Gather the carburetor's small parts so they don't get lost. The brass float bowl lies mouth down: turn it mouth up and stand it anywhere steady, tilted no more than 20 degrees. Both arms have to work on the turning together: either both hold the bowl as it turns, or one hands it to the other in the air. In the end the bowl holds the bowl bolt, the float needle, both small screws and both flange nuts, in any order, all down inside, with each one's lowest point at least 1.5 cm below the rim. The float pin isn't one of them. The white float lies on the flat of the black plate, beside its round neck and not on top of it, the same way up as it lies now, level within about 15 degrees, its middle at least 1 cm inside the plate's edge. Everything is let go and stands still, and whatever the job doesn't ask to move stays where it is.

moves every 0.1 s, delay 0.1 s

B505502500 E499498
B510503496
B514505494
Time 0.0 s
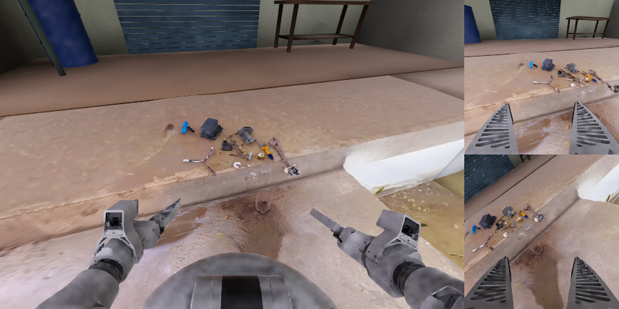C538 R575621331499563578586539469119e547586195 L443614342499539592600499502119e441576180 E500539

B518507493
B519508493
B520508492
B520508492
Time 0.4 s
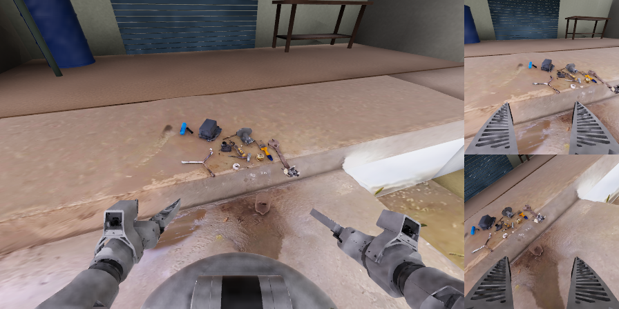C538 R576626329501563578586539467119e544591193 L443619343501539592600499499119e438581180 E500539

B521508492
B521508493
B521508492
B521509492
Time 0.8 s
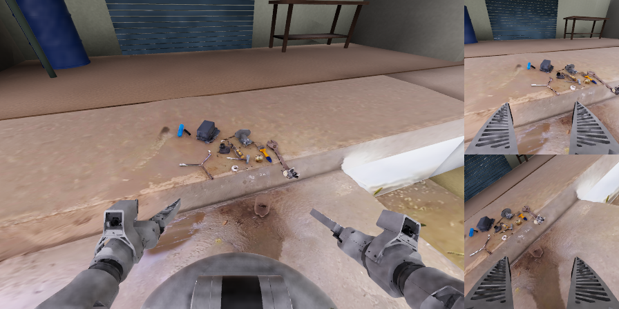C538 R576626329500563578586539468119e547591193 L443619341500539592600499501119e441582178 E500539

B520509492
B520509492
B520509493
B520508492
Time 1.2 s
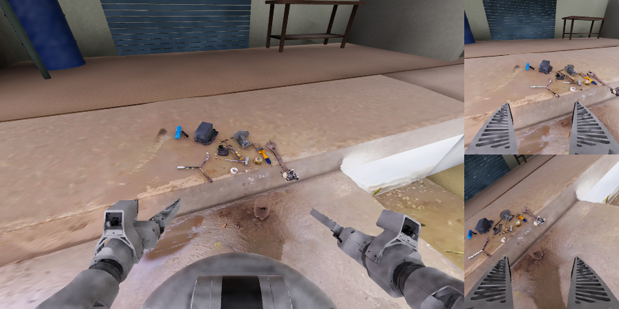C539 R580627333501563578586539467119e549591197 L448620347501539592600499500119e443582183 E500539

B520508492
B520508492
B520508492
B520509492
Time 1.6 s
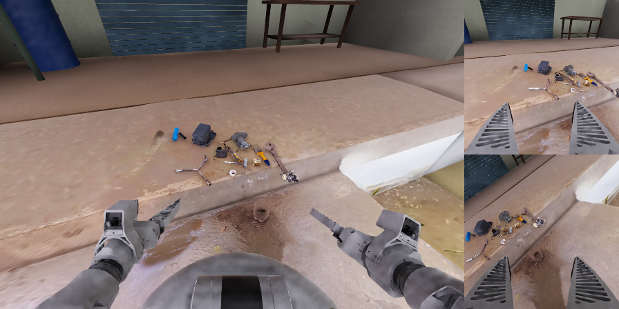C538 R576628330501563578586539467119e546593194 L444621343500539592600499500119e440584180 E500539

B521509492
B521509492
B521509493
B521508493
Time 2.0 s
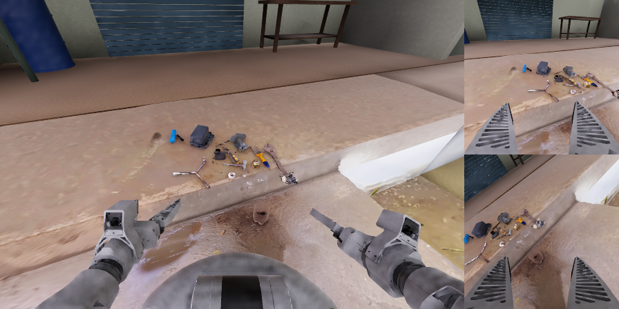C538 R575627330500563578586539467119e545592194 L442620343500539592600499500119e439582180 E500539

B520508492
B520508492
B520508492
B520509492
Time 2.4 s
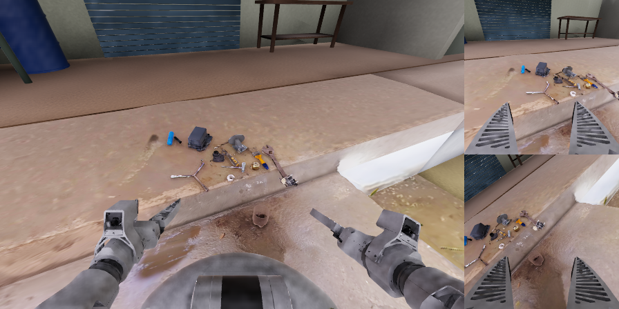C538 R575626329501563578586539467119e544590193 L443619343501539592600499500119e438581180 E500539

B520509492
B520509492
B520509492
B520508492
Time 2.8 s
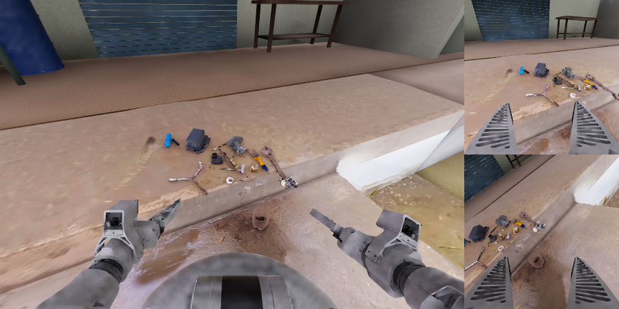C538 R576626328500563578586539468119e546591192 L443619341500539592600499500119e440581178 E500539

B520508492
B520508492
B521509492
B521509492
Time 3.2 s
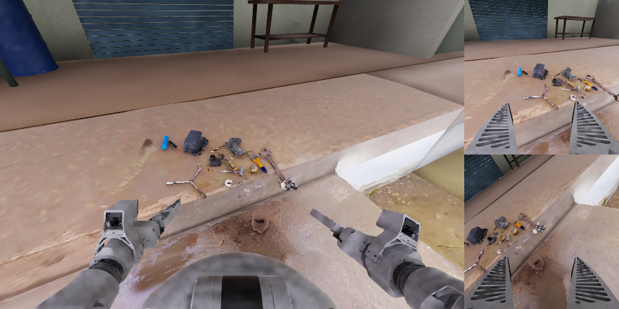C538 R575623327501563578586539467119e544588191 L442616340500539592600499500119e438578177 E500539

B521509492
B520509493
B520508493
B520508492
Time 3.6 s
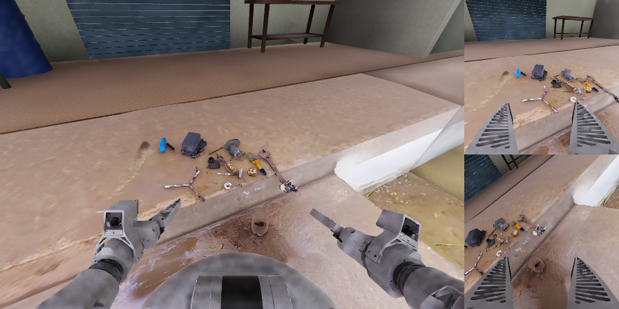C538 R575625330500563578586539468119e545589194 L442618343500539592600499501119e439580180 E500539

B520508492
B520509492
B520509492
B520509492
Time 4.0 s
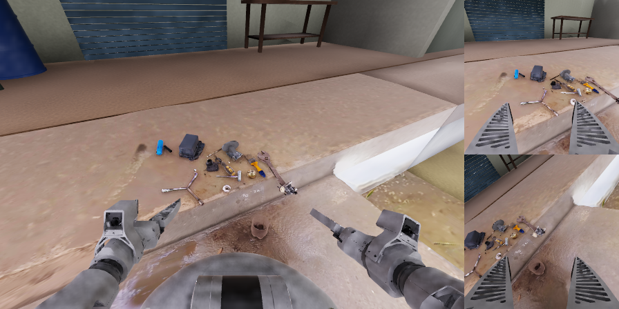C539 R575626327501563578586539467119e544590191 L443619341501539592600499500119e438581178 E500539

B520509492
B520509492
B520508492
B520508492
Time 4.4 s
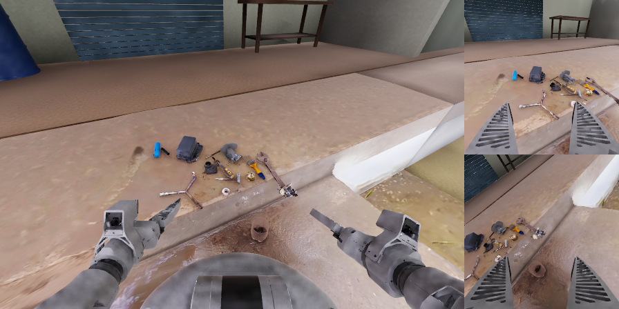C538 R581625329501563578586539467119e551590193 L449618342500539592600499500119e445580179 E500539

B520508492
B520509493
B520509492
B520509492
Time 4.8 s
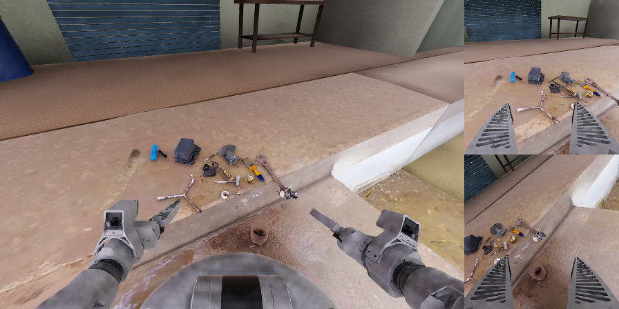C538 R576625329501563578586539467119e546590193 L444618342500539592600499500119e440581179 E500539

B520509492
B520509492
B520509492
B520509492
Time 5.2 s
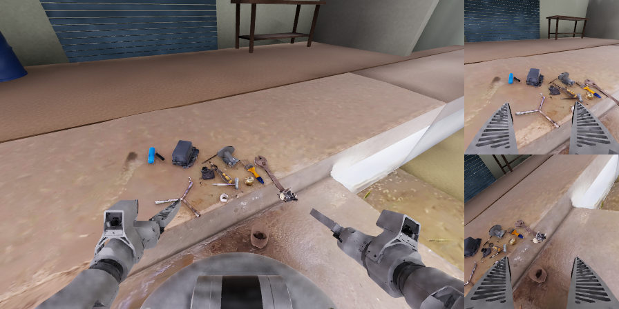C538 R576626328501563578586539467119e546591192 L444619341500539592600499500119e440581178 E500539

B520508492
B521508492
B520508493
B520509493
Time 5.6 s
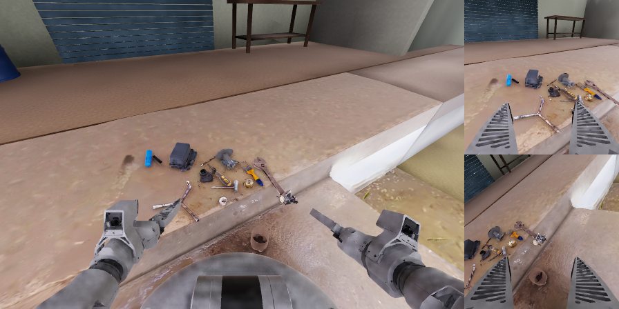C537 R576625328501563578586539466119e544589192 L443618342501539592600499499119e438580179 E500539

B520509492
B520509492
B520509492
B520509492
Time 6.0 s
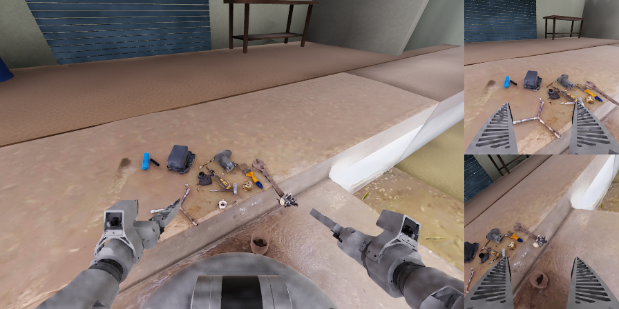C538 R574624334500563578586539468119e544589198 L441617346500539592600499501119e438579183 E500539

B520509492
B520509492
B520509492
B520508492
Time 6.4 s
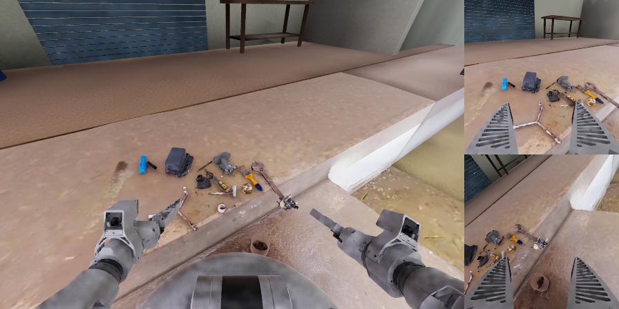C539 R572625324501563578586539466119e541590188 L440618338501539592600499499119e435580175 E500539

B520508492
B520508492
B520509493
B520509493
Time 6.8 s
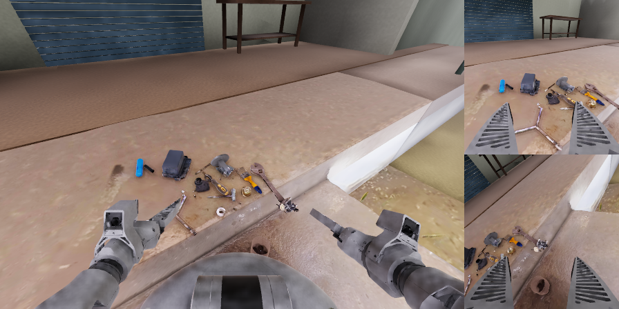C538 R576622327501563578586539467119e546587191 L444615341501539592600499500119e439577177 E500539

B520509492
B520509492
B520509492
B520509492
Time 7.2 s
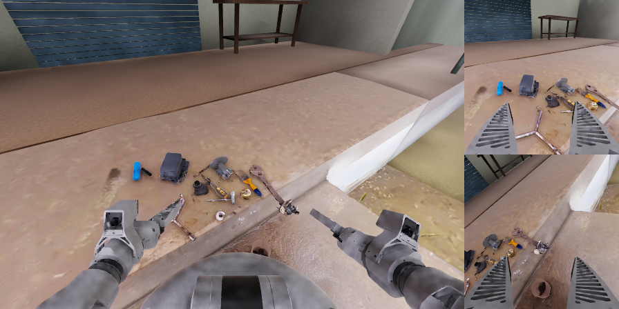C537 R575625332501563578586539467119e544589197 L442618346501539592600499500119e437580183 E500539

B520509492
B520509492
B520509492
B520509492
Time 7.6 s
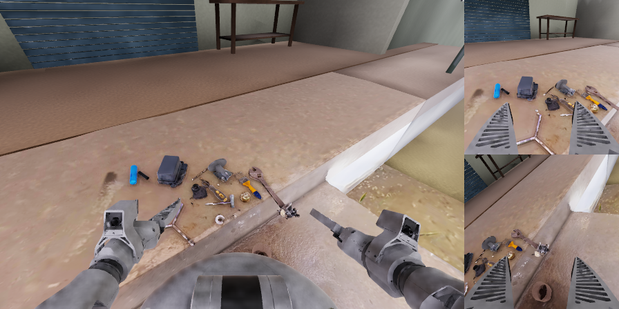C539 R571629328501563578586539467119e541594192 L439622342500539592600499500119e435584178 E500539

B520509492
B520509492
B520508492
B520508492
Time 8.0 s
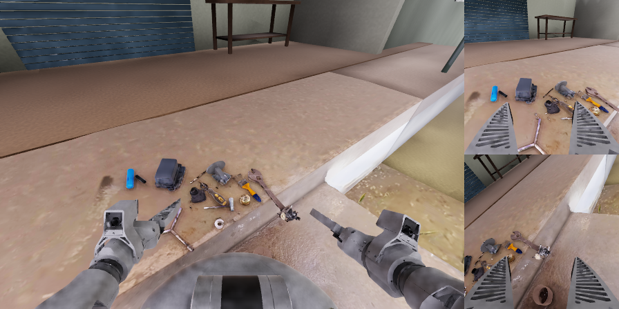C538 R578626330501563578586539467119e548590194 L446619343500539592600499500119e442581180 E500539

B515507495
B510505497
B506504499
hold
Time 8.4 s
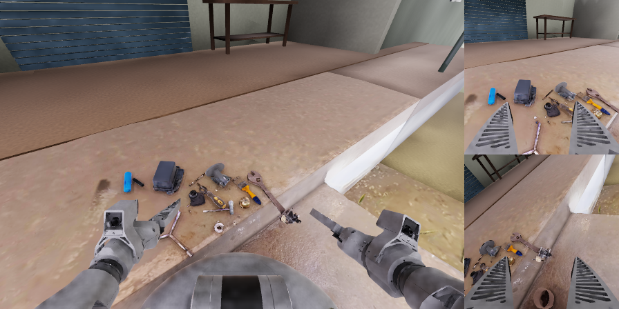C538 R577626330500563578586539467119e547591194 L445619343500539592600499500119e441581180 E500539

hold
hold
hold
R496502504500497499460 L505500502498501495460
R493504508500494498460 L510501504495502490460
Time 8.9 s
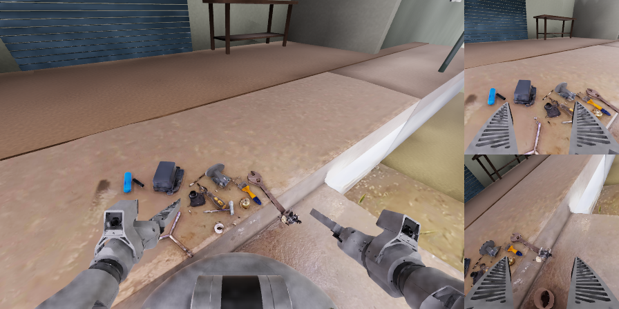C538 R577626330500563578586539468109e549591194 L445619343501540592600498500109e441582181 E500539

R491505510500492497464e532507499 L512498507495502488477
R491505511500492497488e538506497 L511497508497502490500
R492505511501493497495 L509497507497502491500
R491504512501493497500 L509497506497501491500
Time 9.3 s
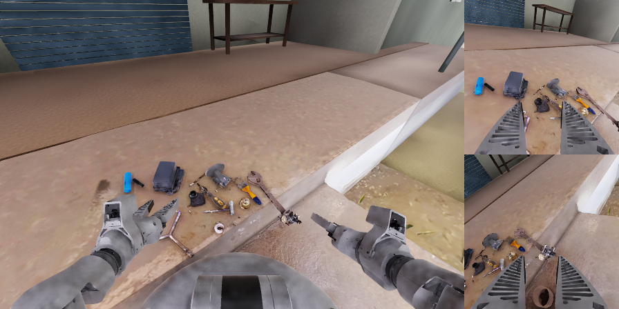C538 R573629334494564577591535478062e560594196 L449622345511547588598482498075e444588188 E500539

R492504512501493497500 L510496507497501491500
R493502509500494498500e529502503 L507496505498501494500e496510514
R493503508500494498500e532501503 L507496506499502494500e494509514
R494504510501494497500 L507499505498502493500
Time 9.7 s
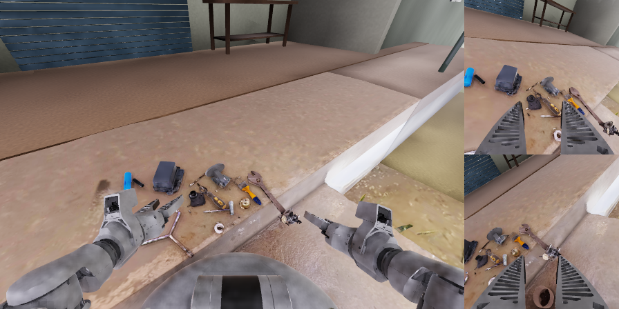C538 R570631338489564576594532486062e569596198 L452621346517549586596472497075e445594195 E500539

R491504511501493498500 L510500505496502492500
R492504512500493498500 L511499506496502491500
R494503509500494498500e524501509 L508497506498501493500e496508515
R491502508501494498500e527498507 L508498505498501493500e494506513
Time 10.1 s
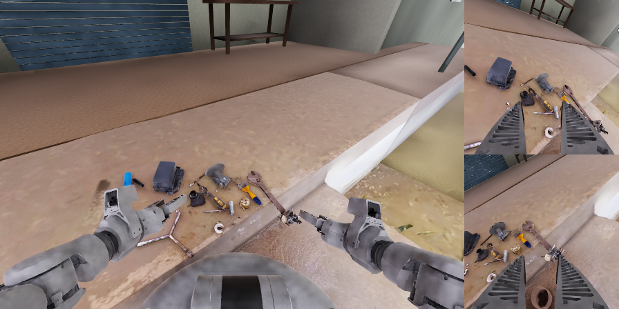C538 R567633342485564575595530494062e576597202 L456622348524551583592462497075e446598202 E500539

R493504509500493497500 L506502504497501494500
R492506510500493497500 L509500505497502492500
R490504512500492498500 L509499506497502491500
R493502508500494498500e519498510 L502502504497501495500e476500508
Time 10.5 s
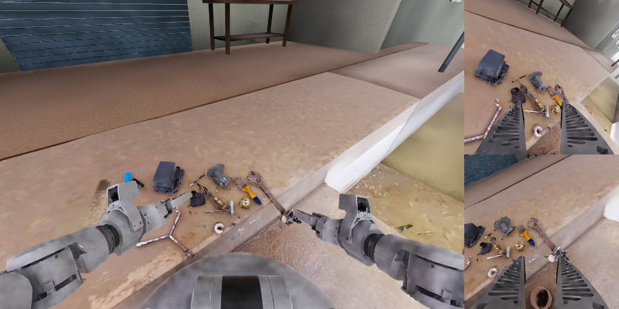C538 R563635346479565573596526504062e586597206 L460622349533551579586450497075e442601208 E500539

R493502508501494498500e521497509 L503503504497501495500e479499509
R492504510501494498500 L505501505497501493500
R492504512500493498500 L505501506496501493500
R491503512501493497500 L507501505496502492500e483500513
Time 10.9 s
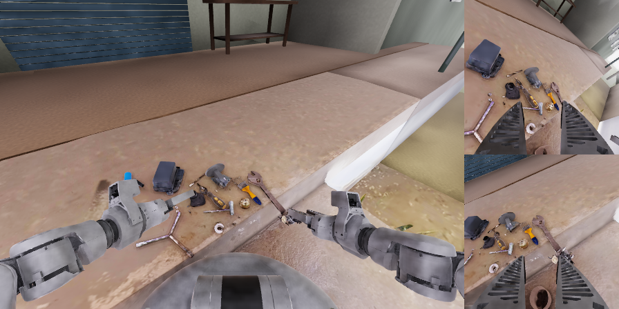C538 R560637349475566571596523513062e593597212 L463623351539552576581442498075e435601212 E500539

R493502509501495498500e517496512 L503501504498501495500e481497506
R494502509500495498500e518495513 L502501505498500495500
R493504510500493498500 L507501504496501493500
R492504512501492497500 L507501505496502492500e476494509
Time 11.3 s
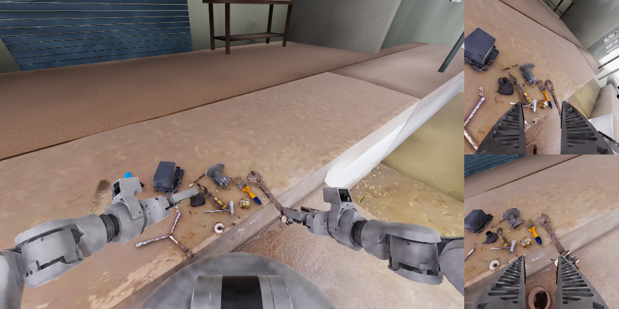C538 R557640352471567568596520521062e598596218 L465624352545552573575434500075e429600215 E500539

R492504513501493497500 L507501506496502492500e468489505
R494500511501495498500 L502503503497500495500
R495500510501495498500 L502504503497500495500
R493504510500493498500 L507502503496501492500e476489504
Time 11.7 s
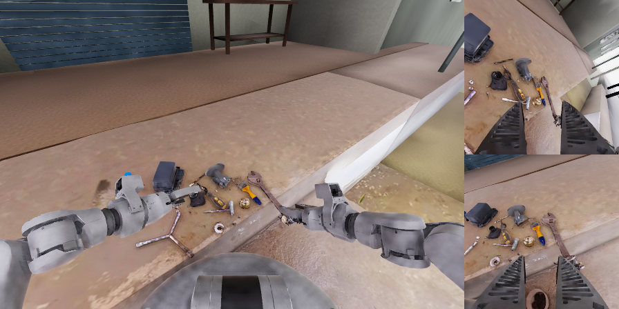C538 R554641356468568566594517529062e603595224 L468625353551550570570428501075e422598218 E500539

R492504512500493498500 L507501505496501491500e470486506
R493503513501493497500 L504504504496501492500
R495502509501495498500e512494515 L503503502497501495500
R495501510501495498500 L505500504497501494500e482490507
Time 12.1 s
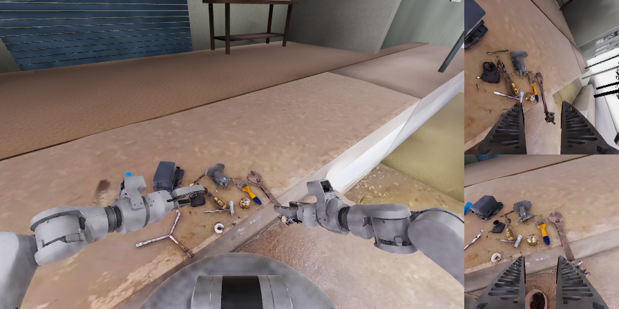C538 R551644360463569562591514538062e607594232 L471626355558548566561421504075e414595221 E500539

R492503511501493498500 L507499505496501492500e479488509
R493502514501493497500 L504502505496501492500
R493502514501493497500 L506502505496501492500
R495500511501495498500 L505500504498501494500
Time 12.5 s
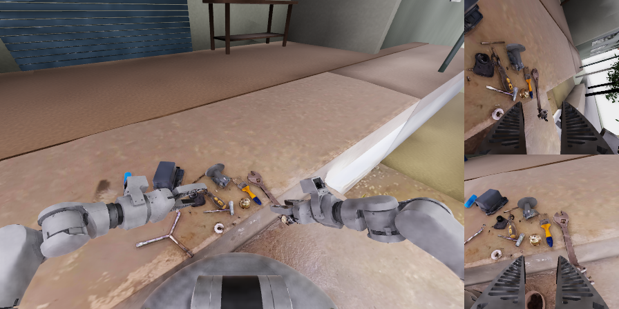C538 R547647363460571558587511547062e610592239 L475626356565544562551414507075e409592225 E500539

R496500511501495498500 L505500504498501494500e489493509
R493502511501493498500 L508500504496502493500e487492511
R493502514501493498500 L505501506496501492500
R493502515501493498500 L505500507496501492500
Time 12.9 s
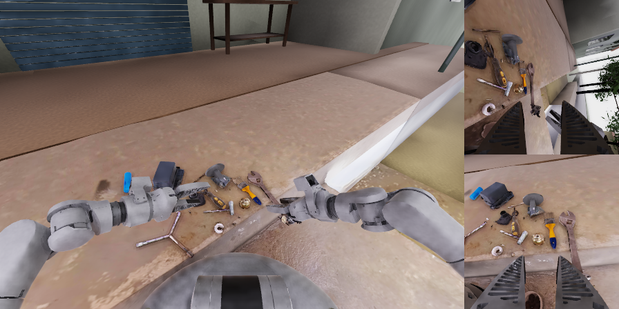C538 R544650366457572554583509555062e612590246 L477627358570540559543410510075e406591229 E500539

R495499513501495498500 L506499504497501494500
R496498513502495498500 L504500504498501494500
R493503511501494498500 L507500503497501492500e492494511
R492503513501493498500 L508500504496502492500e490493514
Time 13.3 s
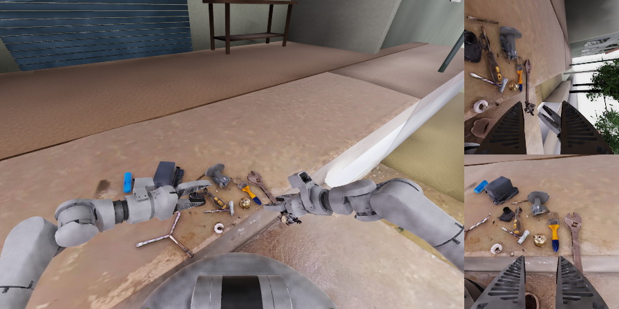C538 R541652369455574550578506562062e612589253 L481627358576535555533407514075e405591234 E500539

R492501515501493498500 L505501507496501493500
R495498513502495499500 L504499506498501494500
R495499513502495499500 L505498504498501493500
R492504511501493498500 L507498504496501492500e495495514
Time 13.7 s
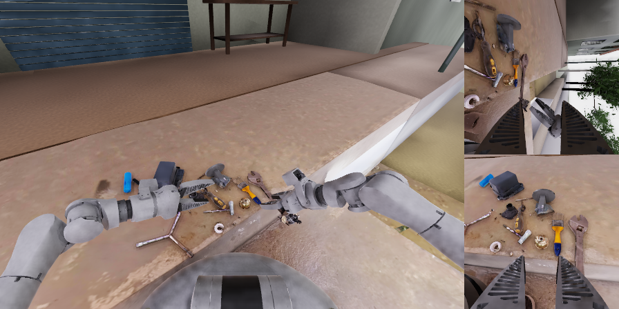C538 R539654372453575547573504568062e612588259 L483628360579531553526405517075e403590238 E500539

R492503514501493498500 L508499505496501491500e494494516
R491501515501493498500 L504500508497501492500
R493499512501495499500 L503499506498501494500
R493498512502495499500 L505498505497501494500
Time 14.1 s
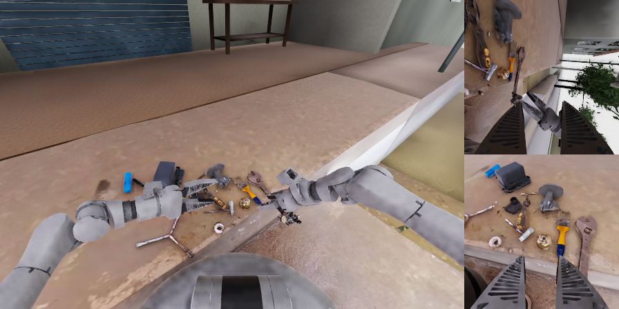C538 R536658375452577542567502574062e610587265 L486629361584525549515404522075e402589244 E500539

R491504511501493498500 L507498505496501492500
R490504512501493498500 L507499506497501492500e497494519
R490502515501493499500 L508498506497501491500e497493520
R492500510501495499500 L501499507497500495500
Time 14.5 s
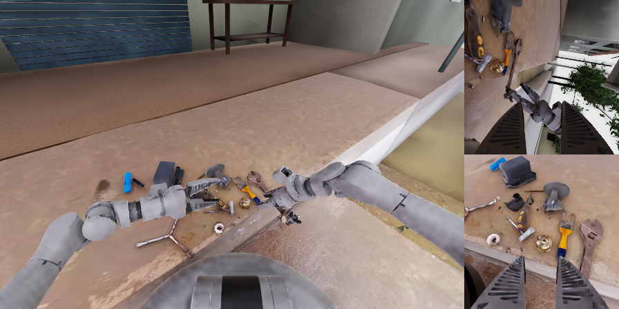C538 R533662379450579536559500581062e608586272 L490629363587517546504404527075e403588251 E500539

R493500511501495499500 L503498506497501494500
R491505509501493498500 L506499505497502492500
R490504512501493498500 L507497506497501492500
R490502511501493499500 L507498506497501493500e501493521
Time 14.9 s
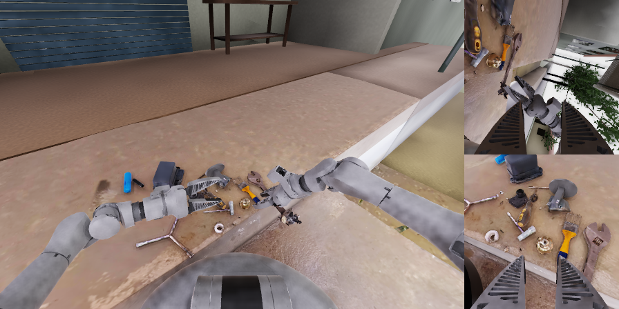C538 R531664381450580533553498585062e605585277 L492630364589512544497405532075e404587257 E500539

R491501510501494499500 L507497505498501493500e499491521
R492502509501495499500 L500498508498500495500
R492502508501496500500 L502499506498501495500
R493502507501496500500 L504498505498501495500
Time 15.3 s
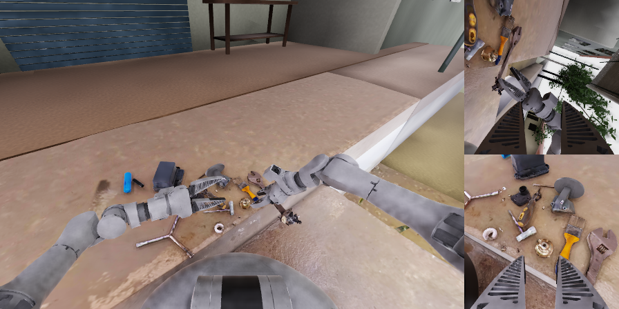C538 R529667384450581530546496589062e601584282 L495630365591505542489407536075e404585265 E500539

R493502505500496500500 L505498504498501495500
R493501505500497500500 L505498503499501496500e501492517
R494501505501497499500 L504499503499501497500e499490516
R494501503 L497499508499499498500
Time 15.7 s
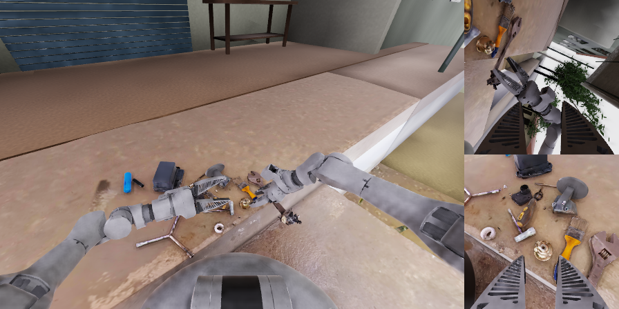C538 R527668386450582527543496590062e599584285 L498630365592500540483409539075e407584271 E500539

R494500503500497500500 L500499505499499497500
R495501503 L503500501499500497500
R495500504 L503500501499501498500e501492514
R495501502 L504499502499501497500e502490518
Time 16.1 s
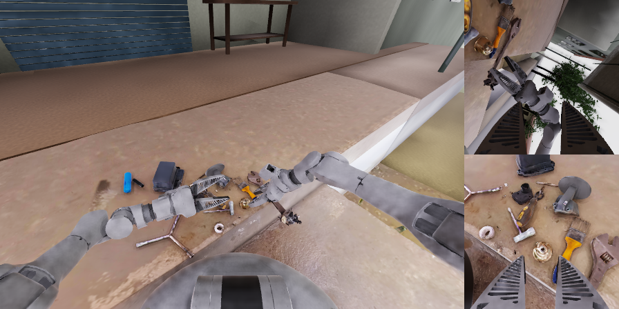C538 R526669388450582526540496591062e597584287 L499631365592497539480411541075e408583276 E500539

R495501501 L498497509499499497500
R496501502 L501499506499500497500
R496501502 L504499502499501497500
R495501502 L504498503499501496500
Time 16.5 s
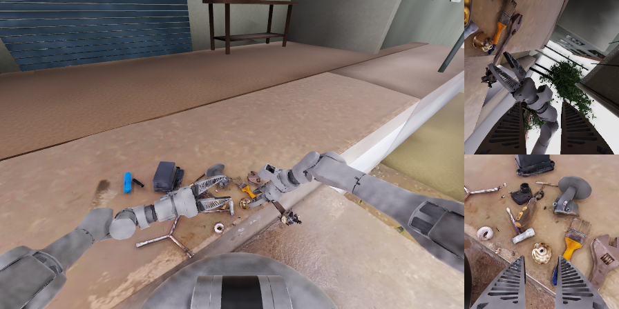C538 R525670389450582526540496591062e595584288 L499630367592494540476413542075e411580283 E500539

R495501501 L505499503499501496500e512490524
R495501501 L504496506499500496500
R496501502 L502495507499500497500
R496501502 L503497504499501497500
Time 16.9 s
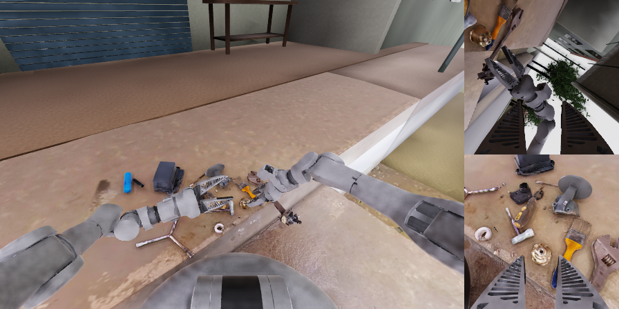C538 R524671389450582526540496591062e594584288 L501631367592491539472415545075e416578290 E500539

R496500501 L501495506e514491518
R497499500 L500495507
R497499499 L500497503
R498499499 L501498501e496501496
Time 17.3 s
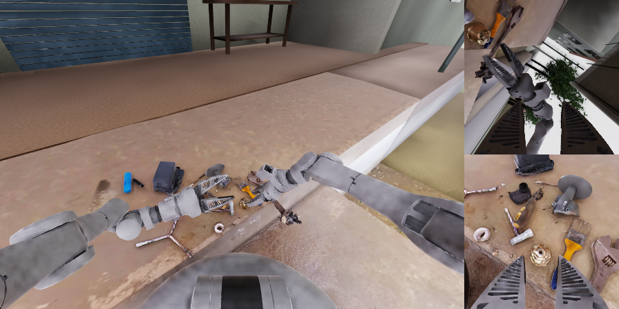C538 R524672390449582526540496591062e593584289 L501630369592489539471416545075e421575297 E500539

R498499499 Le494502494
R498499499 L501500498e495503495
Le496502496
hold
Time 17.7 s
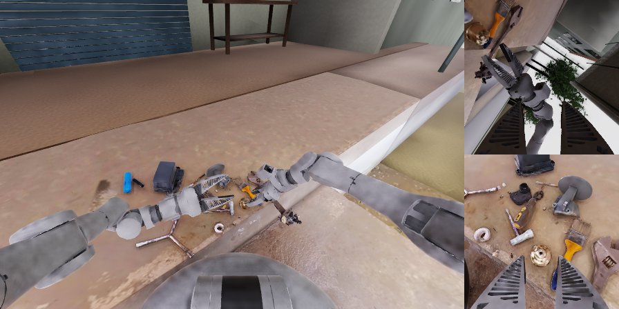C538 R524671390449582526540496592062e593584289 L501630369592489538471416545075e421575297 E500539

hold
Le496501496
Le495501496
Le495502495
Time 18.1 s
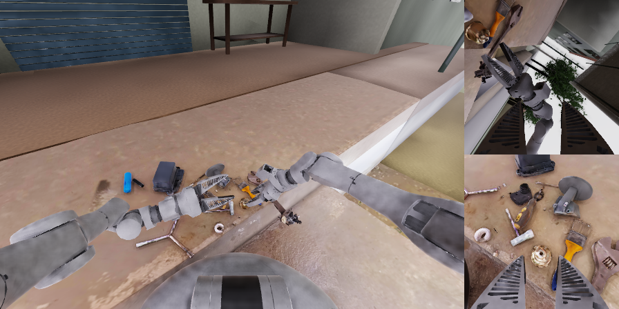C538 R523671390449582526540496592062e593584289 L501630369592489538471416545075e421575297 E500539

Le495502495
Le495502495
Le495502495
Le495502495
Le495502495
R498504501
R497508502
R496509503
R497507504
R496505505
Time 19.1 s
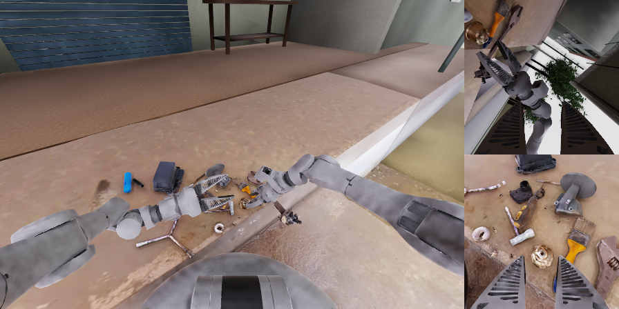C538 R522675390449582525539496592062e591585289 L501630369592489538471416545075e421574297 E500539

R497504505
R497504504
R497504504501500500500
R497503505
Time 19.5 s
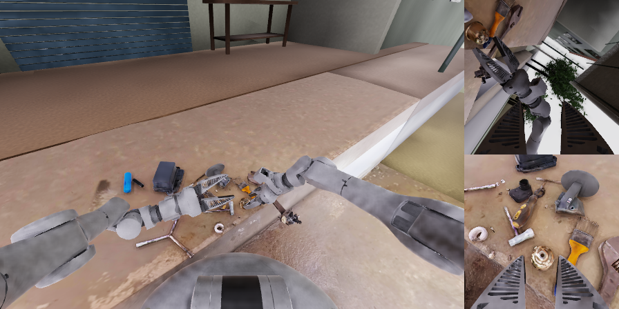C538 R521677390449582525539496592062e589586290 L501630369592489538471416545075e421574297 E500539

R498502505
R499502505
R499502504
R499501504
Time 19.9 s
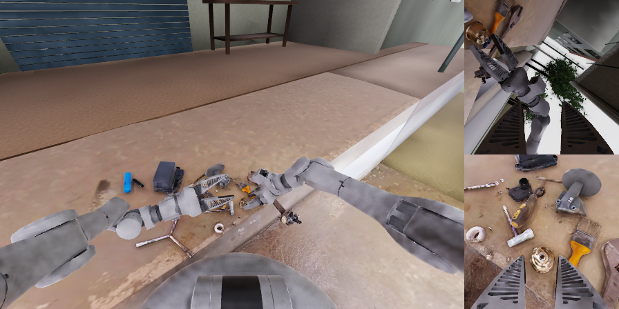C538 R520678391449582525539496592062e587586290 L501630369592489538471416545075e421574297 E500539

R498501504
R498502504
R499502504
R499502505
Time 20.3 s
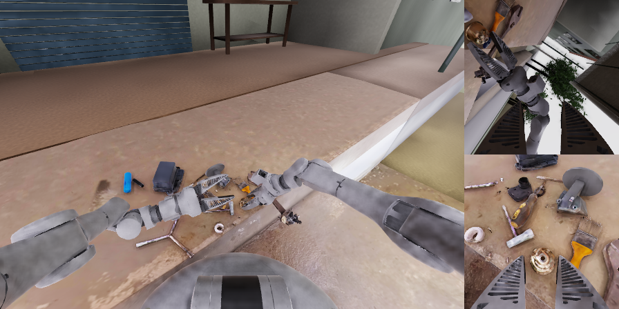C538 R519679391449582525539496592062e586586291 L501630369592489538471416545075e421574297 E500539

R499502505
R498502504
R498502504
R499501504
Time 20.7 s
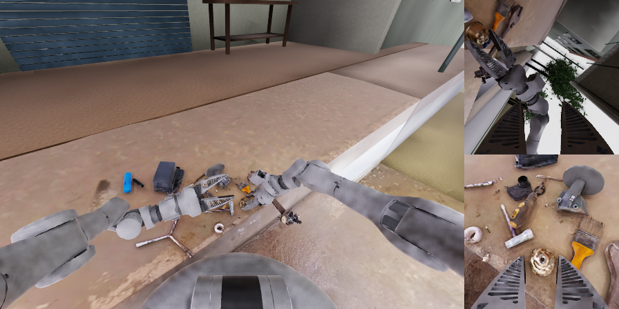C538 R518681391449582525539496592062e584586291 L501630369592489538471416545075e421574297 E500539

R500499504501500499495
R501499503501500499495
R500498503500500500492
R501499503500501500492
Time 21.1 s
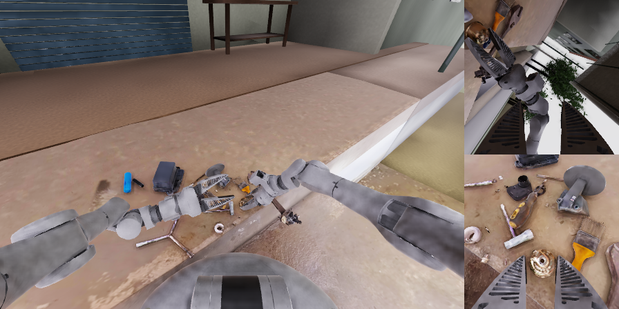C538 R518681392449582525539495592055e584586292 L501630369592489538471416545075e421574297 E500539

R501499503500501500492
R500499502500500500492
R500499501500500500492
R500499500500500500492
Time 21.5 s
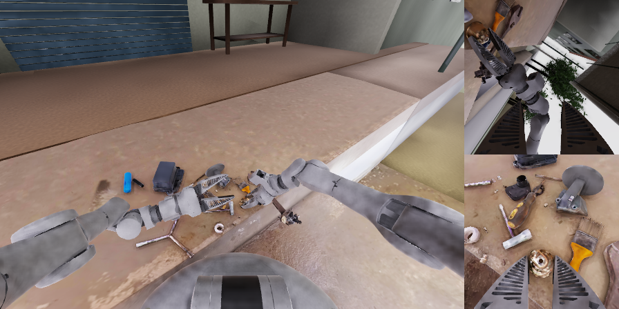C538 R518681392449582526539495592047e583586292 L501630369592489538471416545075e421574297 E500539

R500500499500500500495
R501501499500500500495
R501501500500500500506
hold
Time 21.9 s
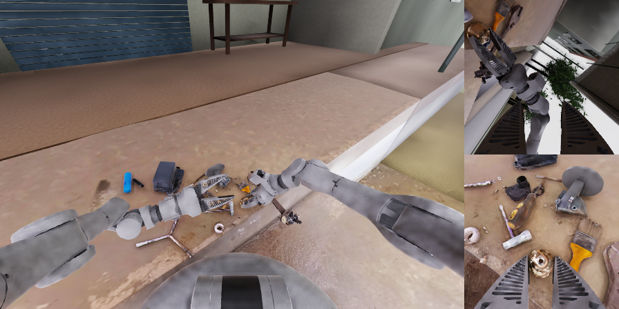C538 R518681392449582526539495592047e584586292 L501630369592489538471416545075e421574297 E500539

hold
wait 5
R500486499
R500472499
R501467499499502509500
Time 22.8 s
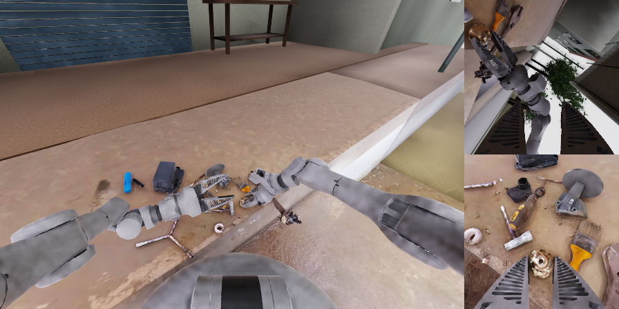C538 R518678392449582526538495592047e585586291 L501630369592489538471416545075e421574297 E500539

R501468499498503516500
R502474494498503518500
R501475492498503518500
R502477490498503518500
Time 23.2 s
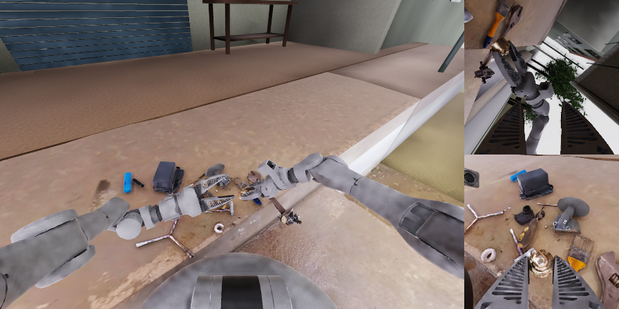C538 R517663391431567526541507591047e592586287 L501630369592489538471416545075e421574297 E500539

R501477489498504518500
R501478487498504518500
R500478485498503518500
R500478486498503518500
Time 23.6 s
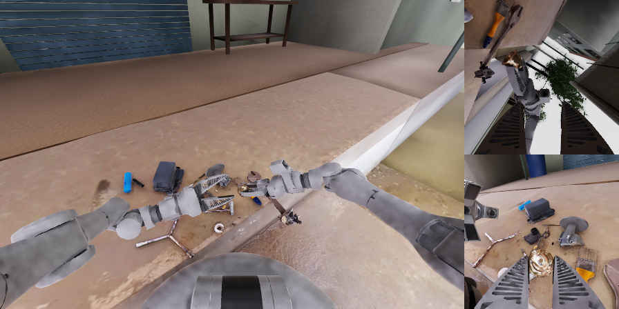C538 R516652387417547528542521589047e595589280 L501630369592489538471416545075e421574297 E500539

R500477487498503518500
R500477488498503518500
R499477488498503518500
R498476487498503519500
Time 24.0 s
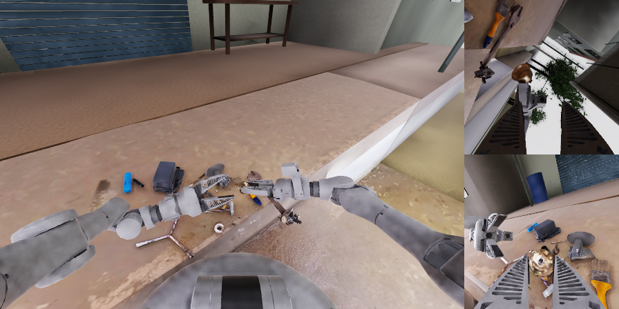C538 R516642382408525531538533586047e594593275 L501630369592489538471416545075e421574297 E500539

R498476487498503519500
R498476488498503519500
R498476488498503519500
R499479490498503516500
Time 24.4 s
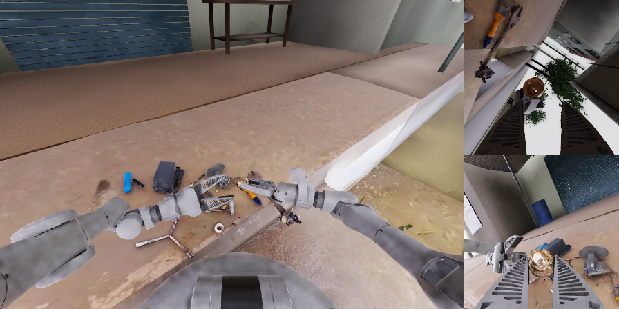C538 R515631377406500534531545584047e591597270 L501630369592489538471416545075e421574297 E500539

R499482491498502513500
R500490495499501508500
R501497499
R502498502
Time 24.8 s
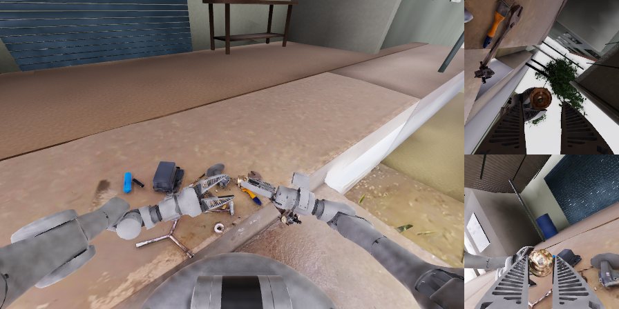C538 R514628374407490536526550583047e588599267 L501630369592489538471416545075e421574297 E500539

R502497502
R502497502
R501496502
R501497501
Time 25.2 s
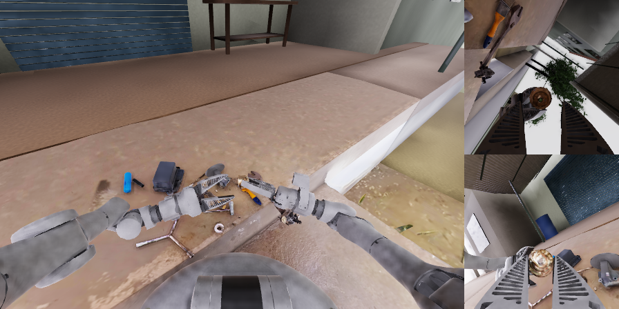C538 R515627375407490536526550583047e588599267 L501630369592489538471416545075e421574297 E500539

hold
hold
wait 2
L509499504
L518498507
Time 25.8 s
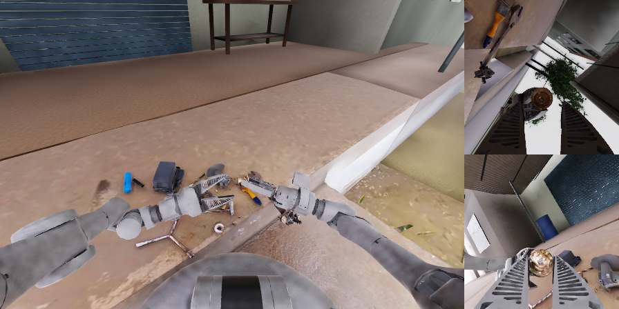C538 R515627375407489536526550583047e588599267 L502630369592489538471416545075e422575297 E500539

L520495510e502504498
L517496509e500503497
L516503501
L513502500
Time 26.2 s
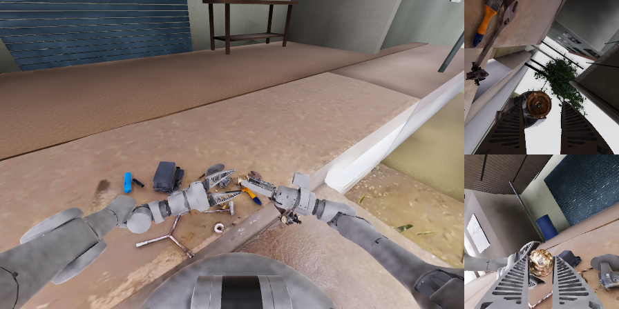C538 R515627375407489536526550583047e588599267 L509629372592489538471415545075e424576297 E500539

L508500503
L506500503
L505499504
L505498505
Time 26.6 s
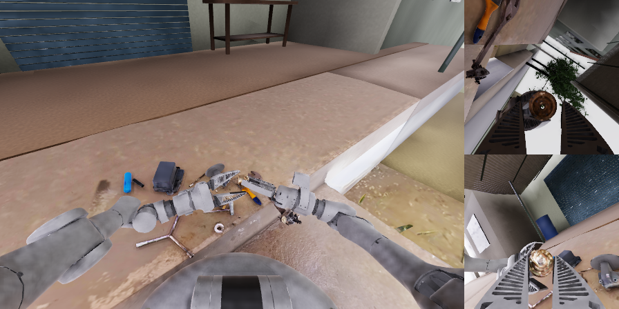C538 R515627375407489536526550583047e588599267 L512629373592489537471416546075e425576298 E500539

L505498505
L504498505e500496504
L504498504e501495505
L500496506
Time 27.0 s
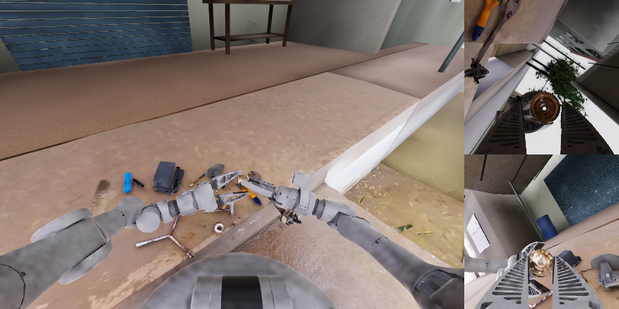C538 R515627375407489536526550583047e588599267 L515629373592489538471416546075e427576298 E500539

L499497505501499500495
L499498503500499500495
L499498502500499500492
L499500500500499500492e499497502
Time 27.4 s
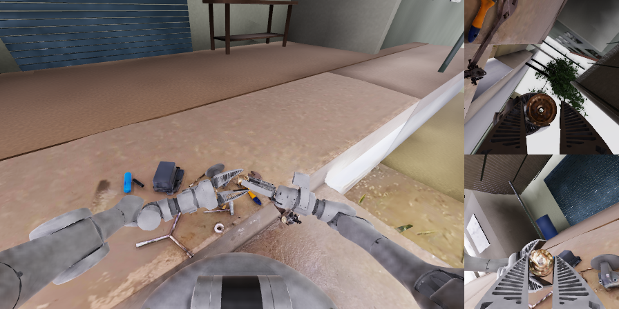C538 R515627375407489536526550583047e588599267 L515628375592489538471416545067e426575299 E500539

L499502500500500500492e502496504
L497498505501500501492
L501498501500500500492
L501497500500500500492
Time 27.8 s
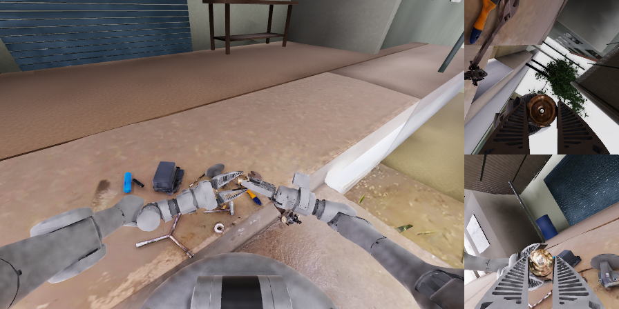C538 R515627375407489536526550582047e588599267 L515629375592489538471416545056e427575300 E500539

L501498500500500499492
L501498500500500499495e501500501
L501498500500500500495
L501499499500500499506
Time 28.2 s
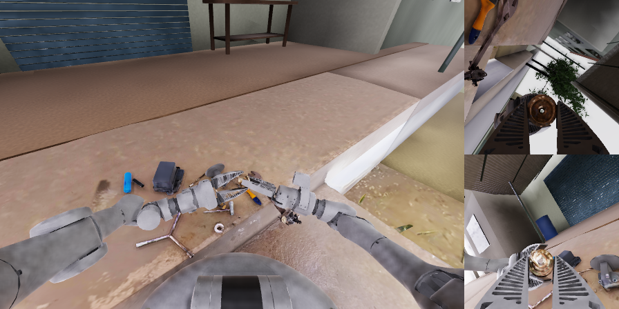C538 R515626375407489536527550583047e588599267 L515628375592490538471416545056e427575299 E500539

Le501498502
hold
hold
Le496499499
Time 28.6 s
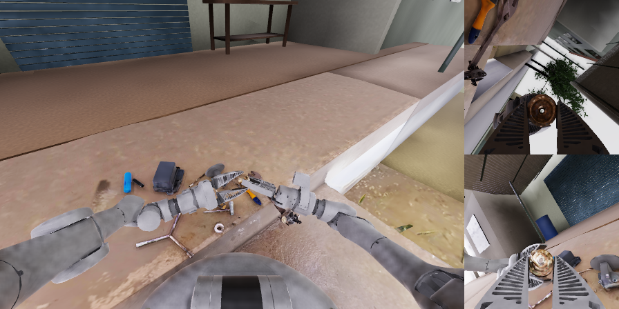C538 R515626375407489536526550583047e588599267 L515629375592489539471416545056e427575299 E500539

Le496499499
Le497499499
Le497498500
Le496498500
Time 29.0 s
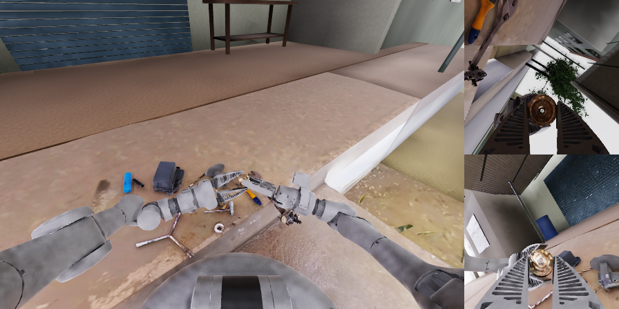C538 R515626375407489536527550583047e588599267 L515628375592489538471415545056e427575299 E500539

R499501499500500499520 Le495503495
R499501499500500499520
R500502498500500500513 L503505495
R500502499 L501506495
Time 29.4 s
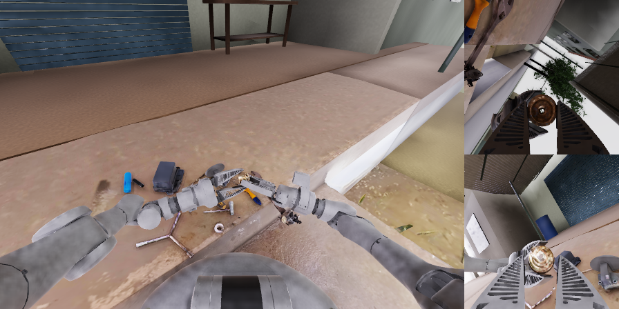C538 R515626375407489536527549583064e588599267 L515627375592488538470416545056e426576298 E500539

L499503499e495500497
L500503499
L503506494
R505500498 L500502497
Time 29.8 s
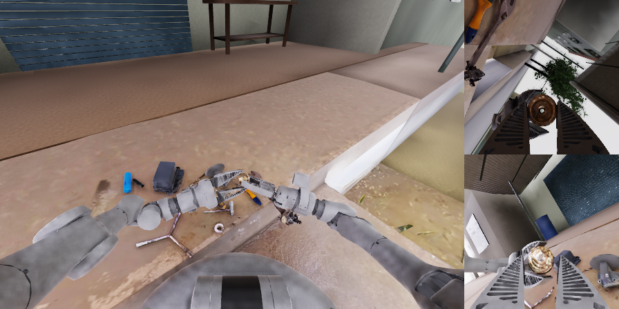C538 R515627375407489536527550583065e588599267 L515628375592488538470416545056e426576298 E500539

R511501496
R512501497
R513501497
R514500497
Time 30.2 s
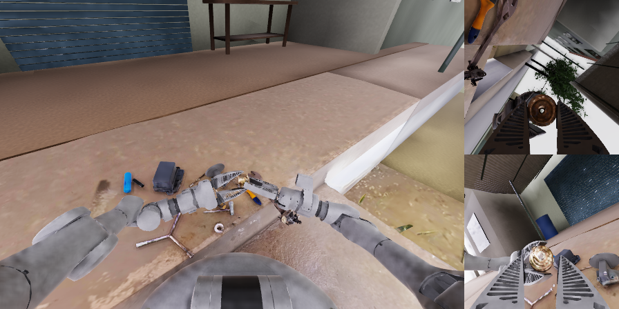C538 R518627373407490536526549583065e590599266 L514628375592489538471416545056e426577298 E500539

R516501497
R516501497e511496498 Le498495503
R516501497499501499500e514495496 L496504499503502505500e492491504
R517500498 L487504505507502509500
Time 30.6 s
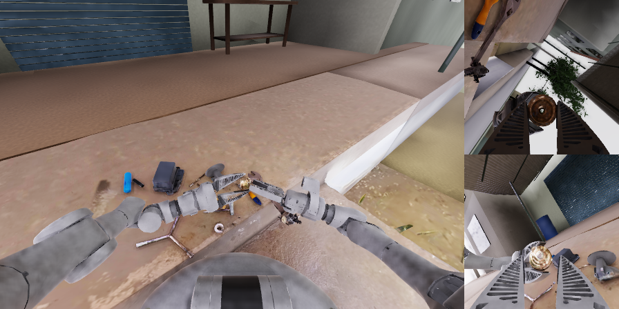C538 R524628371407490536527549583065e593598264 L515630372593491536474415545056e426576298 E500539

R515500497 L486502504507502509500
R512502496498501496500 L487506500507503510500e483484504
R511501498498502492500 L487507499508503510500e485482506
R510501498498502492500 L482503506509502510500
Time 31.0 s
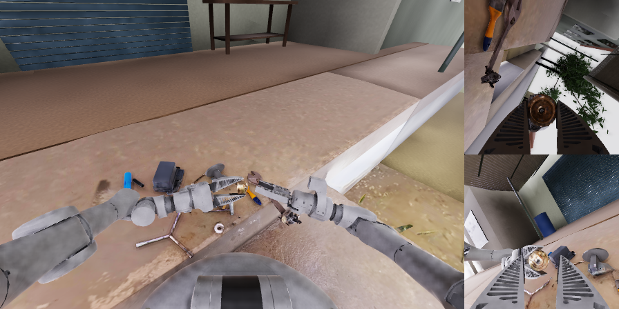C538 R528628370407496537531548582065e599596261 L511635370596502529490408538056e420572298 E500539

R509503497497502492500 L483500507508502509500
R510503498497502492500e527484487 L486506501507504510500
R509502497497502493500e525484490 L488507500507504510500
R510503498497502492500 L488505501507503510500
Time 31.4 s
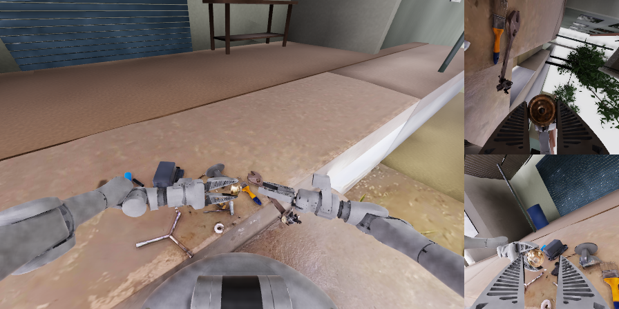C538 R531629369408506539538547580065e608592256 L506636371596511525503404529056e415567299 E500539

R510503498497502491500 L488508499507503510500
R509502499497502492500 L487507499507503509500
R509502498497502492500 L488507499507503509500
R510502498497502492500 L488507498507504510500
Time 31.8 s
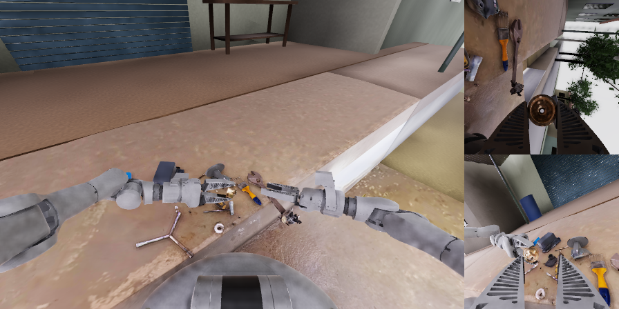C538 R534630368411519541545545577065e616586253 L502640370595522522519403518056e410563297 E500539

R509502498497501492500 L489506498507504510500
R509503499497501492500 L489506499507503509500
R509502500498502492500 L488507498507503510500
R509502499498502492500 L489507497506503509500
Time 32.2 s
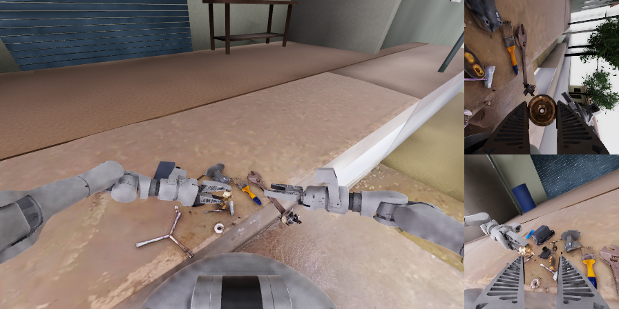C538 R537631368415530542552541575065e621580251 L497643369592535519534406506056e405559295 E500539

R509503498497502492500 L489506497506504509500
R509503499497502492500 L489508497507504510500
R508502499497502492500e505492497 L490506497506503509500
R509502499497502492500e504494497 L490507496506503508500
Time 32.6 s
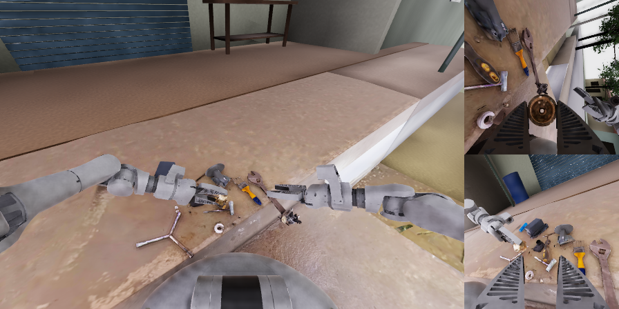C538 R541631368420541544558537572065e625574250 L492647369587547517548413494056e400555293 E500539

R508507495496502492500 L490508495507504509500
R508506497497502492500 L491507496506504509500
R508503498498502492500 L491506495506504509500
R509502498497502492500 L491507495506504509500
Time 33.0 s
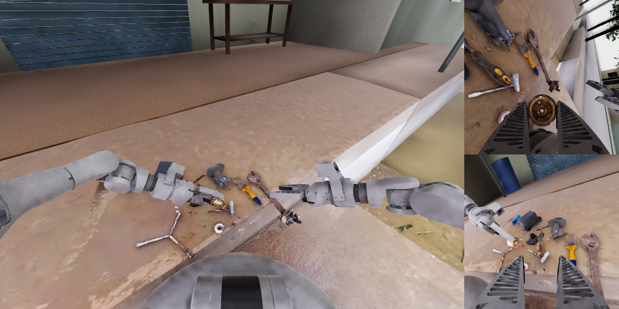C538 R544633367427552544565532569065e627571250 L487651368579559517561423481056e397552290 E500539

R508502498497501492500e499501501 L492507495506503508500
R509501500498501492500e496506502 L492507494506503508500
R507505497497502492500 L491509492506504509500
R507505497497502492500 L492510491505504509500
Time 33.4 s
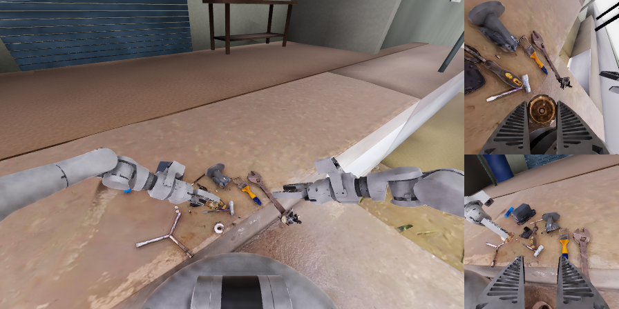C538 R548634367435562544570526567065e628570251 L482653368571568520570436469056e394549287 E500539

R507500500497502492500 L492510491505504509500
R509498502498502492500e495506508 L492510490505504509500
R508498501498502492500e494509507 L493510490504503508500
R506501499498502493500 L493511489504503508500
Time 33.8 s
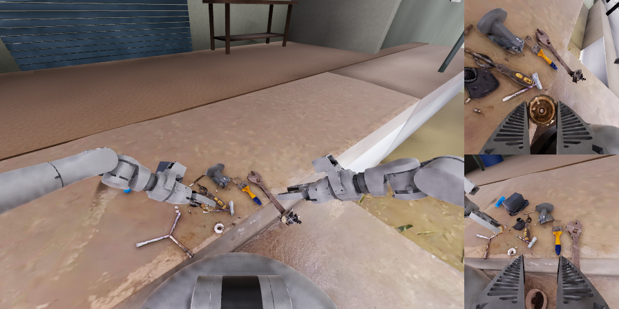C538 R551635366444571543574520564065e627570254 L477656368561575523577450459056e392547285 E500539

R506499501498501492500 L492512488505504509500
R507499501498501493500 L494512487505504508500
R506497501498502493500e494506513 L494512487504504508500
R507500500498502492500e493506514 L493514486504504509500
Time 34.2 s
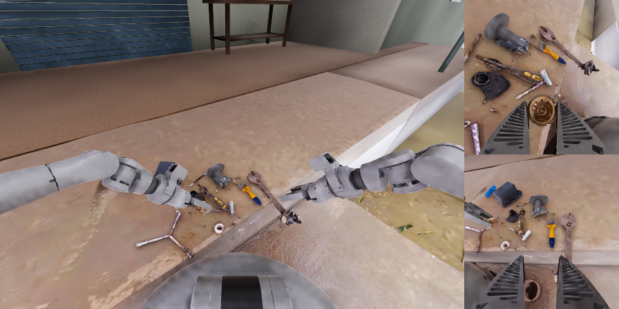C538 R555636366454578542578513561065e626571258 L473659367551581528580467450056e390546283 E500539

R505498501498501493500 L494513486504504508500e497504492
R506498501498501492500 L495513485504504508500e497506492
R506498501498502492500 L494519481503504509500
R505498500499501493500e500492516 L496518481503504509500
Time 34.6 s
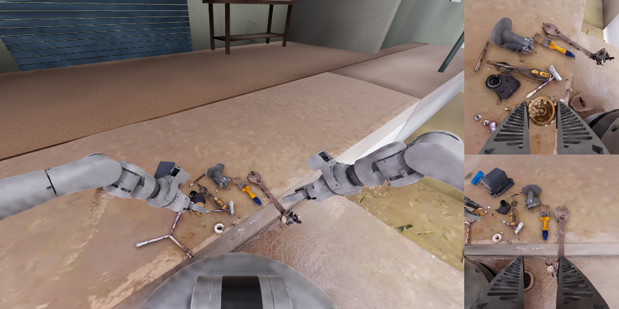C538 R558637366463584540580507559065e623573263 L469662367542584534581482444056e389547281 E500539

R504498500499501493500e502488515 L496517483503504509500
R509494506500502493500 L497517484503505509500
R508495504499501493500 L498518483503505508500
R503498501499500496500 L502514483500502504500
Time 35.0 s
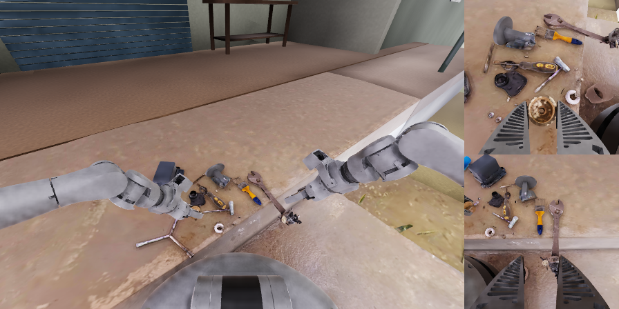C538 R561637365474588539582499558065e623571268 L464666366530586541578502437056e389549280 E500539

R499497502e508485504 L504514484498501500500
Re512480500 L504516485498501500500
R506492508 L503517486
R502494505 L503516487498500500500
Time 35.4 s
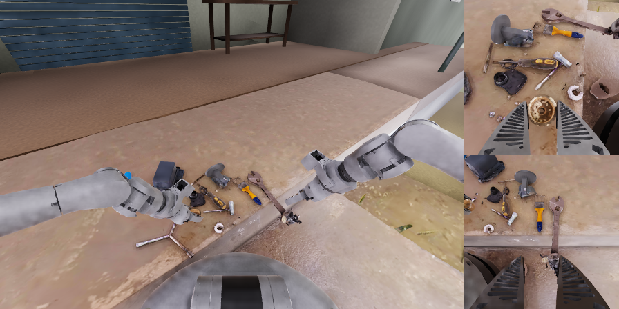C538 R561637365475589539582498558065e624568270 L464669365528586542577506436056e390551280 E500539

R499498501 L502515487
Re507488499 L502515486497500500500
Re508486499 L502515487
R503493506 L502514487498500500500
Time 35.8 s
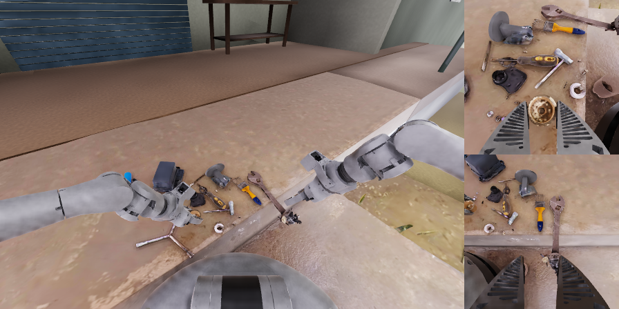C538 R560638365474589538581499558065e625566270 L464671365527586543577507436056e390552280 E500539

L502513487e501508496
L503511486
L504515481496501499500
R499502499 L503514484496501500500
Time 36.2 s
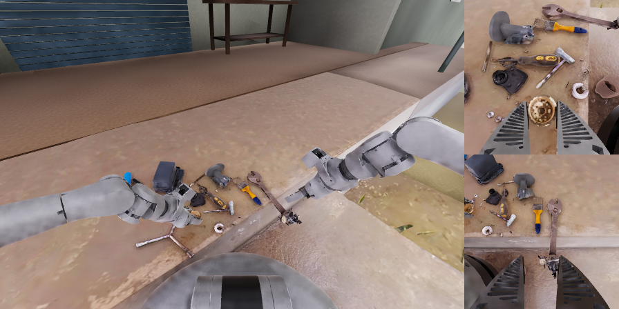C538 R561636366475589539582498558065e626564270 L464673366527586544576509436056e391554279 E500539

R500501499e504492499 L503513486496500499500
R500500499e505491499 L503512487496499499500
R502496503 L503512487497500499500
L503512486497500499500
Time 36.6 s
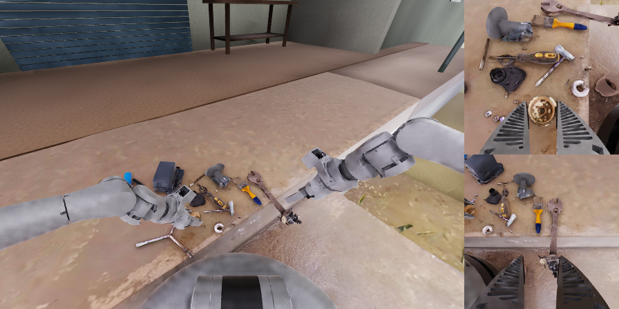C538 R561636366475589539582498558065e627562270 L464675366526586543576509436056e391555280 E500539

L503512486497500499500
L503512487497500498500
L504512487497499498500
L503512487497499499500
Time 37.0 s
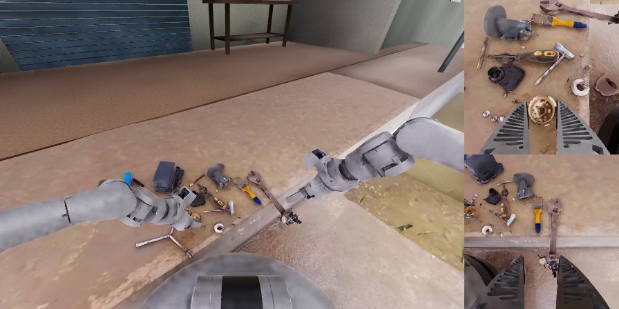C538 R561637366475589539582498558065e627562270 L464677365527586544576509436056e392556280 E500539

L504511487496500499500
L503510487496500499500
L502508488497500499500
L502507488
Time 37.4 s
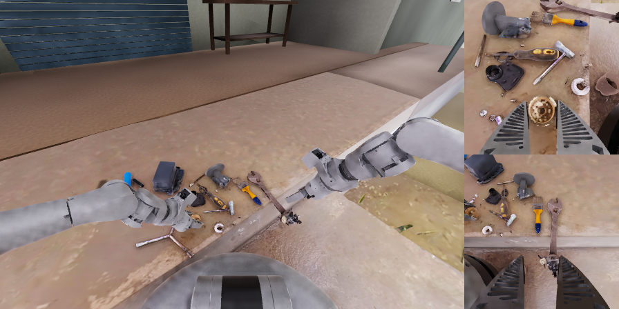C538 R561637366475589539582498558065e627562270 L464678365527586543576508436056e392556280 E500539

L503507488497500499500
L503507488497500499500
L503504492
L502502495
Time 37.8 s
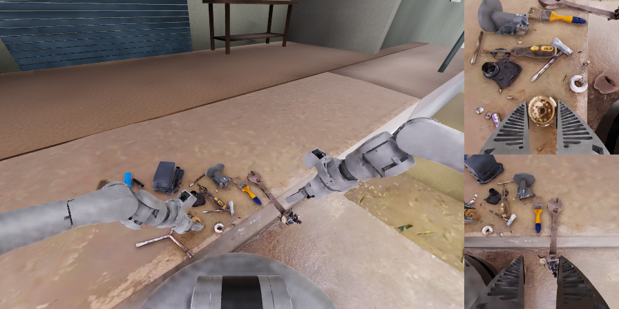C538 R561637366475589539582498558065e627562270 L464679363527587541576507436056e392556280 E500539

L501501498
hold
hold
L500500499500500500514
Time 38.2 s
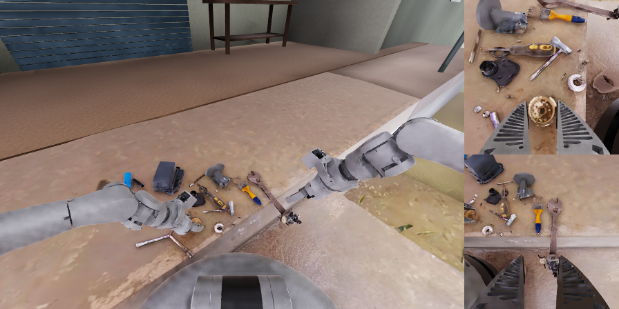C538 R561637366475589539582498558065e627562270 L465680362527587541576506436056e392556280 E500539

L500500499500500500512
L500500499500500500507
hold
hold
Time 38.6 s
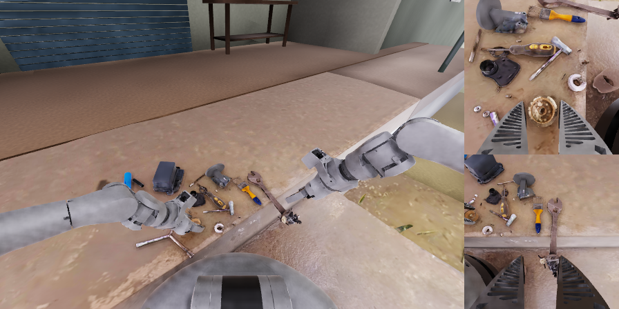C538 R561637366475589539582498558065e627562270 L464680362527587541576506436066e392556280 E500539

hold
L501487500
L501475500
L506466500499496501500
L513465496497493503500
L526481493497494503495
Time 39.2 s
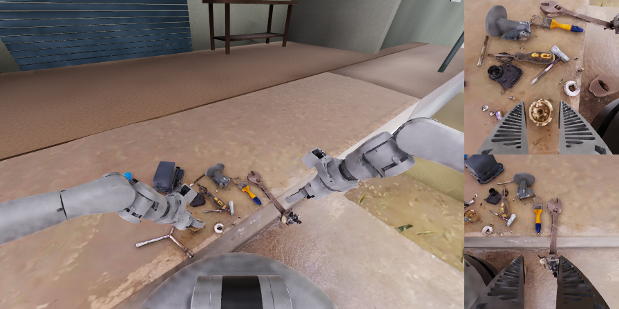C538 R561637366475589539582498558065e627562270 L466670361525588540580505440066e391554280 E500539

L533497492498496502495
L533504491498497501492
L518504495499498501492e512518504
L514508494498498501492e511518502
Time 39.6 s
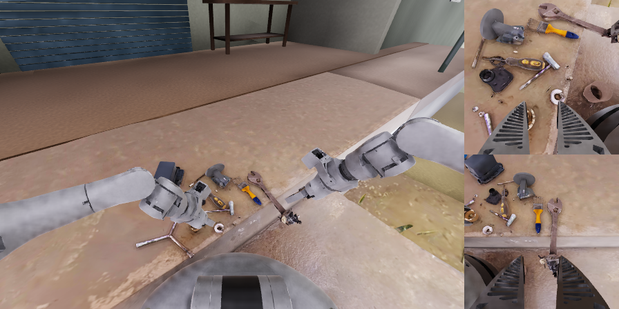C538 R561637366475589539582498558065e627562270 L477667359520590540583506445057e397559285 E500539

L514513491498498501495
L515511492498498500500
L512508495
L510506497499498501500
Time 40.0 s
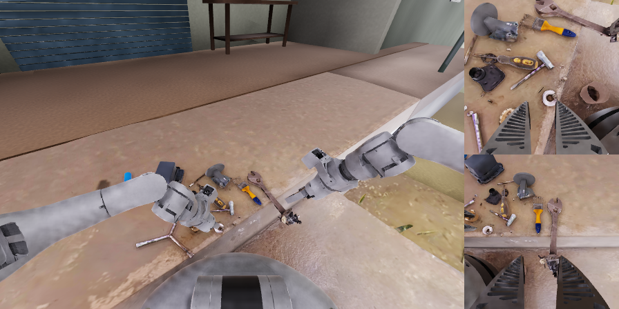C538 R561637366475589539582498558065e627562270 L483670357518591539585506448050e401565287 E500539

L506505498
L506504498
L504504498
L504505498499499500500
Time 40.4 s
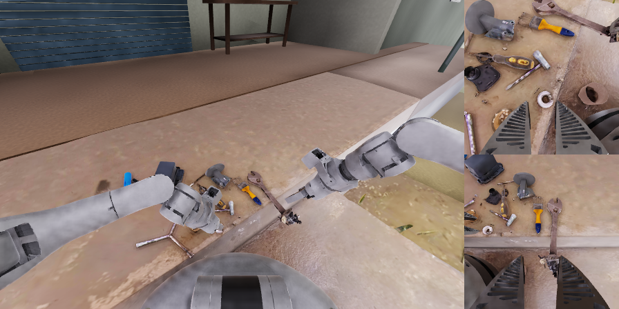C538 R561637366475589539582498558065e627562270 L485671356517591538586506449050e403567288 E500539

L504505499
L505504498499498500500
L504504498
L502503498
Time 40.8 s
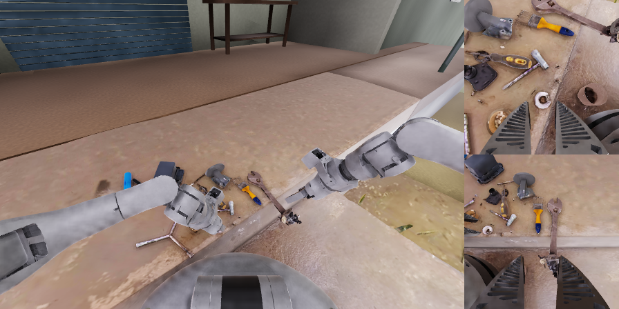C538 R561637366475589539582498558065e627562270 L487673356516591538587506450050e405569289 E500539

L500502499
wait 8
L500507503
L501514506
L501510504
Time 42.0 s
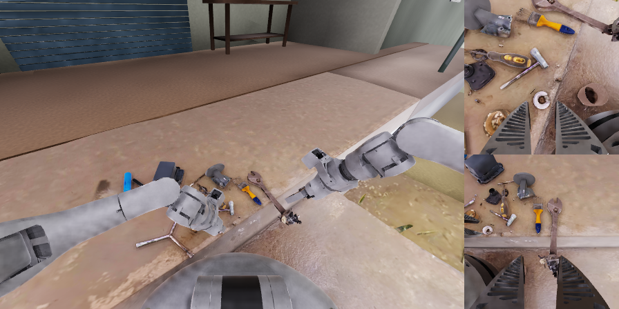C538 R561637365475589539582498558065e627562270 L487676356515591537587506450050e406570289 E500539

L502508503
L502510504
L502510504
L502507504
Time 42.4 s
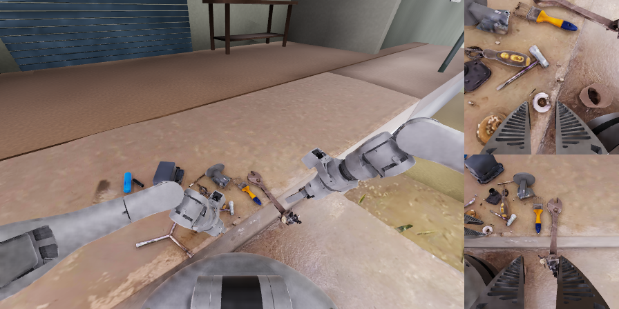C538 R561637365475589539582498558065e627562270 L487680358516591537587505450050e408571290 E500539

L502505504
L501504504
L501504504
L501504504
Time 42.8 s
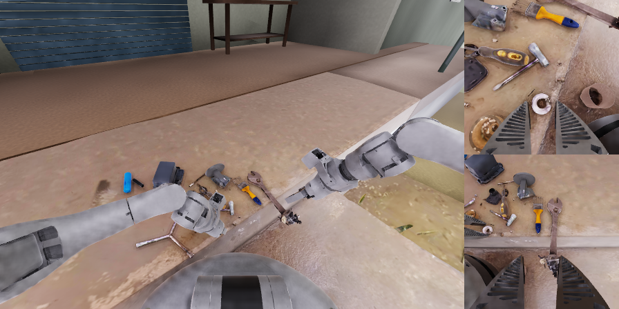C538 R561637365475589539582498558065e627562270 L488682358516592537587505450050e409572290 E500539

L502503504
L501502504
L501500504501501501495
L500498504501501501495
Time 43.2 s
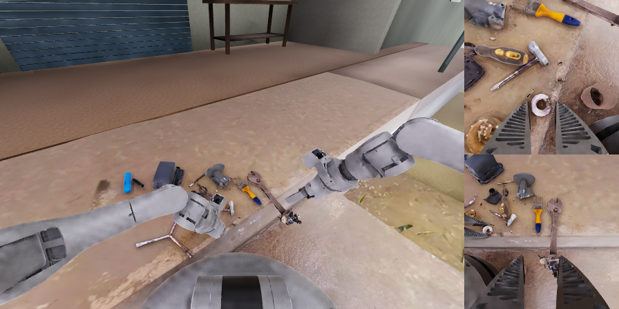C538 R561637365475589539582498558065e627562270 L488684359515592537587505450047e410573290 E500539

L500498503501500500494
L499498502500500500494
L499498502500500500494
L499499502500500500494
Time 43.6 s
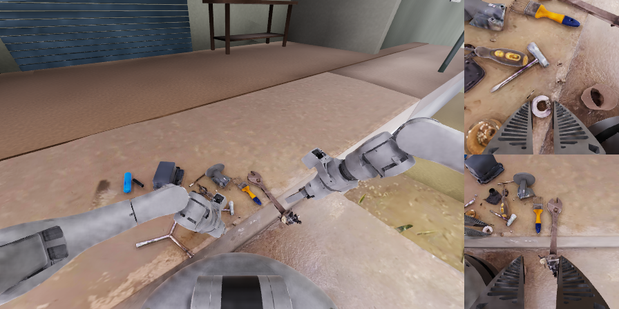C538 R561637365475589539582498558065e627562270 L488684359515591537587506450040e410573291 E500539

L500499501500500500495
L500499501500500500495
L500499501500500500507
hold
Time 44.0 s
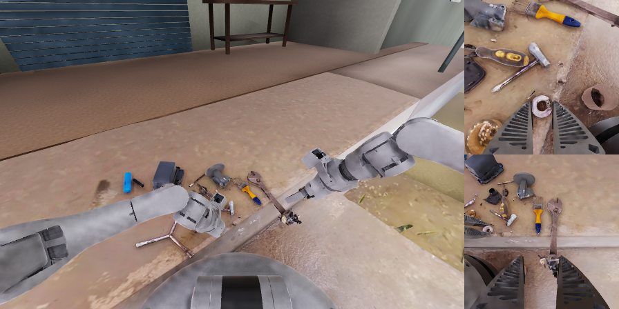C538 R561637365475589539582498558065e627562270 L488684359515591537587506450039e410572291 E500539

hold
hold
L500488499
L500476499
L495466507501493500500
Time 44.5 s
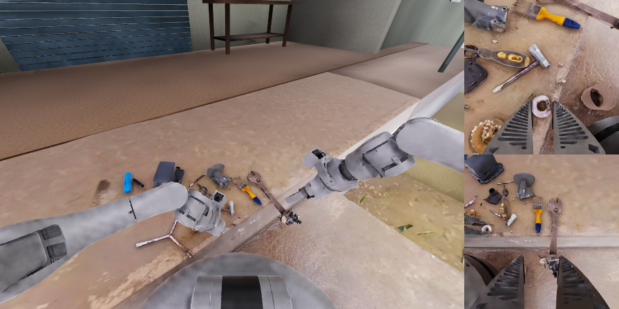C538 R561637365475589539582498558065e627562270 L488679359515592537587505451039e410571291 E500539

L490462514501485500500
L486477521501483499500
L484493525501485498500
L478494532502486499500
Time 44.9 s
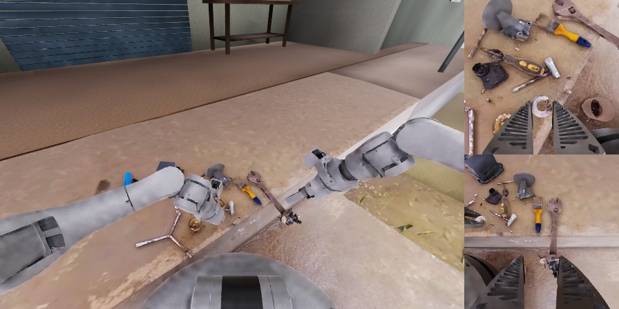C538 R561637365475589539582498558065e627562270 L483670366508591540595504470039e409567294 E500539

L477495531502486500500e501473519
L476495535503484500500e503473520
L477490538504485499500
L478491535503486499500
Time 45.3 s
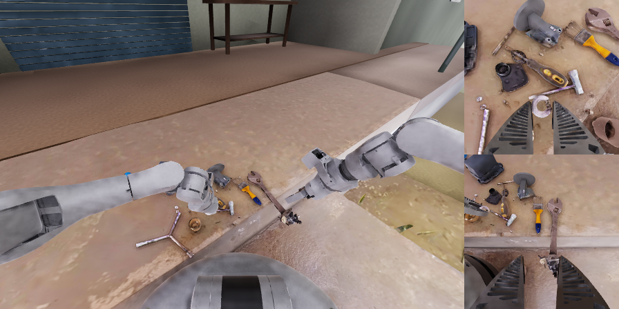C538 R561637365475589539582498558065e627562270 L475671374501591541599504487039e410560299 E500539

L478498530501485499500
L480496531501487499500
L485502525501492500500
L490510517501496500500e509494509
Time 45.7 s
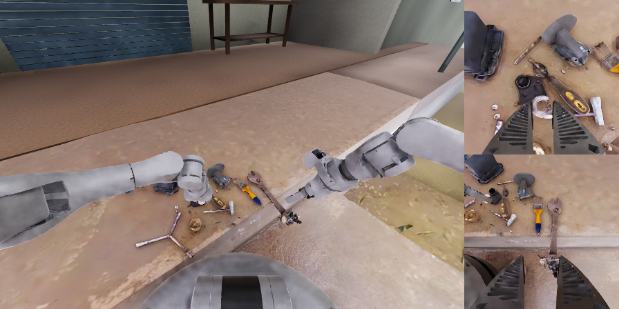C538 R561637365475589539582498558065e627562270 L466670387494591542600504506039e413555304 E500539

L492512512e508494508
L493505515502497500500
L495505511
L498507505
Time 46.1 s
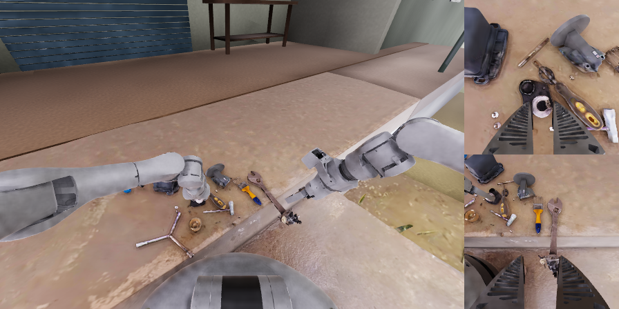C538 R561637365475589539582498558065e627562270 L464675390493590542600503509039e416555306 E500539

L498507502
L499507500e504496504
L499508499e504495504
L500501506
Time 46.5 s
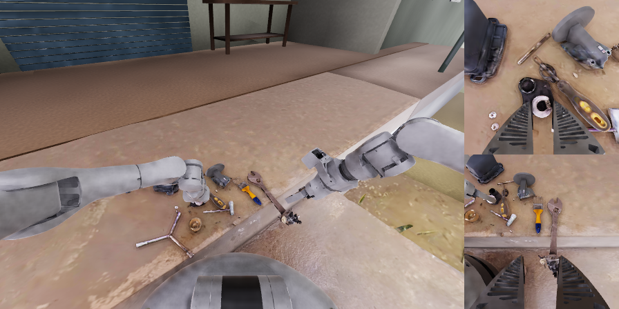C538 R561637365475589539582498558065e627562270 L463678390493590542600504508039e417555307 E500539

L501503504
L501505501
L500504500
L499502499
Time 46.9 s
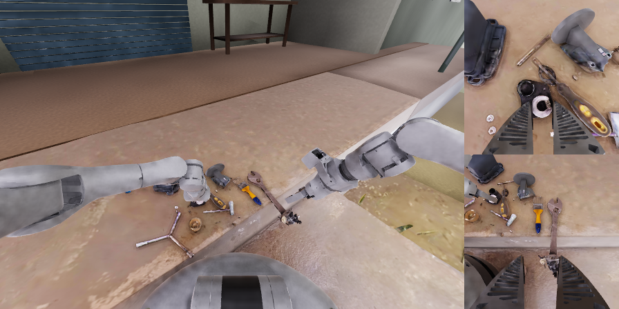C538 R561637365475589539582498558065e627562270 L464679391493590543600504509039e418554308 E500539

L499502499
L499502500
L499502500
L499502499
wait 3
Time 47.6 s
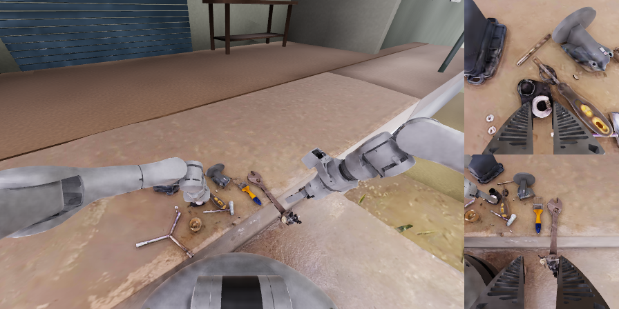C538 R561637365475589539582498558065e627562270 L463679391493590543600504509039e418555308 E500539

hold
L500500500500500499514
L500500500500500499509
hold
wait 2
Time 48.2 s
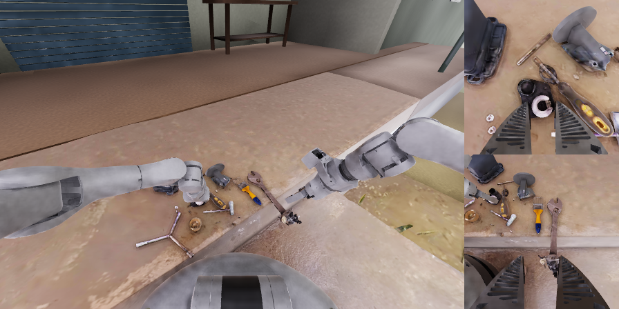C538 R561637365475589539582498558065e627562270 L463679391493590543600503509049e418554308 E500539

hold
L501486500499501500500
L500473500
L487471497496506501500
L474478491493510501500
L475484493495508501500
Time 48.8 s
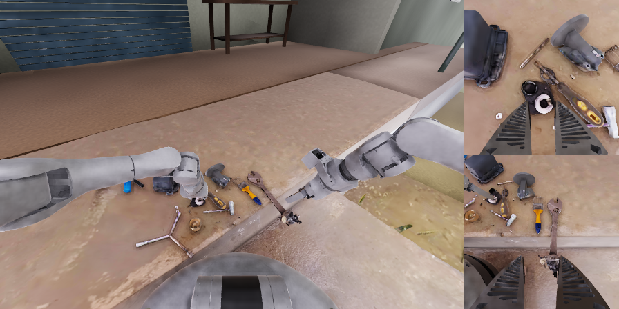C538 R561637365475589539582498558065e627562270 L461672389496592539600504503049e414549307 E500539

L473493491495508501495
L470501487493510501495e490481498
L464502490494509502494e492483498
L478496500498504502494
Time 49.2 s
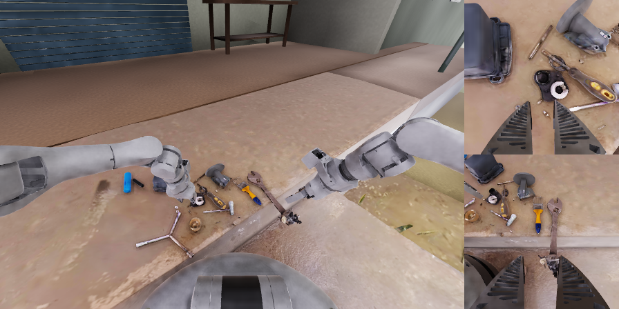C538 R561637365475589539582498558065e627562270 L449671384500595530599504487042e408542305 E500539

L482500497498503502494
L482504494496505501494
L480505495496505501494
L483503497497504501494
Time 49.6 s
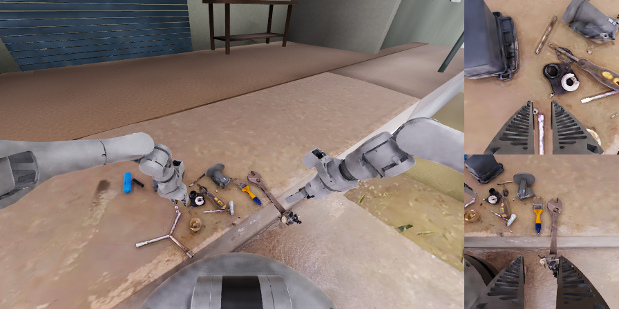C538 R561637365475589539582498558065e627562270 L443672382501596526598504481032e407540305 E500539

L487502497498503501494
L490500499499501501494
L492500499499501501494
L492501499499502501494
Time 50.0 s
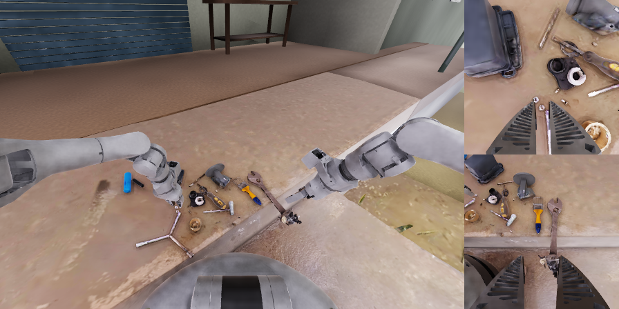C538 R561637365475589539582498558065e627562270 L440674380501597524597505478022e407539305 E500539

L492501498
L492500498499501500500
L492501498498502500500
L491501499
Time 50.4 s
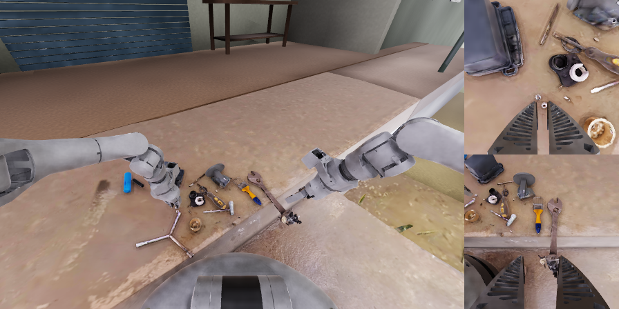C538 R561637365475589539582498558065e627562270 L438675379502597522597504475019e407539305 E500539

L495499500
L497499501
L497499501
L497499500
L497498500
L497498500
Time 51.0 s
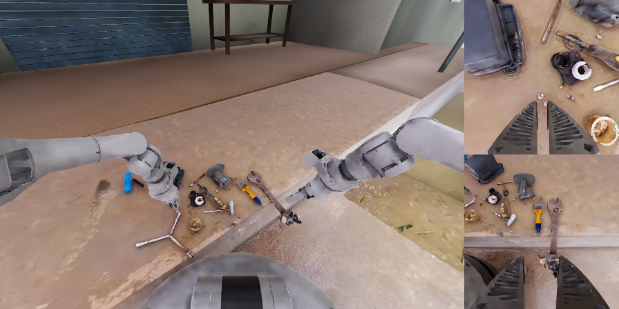C538 R561637365475589539582498558065e627562270 L437675379502598522597504475019e407539305 E500539

L499499501
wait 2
L500503505
L501507510
L502505507
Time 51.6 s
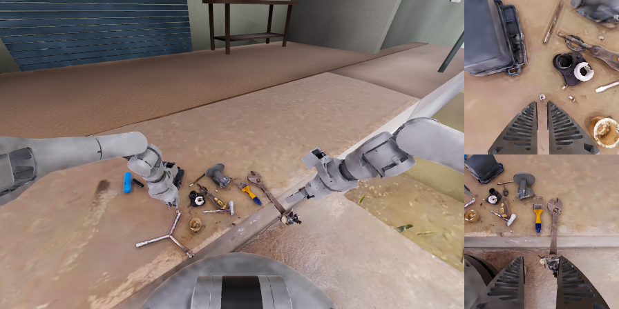C538 R561637365475589539582498558065e627562270 L436675382501597522597504475019e409539306 E500539

L503506504
L502508504
L503509504500501501500
L503508503
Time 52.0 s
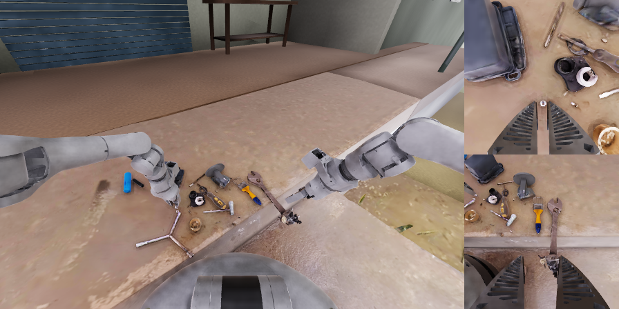C538 R561637365475589539582498558065e627562270 L437677384501597522597505474019e411540308 E500539

L503507502
L501507501
L501508500
L502508499
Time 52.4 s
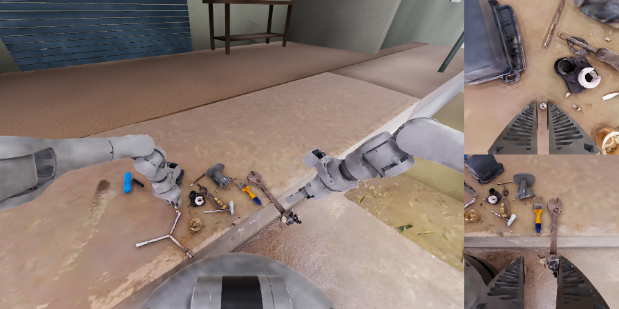C538 R561637365475589539582498558065e627562270 L437680384500597522596506474019e414541309 E500539

L502506499
L502504500
L501502500
L501502500
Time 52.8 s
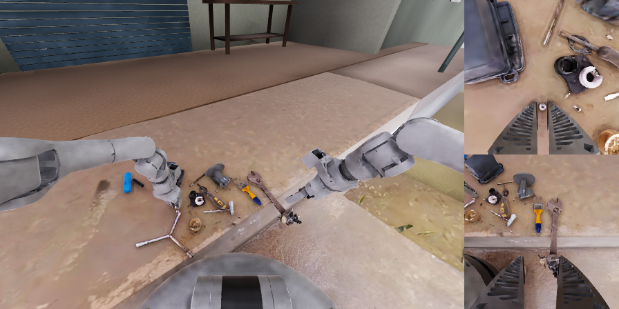C538 R561637365475589539582498558065e627562270 L437681384500598522596506474019e414542310 E500539

L501502500
L501502500
hold
hold
hold
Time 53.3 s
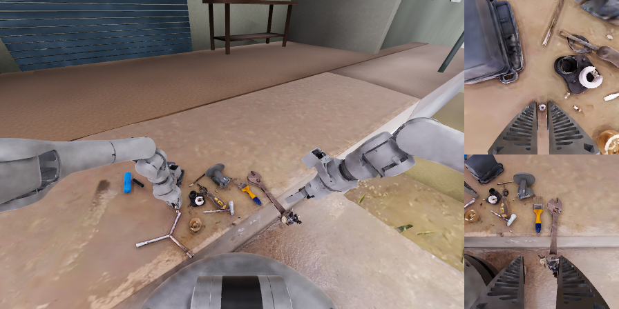C538 R561637365475589539582498558065e627562270 L437681384501597522596505474019e414542310 E500539

hold
L500500500500500500480
L500500500500500500480
L500500500500500500492
L500500500500500500492
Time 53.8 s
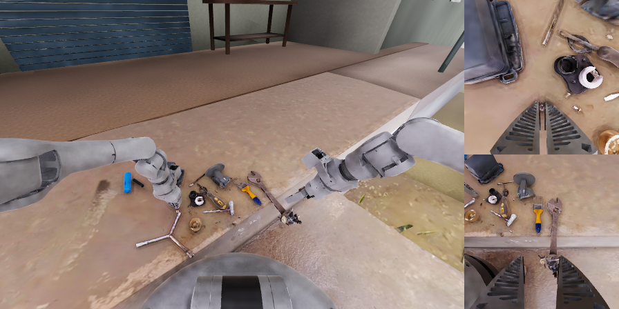C538 R561637365475589539582498558065e627562270 L437681384501597522596505474009e414541309 E500539

L500500500500500500492
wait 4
L500488500
L500477500
L509464494500499498492
L515458487500500497492
L520473480
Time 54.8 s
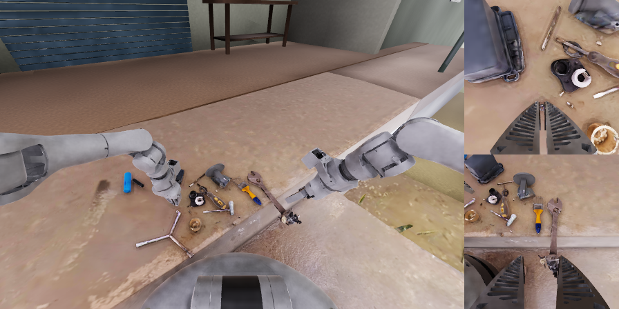C538 R561637365475589539582498558065e627562270 L441670382502597522597504474009e409538307 E500539

L523489476501500498492
L528497474e486509486
L517500482e491509491
L517505478499500498492
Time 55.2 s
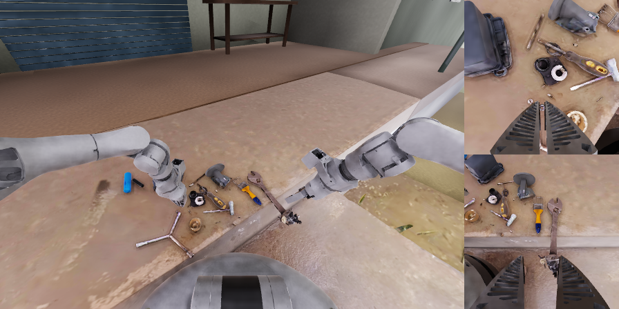C538 R561637365475589539582498558065e627562270 L448667375503597524597503474009e403538302 E500539

L524502475
L528500473500500497492
L519500482
L514505485
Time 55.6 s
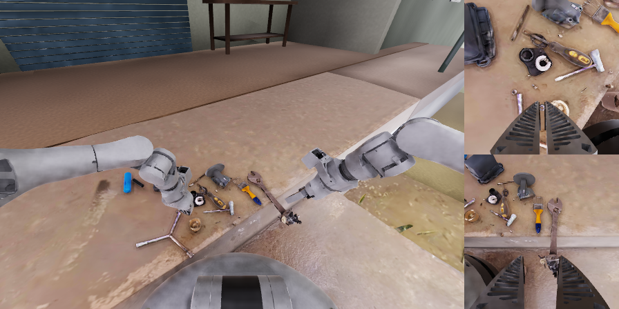C538 R561637365475589539582498558065e627562270 L457668366506597524597500474009e401541300 E500539

L514508485
L515508484
L513507486
L511506489
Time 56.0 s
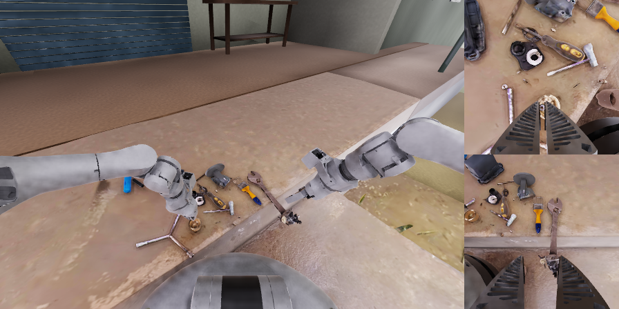C538 R561637365475589539582498558065e627562270 L461671361506597524597500475009e401543299 E500539

L508503492
L504504496
L503505497e503496504
L501506499e503496504
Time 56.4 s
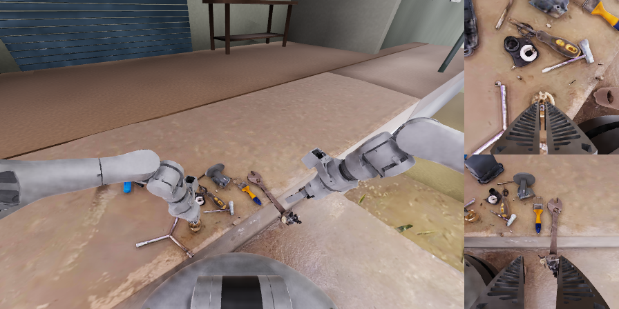C538 R561637365475589539582498558065e627562270 L463675357506597522597500474009e402544300 E500539

L501500507
L501502504
L501504502
L500504500
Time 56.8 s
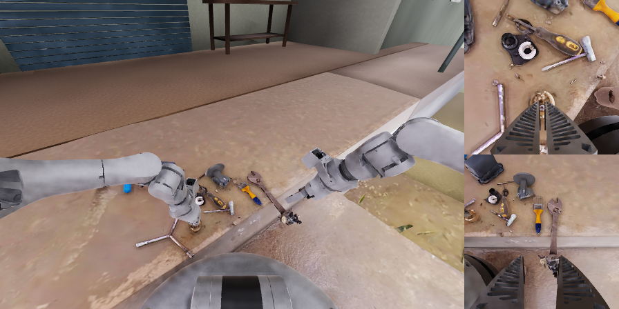C538 R561637365475589539582498558065e627562270 L463675359506597524597500474009e403544301 E500539

L500502500
hold
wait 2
L500500500500500499514
L500500500500500499506
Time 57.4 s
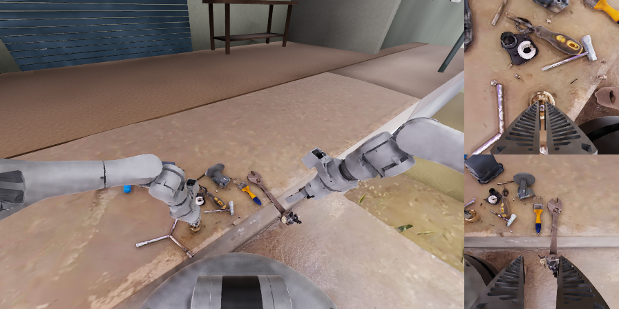C538 R561637365475589539582498558065e627562270 L464676359507597524597499474010e403544301 E500539

hold
hold
hold
hold
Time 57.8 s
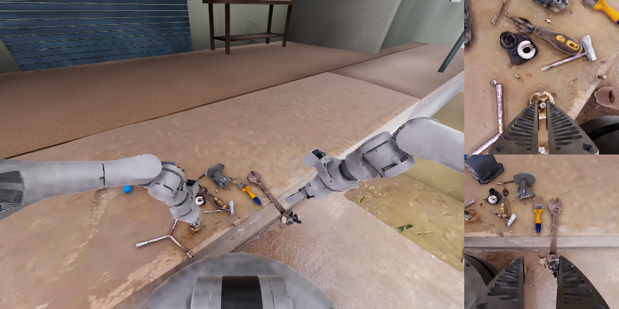C538 R561637365475589539582498558065e627562270 L463676359507597524597499474015e403543301 E500539

L502485501
L504470501
L513474504499508501500
L519486507499516503500
L523494509499520503500
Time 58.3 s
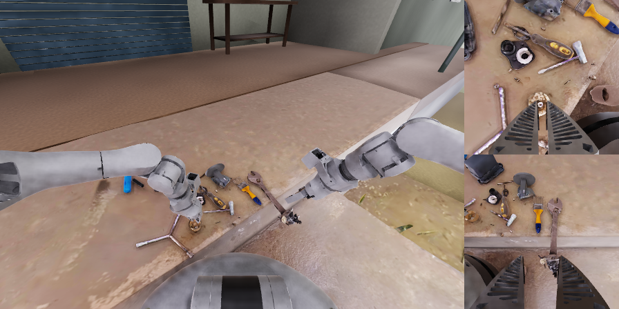C538 R561637365475589539582498558066e627562270 L466669360508597522595500468015e404541302 E500539

L524497509499521503500
L523499508499520503500
L523499508499520503500
L523499508499520503500
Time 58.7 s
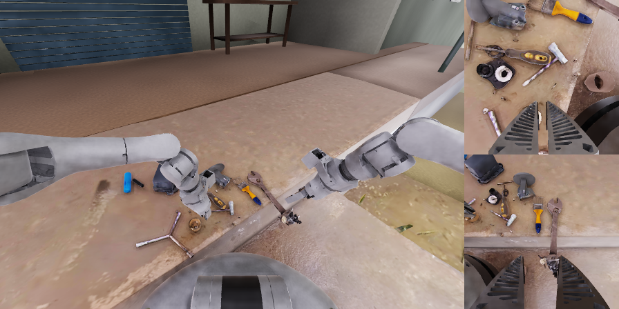C538 R561637365475589539582498558066e627562270 L475669364509598518582503442015e414539310 E500539

L523498508499520504500
L523499508499520504500
L524500508499520503500
L523501508499519503500
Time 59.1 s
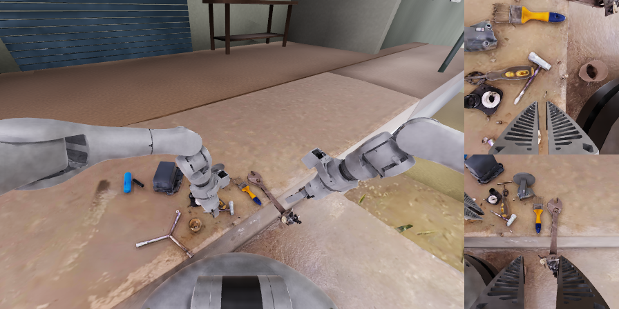C538 R561637365475589539582498558066e627562270 L485670367510599513559505419015e428536317 E500539

L522502509499519503500
L523504510499520503500
L525504511500520502500
L526504511500519502500
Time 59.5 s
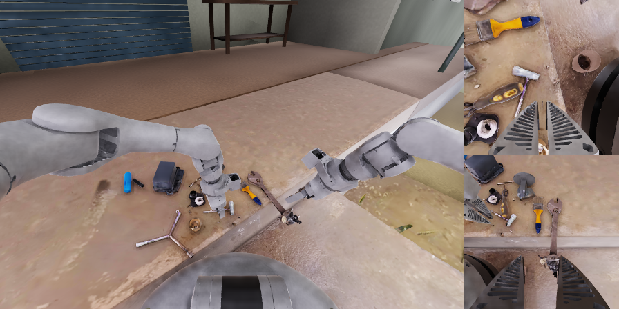C538 R561637365475589539582498558066e627562270 L493674370508599508534505406015e442534320 E500539

L524504510500519502500
L517501507500512501500
L515500506500510501500
L512503507500511502500
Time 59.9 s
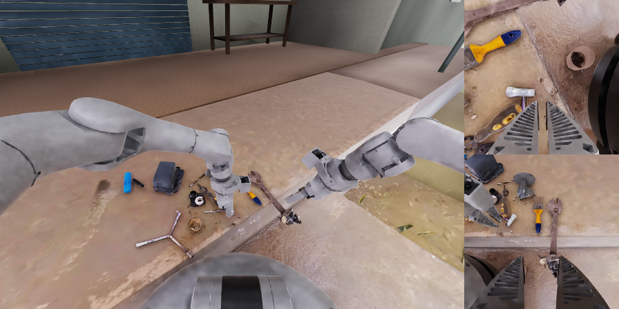C538 R561637365475589539582498558066e627562270 L499676372506600506514505401015e453533321 E500539

L515502506500511501500
L512501505500508501500
L509501504500506501500
L507502502500505501500
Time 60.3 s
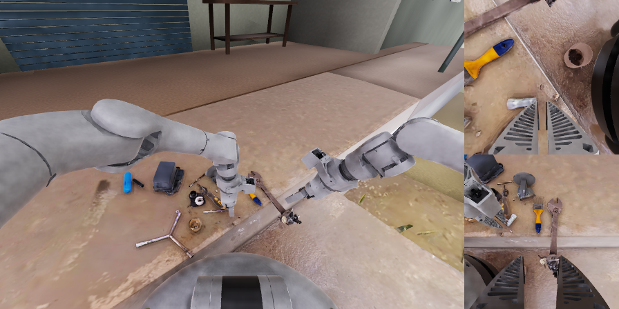C538 R561637365475589539582498558066e627562270 L503677374505600505502505400015e461534320 E500539

L506502501500505501500
L506502501500505500500
L506502501500505500500
L506503501499505501500
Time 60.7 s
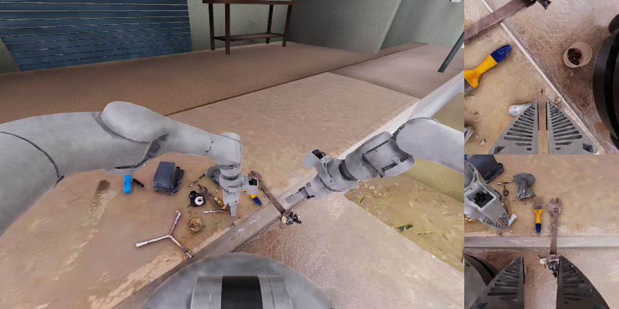C538 R561637365475589539582498558066e627562270 L505678375505600505495505400015e464535319 E500539

L505502500499504501500
L503501500
hold
hold
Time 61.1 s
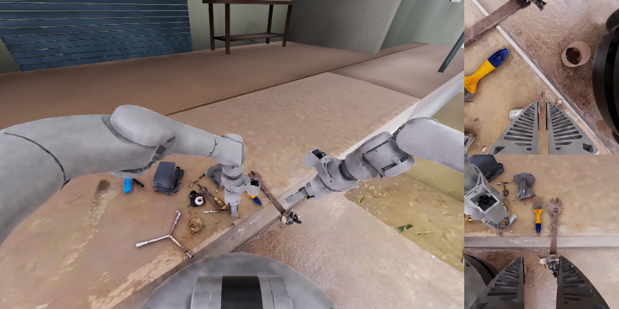C538 R561637365475589539582498558066e627562270 L506679375504600504491504400015e467537319 E500539

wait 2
L505504499
L510508499
L508506498
L507506498
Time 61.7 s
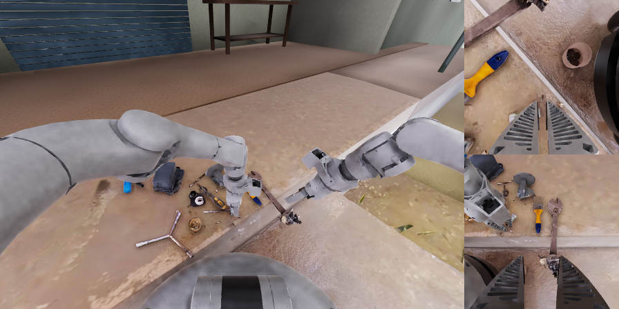C538 R561637365475589539582498558066e627562270 L508680375504600504491504400015e469539318 E500539

L506507499
L506508498
L505506498
L503505499
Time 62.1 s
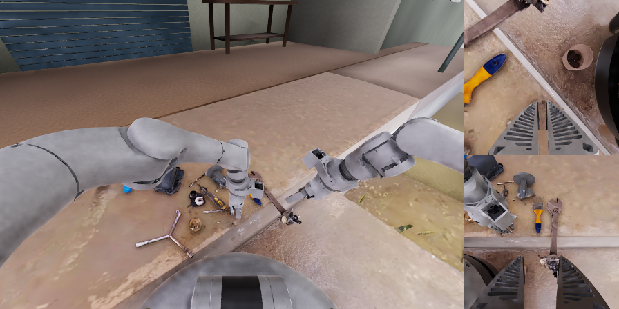C538 R561637365475589539582498558066e627562270 L510683375504600504491504400015e472541316 E500539

L501506500e499505499
L500506500e498505499
L499508497
L499505499
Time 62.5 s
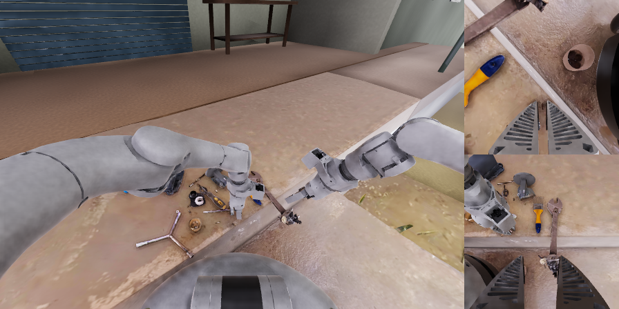C538 R561637365475589539582498558066e627562270 L511685375504600504491504400015e474544315 E500539

L501502499
hold
hold
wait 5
L501501499501500499485e495498502
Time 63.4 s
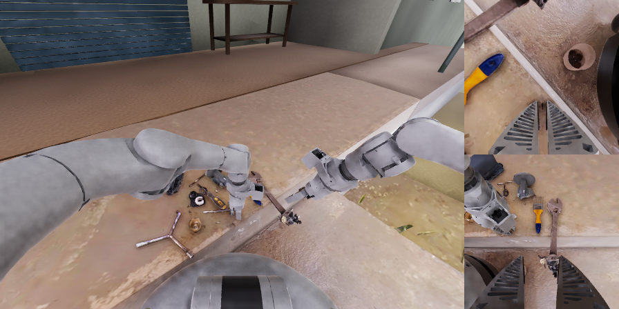C538 R561637366475589539582498558066e627562270 L511686375504600504491504400014e474545315 E500539

L501501499501500499485e495498502
L501500495
L501500496
L501500496
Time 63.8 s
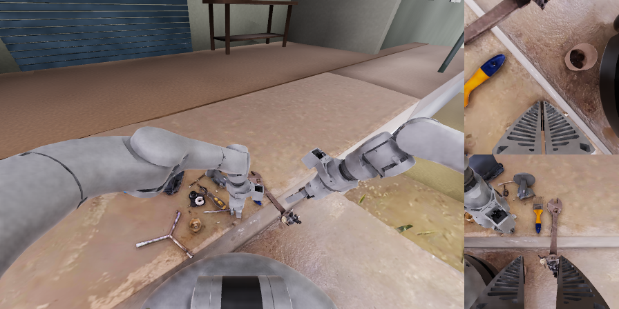C538 R561637366475589539582498558066e627562270 L511686376505600505491506401002e473544316 E500539

L500500498
hold
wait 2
L500489499
L500479499
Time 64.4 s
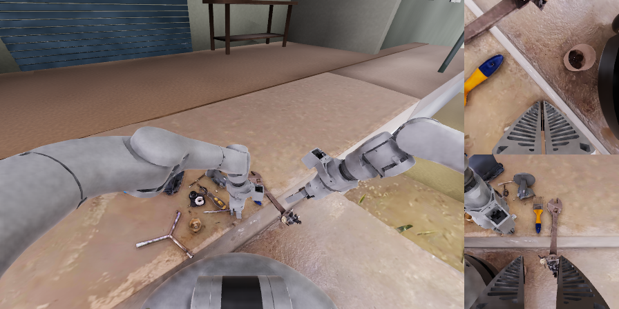C538 R561637366475589539582498558066e627562270 L511685374505600504491504400002e471542317 E500539

L499467505501494499498
L499461505501488497498
L488464503501484497498
L478469501501483497498
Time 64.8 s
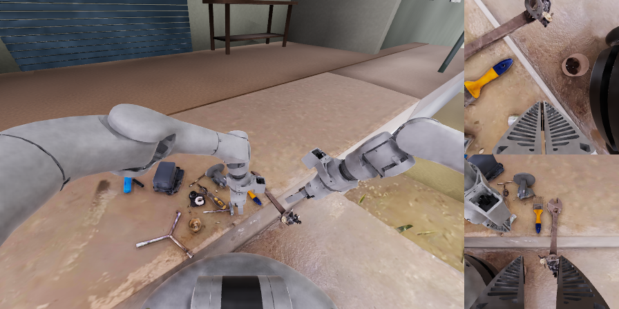C538 R561637366475589539582498558066e627562270 L511672373508600505505504400002e461534320 E500539

L467482497501482496498
L461492495501482496498e438504499
L457500491500481497498
L457506485499481497498
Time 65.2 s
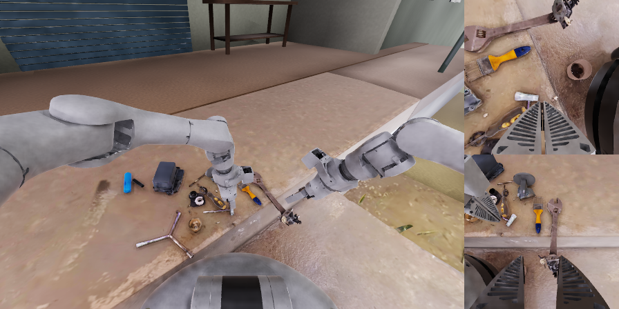C538 R561637366475589539582498558066e627562270 L501666373513599509528505404002e443531320 E500539

L458505486500482496498
L458504487500482496498
L457505487499482496498
L458505487499482496498
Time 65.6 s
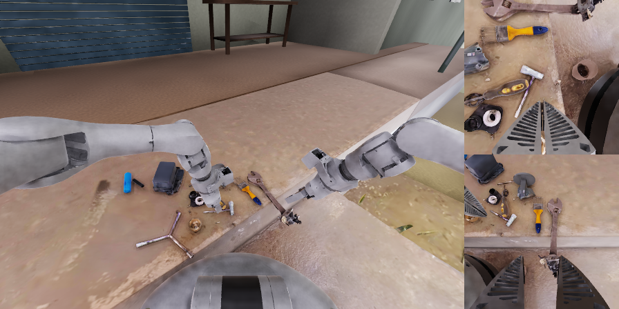C538 R561637366475589539582498558066e627562270 L484667368517598513554502416002e420537313 E500539

L460504488500483497498
L463504489500485497498e467500478
L475503492500490498498e479497485
L481504499501496499498
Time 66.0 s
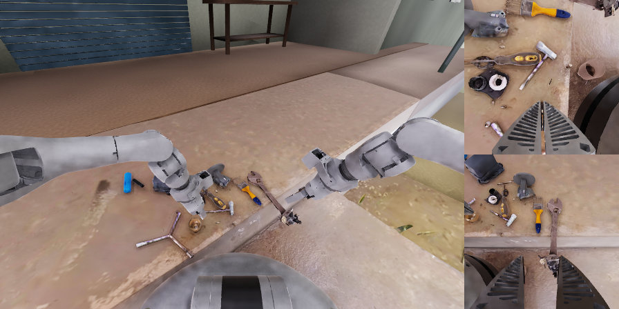C538 R561637366475589539582498558066e627562270 L470669363517597516570499429002e407539305 E500539

L485507500
L485510498
L489508498
L492506498
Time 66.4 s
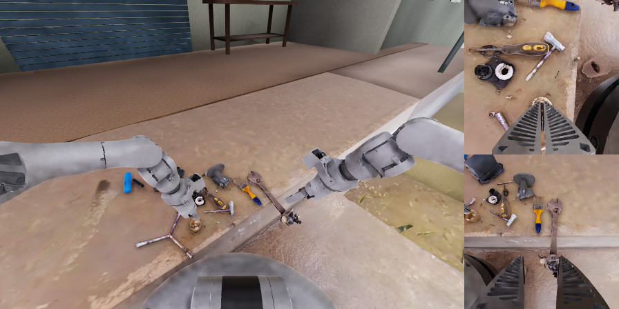C538 R561637366475589539582498558066e627562270 L465671362518597516571499429002e404539303 E500539

L496506499
L498506500
L499506501
L499506502
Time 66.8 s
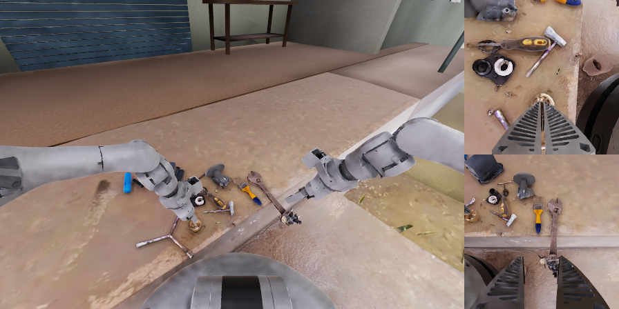C538 R561637366475589539582498558066e627562270 L464674361518597516571499429002e404540302 E500539

L500506502
L499506502
L499504502
L499502502
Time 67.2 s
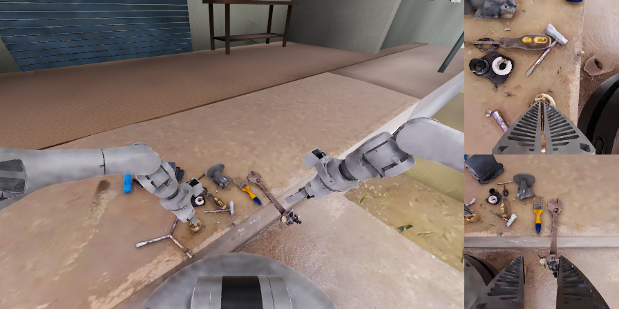C538 R561637366475589539582498558066e627562270 L464676361518597516571499429002e404541302 E500539

L499501502
hold
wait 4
L500500501500500500514
L500500500500500500507
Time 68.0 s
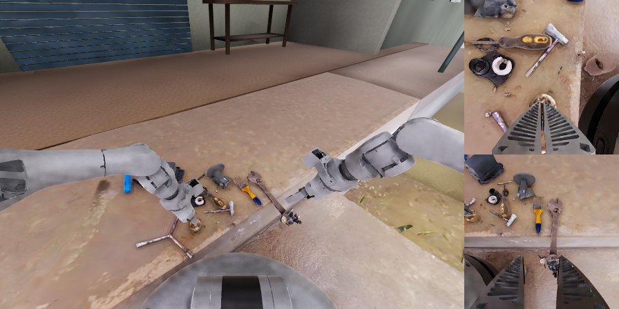C538 R561637366475589539582498558066e627562270 L464677362518597517571499429003e404541302 E500539

hold
hold
hold
hold
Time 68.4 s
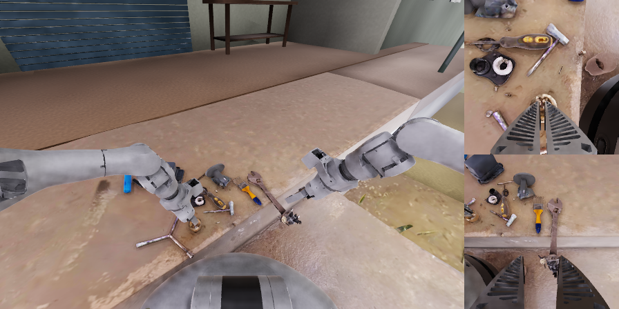C538 R561637366475589539582498558066e627562270 L464677362518597517571499429008e404541302 E500539

hold
L500486500500501501500
L499472501500502502500
L489476514499504504512
L480488525499506506512
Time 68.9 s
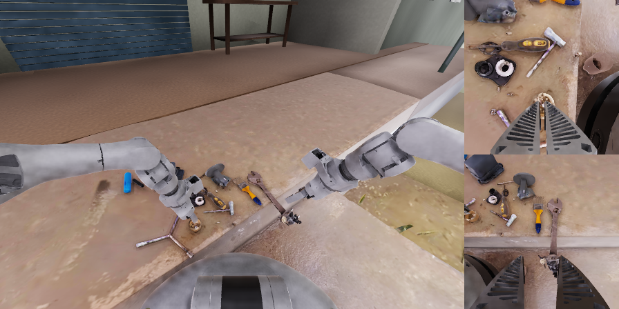C538 R561637366475589539582498558066e627562270 L462670363516598515568500427012e405538304 E500539

L480493527499506506507
L486499522499505505500
L488505518500504504500
L490506515500503503500
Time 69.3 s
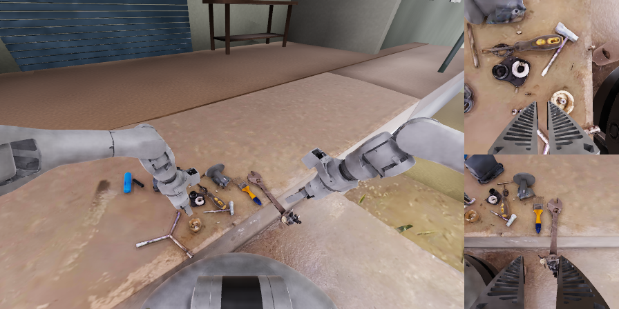C538 R561637366475589539582498558066e627562270 L455671370509599512562504422018e411535308 E500539

L493504514500502503500
L495503512
L498501508500501501500
L497501507500502501500
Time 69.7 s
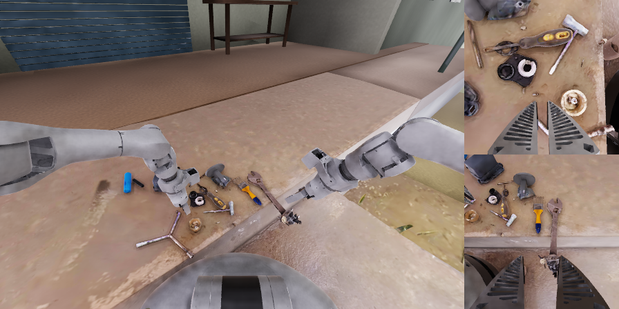C538 R561637366475589539582498558066e627562270 L453674374507599512560505420018e414535311 E500539

L497501507
L497501507501501501500
L497501507
L498502506500501501500
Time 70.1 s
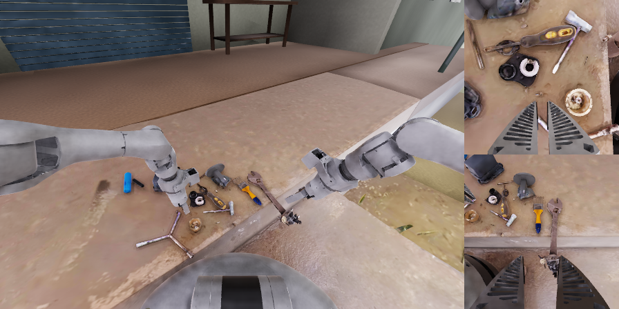C538 R561637366475589539582498558066e627562270 L452675375506599512558506419018e416535312 E500539

L497502506
L498500505
L499498504
L500498503
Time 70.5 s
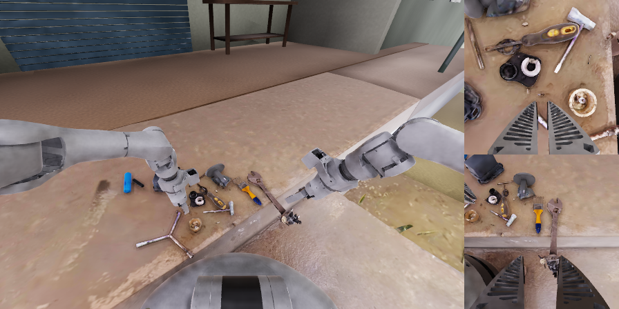C538 R561637366475589539582498558066e627562270 L451676376505599511558506418018e417536312 E500539

L500498503
L499498503
L499498503
L500498502
L500499501
hold
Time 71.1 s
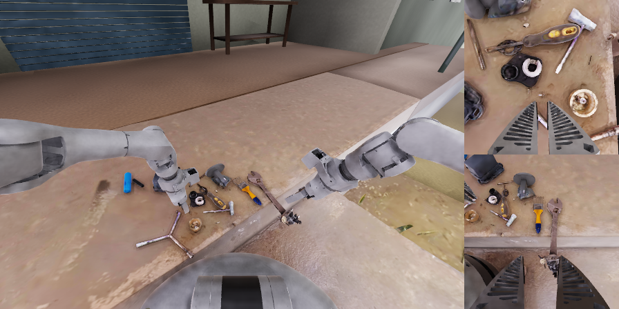C538 R561637366475589539582498558066e627562270 L451676377505599511558506419018e418536313 E500539

hold
L504504504
L508507506
L507507502
L506508501
L505509501
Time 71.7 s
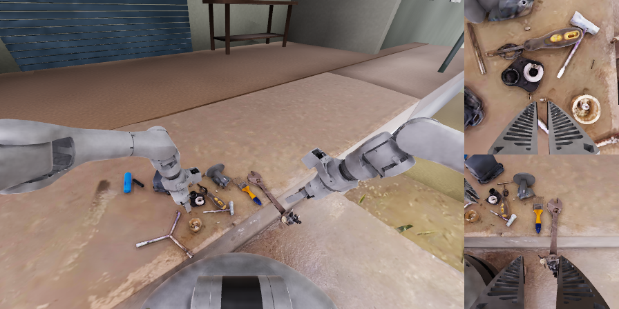C538 R561637366475589539582498558066e627562270 L453677379505599512558507419018e421537314 E500539

L506509501
L505508500499501501500
L503508499
L502508497
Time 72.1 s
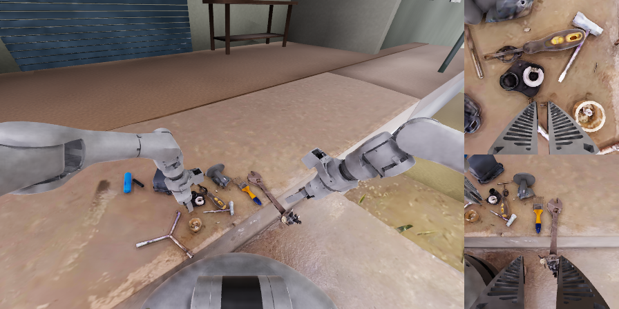C538 R561637366475589539582498558066e627562270 L454679380504599512557507418018e424539315 E500539

L500509497
L500509497
L500507497
L500504497
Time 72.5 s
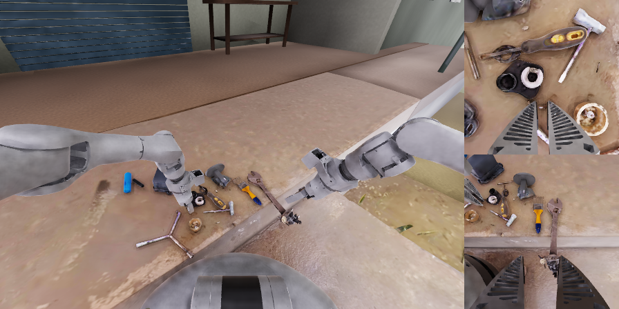C538 R561637366475589539582498558066e627562270 L455682380504599511557507418018e426540315 E500539

L500503497
L500503497
L500503497
L500502498
L500501498
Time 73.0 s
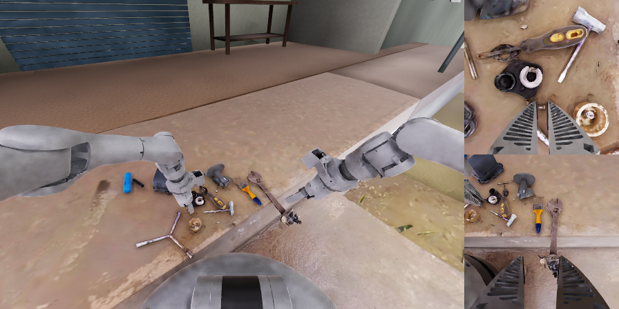C538 R561637366475589539582498558066e627562270 L455682380504599511557507418018e426540315 E500539

hold
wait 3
L500500500500500500481
L500500500500500500481
L500500500500500500488
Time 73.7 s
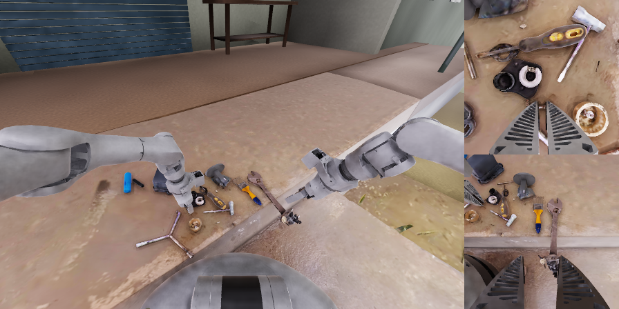C538 R561637366475589539582498558066e627562270 L454682380504599511557507418013e425540315 E500539

L500500500500500500488
L500500500500500500488
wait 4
L500490500500499499490
L500479500
L503464497502495496490
L506455492502492493490
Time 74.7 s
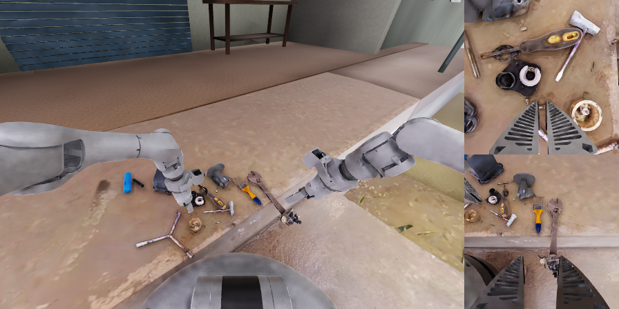C538 R561637366475589539582498558066e627562270 L456675379507599512559506420013e420538313 E500539

L506471479501492493490
L509489472502493494490
L510501465501494495490
L505503475499496497490
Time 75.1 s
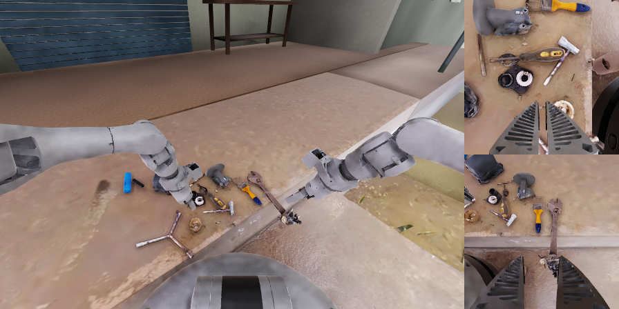C538 R561637366475589539582498558066e627562270 L461667370515597517568502426013e408535306 E500539

L505507482499497498490
L508509485500498498490
L509510484500498498490
L507508487
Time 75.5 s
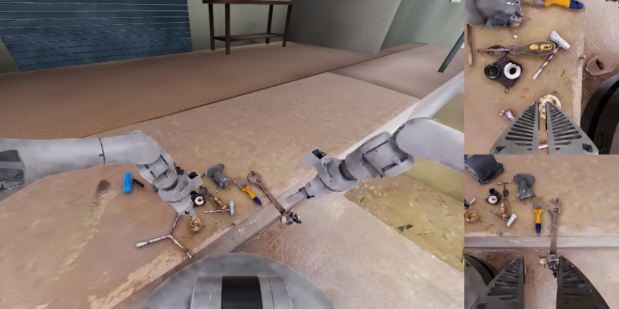C538 R561637366475589539582498558066e627562270 L463670364516597517570501429013e404538303 E500539

L506506489500499498490
L505503494
L502504498
L502505500
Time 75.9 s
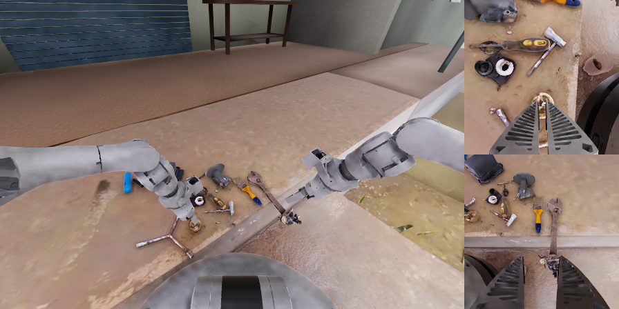C538 R561637366475589539582498558066e627562270 L464672361518597517571500429013e403540301 E500539

L501506500
L500506501
L500506501
L500506501
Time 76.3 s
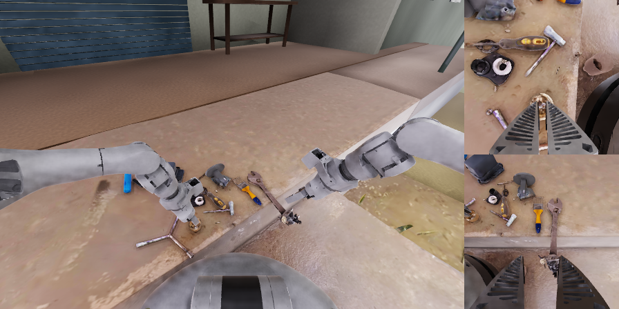C538 R561637366475589539582498558066e627562270 L464674361518597517571500429013e403541301 E500539

L500505501
L500503501
hold
hold
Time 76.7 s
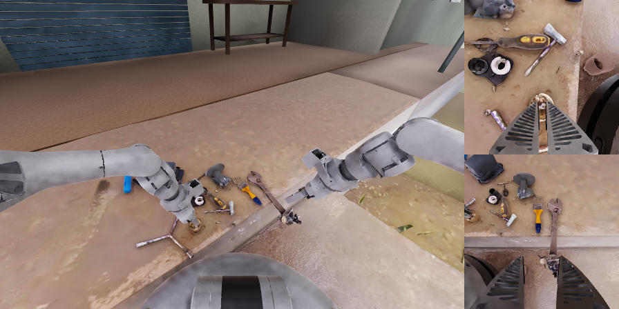C538 R561637366475589539582498558066e627562270 L464676361518597517571500429013e404541302 E500539

hold
hold
hold
L500500500500500500514
L500500500500500500506
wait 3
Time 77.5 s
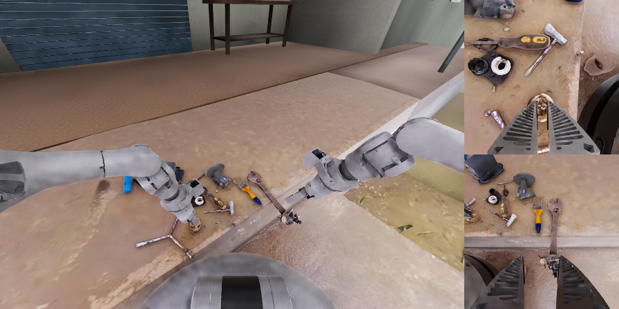C538 R561637366475589539582498558066e627562270 L464676361518597517571500429019e403541302 E500539

hold
L499486501500498500500
L498473501499496500500
L491475506498489501500
L484484510498483502500
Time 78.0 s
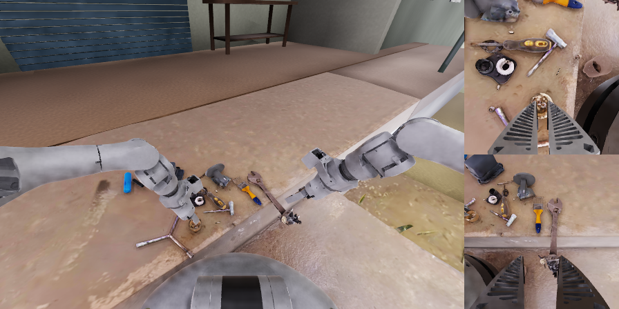C538 R561637366475589539582498558066e627562270 L463669362516597517576498435019e403539301 E500539

L479494512498480503500
L478500511497480503500
L479503512497480502500
L480504513497480501500
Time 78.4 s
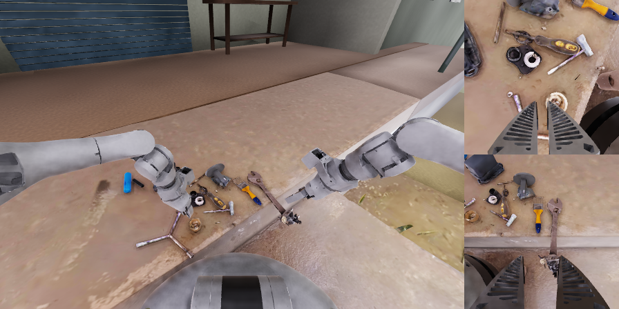C538 R561637366475589539582498558066e627562270 L455668366508598517590500457019e403539302 E500539

L481506513497480501500
L482507512498481502500
L490505507499489501500
L493505506499491500500
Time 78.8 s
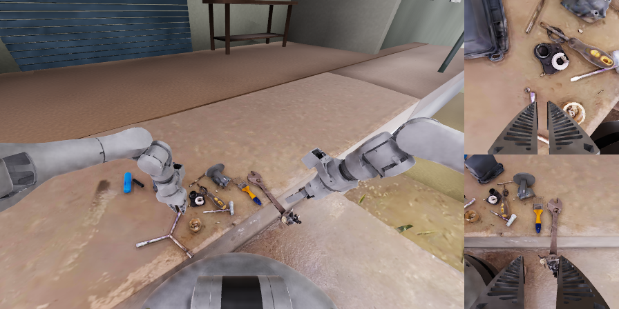C538 R561637366475589539582498558066e627562270 L447671370501599515598501483019e406541304 E500539

L492506506498489500500
L492506506498489501500
L495504504499492501500
L497503503499493500500
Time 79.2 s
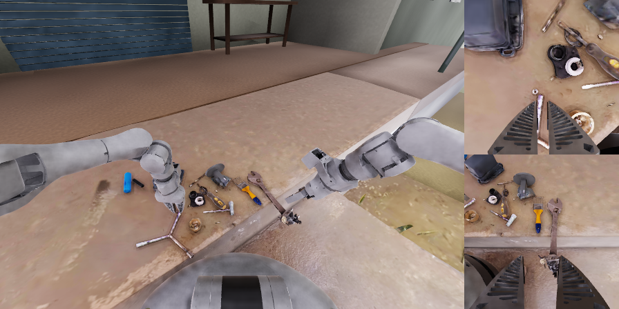C538 R561637366475589539582498558066e627562270 L443673372498599514600503496019e409543306 E500539

L497503502499494500500
L497502503499495500500
L498502502499495500500e505495505
L498502502499495500500e506493505
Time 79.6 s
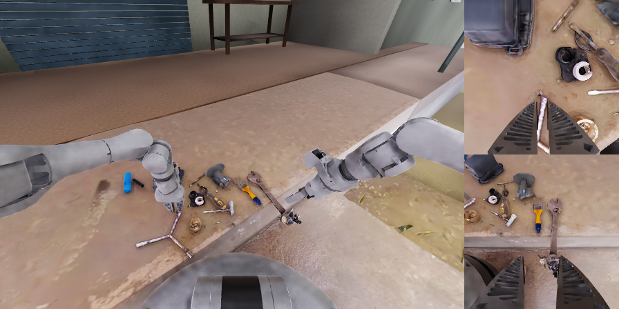C538 R561637366475589539582498558066e627562270 L441676372496599511600504504019e410543307 E500539

L498496509501495500500
L499496507501496499500
L500498503
L501498501
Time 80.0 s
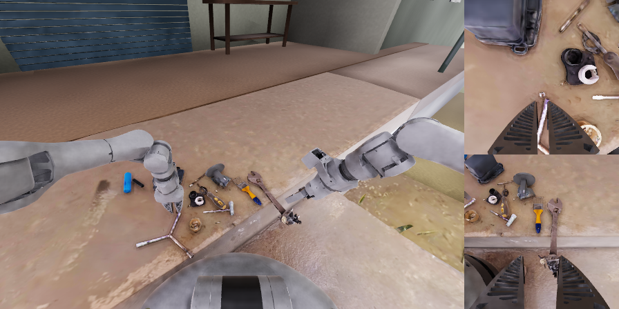C538 R561637366475589539582498558066e627562270 L440676374495599511600504509019e411542308 E500539

L502498501
L503498501
L503498501
L502498501
hold
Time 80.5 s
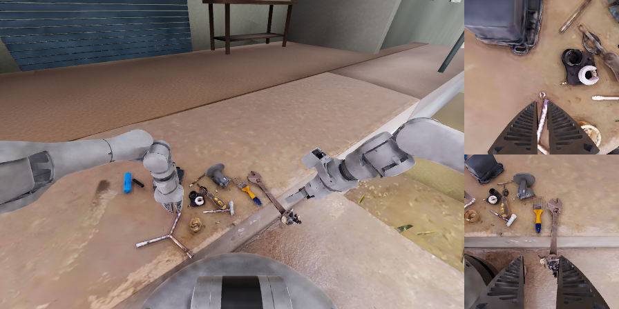C538 R561637366475589539582498558066e627562270 L440675374496599511600503509018e412542308 E500539

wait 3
L499503506
L499507511
L498505508
L498506505
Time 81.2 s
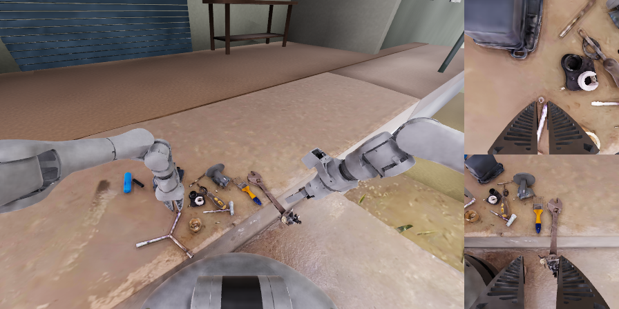C538 R561637366475589539582498558066e627562270 L440676377497599512599502510018e414543309 E500539

L497507506
L498507505e515499508
L498506504e514499507
L500500500 B500500500
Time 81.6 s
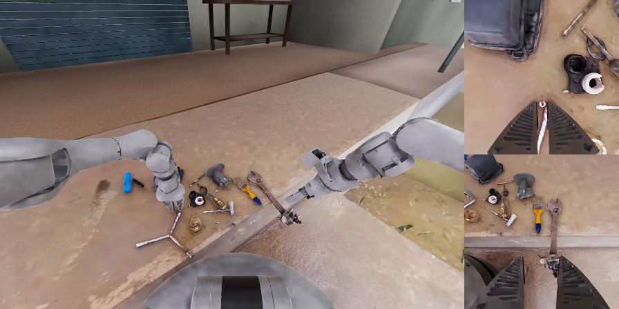C538 R561637366475589539582498558066e627562270 L440679378496599511600503509018e418543311 E500539

L500500500
hold
hold
hold
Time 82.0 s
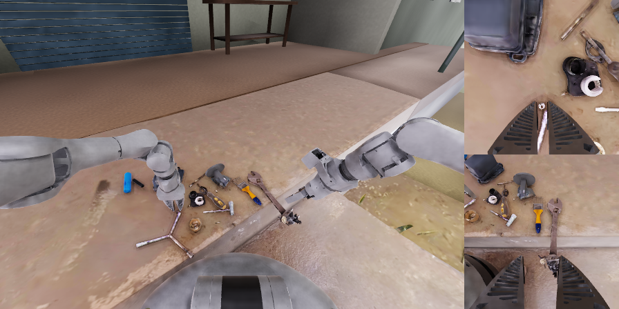C538 R561637366475589539582498558066e627562270 L440679379496599512599503510018e419543312 E500539

hold
L499502501
L498503502499501500500
L498505501
L499505501
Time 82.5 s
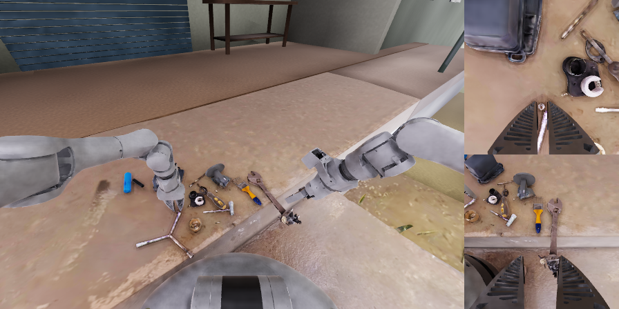C538 R561637366475589539582498558066e627562270 L440680380497599511600502509018e420543313 E500539

L499505500
L498506498
L498507497
L498506497
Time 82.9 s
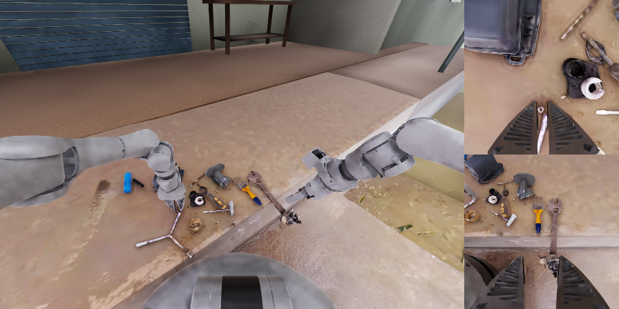C538 R561637366475589539582498558066e627562270 L440681380497599511600502509018e421543313 E500539

L498504497
L498503498
L498502498
L498502498
L498502498
L498502498
L499501498
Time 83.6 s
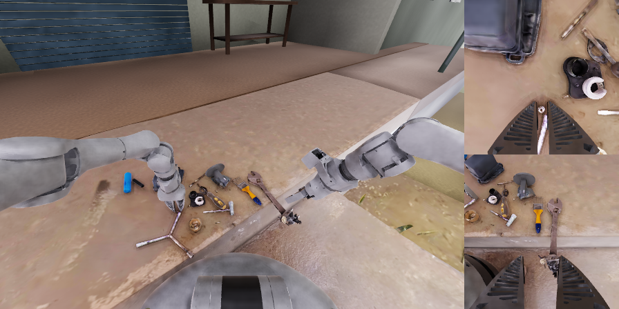C538 R561637366475589539582498558066e627562270 L440682380497599511600502509018e422544313 E500539

hold
hold
hold
L500500500500500500481
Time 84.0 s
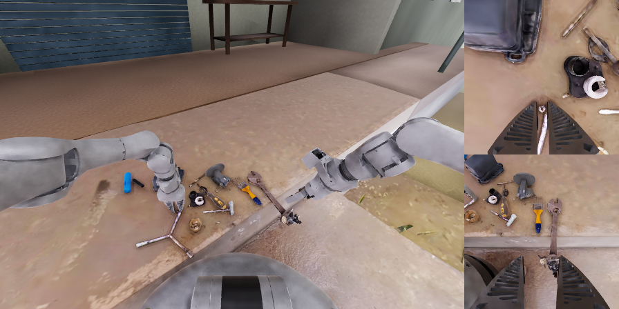C538 R561637366475589539582498558066e627562270 L440682380497599511600503509018e422544313 E500539

L500500500500500500481
L500500500500500500492
L500500500500500500492
L500500500500500500492
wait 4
L500490500
L500480500
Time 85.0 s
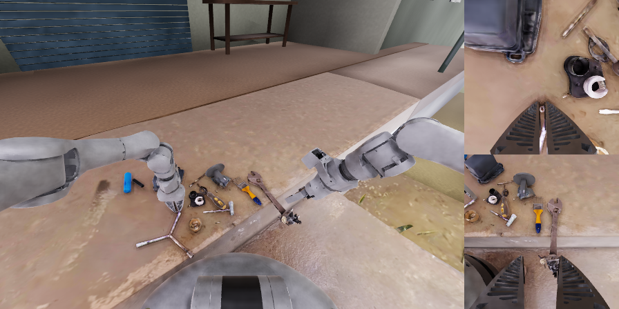C538 R561637366475589539582498558066e627562270 L439681379496599510600503508009e419543312 E500539

L506466500505503499492
L510458498511506498492
L518470490512505497492
L521485484511504499492
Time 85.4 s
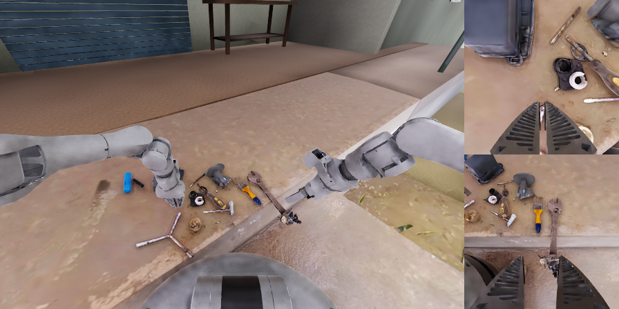C538 R561637366475589539582498558066e627562270 L444668377499598522600501502009e407539305 E500539

L524495481509504499492
L526499480509505498492
L527501479509505498492
L526502478507504499492
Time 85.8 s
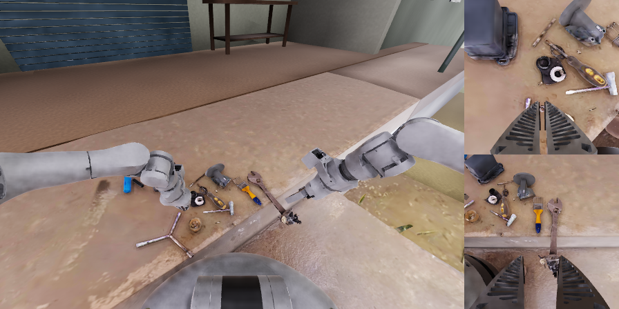C538 R561637366475589539582498558066e627562270 L454667370502594535600500494009e399540298 E500539

L515501486504502499492
L512505490502501499492
L511508491
L513509490502501499492
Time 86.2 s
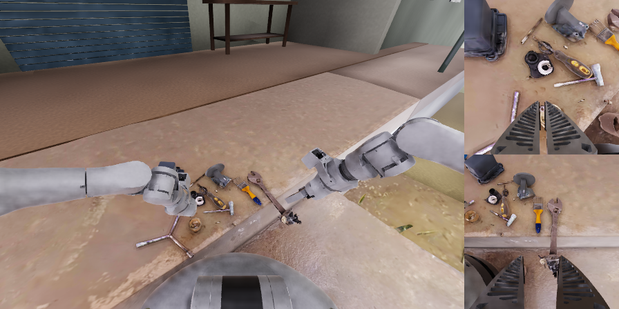C538 R561637366475589539582498558066e627562270 L460669365503592539600500492009e398543295 E500539

L512507493
L510506493e505500506
L505503497e505496507
L505497507
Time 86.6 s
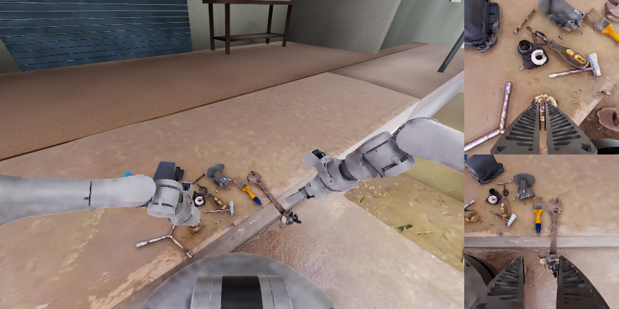C538 R561637366475589539582498558066e627562270 L462673361503592539600500491009e399545296 E500539

L503500505
L501503503
L500505503
L500506502
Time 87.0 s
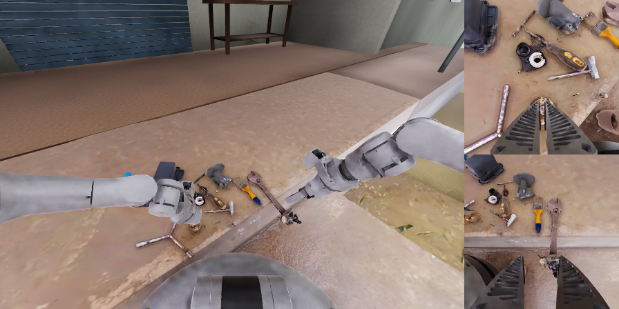C538 R561637366475589539582498558066e627562270 L463673362504592540600499491009e400545297 E500539

L500506501
L500503502e504497505
L500501502e503496505
L502494508
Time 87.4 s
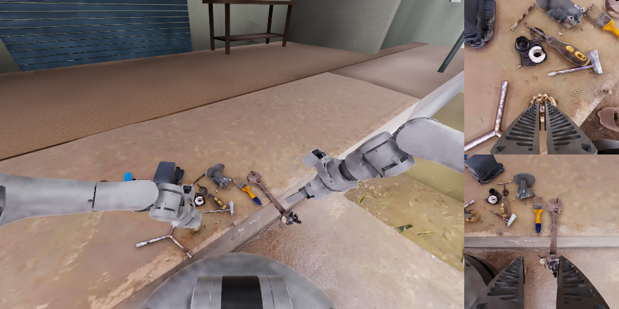C538 R561637366475589539582498558066e627562270 L463676361504592540600500491009e401545298 E500539

L501497505
L501498503
hold
hold
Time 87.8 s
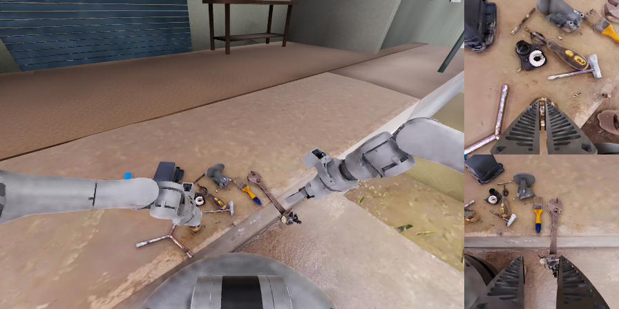C538 R561637366475589539582498558066e627562270 L463675362504591540600499491009e401545298 E500539

hold
hold
L500500500500500500514
L500500500500500500506
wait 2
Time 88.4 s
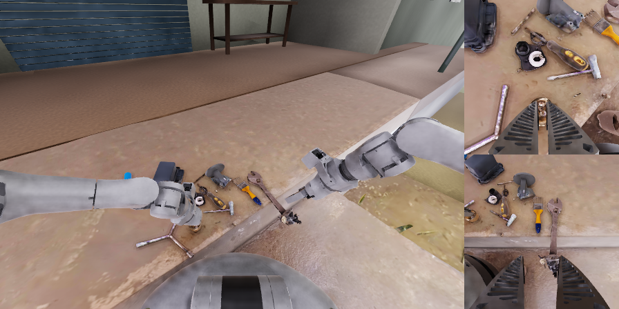C538 R561637366475589539582498558066e627562270 L464675362504591540600499491015e401545298 E500539

hold
hold
L499488501500502501500
L499475502499504501500
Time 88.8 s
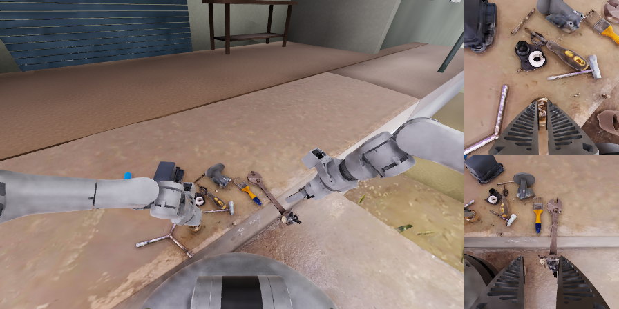C538 R561637366475589539582498558066e627562270 L463674362504592540600499491015e401544298 E500539

L495477507497511503500
L490485514496516505500
L486493518496518506500
L486497519496519506500
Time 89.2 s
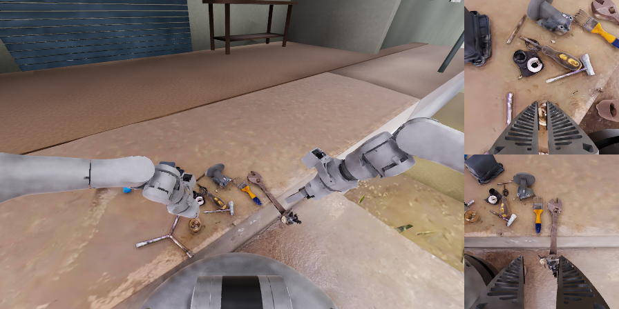C538 R561637366475589539582498558066e627562270 L461668366507594534596503472015e401536301 E500539

L486500518495519506500
L486501519495518506500
L486502518495518506500
L486503517495519506500
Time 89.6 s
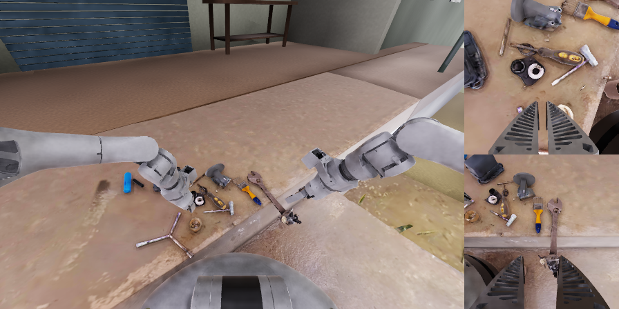C538 R561637366475589539582498558066e627562270 L456669373508597524585506447015e408532307 E500539

L487505517495519506500
L488506516496517506500
L494503511498510504500
L495503509498509504500
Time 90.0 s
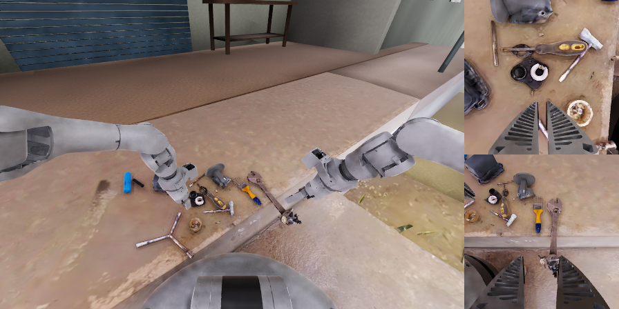C538 R561637366475589539582498558066e627562270 L453671378507598517571507430015e417530313 E500539

L492505509497511504500
L494503511498510503500
L497501510499507502500e511503504
L498502508499506502500
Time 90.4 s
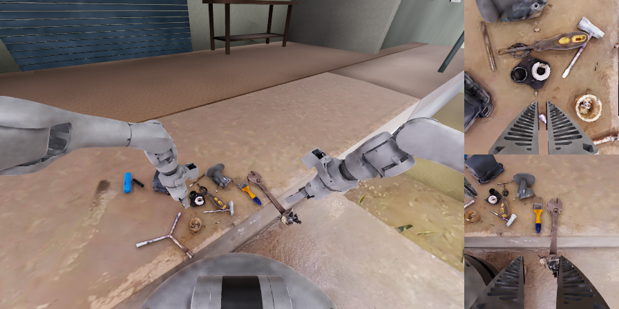C538 R561637366475589539582498558066e627562270 L450672382505599513560507420015e424530316 E500539

L496506502498505502500
L496505503499505502500
L496504505499506502500
L497503505499506502500
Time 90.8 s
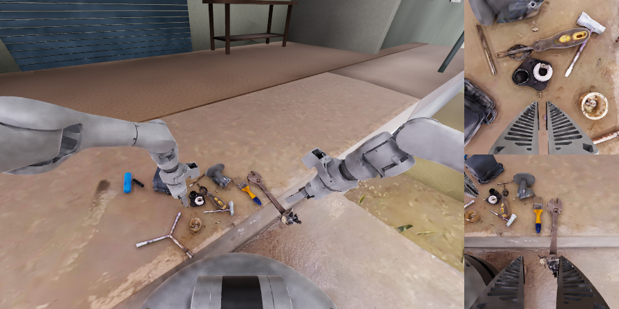C538 R561637366475589539582498558066e627562270 L449674383504599510555506417015e428531317 E500539

L498502506500505502500
L498501504500503501500
L498500503
L498500502
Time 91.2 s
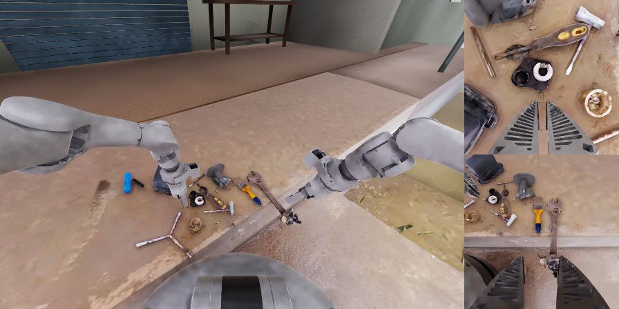C538 R561637366475589539582498558066e627562270 L449675384503600508550506414015e431531318 E500539

L498500501
L498500501
L498500501
hold
hold
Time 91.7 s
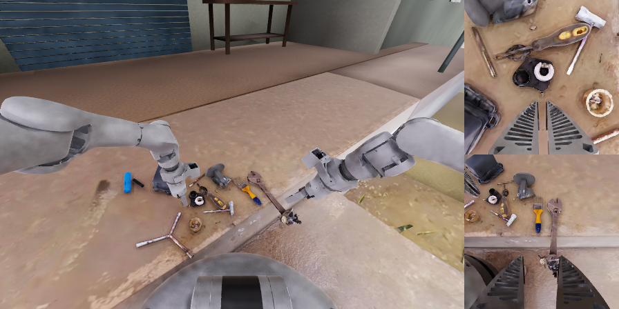C538 R561637366475589539582498558066e627562270 L448675385503600508550506414015e431532318 E500539

hold
L503504502
L506508504
L506508502
L505508500
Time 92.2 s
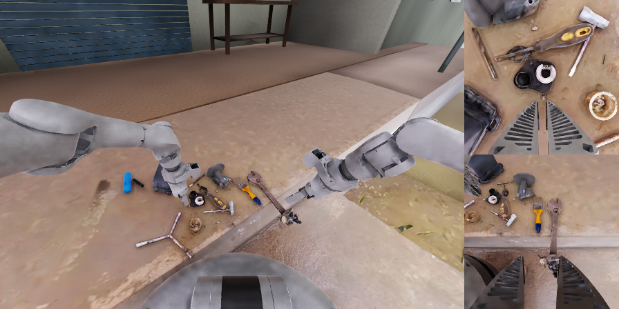C538 R561637366475589539582498558066e627562270 L449676386502600509550507414015e433533319 E500539

L504508500
L504508500
L504507501
L503507500
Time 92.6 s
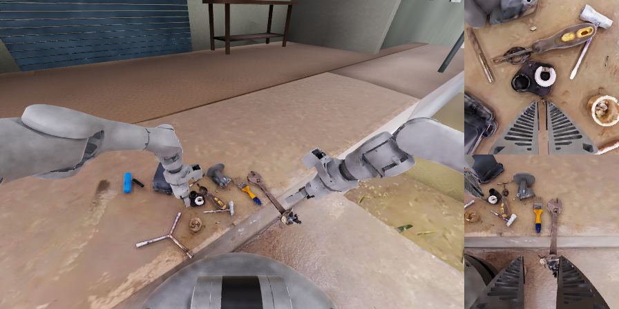C538 R561637366475589539582498558066e627562270 L450679386502600509550507414015e435535319 E500539

L502507499
L501507499
L501507499
L501504498
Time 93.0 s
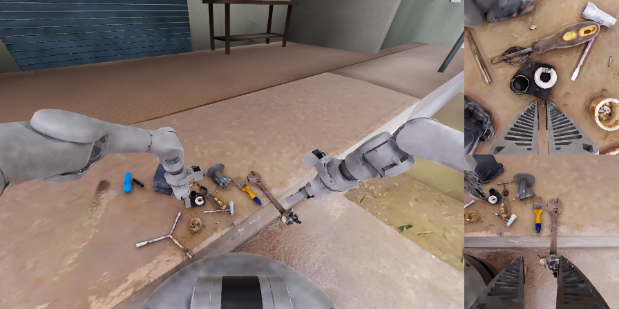C538 R561637366475589539582498558066e627562270 L450682387502600509550507414015e437537319 E500539

L501502498
L501501499
hold
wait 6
L500500500500500500485
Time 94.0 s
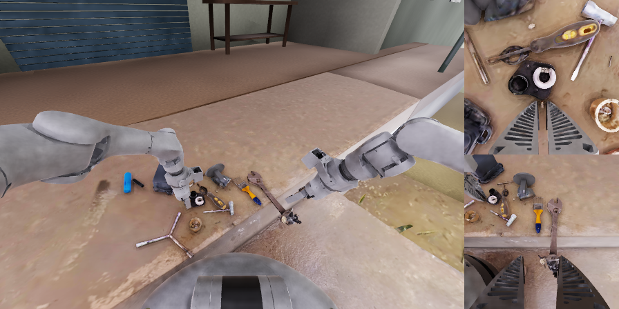C538 R561637366475589539582498558066e627562270 L451682386502600509550506414015e437538319 E500539

L500500500500500500485
hold
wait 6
L500491500
L500481500
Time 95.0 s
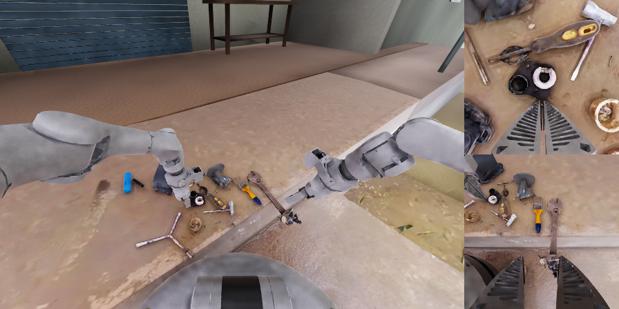C538 R561637366475589539582498558066e627562270 L451682386502600508550506413003e436537319 E500539

L501467498501495497497
L503458495502491494497
L504470482502490494497
L507485472502491494497
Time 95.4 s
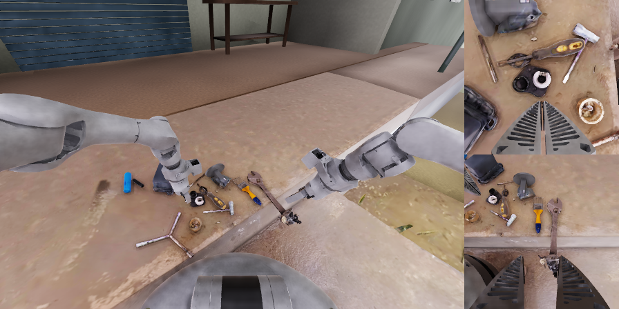C538 R561637366475589539582498558066e627562270 L454669383508599512558505419002e424529316 E500539

L507494468501492495500e460503480
L508499467501492495500e463508479
L508506460500492495500
L508505463499493495500
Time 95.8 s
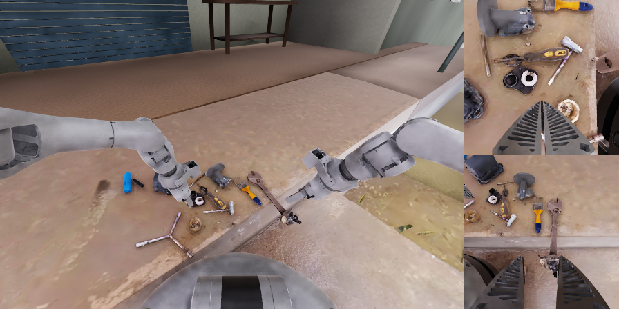C538 R561637366475589539582498558066e627562270 L458667372514598516567503426001e411529309 E500539

L505503477499496497500
L504506484
L506509485500499499500
L507509484
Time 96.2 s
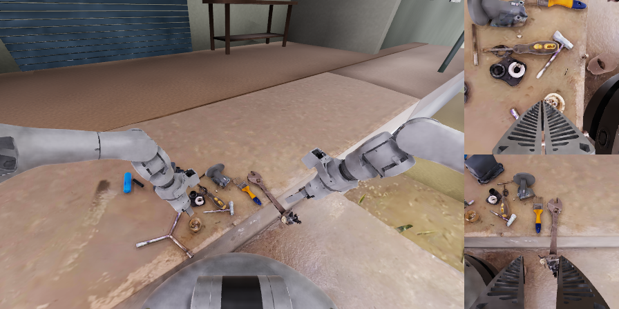C538 R561637366475589539582498558066e627562270 L460669365516597517570501428001e405531305 E500539

L506508486500499499500
L505506489500499499500
L503506492
L502506496
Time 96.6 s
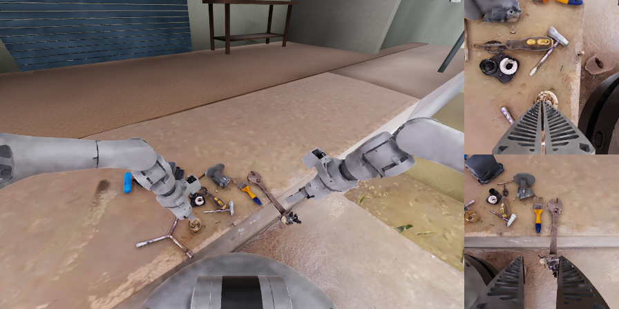C538 R561637366475589539582498558066e627562270 L462672361517597518570501429001e404534304 E500539

L501506497
L500507498
L499507499
L500506499
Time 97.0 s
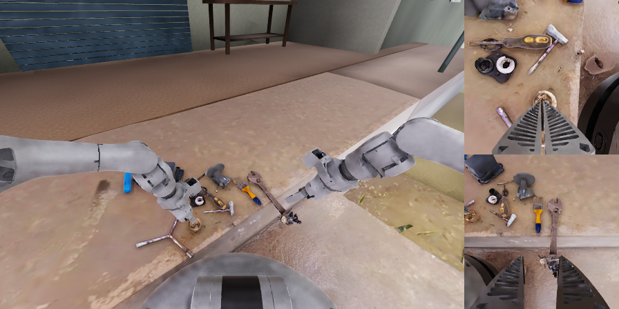C538 R561637366475589539582498558066e627562270 L462674361517597517570500429001e404535304 E500539

L500504499
L499502499e498505498
Le498504497
L497503494
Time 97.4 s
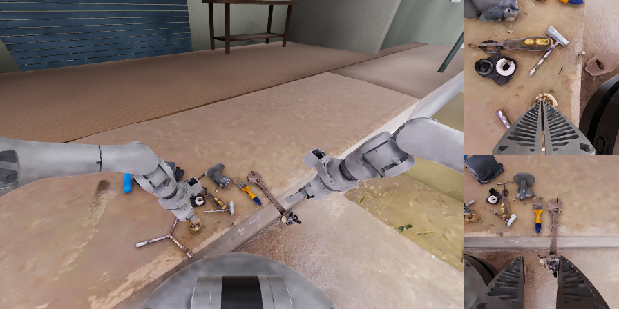C538 R561637366475589539582498558066e627562270 L463675362518597518570500429001e405536304 E500539

L498502496
L498501497
hold
hold
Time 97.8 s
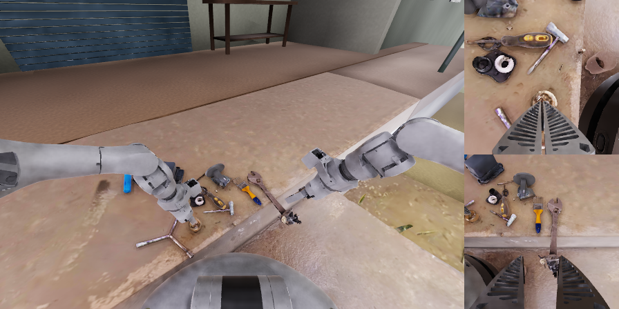C538 R561637366475589539582498558066e627562270 L462675361517597517571500429001e404536303 E500539

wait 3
L500500500500500500514
L500500500500500500509
L500500500500500500506
hold
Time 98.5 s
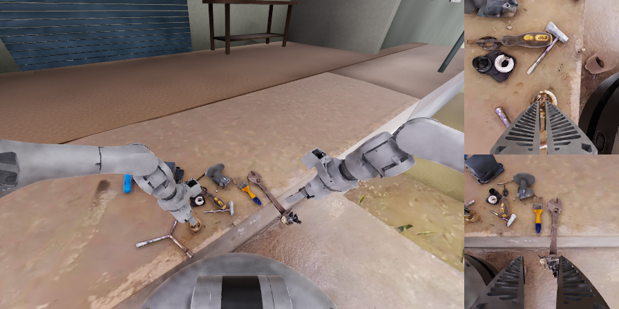C538 R561637366475589539582498558066e627562270 L462675361517597517570500429009e404536303 E500539

hold
hold
L502487500
L503474500
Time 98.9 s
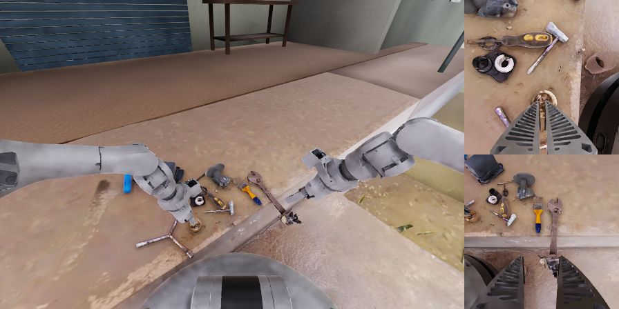C538 R561637366475589539582498558066e627562270 L462674360517597517570500429009e404536304 E500539

L517478502501496500513
L530489503502493500513
L532497499501494500507
L534501498501494499500
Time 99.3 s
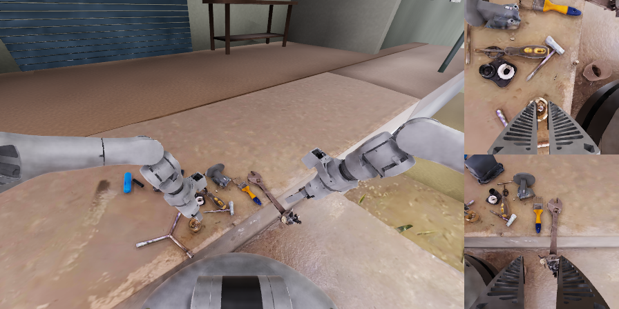C538 R561637366475589539582498558066e627562270 L470668361515597520576502435020e406536305 E500539

L537503500502492499500e517520509
L536505500501492500500e518521509
L534513495500493500500
L535515498501492500500
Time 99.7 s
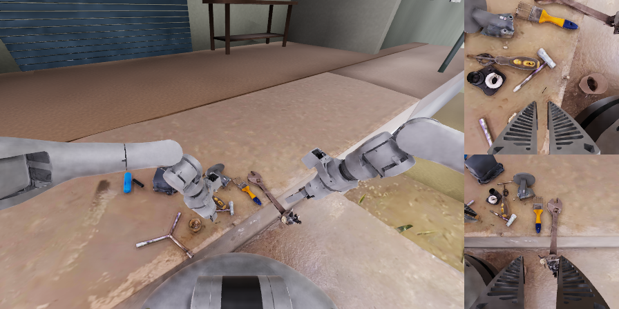C538 R561637366475589539582498558066e627562270 L484669361512596524582504443020e413542309 E500539

L534514499501492500500
L522508499501496499500
L517507499501496499500
L516508501501495500500
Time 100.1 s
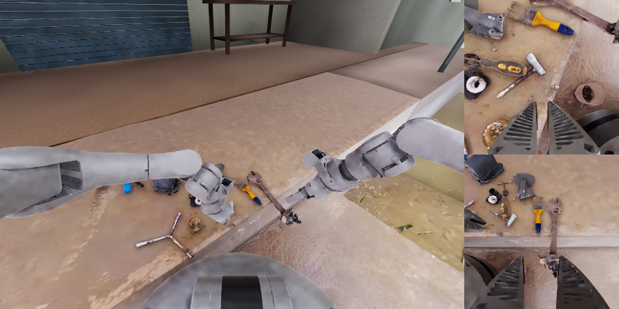C538 R561637366475589539582498558066e627562270 L492673361510596526586505449020e420547311 E500539

L518509499500496500500
L515508499500496500500e516500507
L512506499500497499500e514497506
L509499506
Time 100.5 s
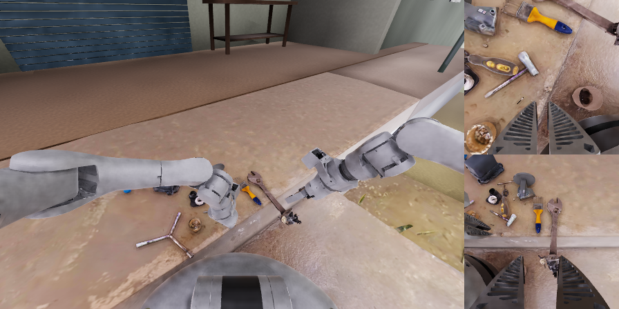C538 R561637366475589539582498558066e627562270 L498677360508596527589505454020e426550313 E500539

L507499505501498500500
L506501503
L506503502501498500500
L505504500e509494505
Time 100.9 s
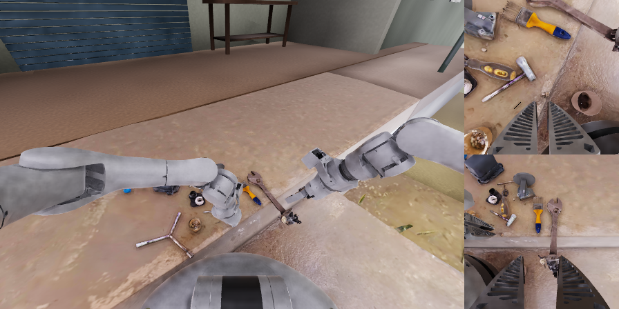C538 R561637366475589539582498558066e627562270 L501677361508596528589506456020e429549314 E500539

L505504499500497500500e511491506
L508497508501497499500
L505497507
L501499503
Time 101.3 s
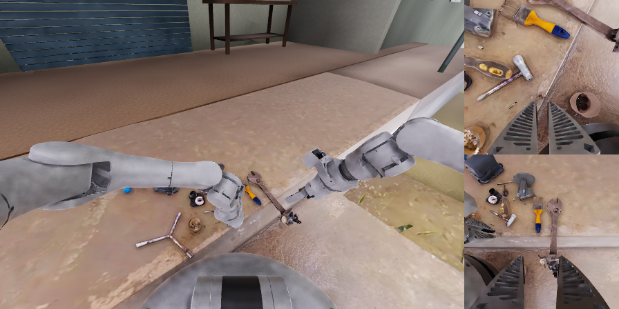C538 R561637366475589539582498558066e627562270 L502678360507596528590506457020e432548316 E500539

L500499502
L500499502
L500499502
L500499502
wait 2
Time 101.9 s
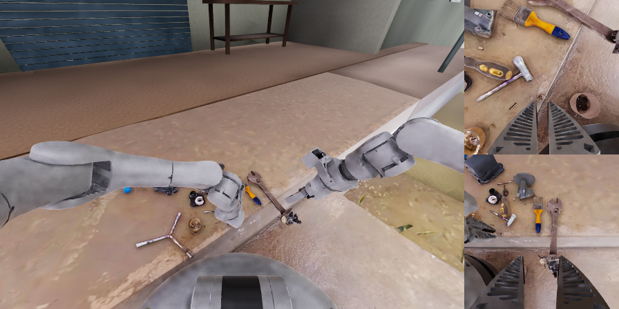C538 R561637366475589539582498558066e627562270 L502678361507596528591506458020e432548316 E500539

hold
L502504506
L504507511
L503505507
L502506504
L502508504
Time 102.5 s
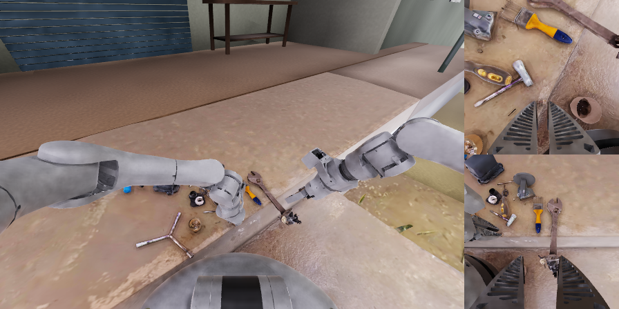C538 R561637366475589539582498558066e627562270 L504680364508596528591505459020e435548316 E500539

L502508504e512496504
L502507502e511494504
L504501507
L503503503
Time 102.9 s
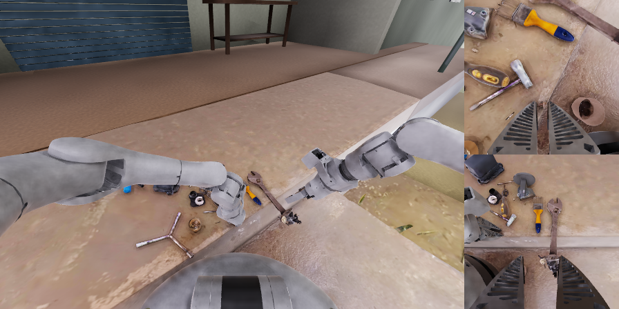C538 R561637366475589539582498558066e627562270 L504683365507596528591505458020e438548317 E500539

L501505501
L501507500
L500506500
L500504499501501500479
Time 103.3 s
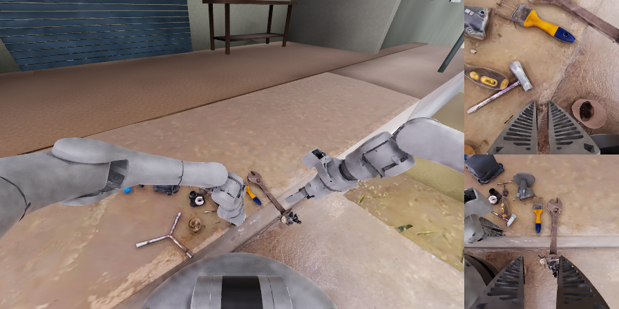C538 R561637366475589539582498558066e627562270 L504684366507596528591505459020e440548317 E500539

L500502499501501500479e503497501
L501502498500500500487e503496501
L501501498500500500487
L501501498500501500487
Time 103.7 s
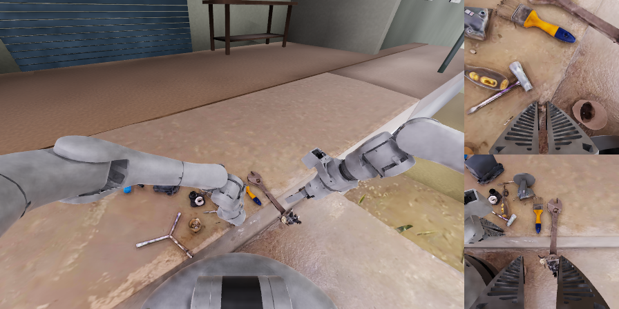C538 R561636366475589539582498558066e627562270 L504685367508595529591506458014e440547318 E500539

L500501498
L500501498
L500501498
L500501498
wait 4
L500490500
L500479500
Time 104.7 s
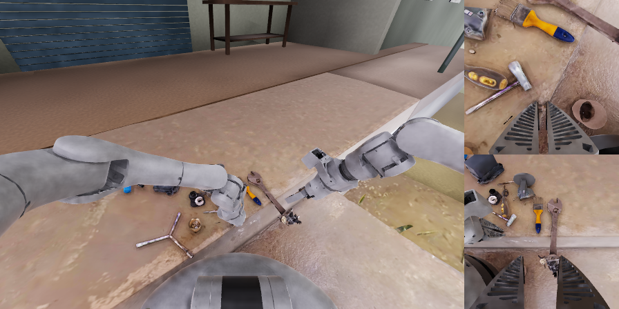C538 R561637366475589539582498558066e627562270 L504684366508595529590506457014e439545318 E500539

L498463501499505500490
L495453501498511500490
L482464502498512499490
L470481501499512499490
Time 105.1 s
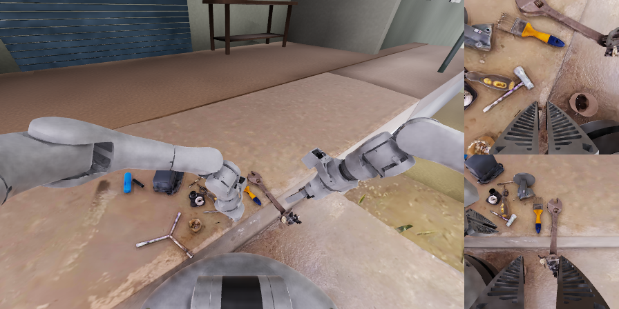C538 R561637366475589539582498558066e627562270 L502670365512596525584504446014e432537318 E500539

L464490500499511500490
L464493499498510499490
L463497500499510499490
L462498499499510500490
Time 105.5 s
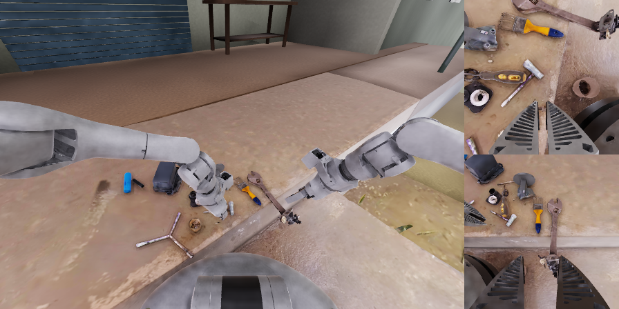C538 R561637366475589539582498558066e627562270 L487668363516596521574502432014e422530315 E500539

L478497500499505500490
L478497500499506500490e484498491
L471499498499510499490e479497488
L464503493497509500490
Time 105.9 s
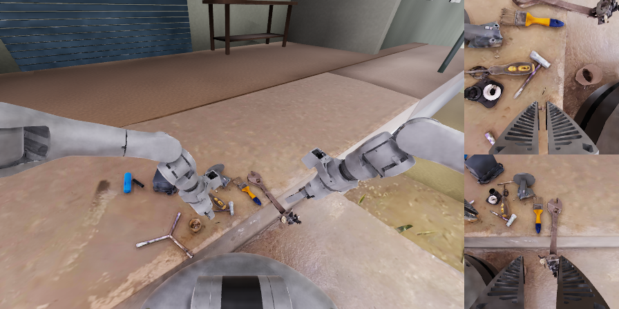C538 R561637366475589539582498558066e627562270 L476668362519597517564501424014e414528311 E500539

L478499498499505500490
L484500502
L484505500
L485505501
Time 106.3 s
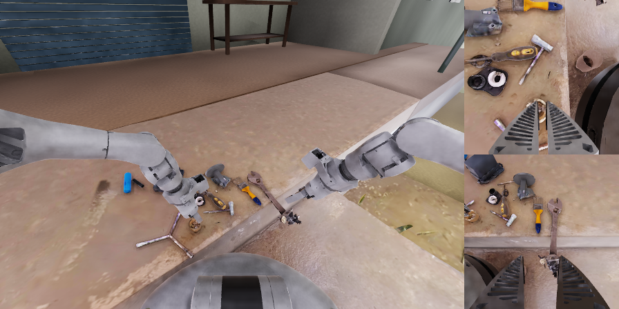C538 R561637366475589539582498558066e627562270 L468669361519597514561500421014e410527308 E500539

L489504502500501499490
L492503501
L495501504e495504496
L499502505e497505498
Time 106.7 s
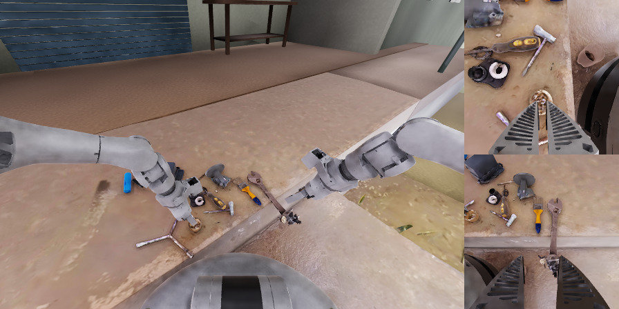C538 R561637366475589539582498558066e627562270 L463671361520597515560500420014e407528307 E500539

L499508498
L499508499
L501507501
L502506502
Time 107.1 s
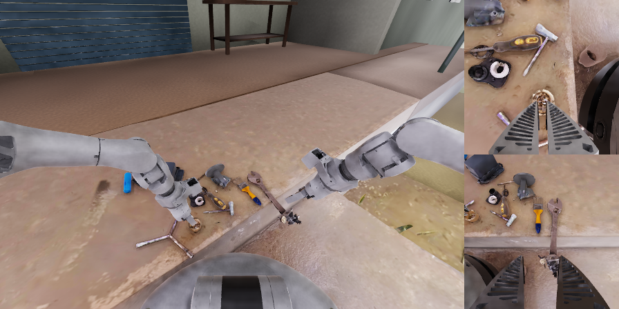C538 R561637366475589539582498558066e627562270 L462673360519597514560500420014e407529306 E500539

L502506502
L501505502
L501503502
L502502502
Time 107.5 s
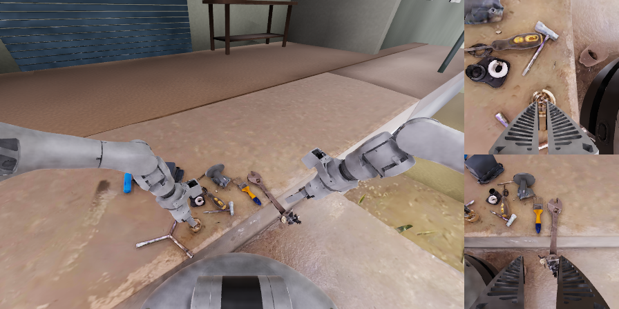C538 R561637366475589539582498558066e627562270 L462675360519597514560500420014e408530307 E500539

L502501502
L502500502
L502500502
L501500502
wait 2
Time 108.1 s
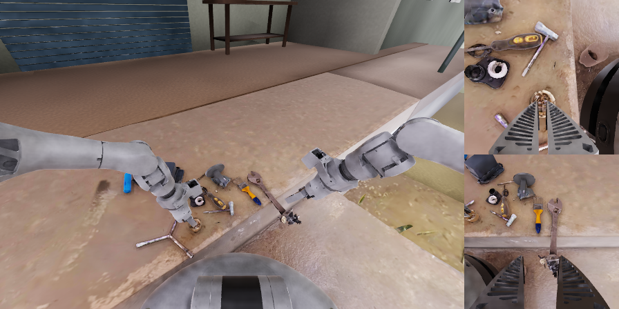C538 R561637366475589539582498558066e627562270 L463675361519597514560500420014e408530307 E500539

hold
hold
L500500500500500500514
L500500500500500500506
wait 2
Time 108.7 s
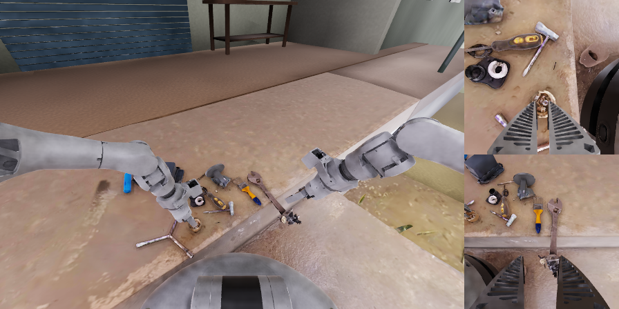C538 R561637366475589539582498558066e627562270 L463675361520597514560500420020e408530307 E500539

hold
hold
L499486499
L498473498
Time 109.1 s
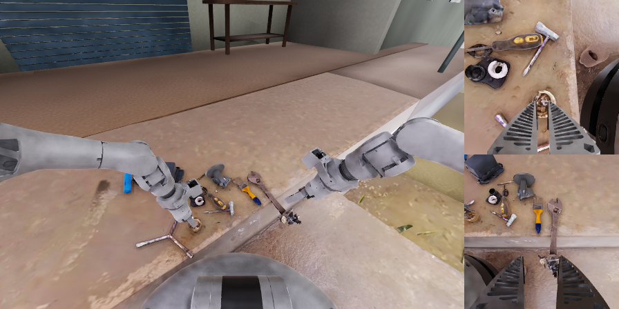C538 R561637366475589539582498558066e627562270 L462675361520597514560500420020e407530306 E500539

L491474494500499500540
L486484491500499500540
L485491489500500500532
L488493491500500500514
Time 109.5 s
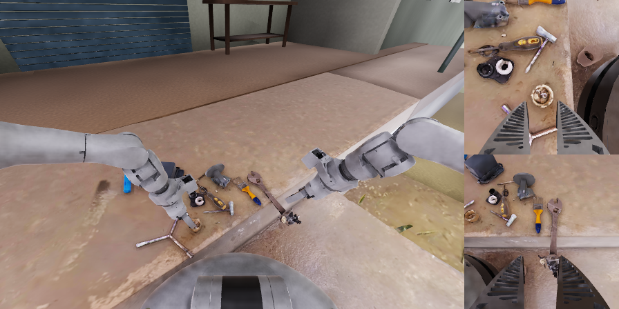C538 R561637366475589539582498558066e627562270 L459667358520597515560500420059e402525302 E500539

L490494493500500500507
L493496495
L495497496
L495497496
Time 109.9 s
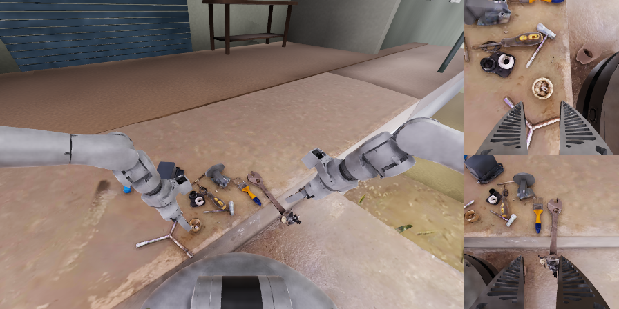C538 R561637366475589539582498558066e627562270 L456665356520597515560500420069e399524299 E500539

L494498495
L494498495
L495498495
L495498496
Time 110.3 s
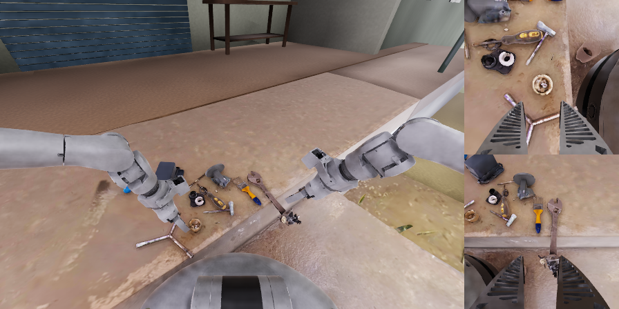C538 R561637366475589539582498558066e627562270 L454665354520597515560500420069e397523297 E500539

L496498497
L498499498
L499499498
hold
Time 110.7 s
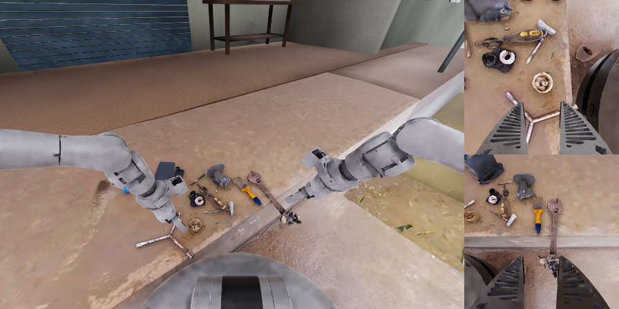C538 R561637366475589539582498558066e627562270 L453664353520597515560500420069e396523296 E500539

hold
hold
hold
hold
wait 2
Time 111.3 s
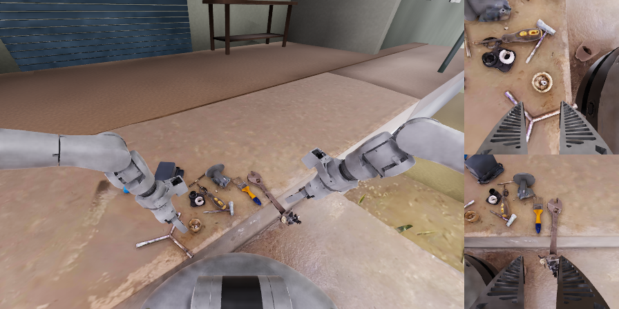C538 R561637366475589539582498558066e627562270 L453664353520597515560500420069e396523296 E500539

hold
hold
hold
hold
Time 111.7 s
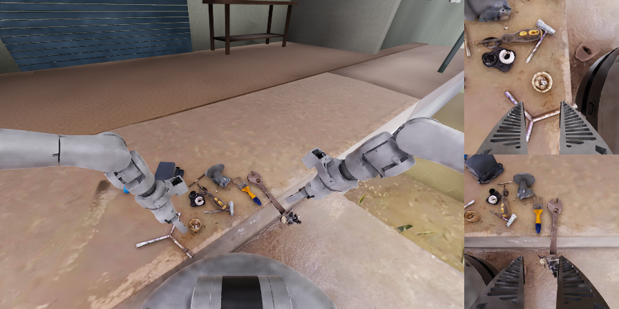C538 R561637366475589539582498558066e627562270 L453664353520597515560500420069e396523296 E500539

hold
hold
hold
hold
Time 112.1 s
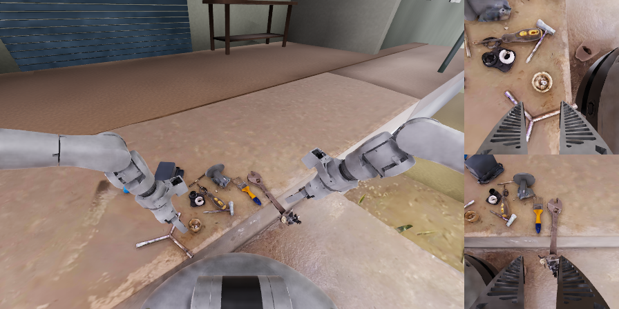C538 R561637366475589539582498558066e627562270 L453664353520597515560500420069e396523296 E500539

done
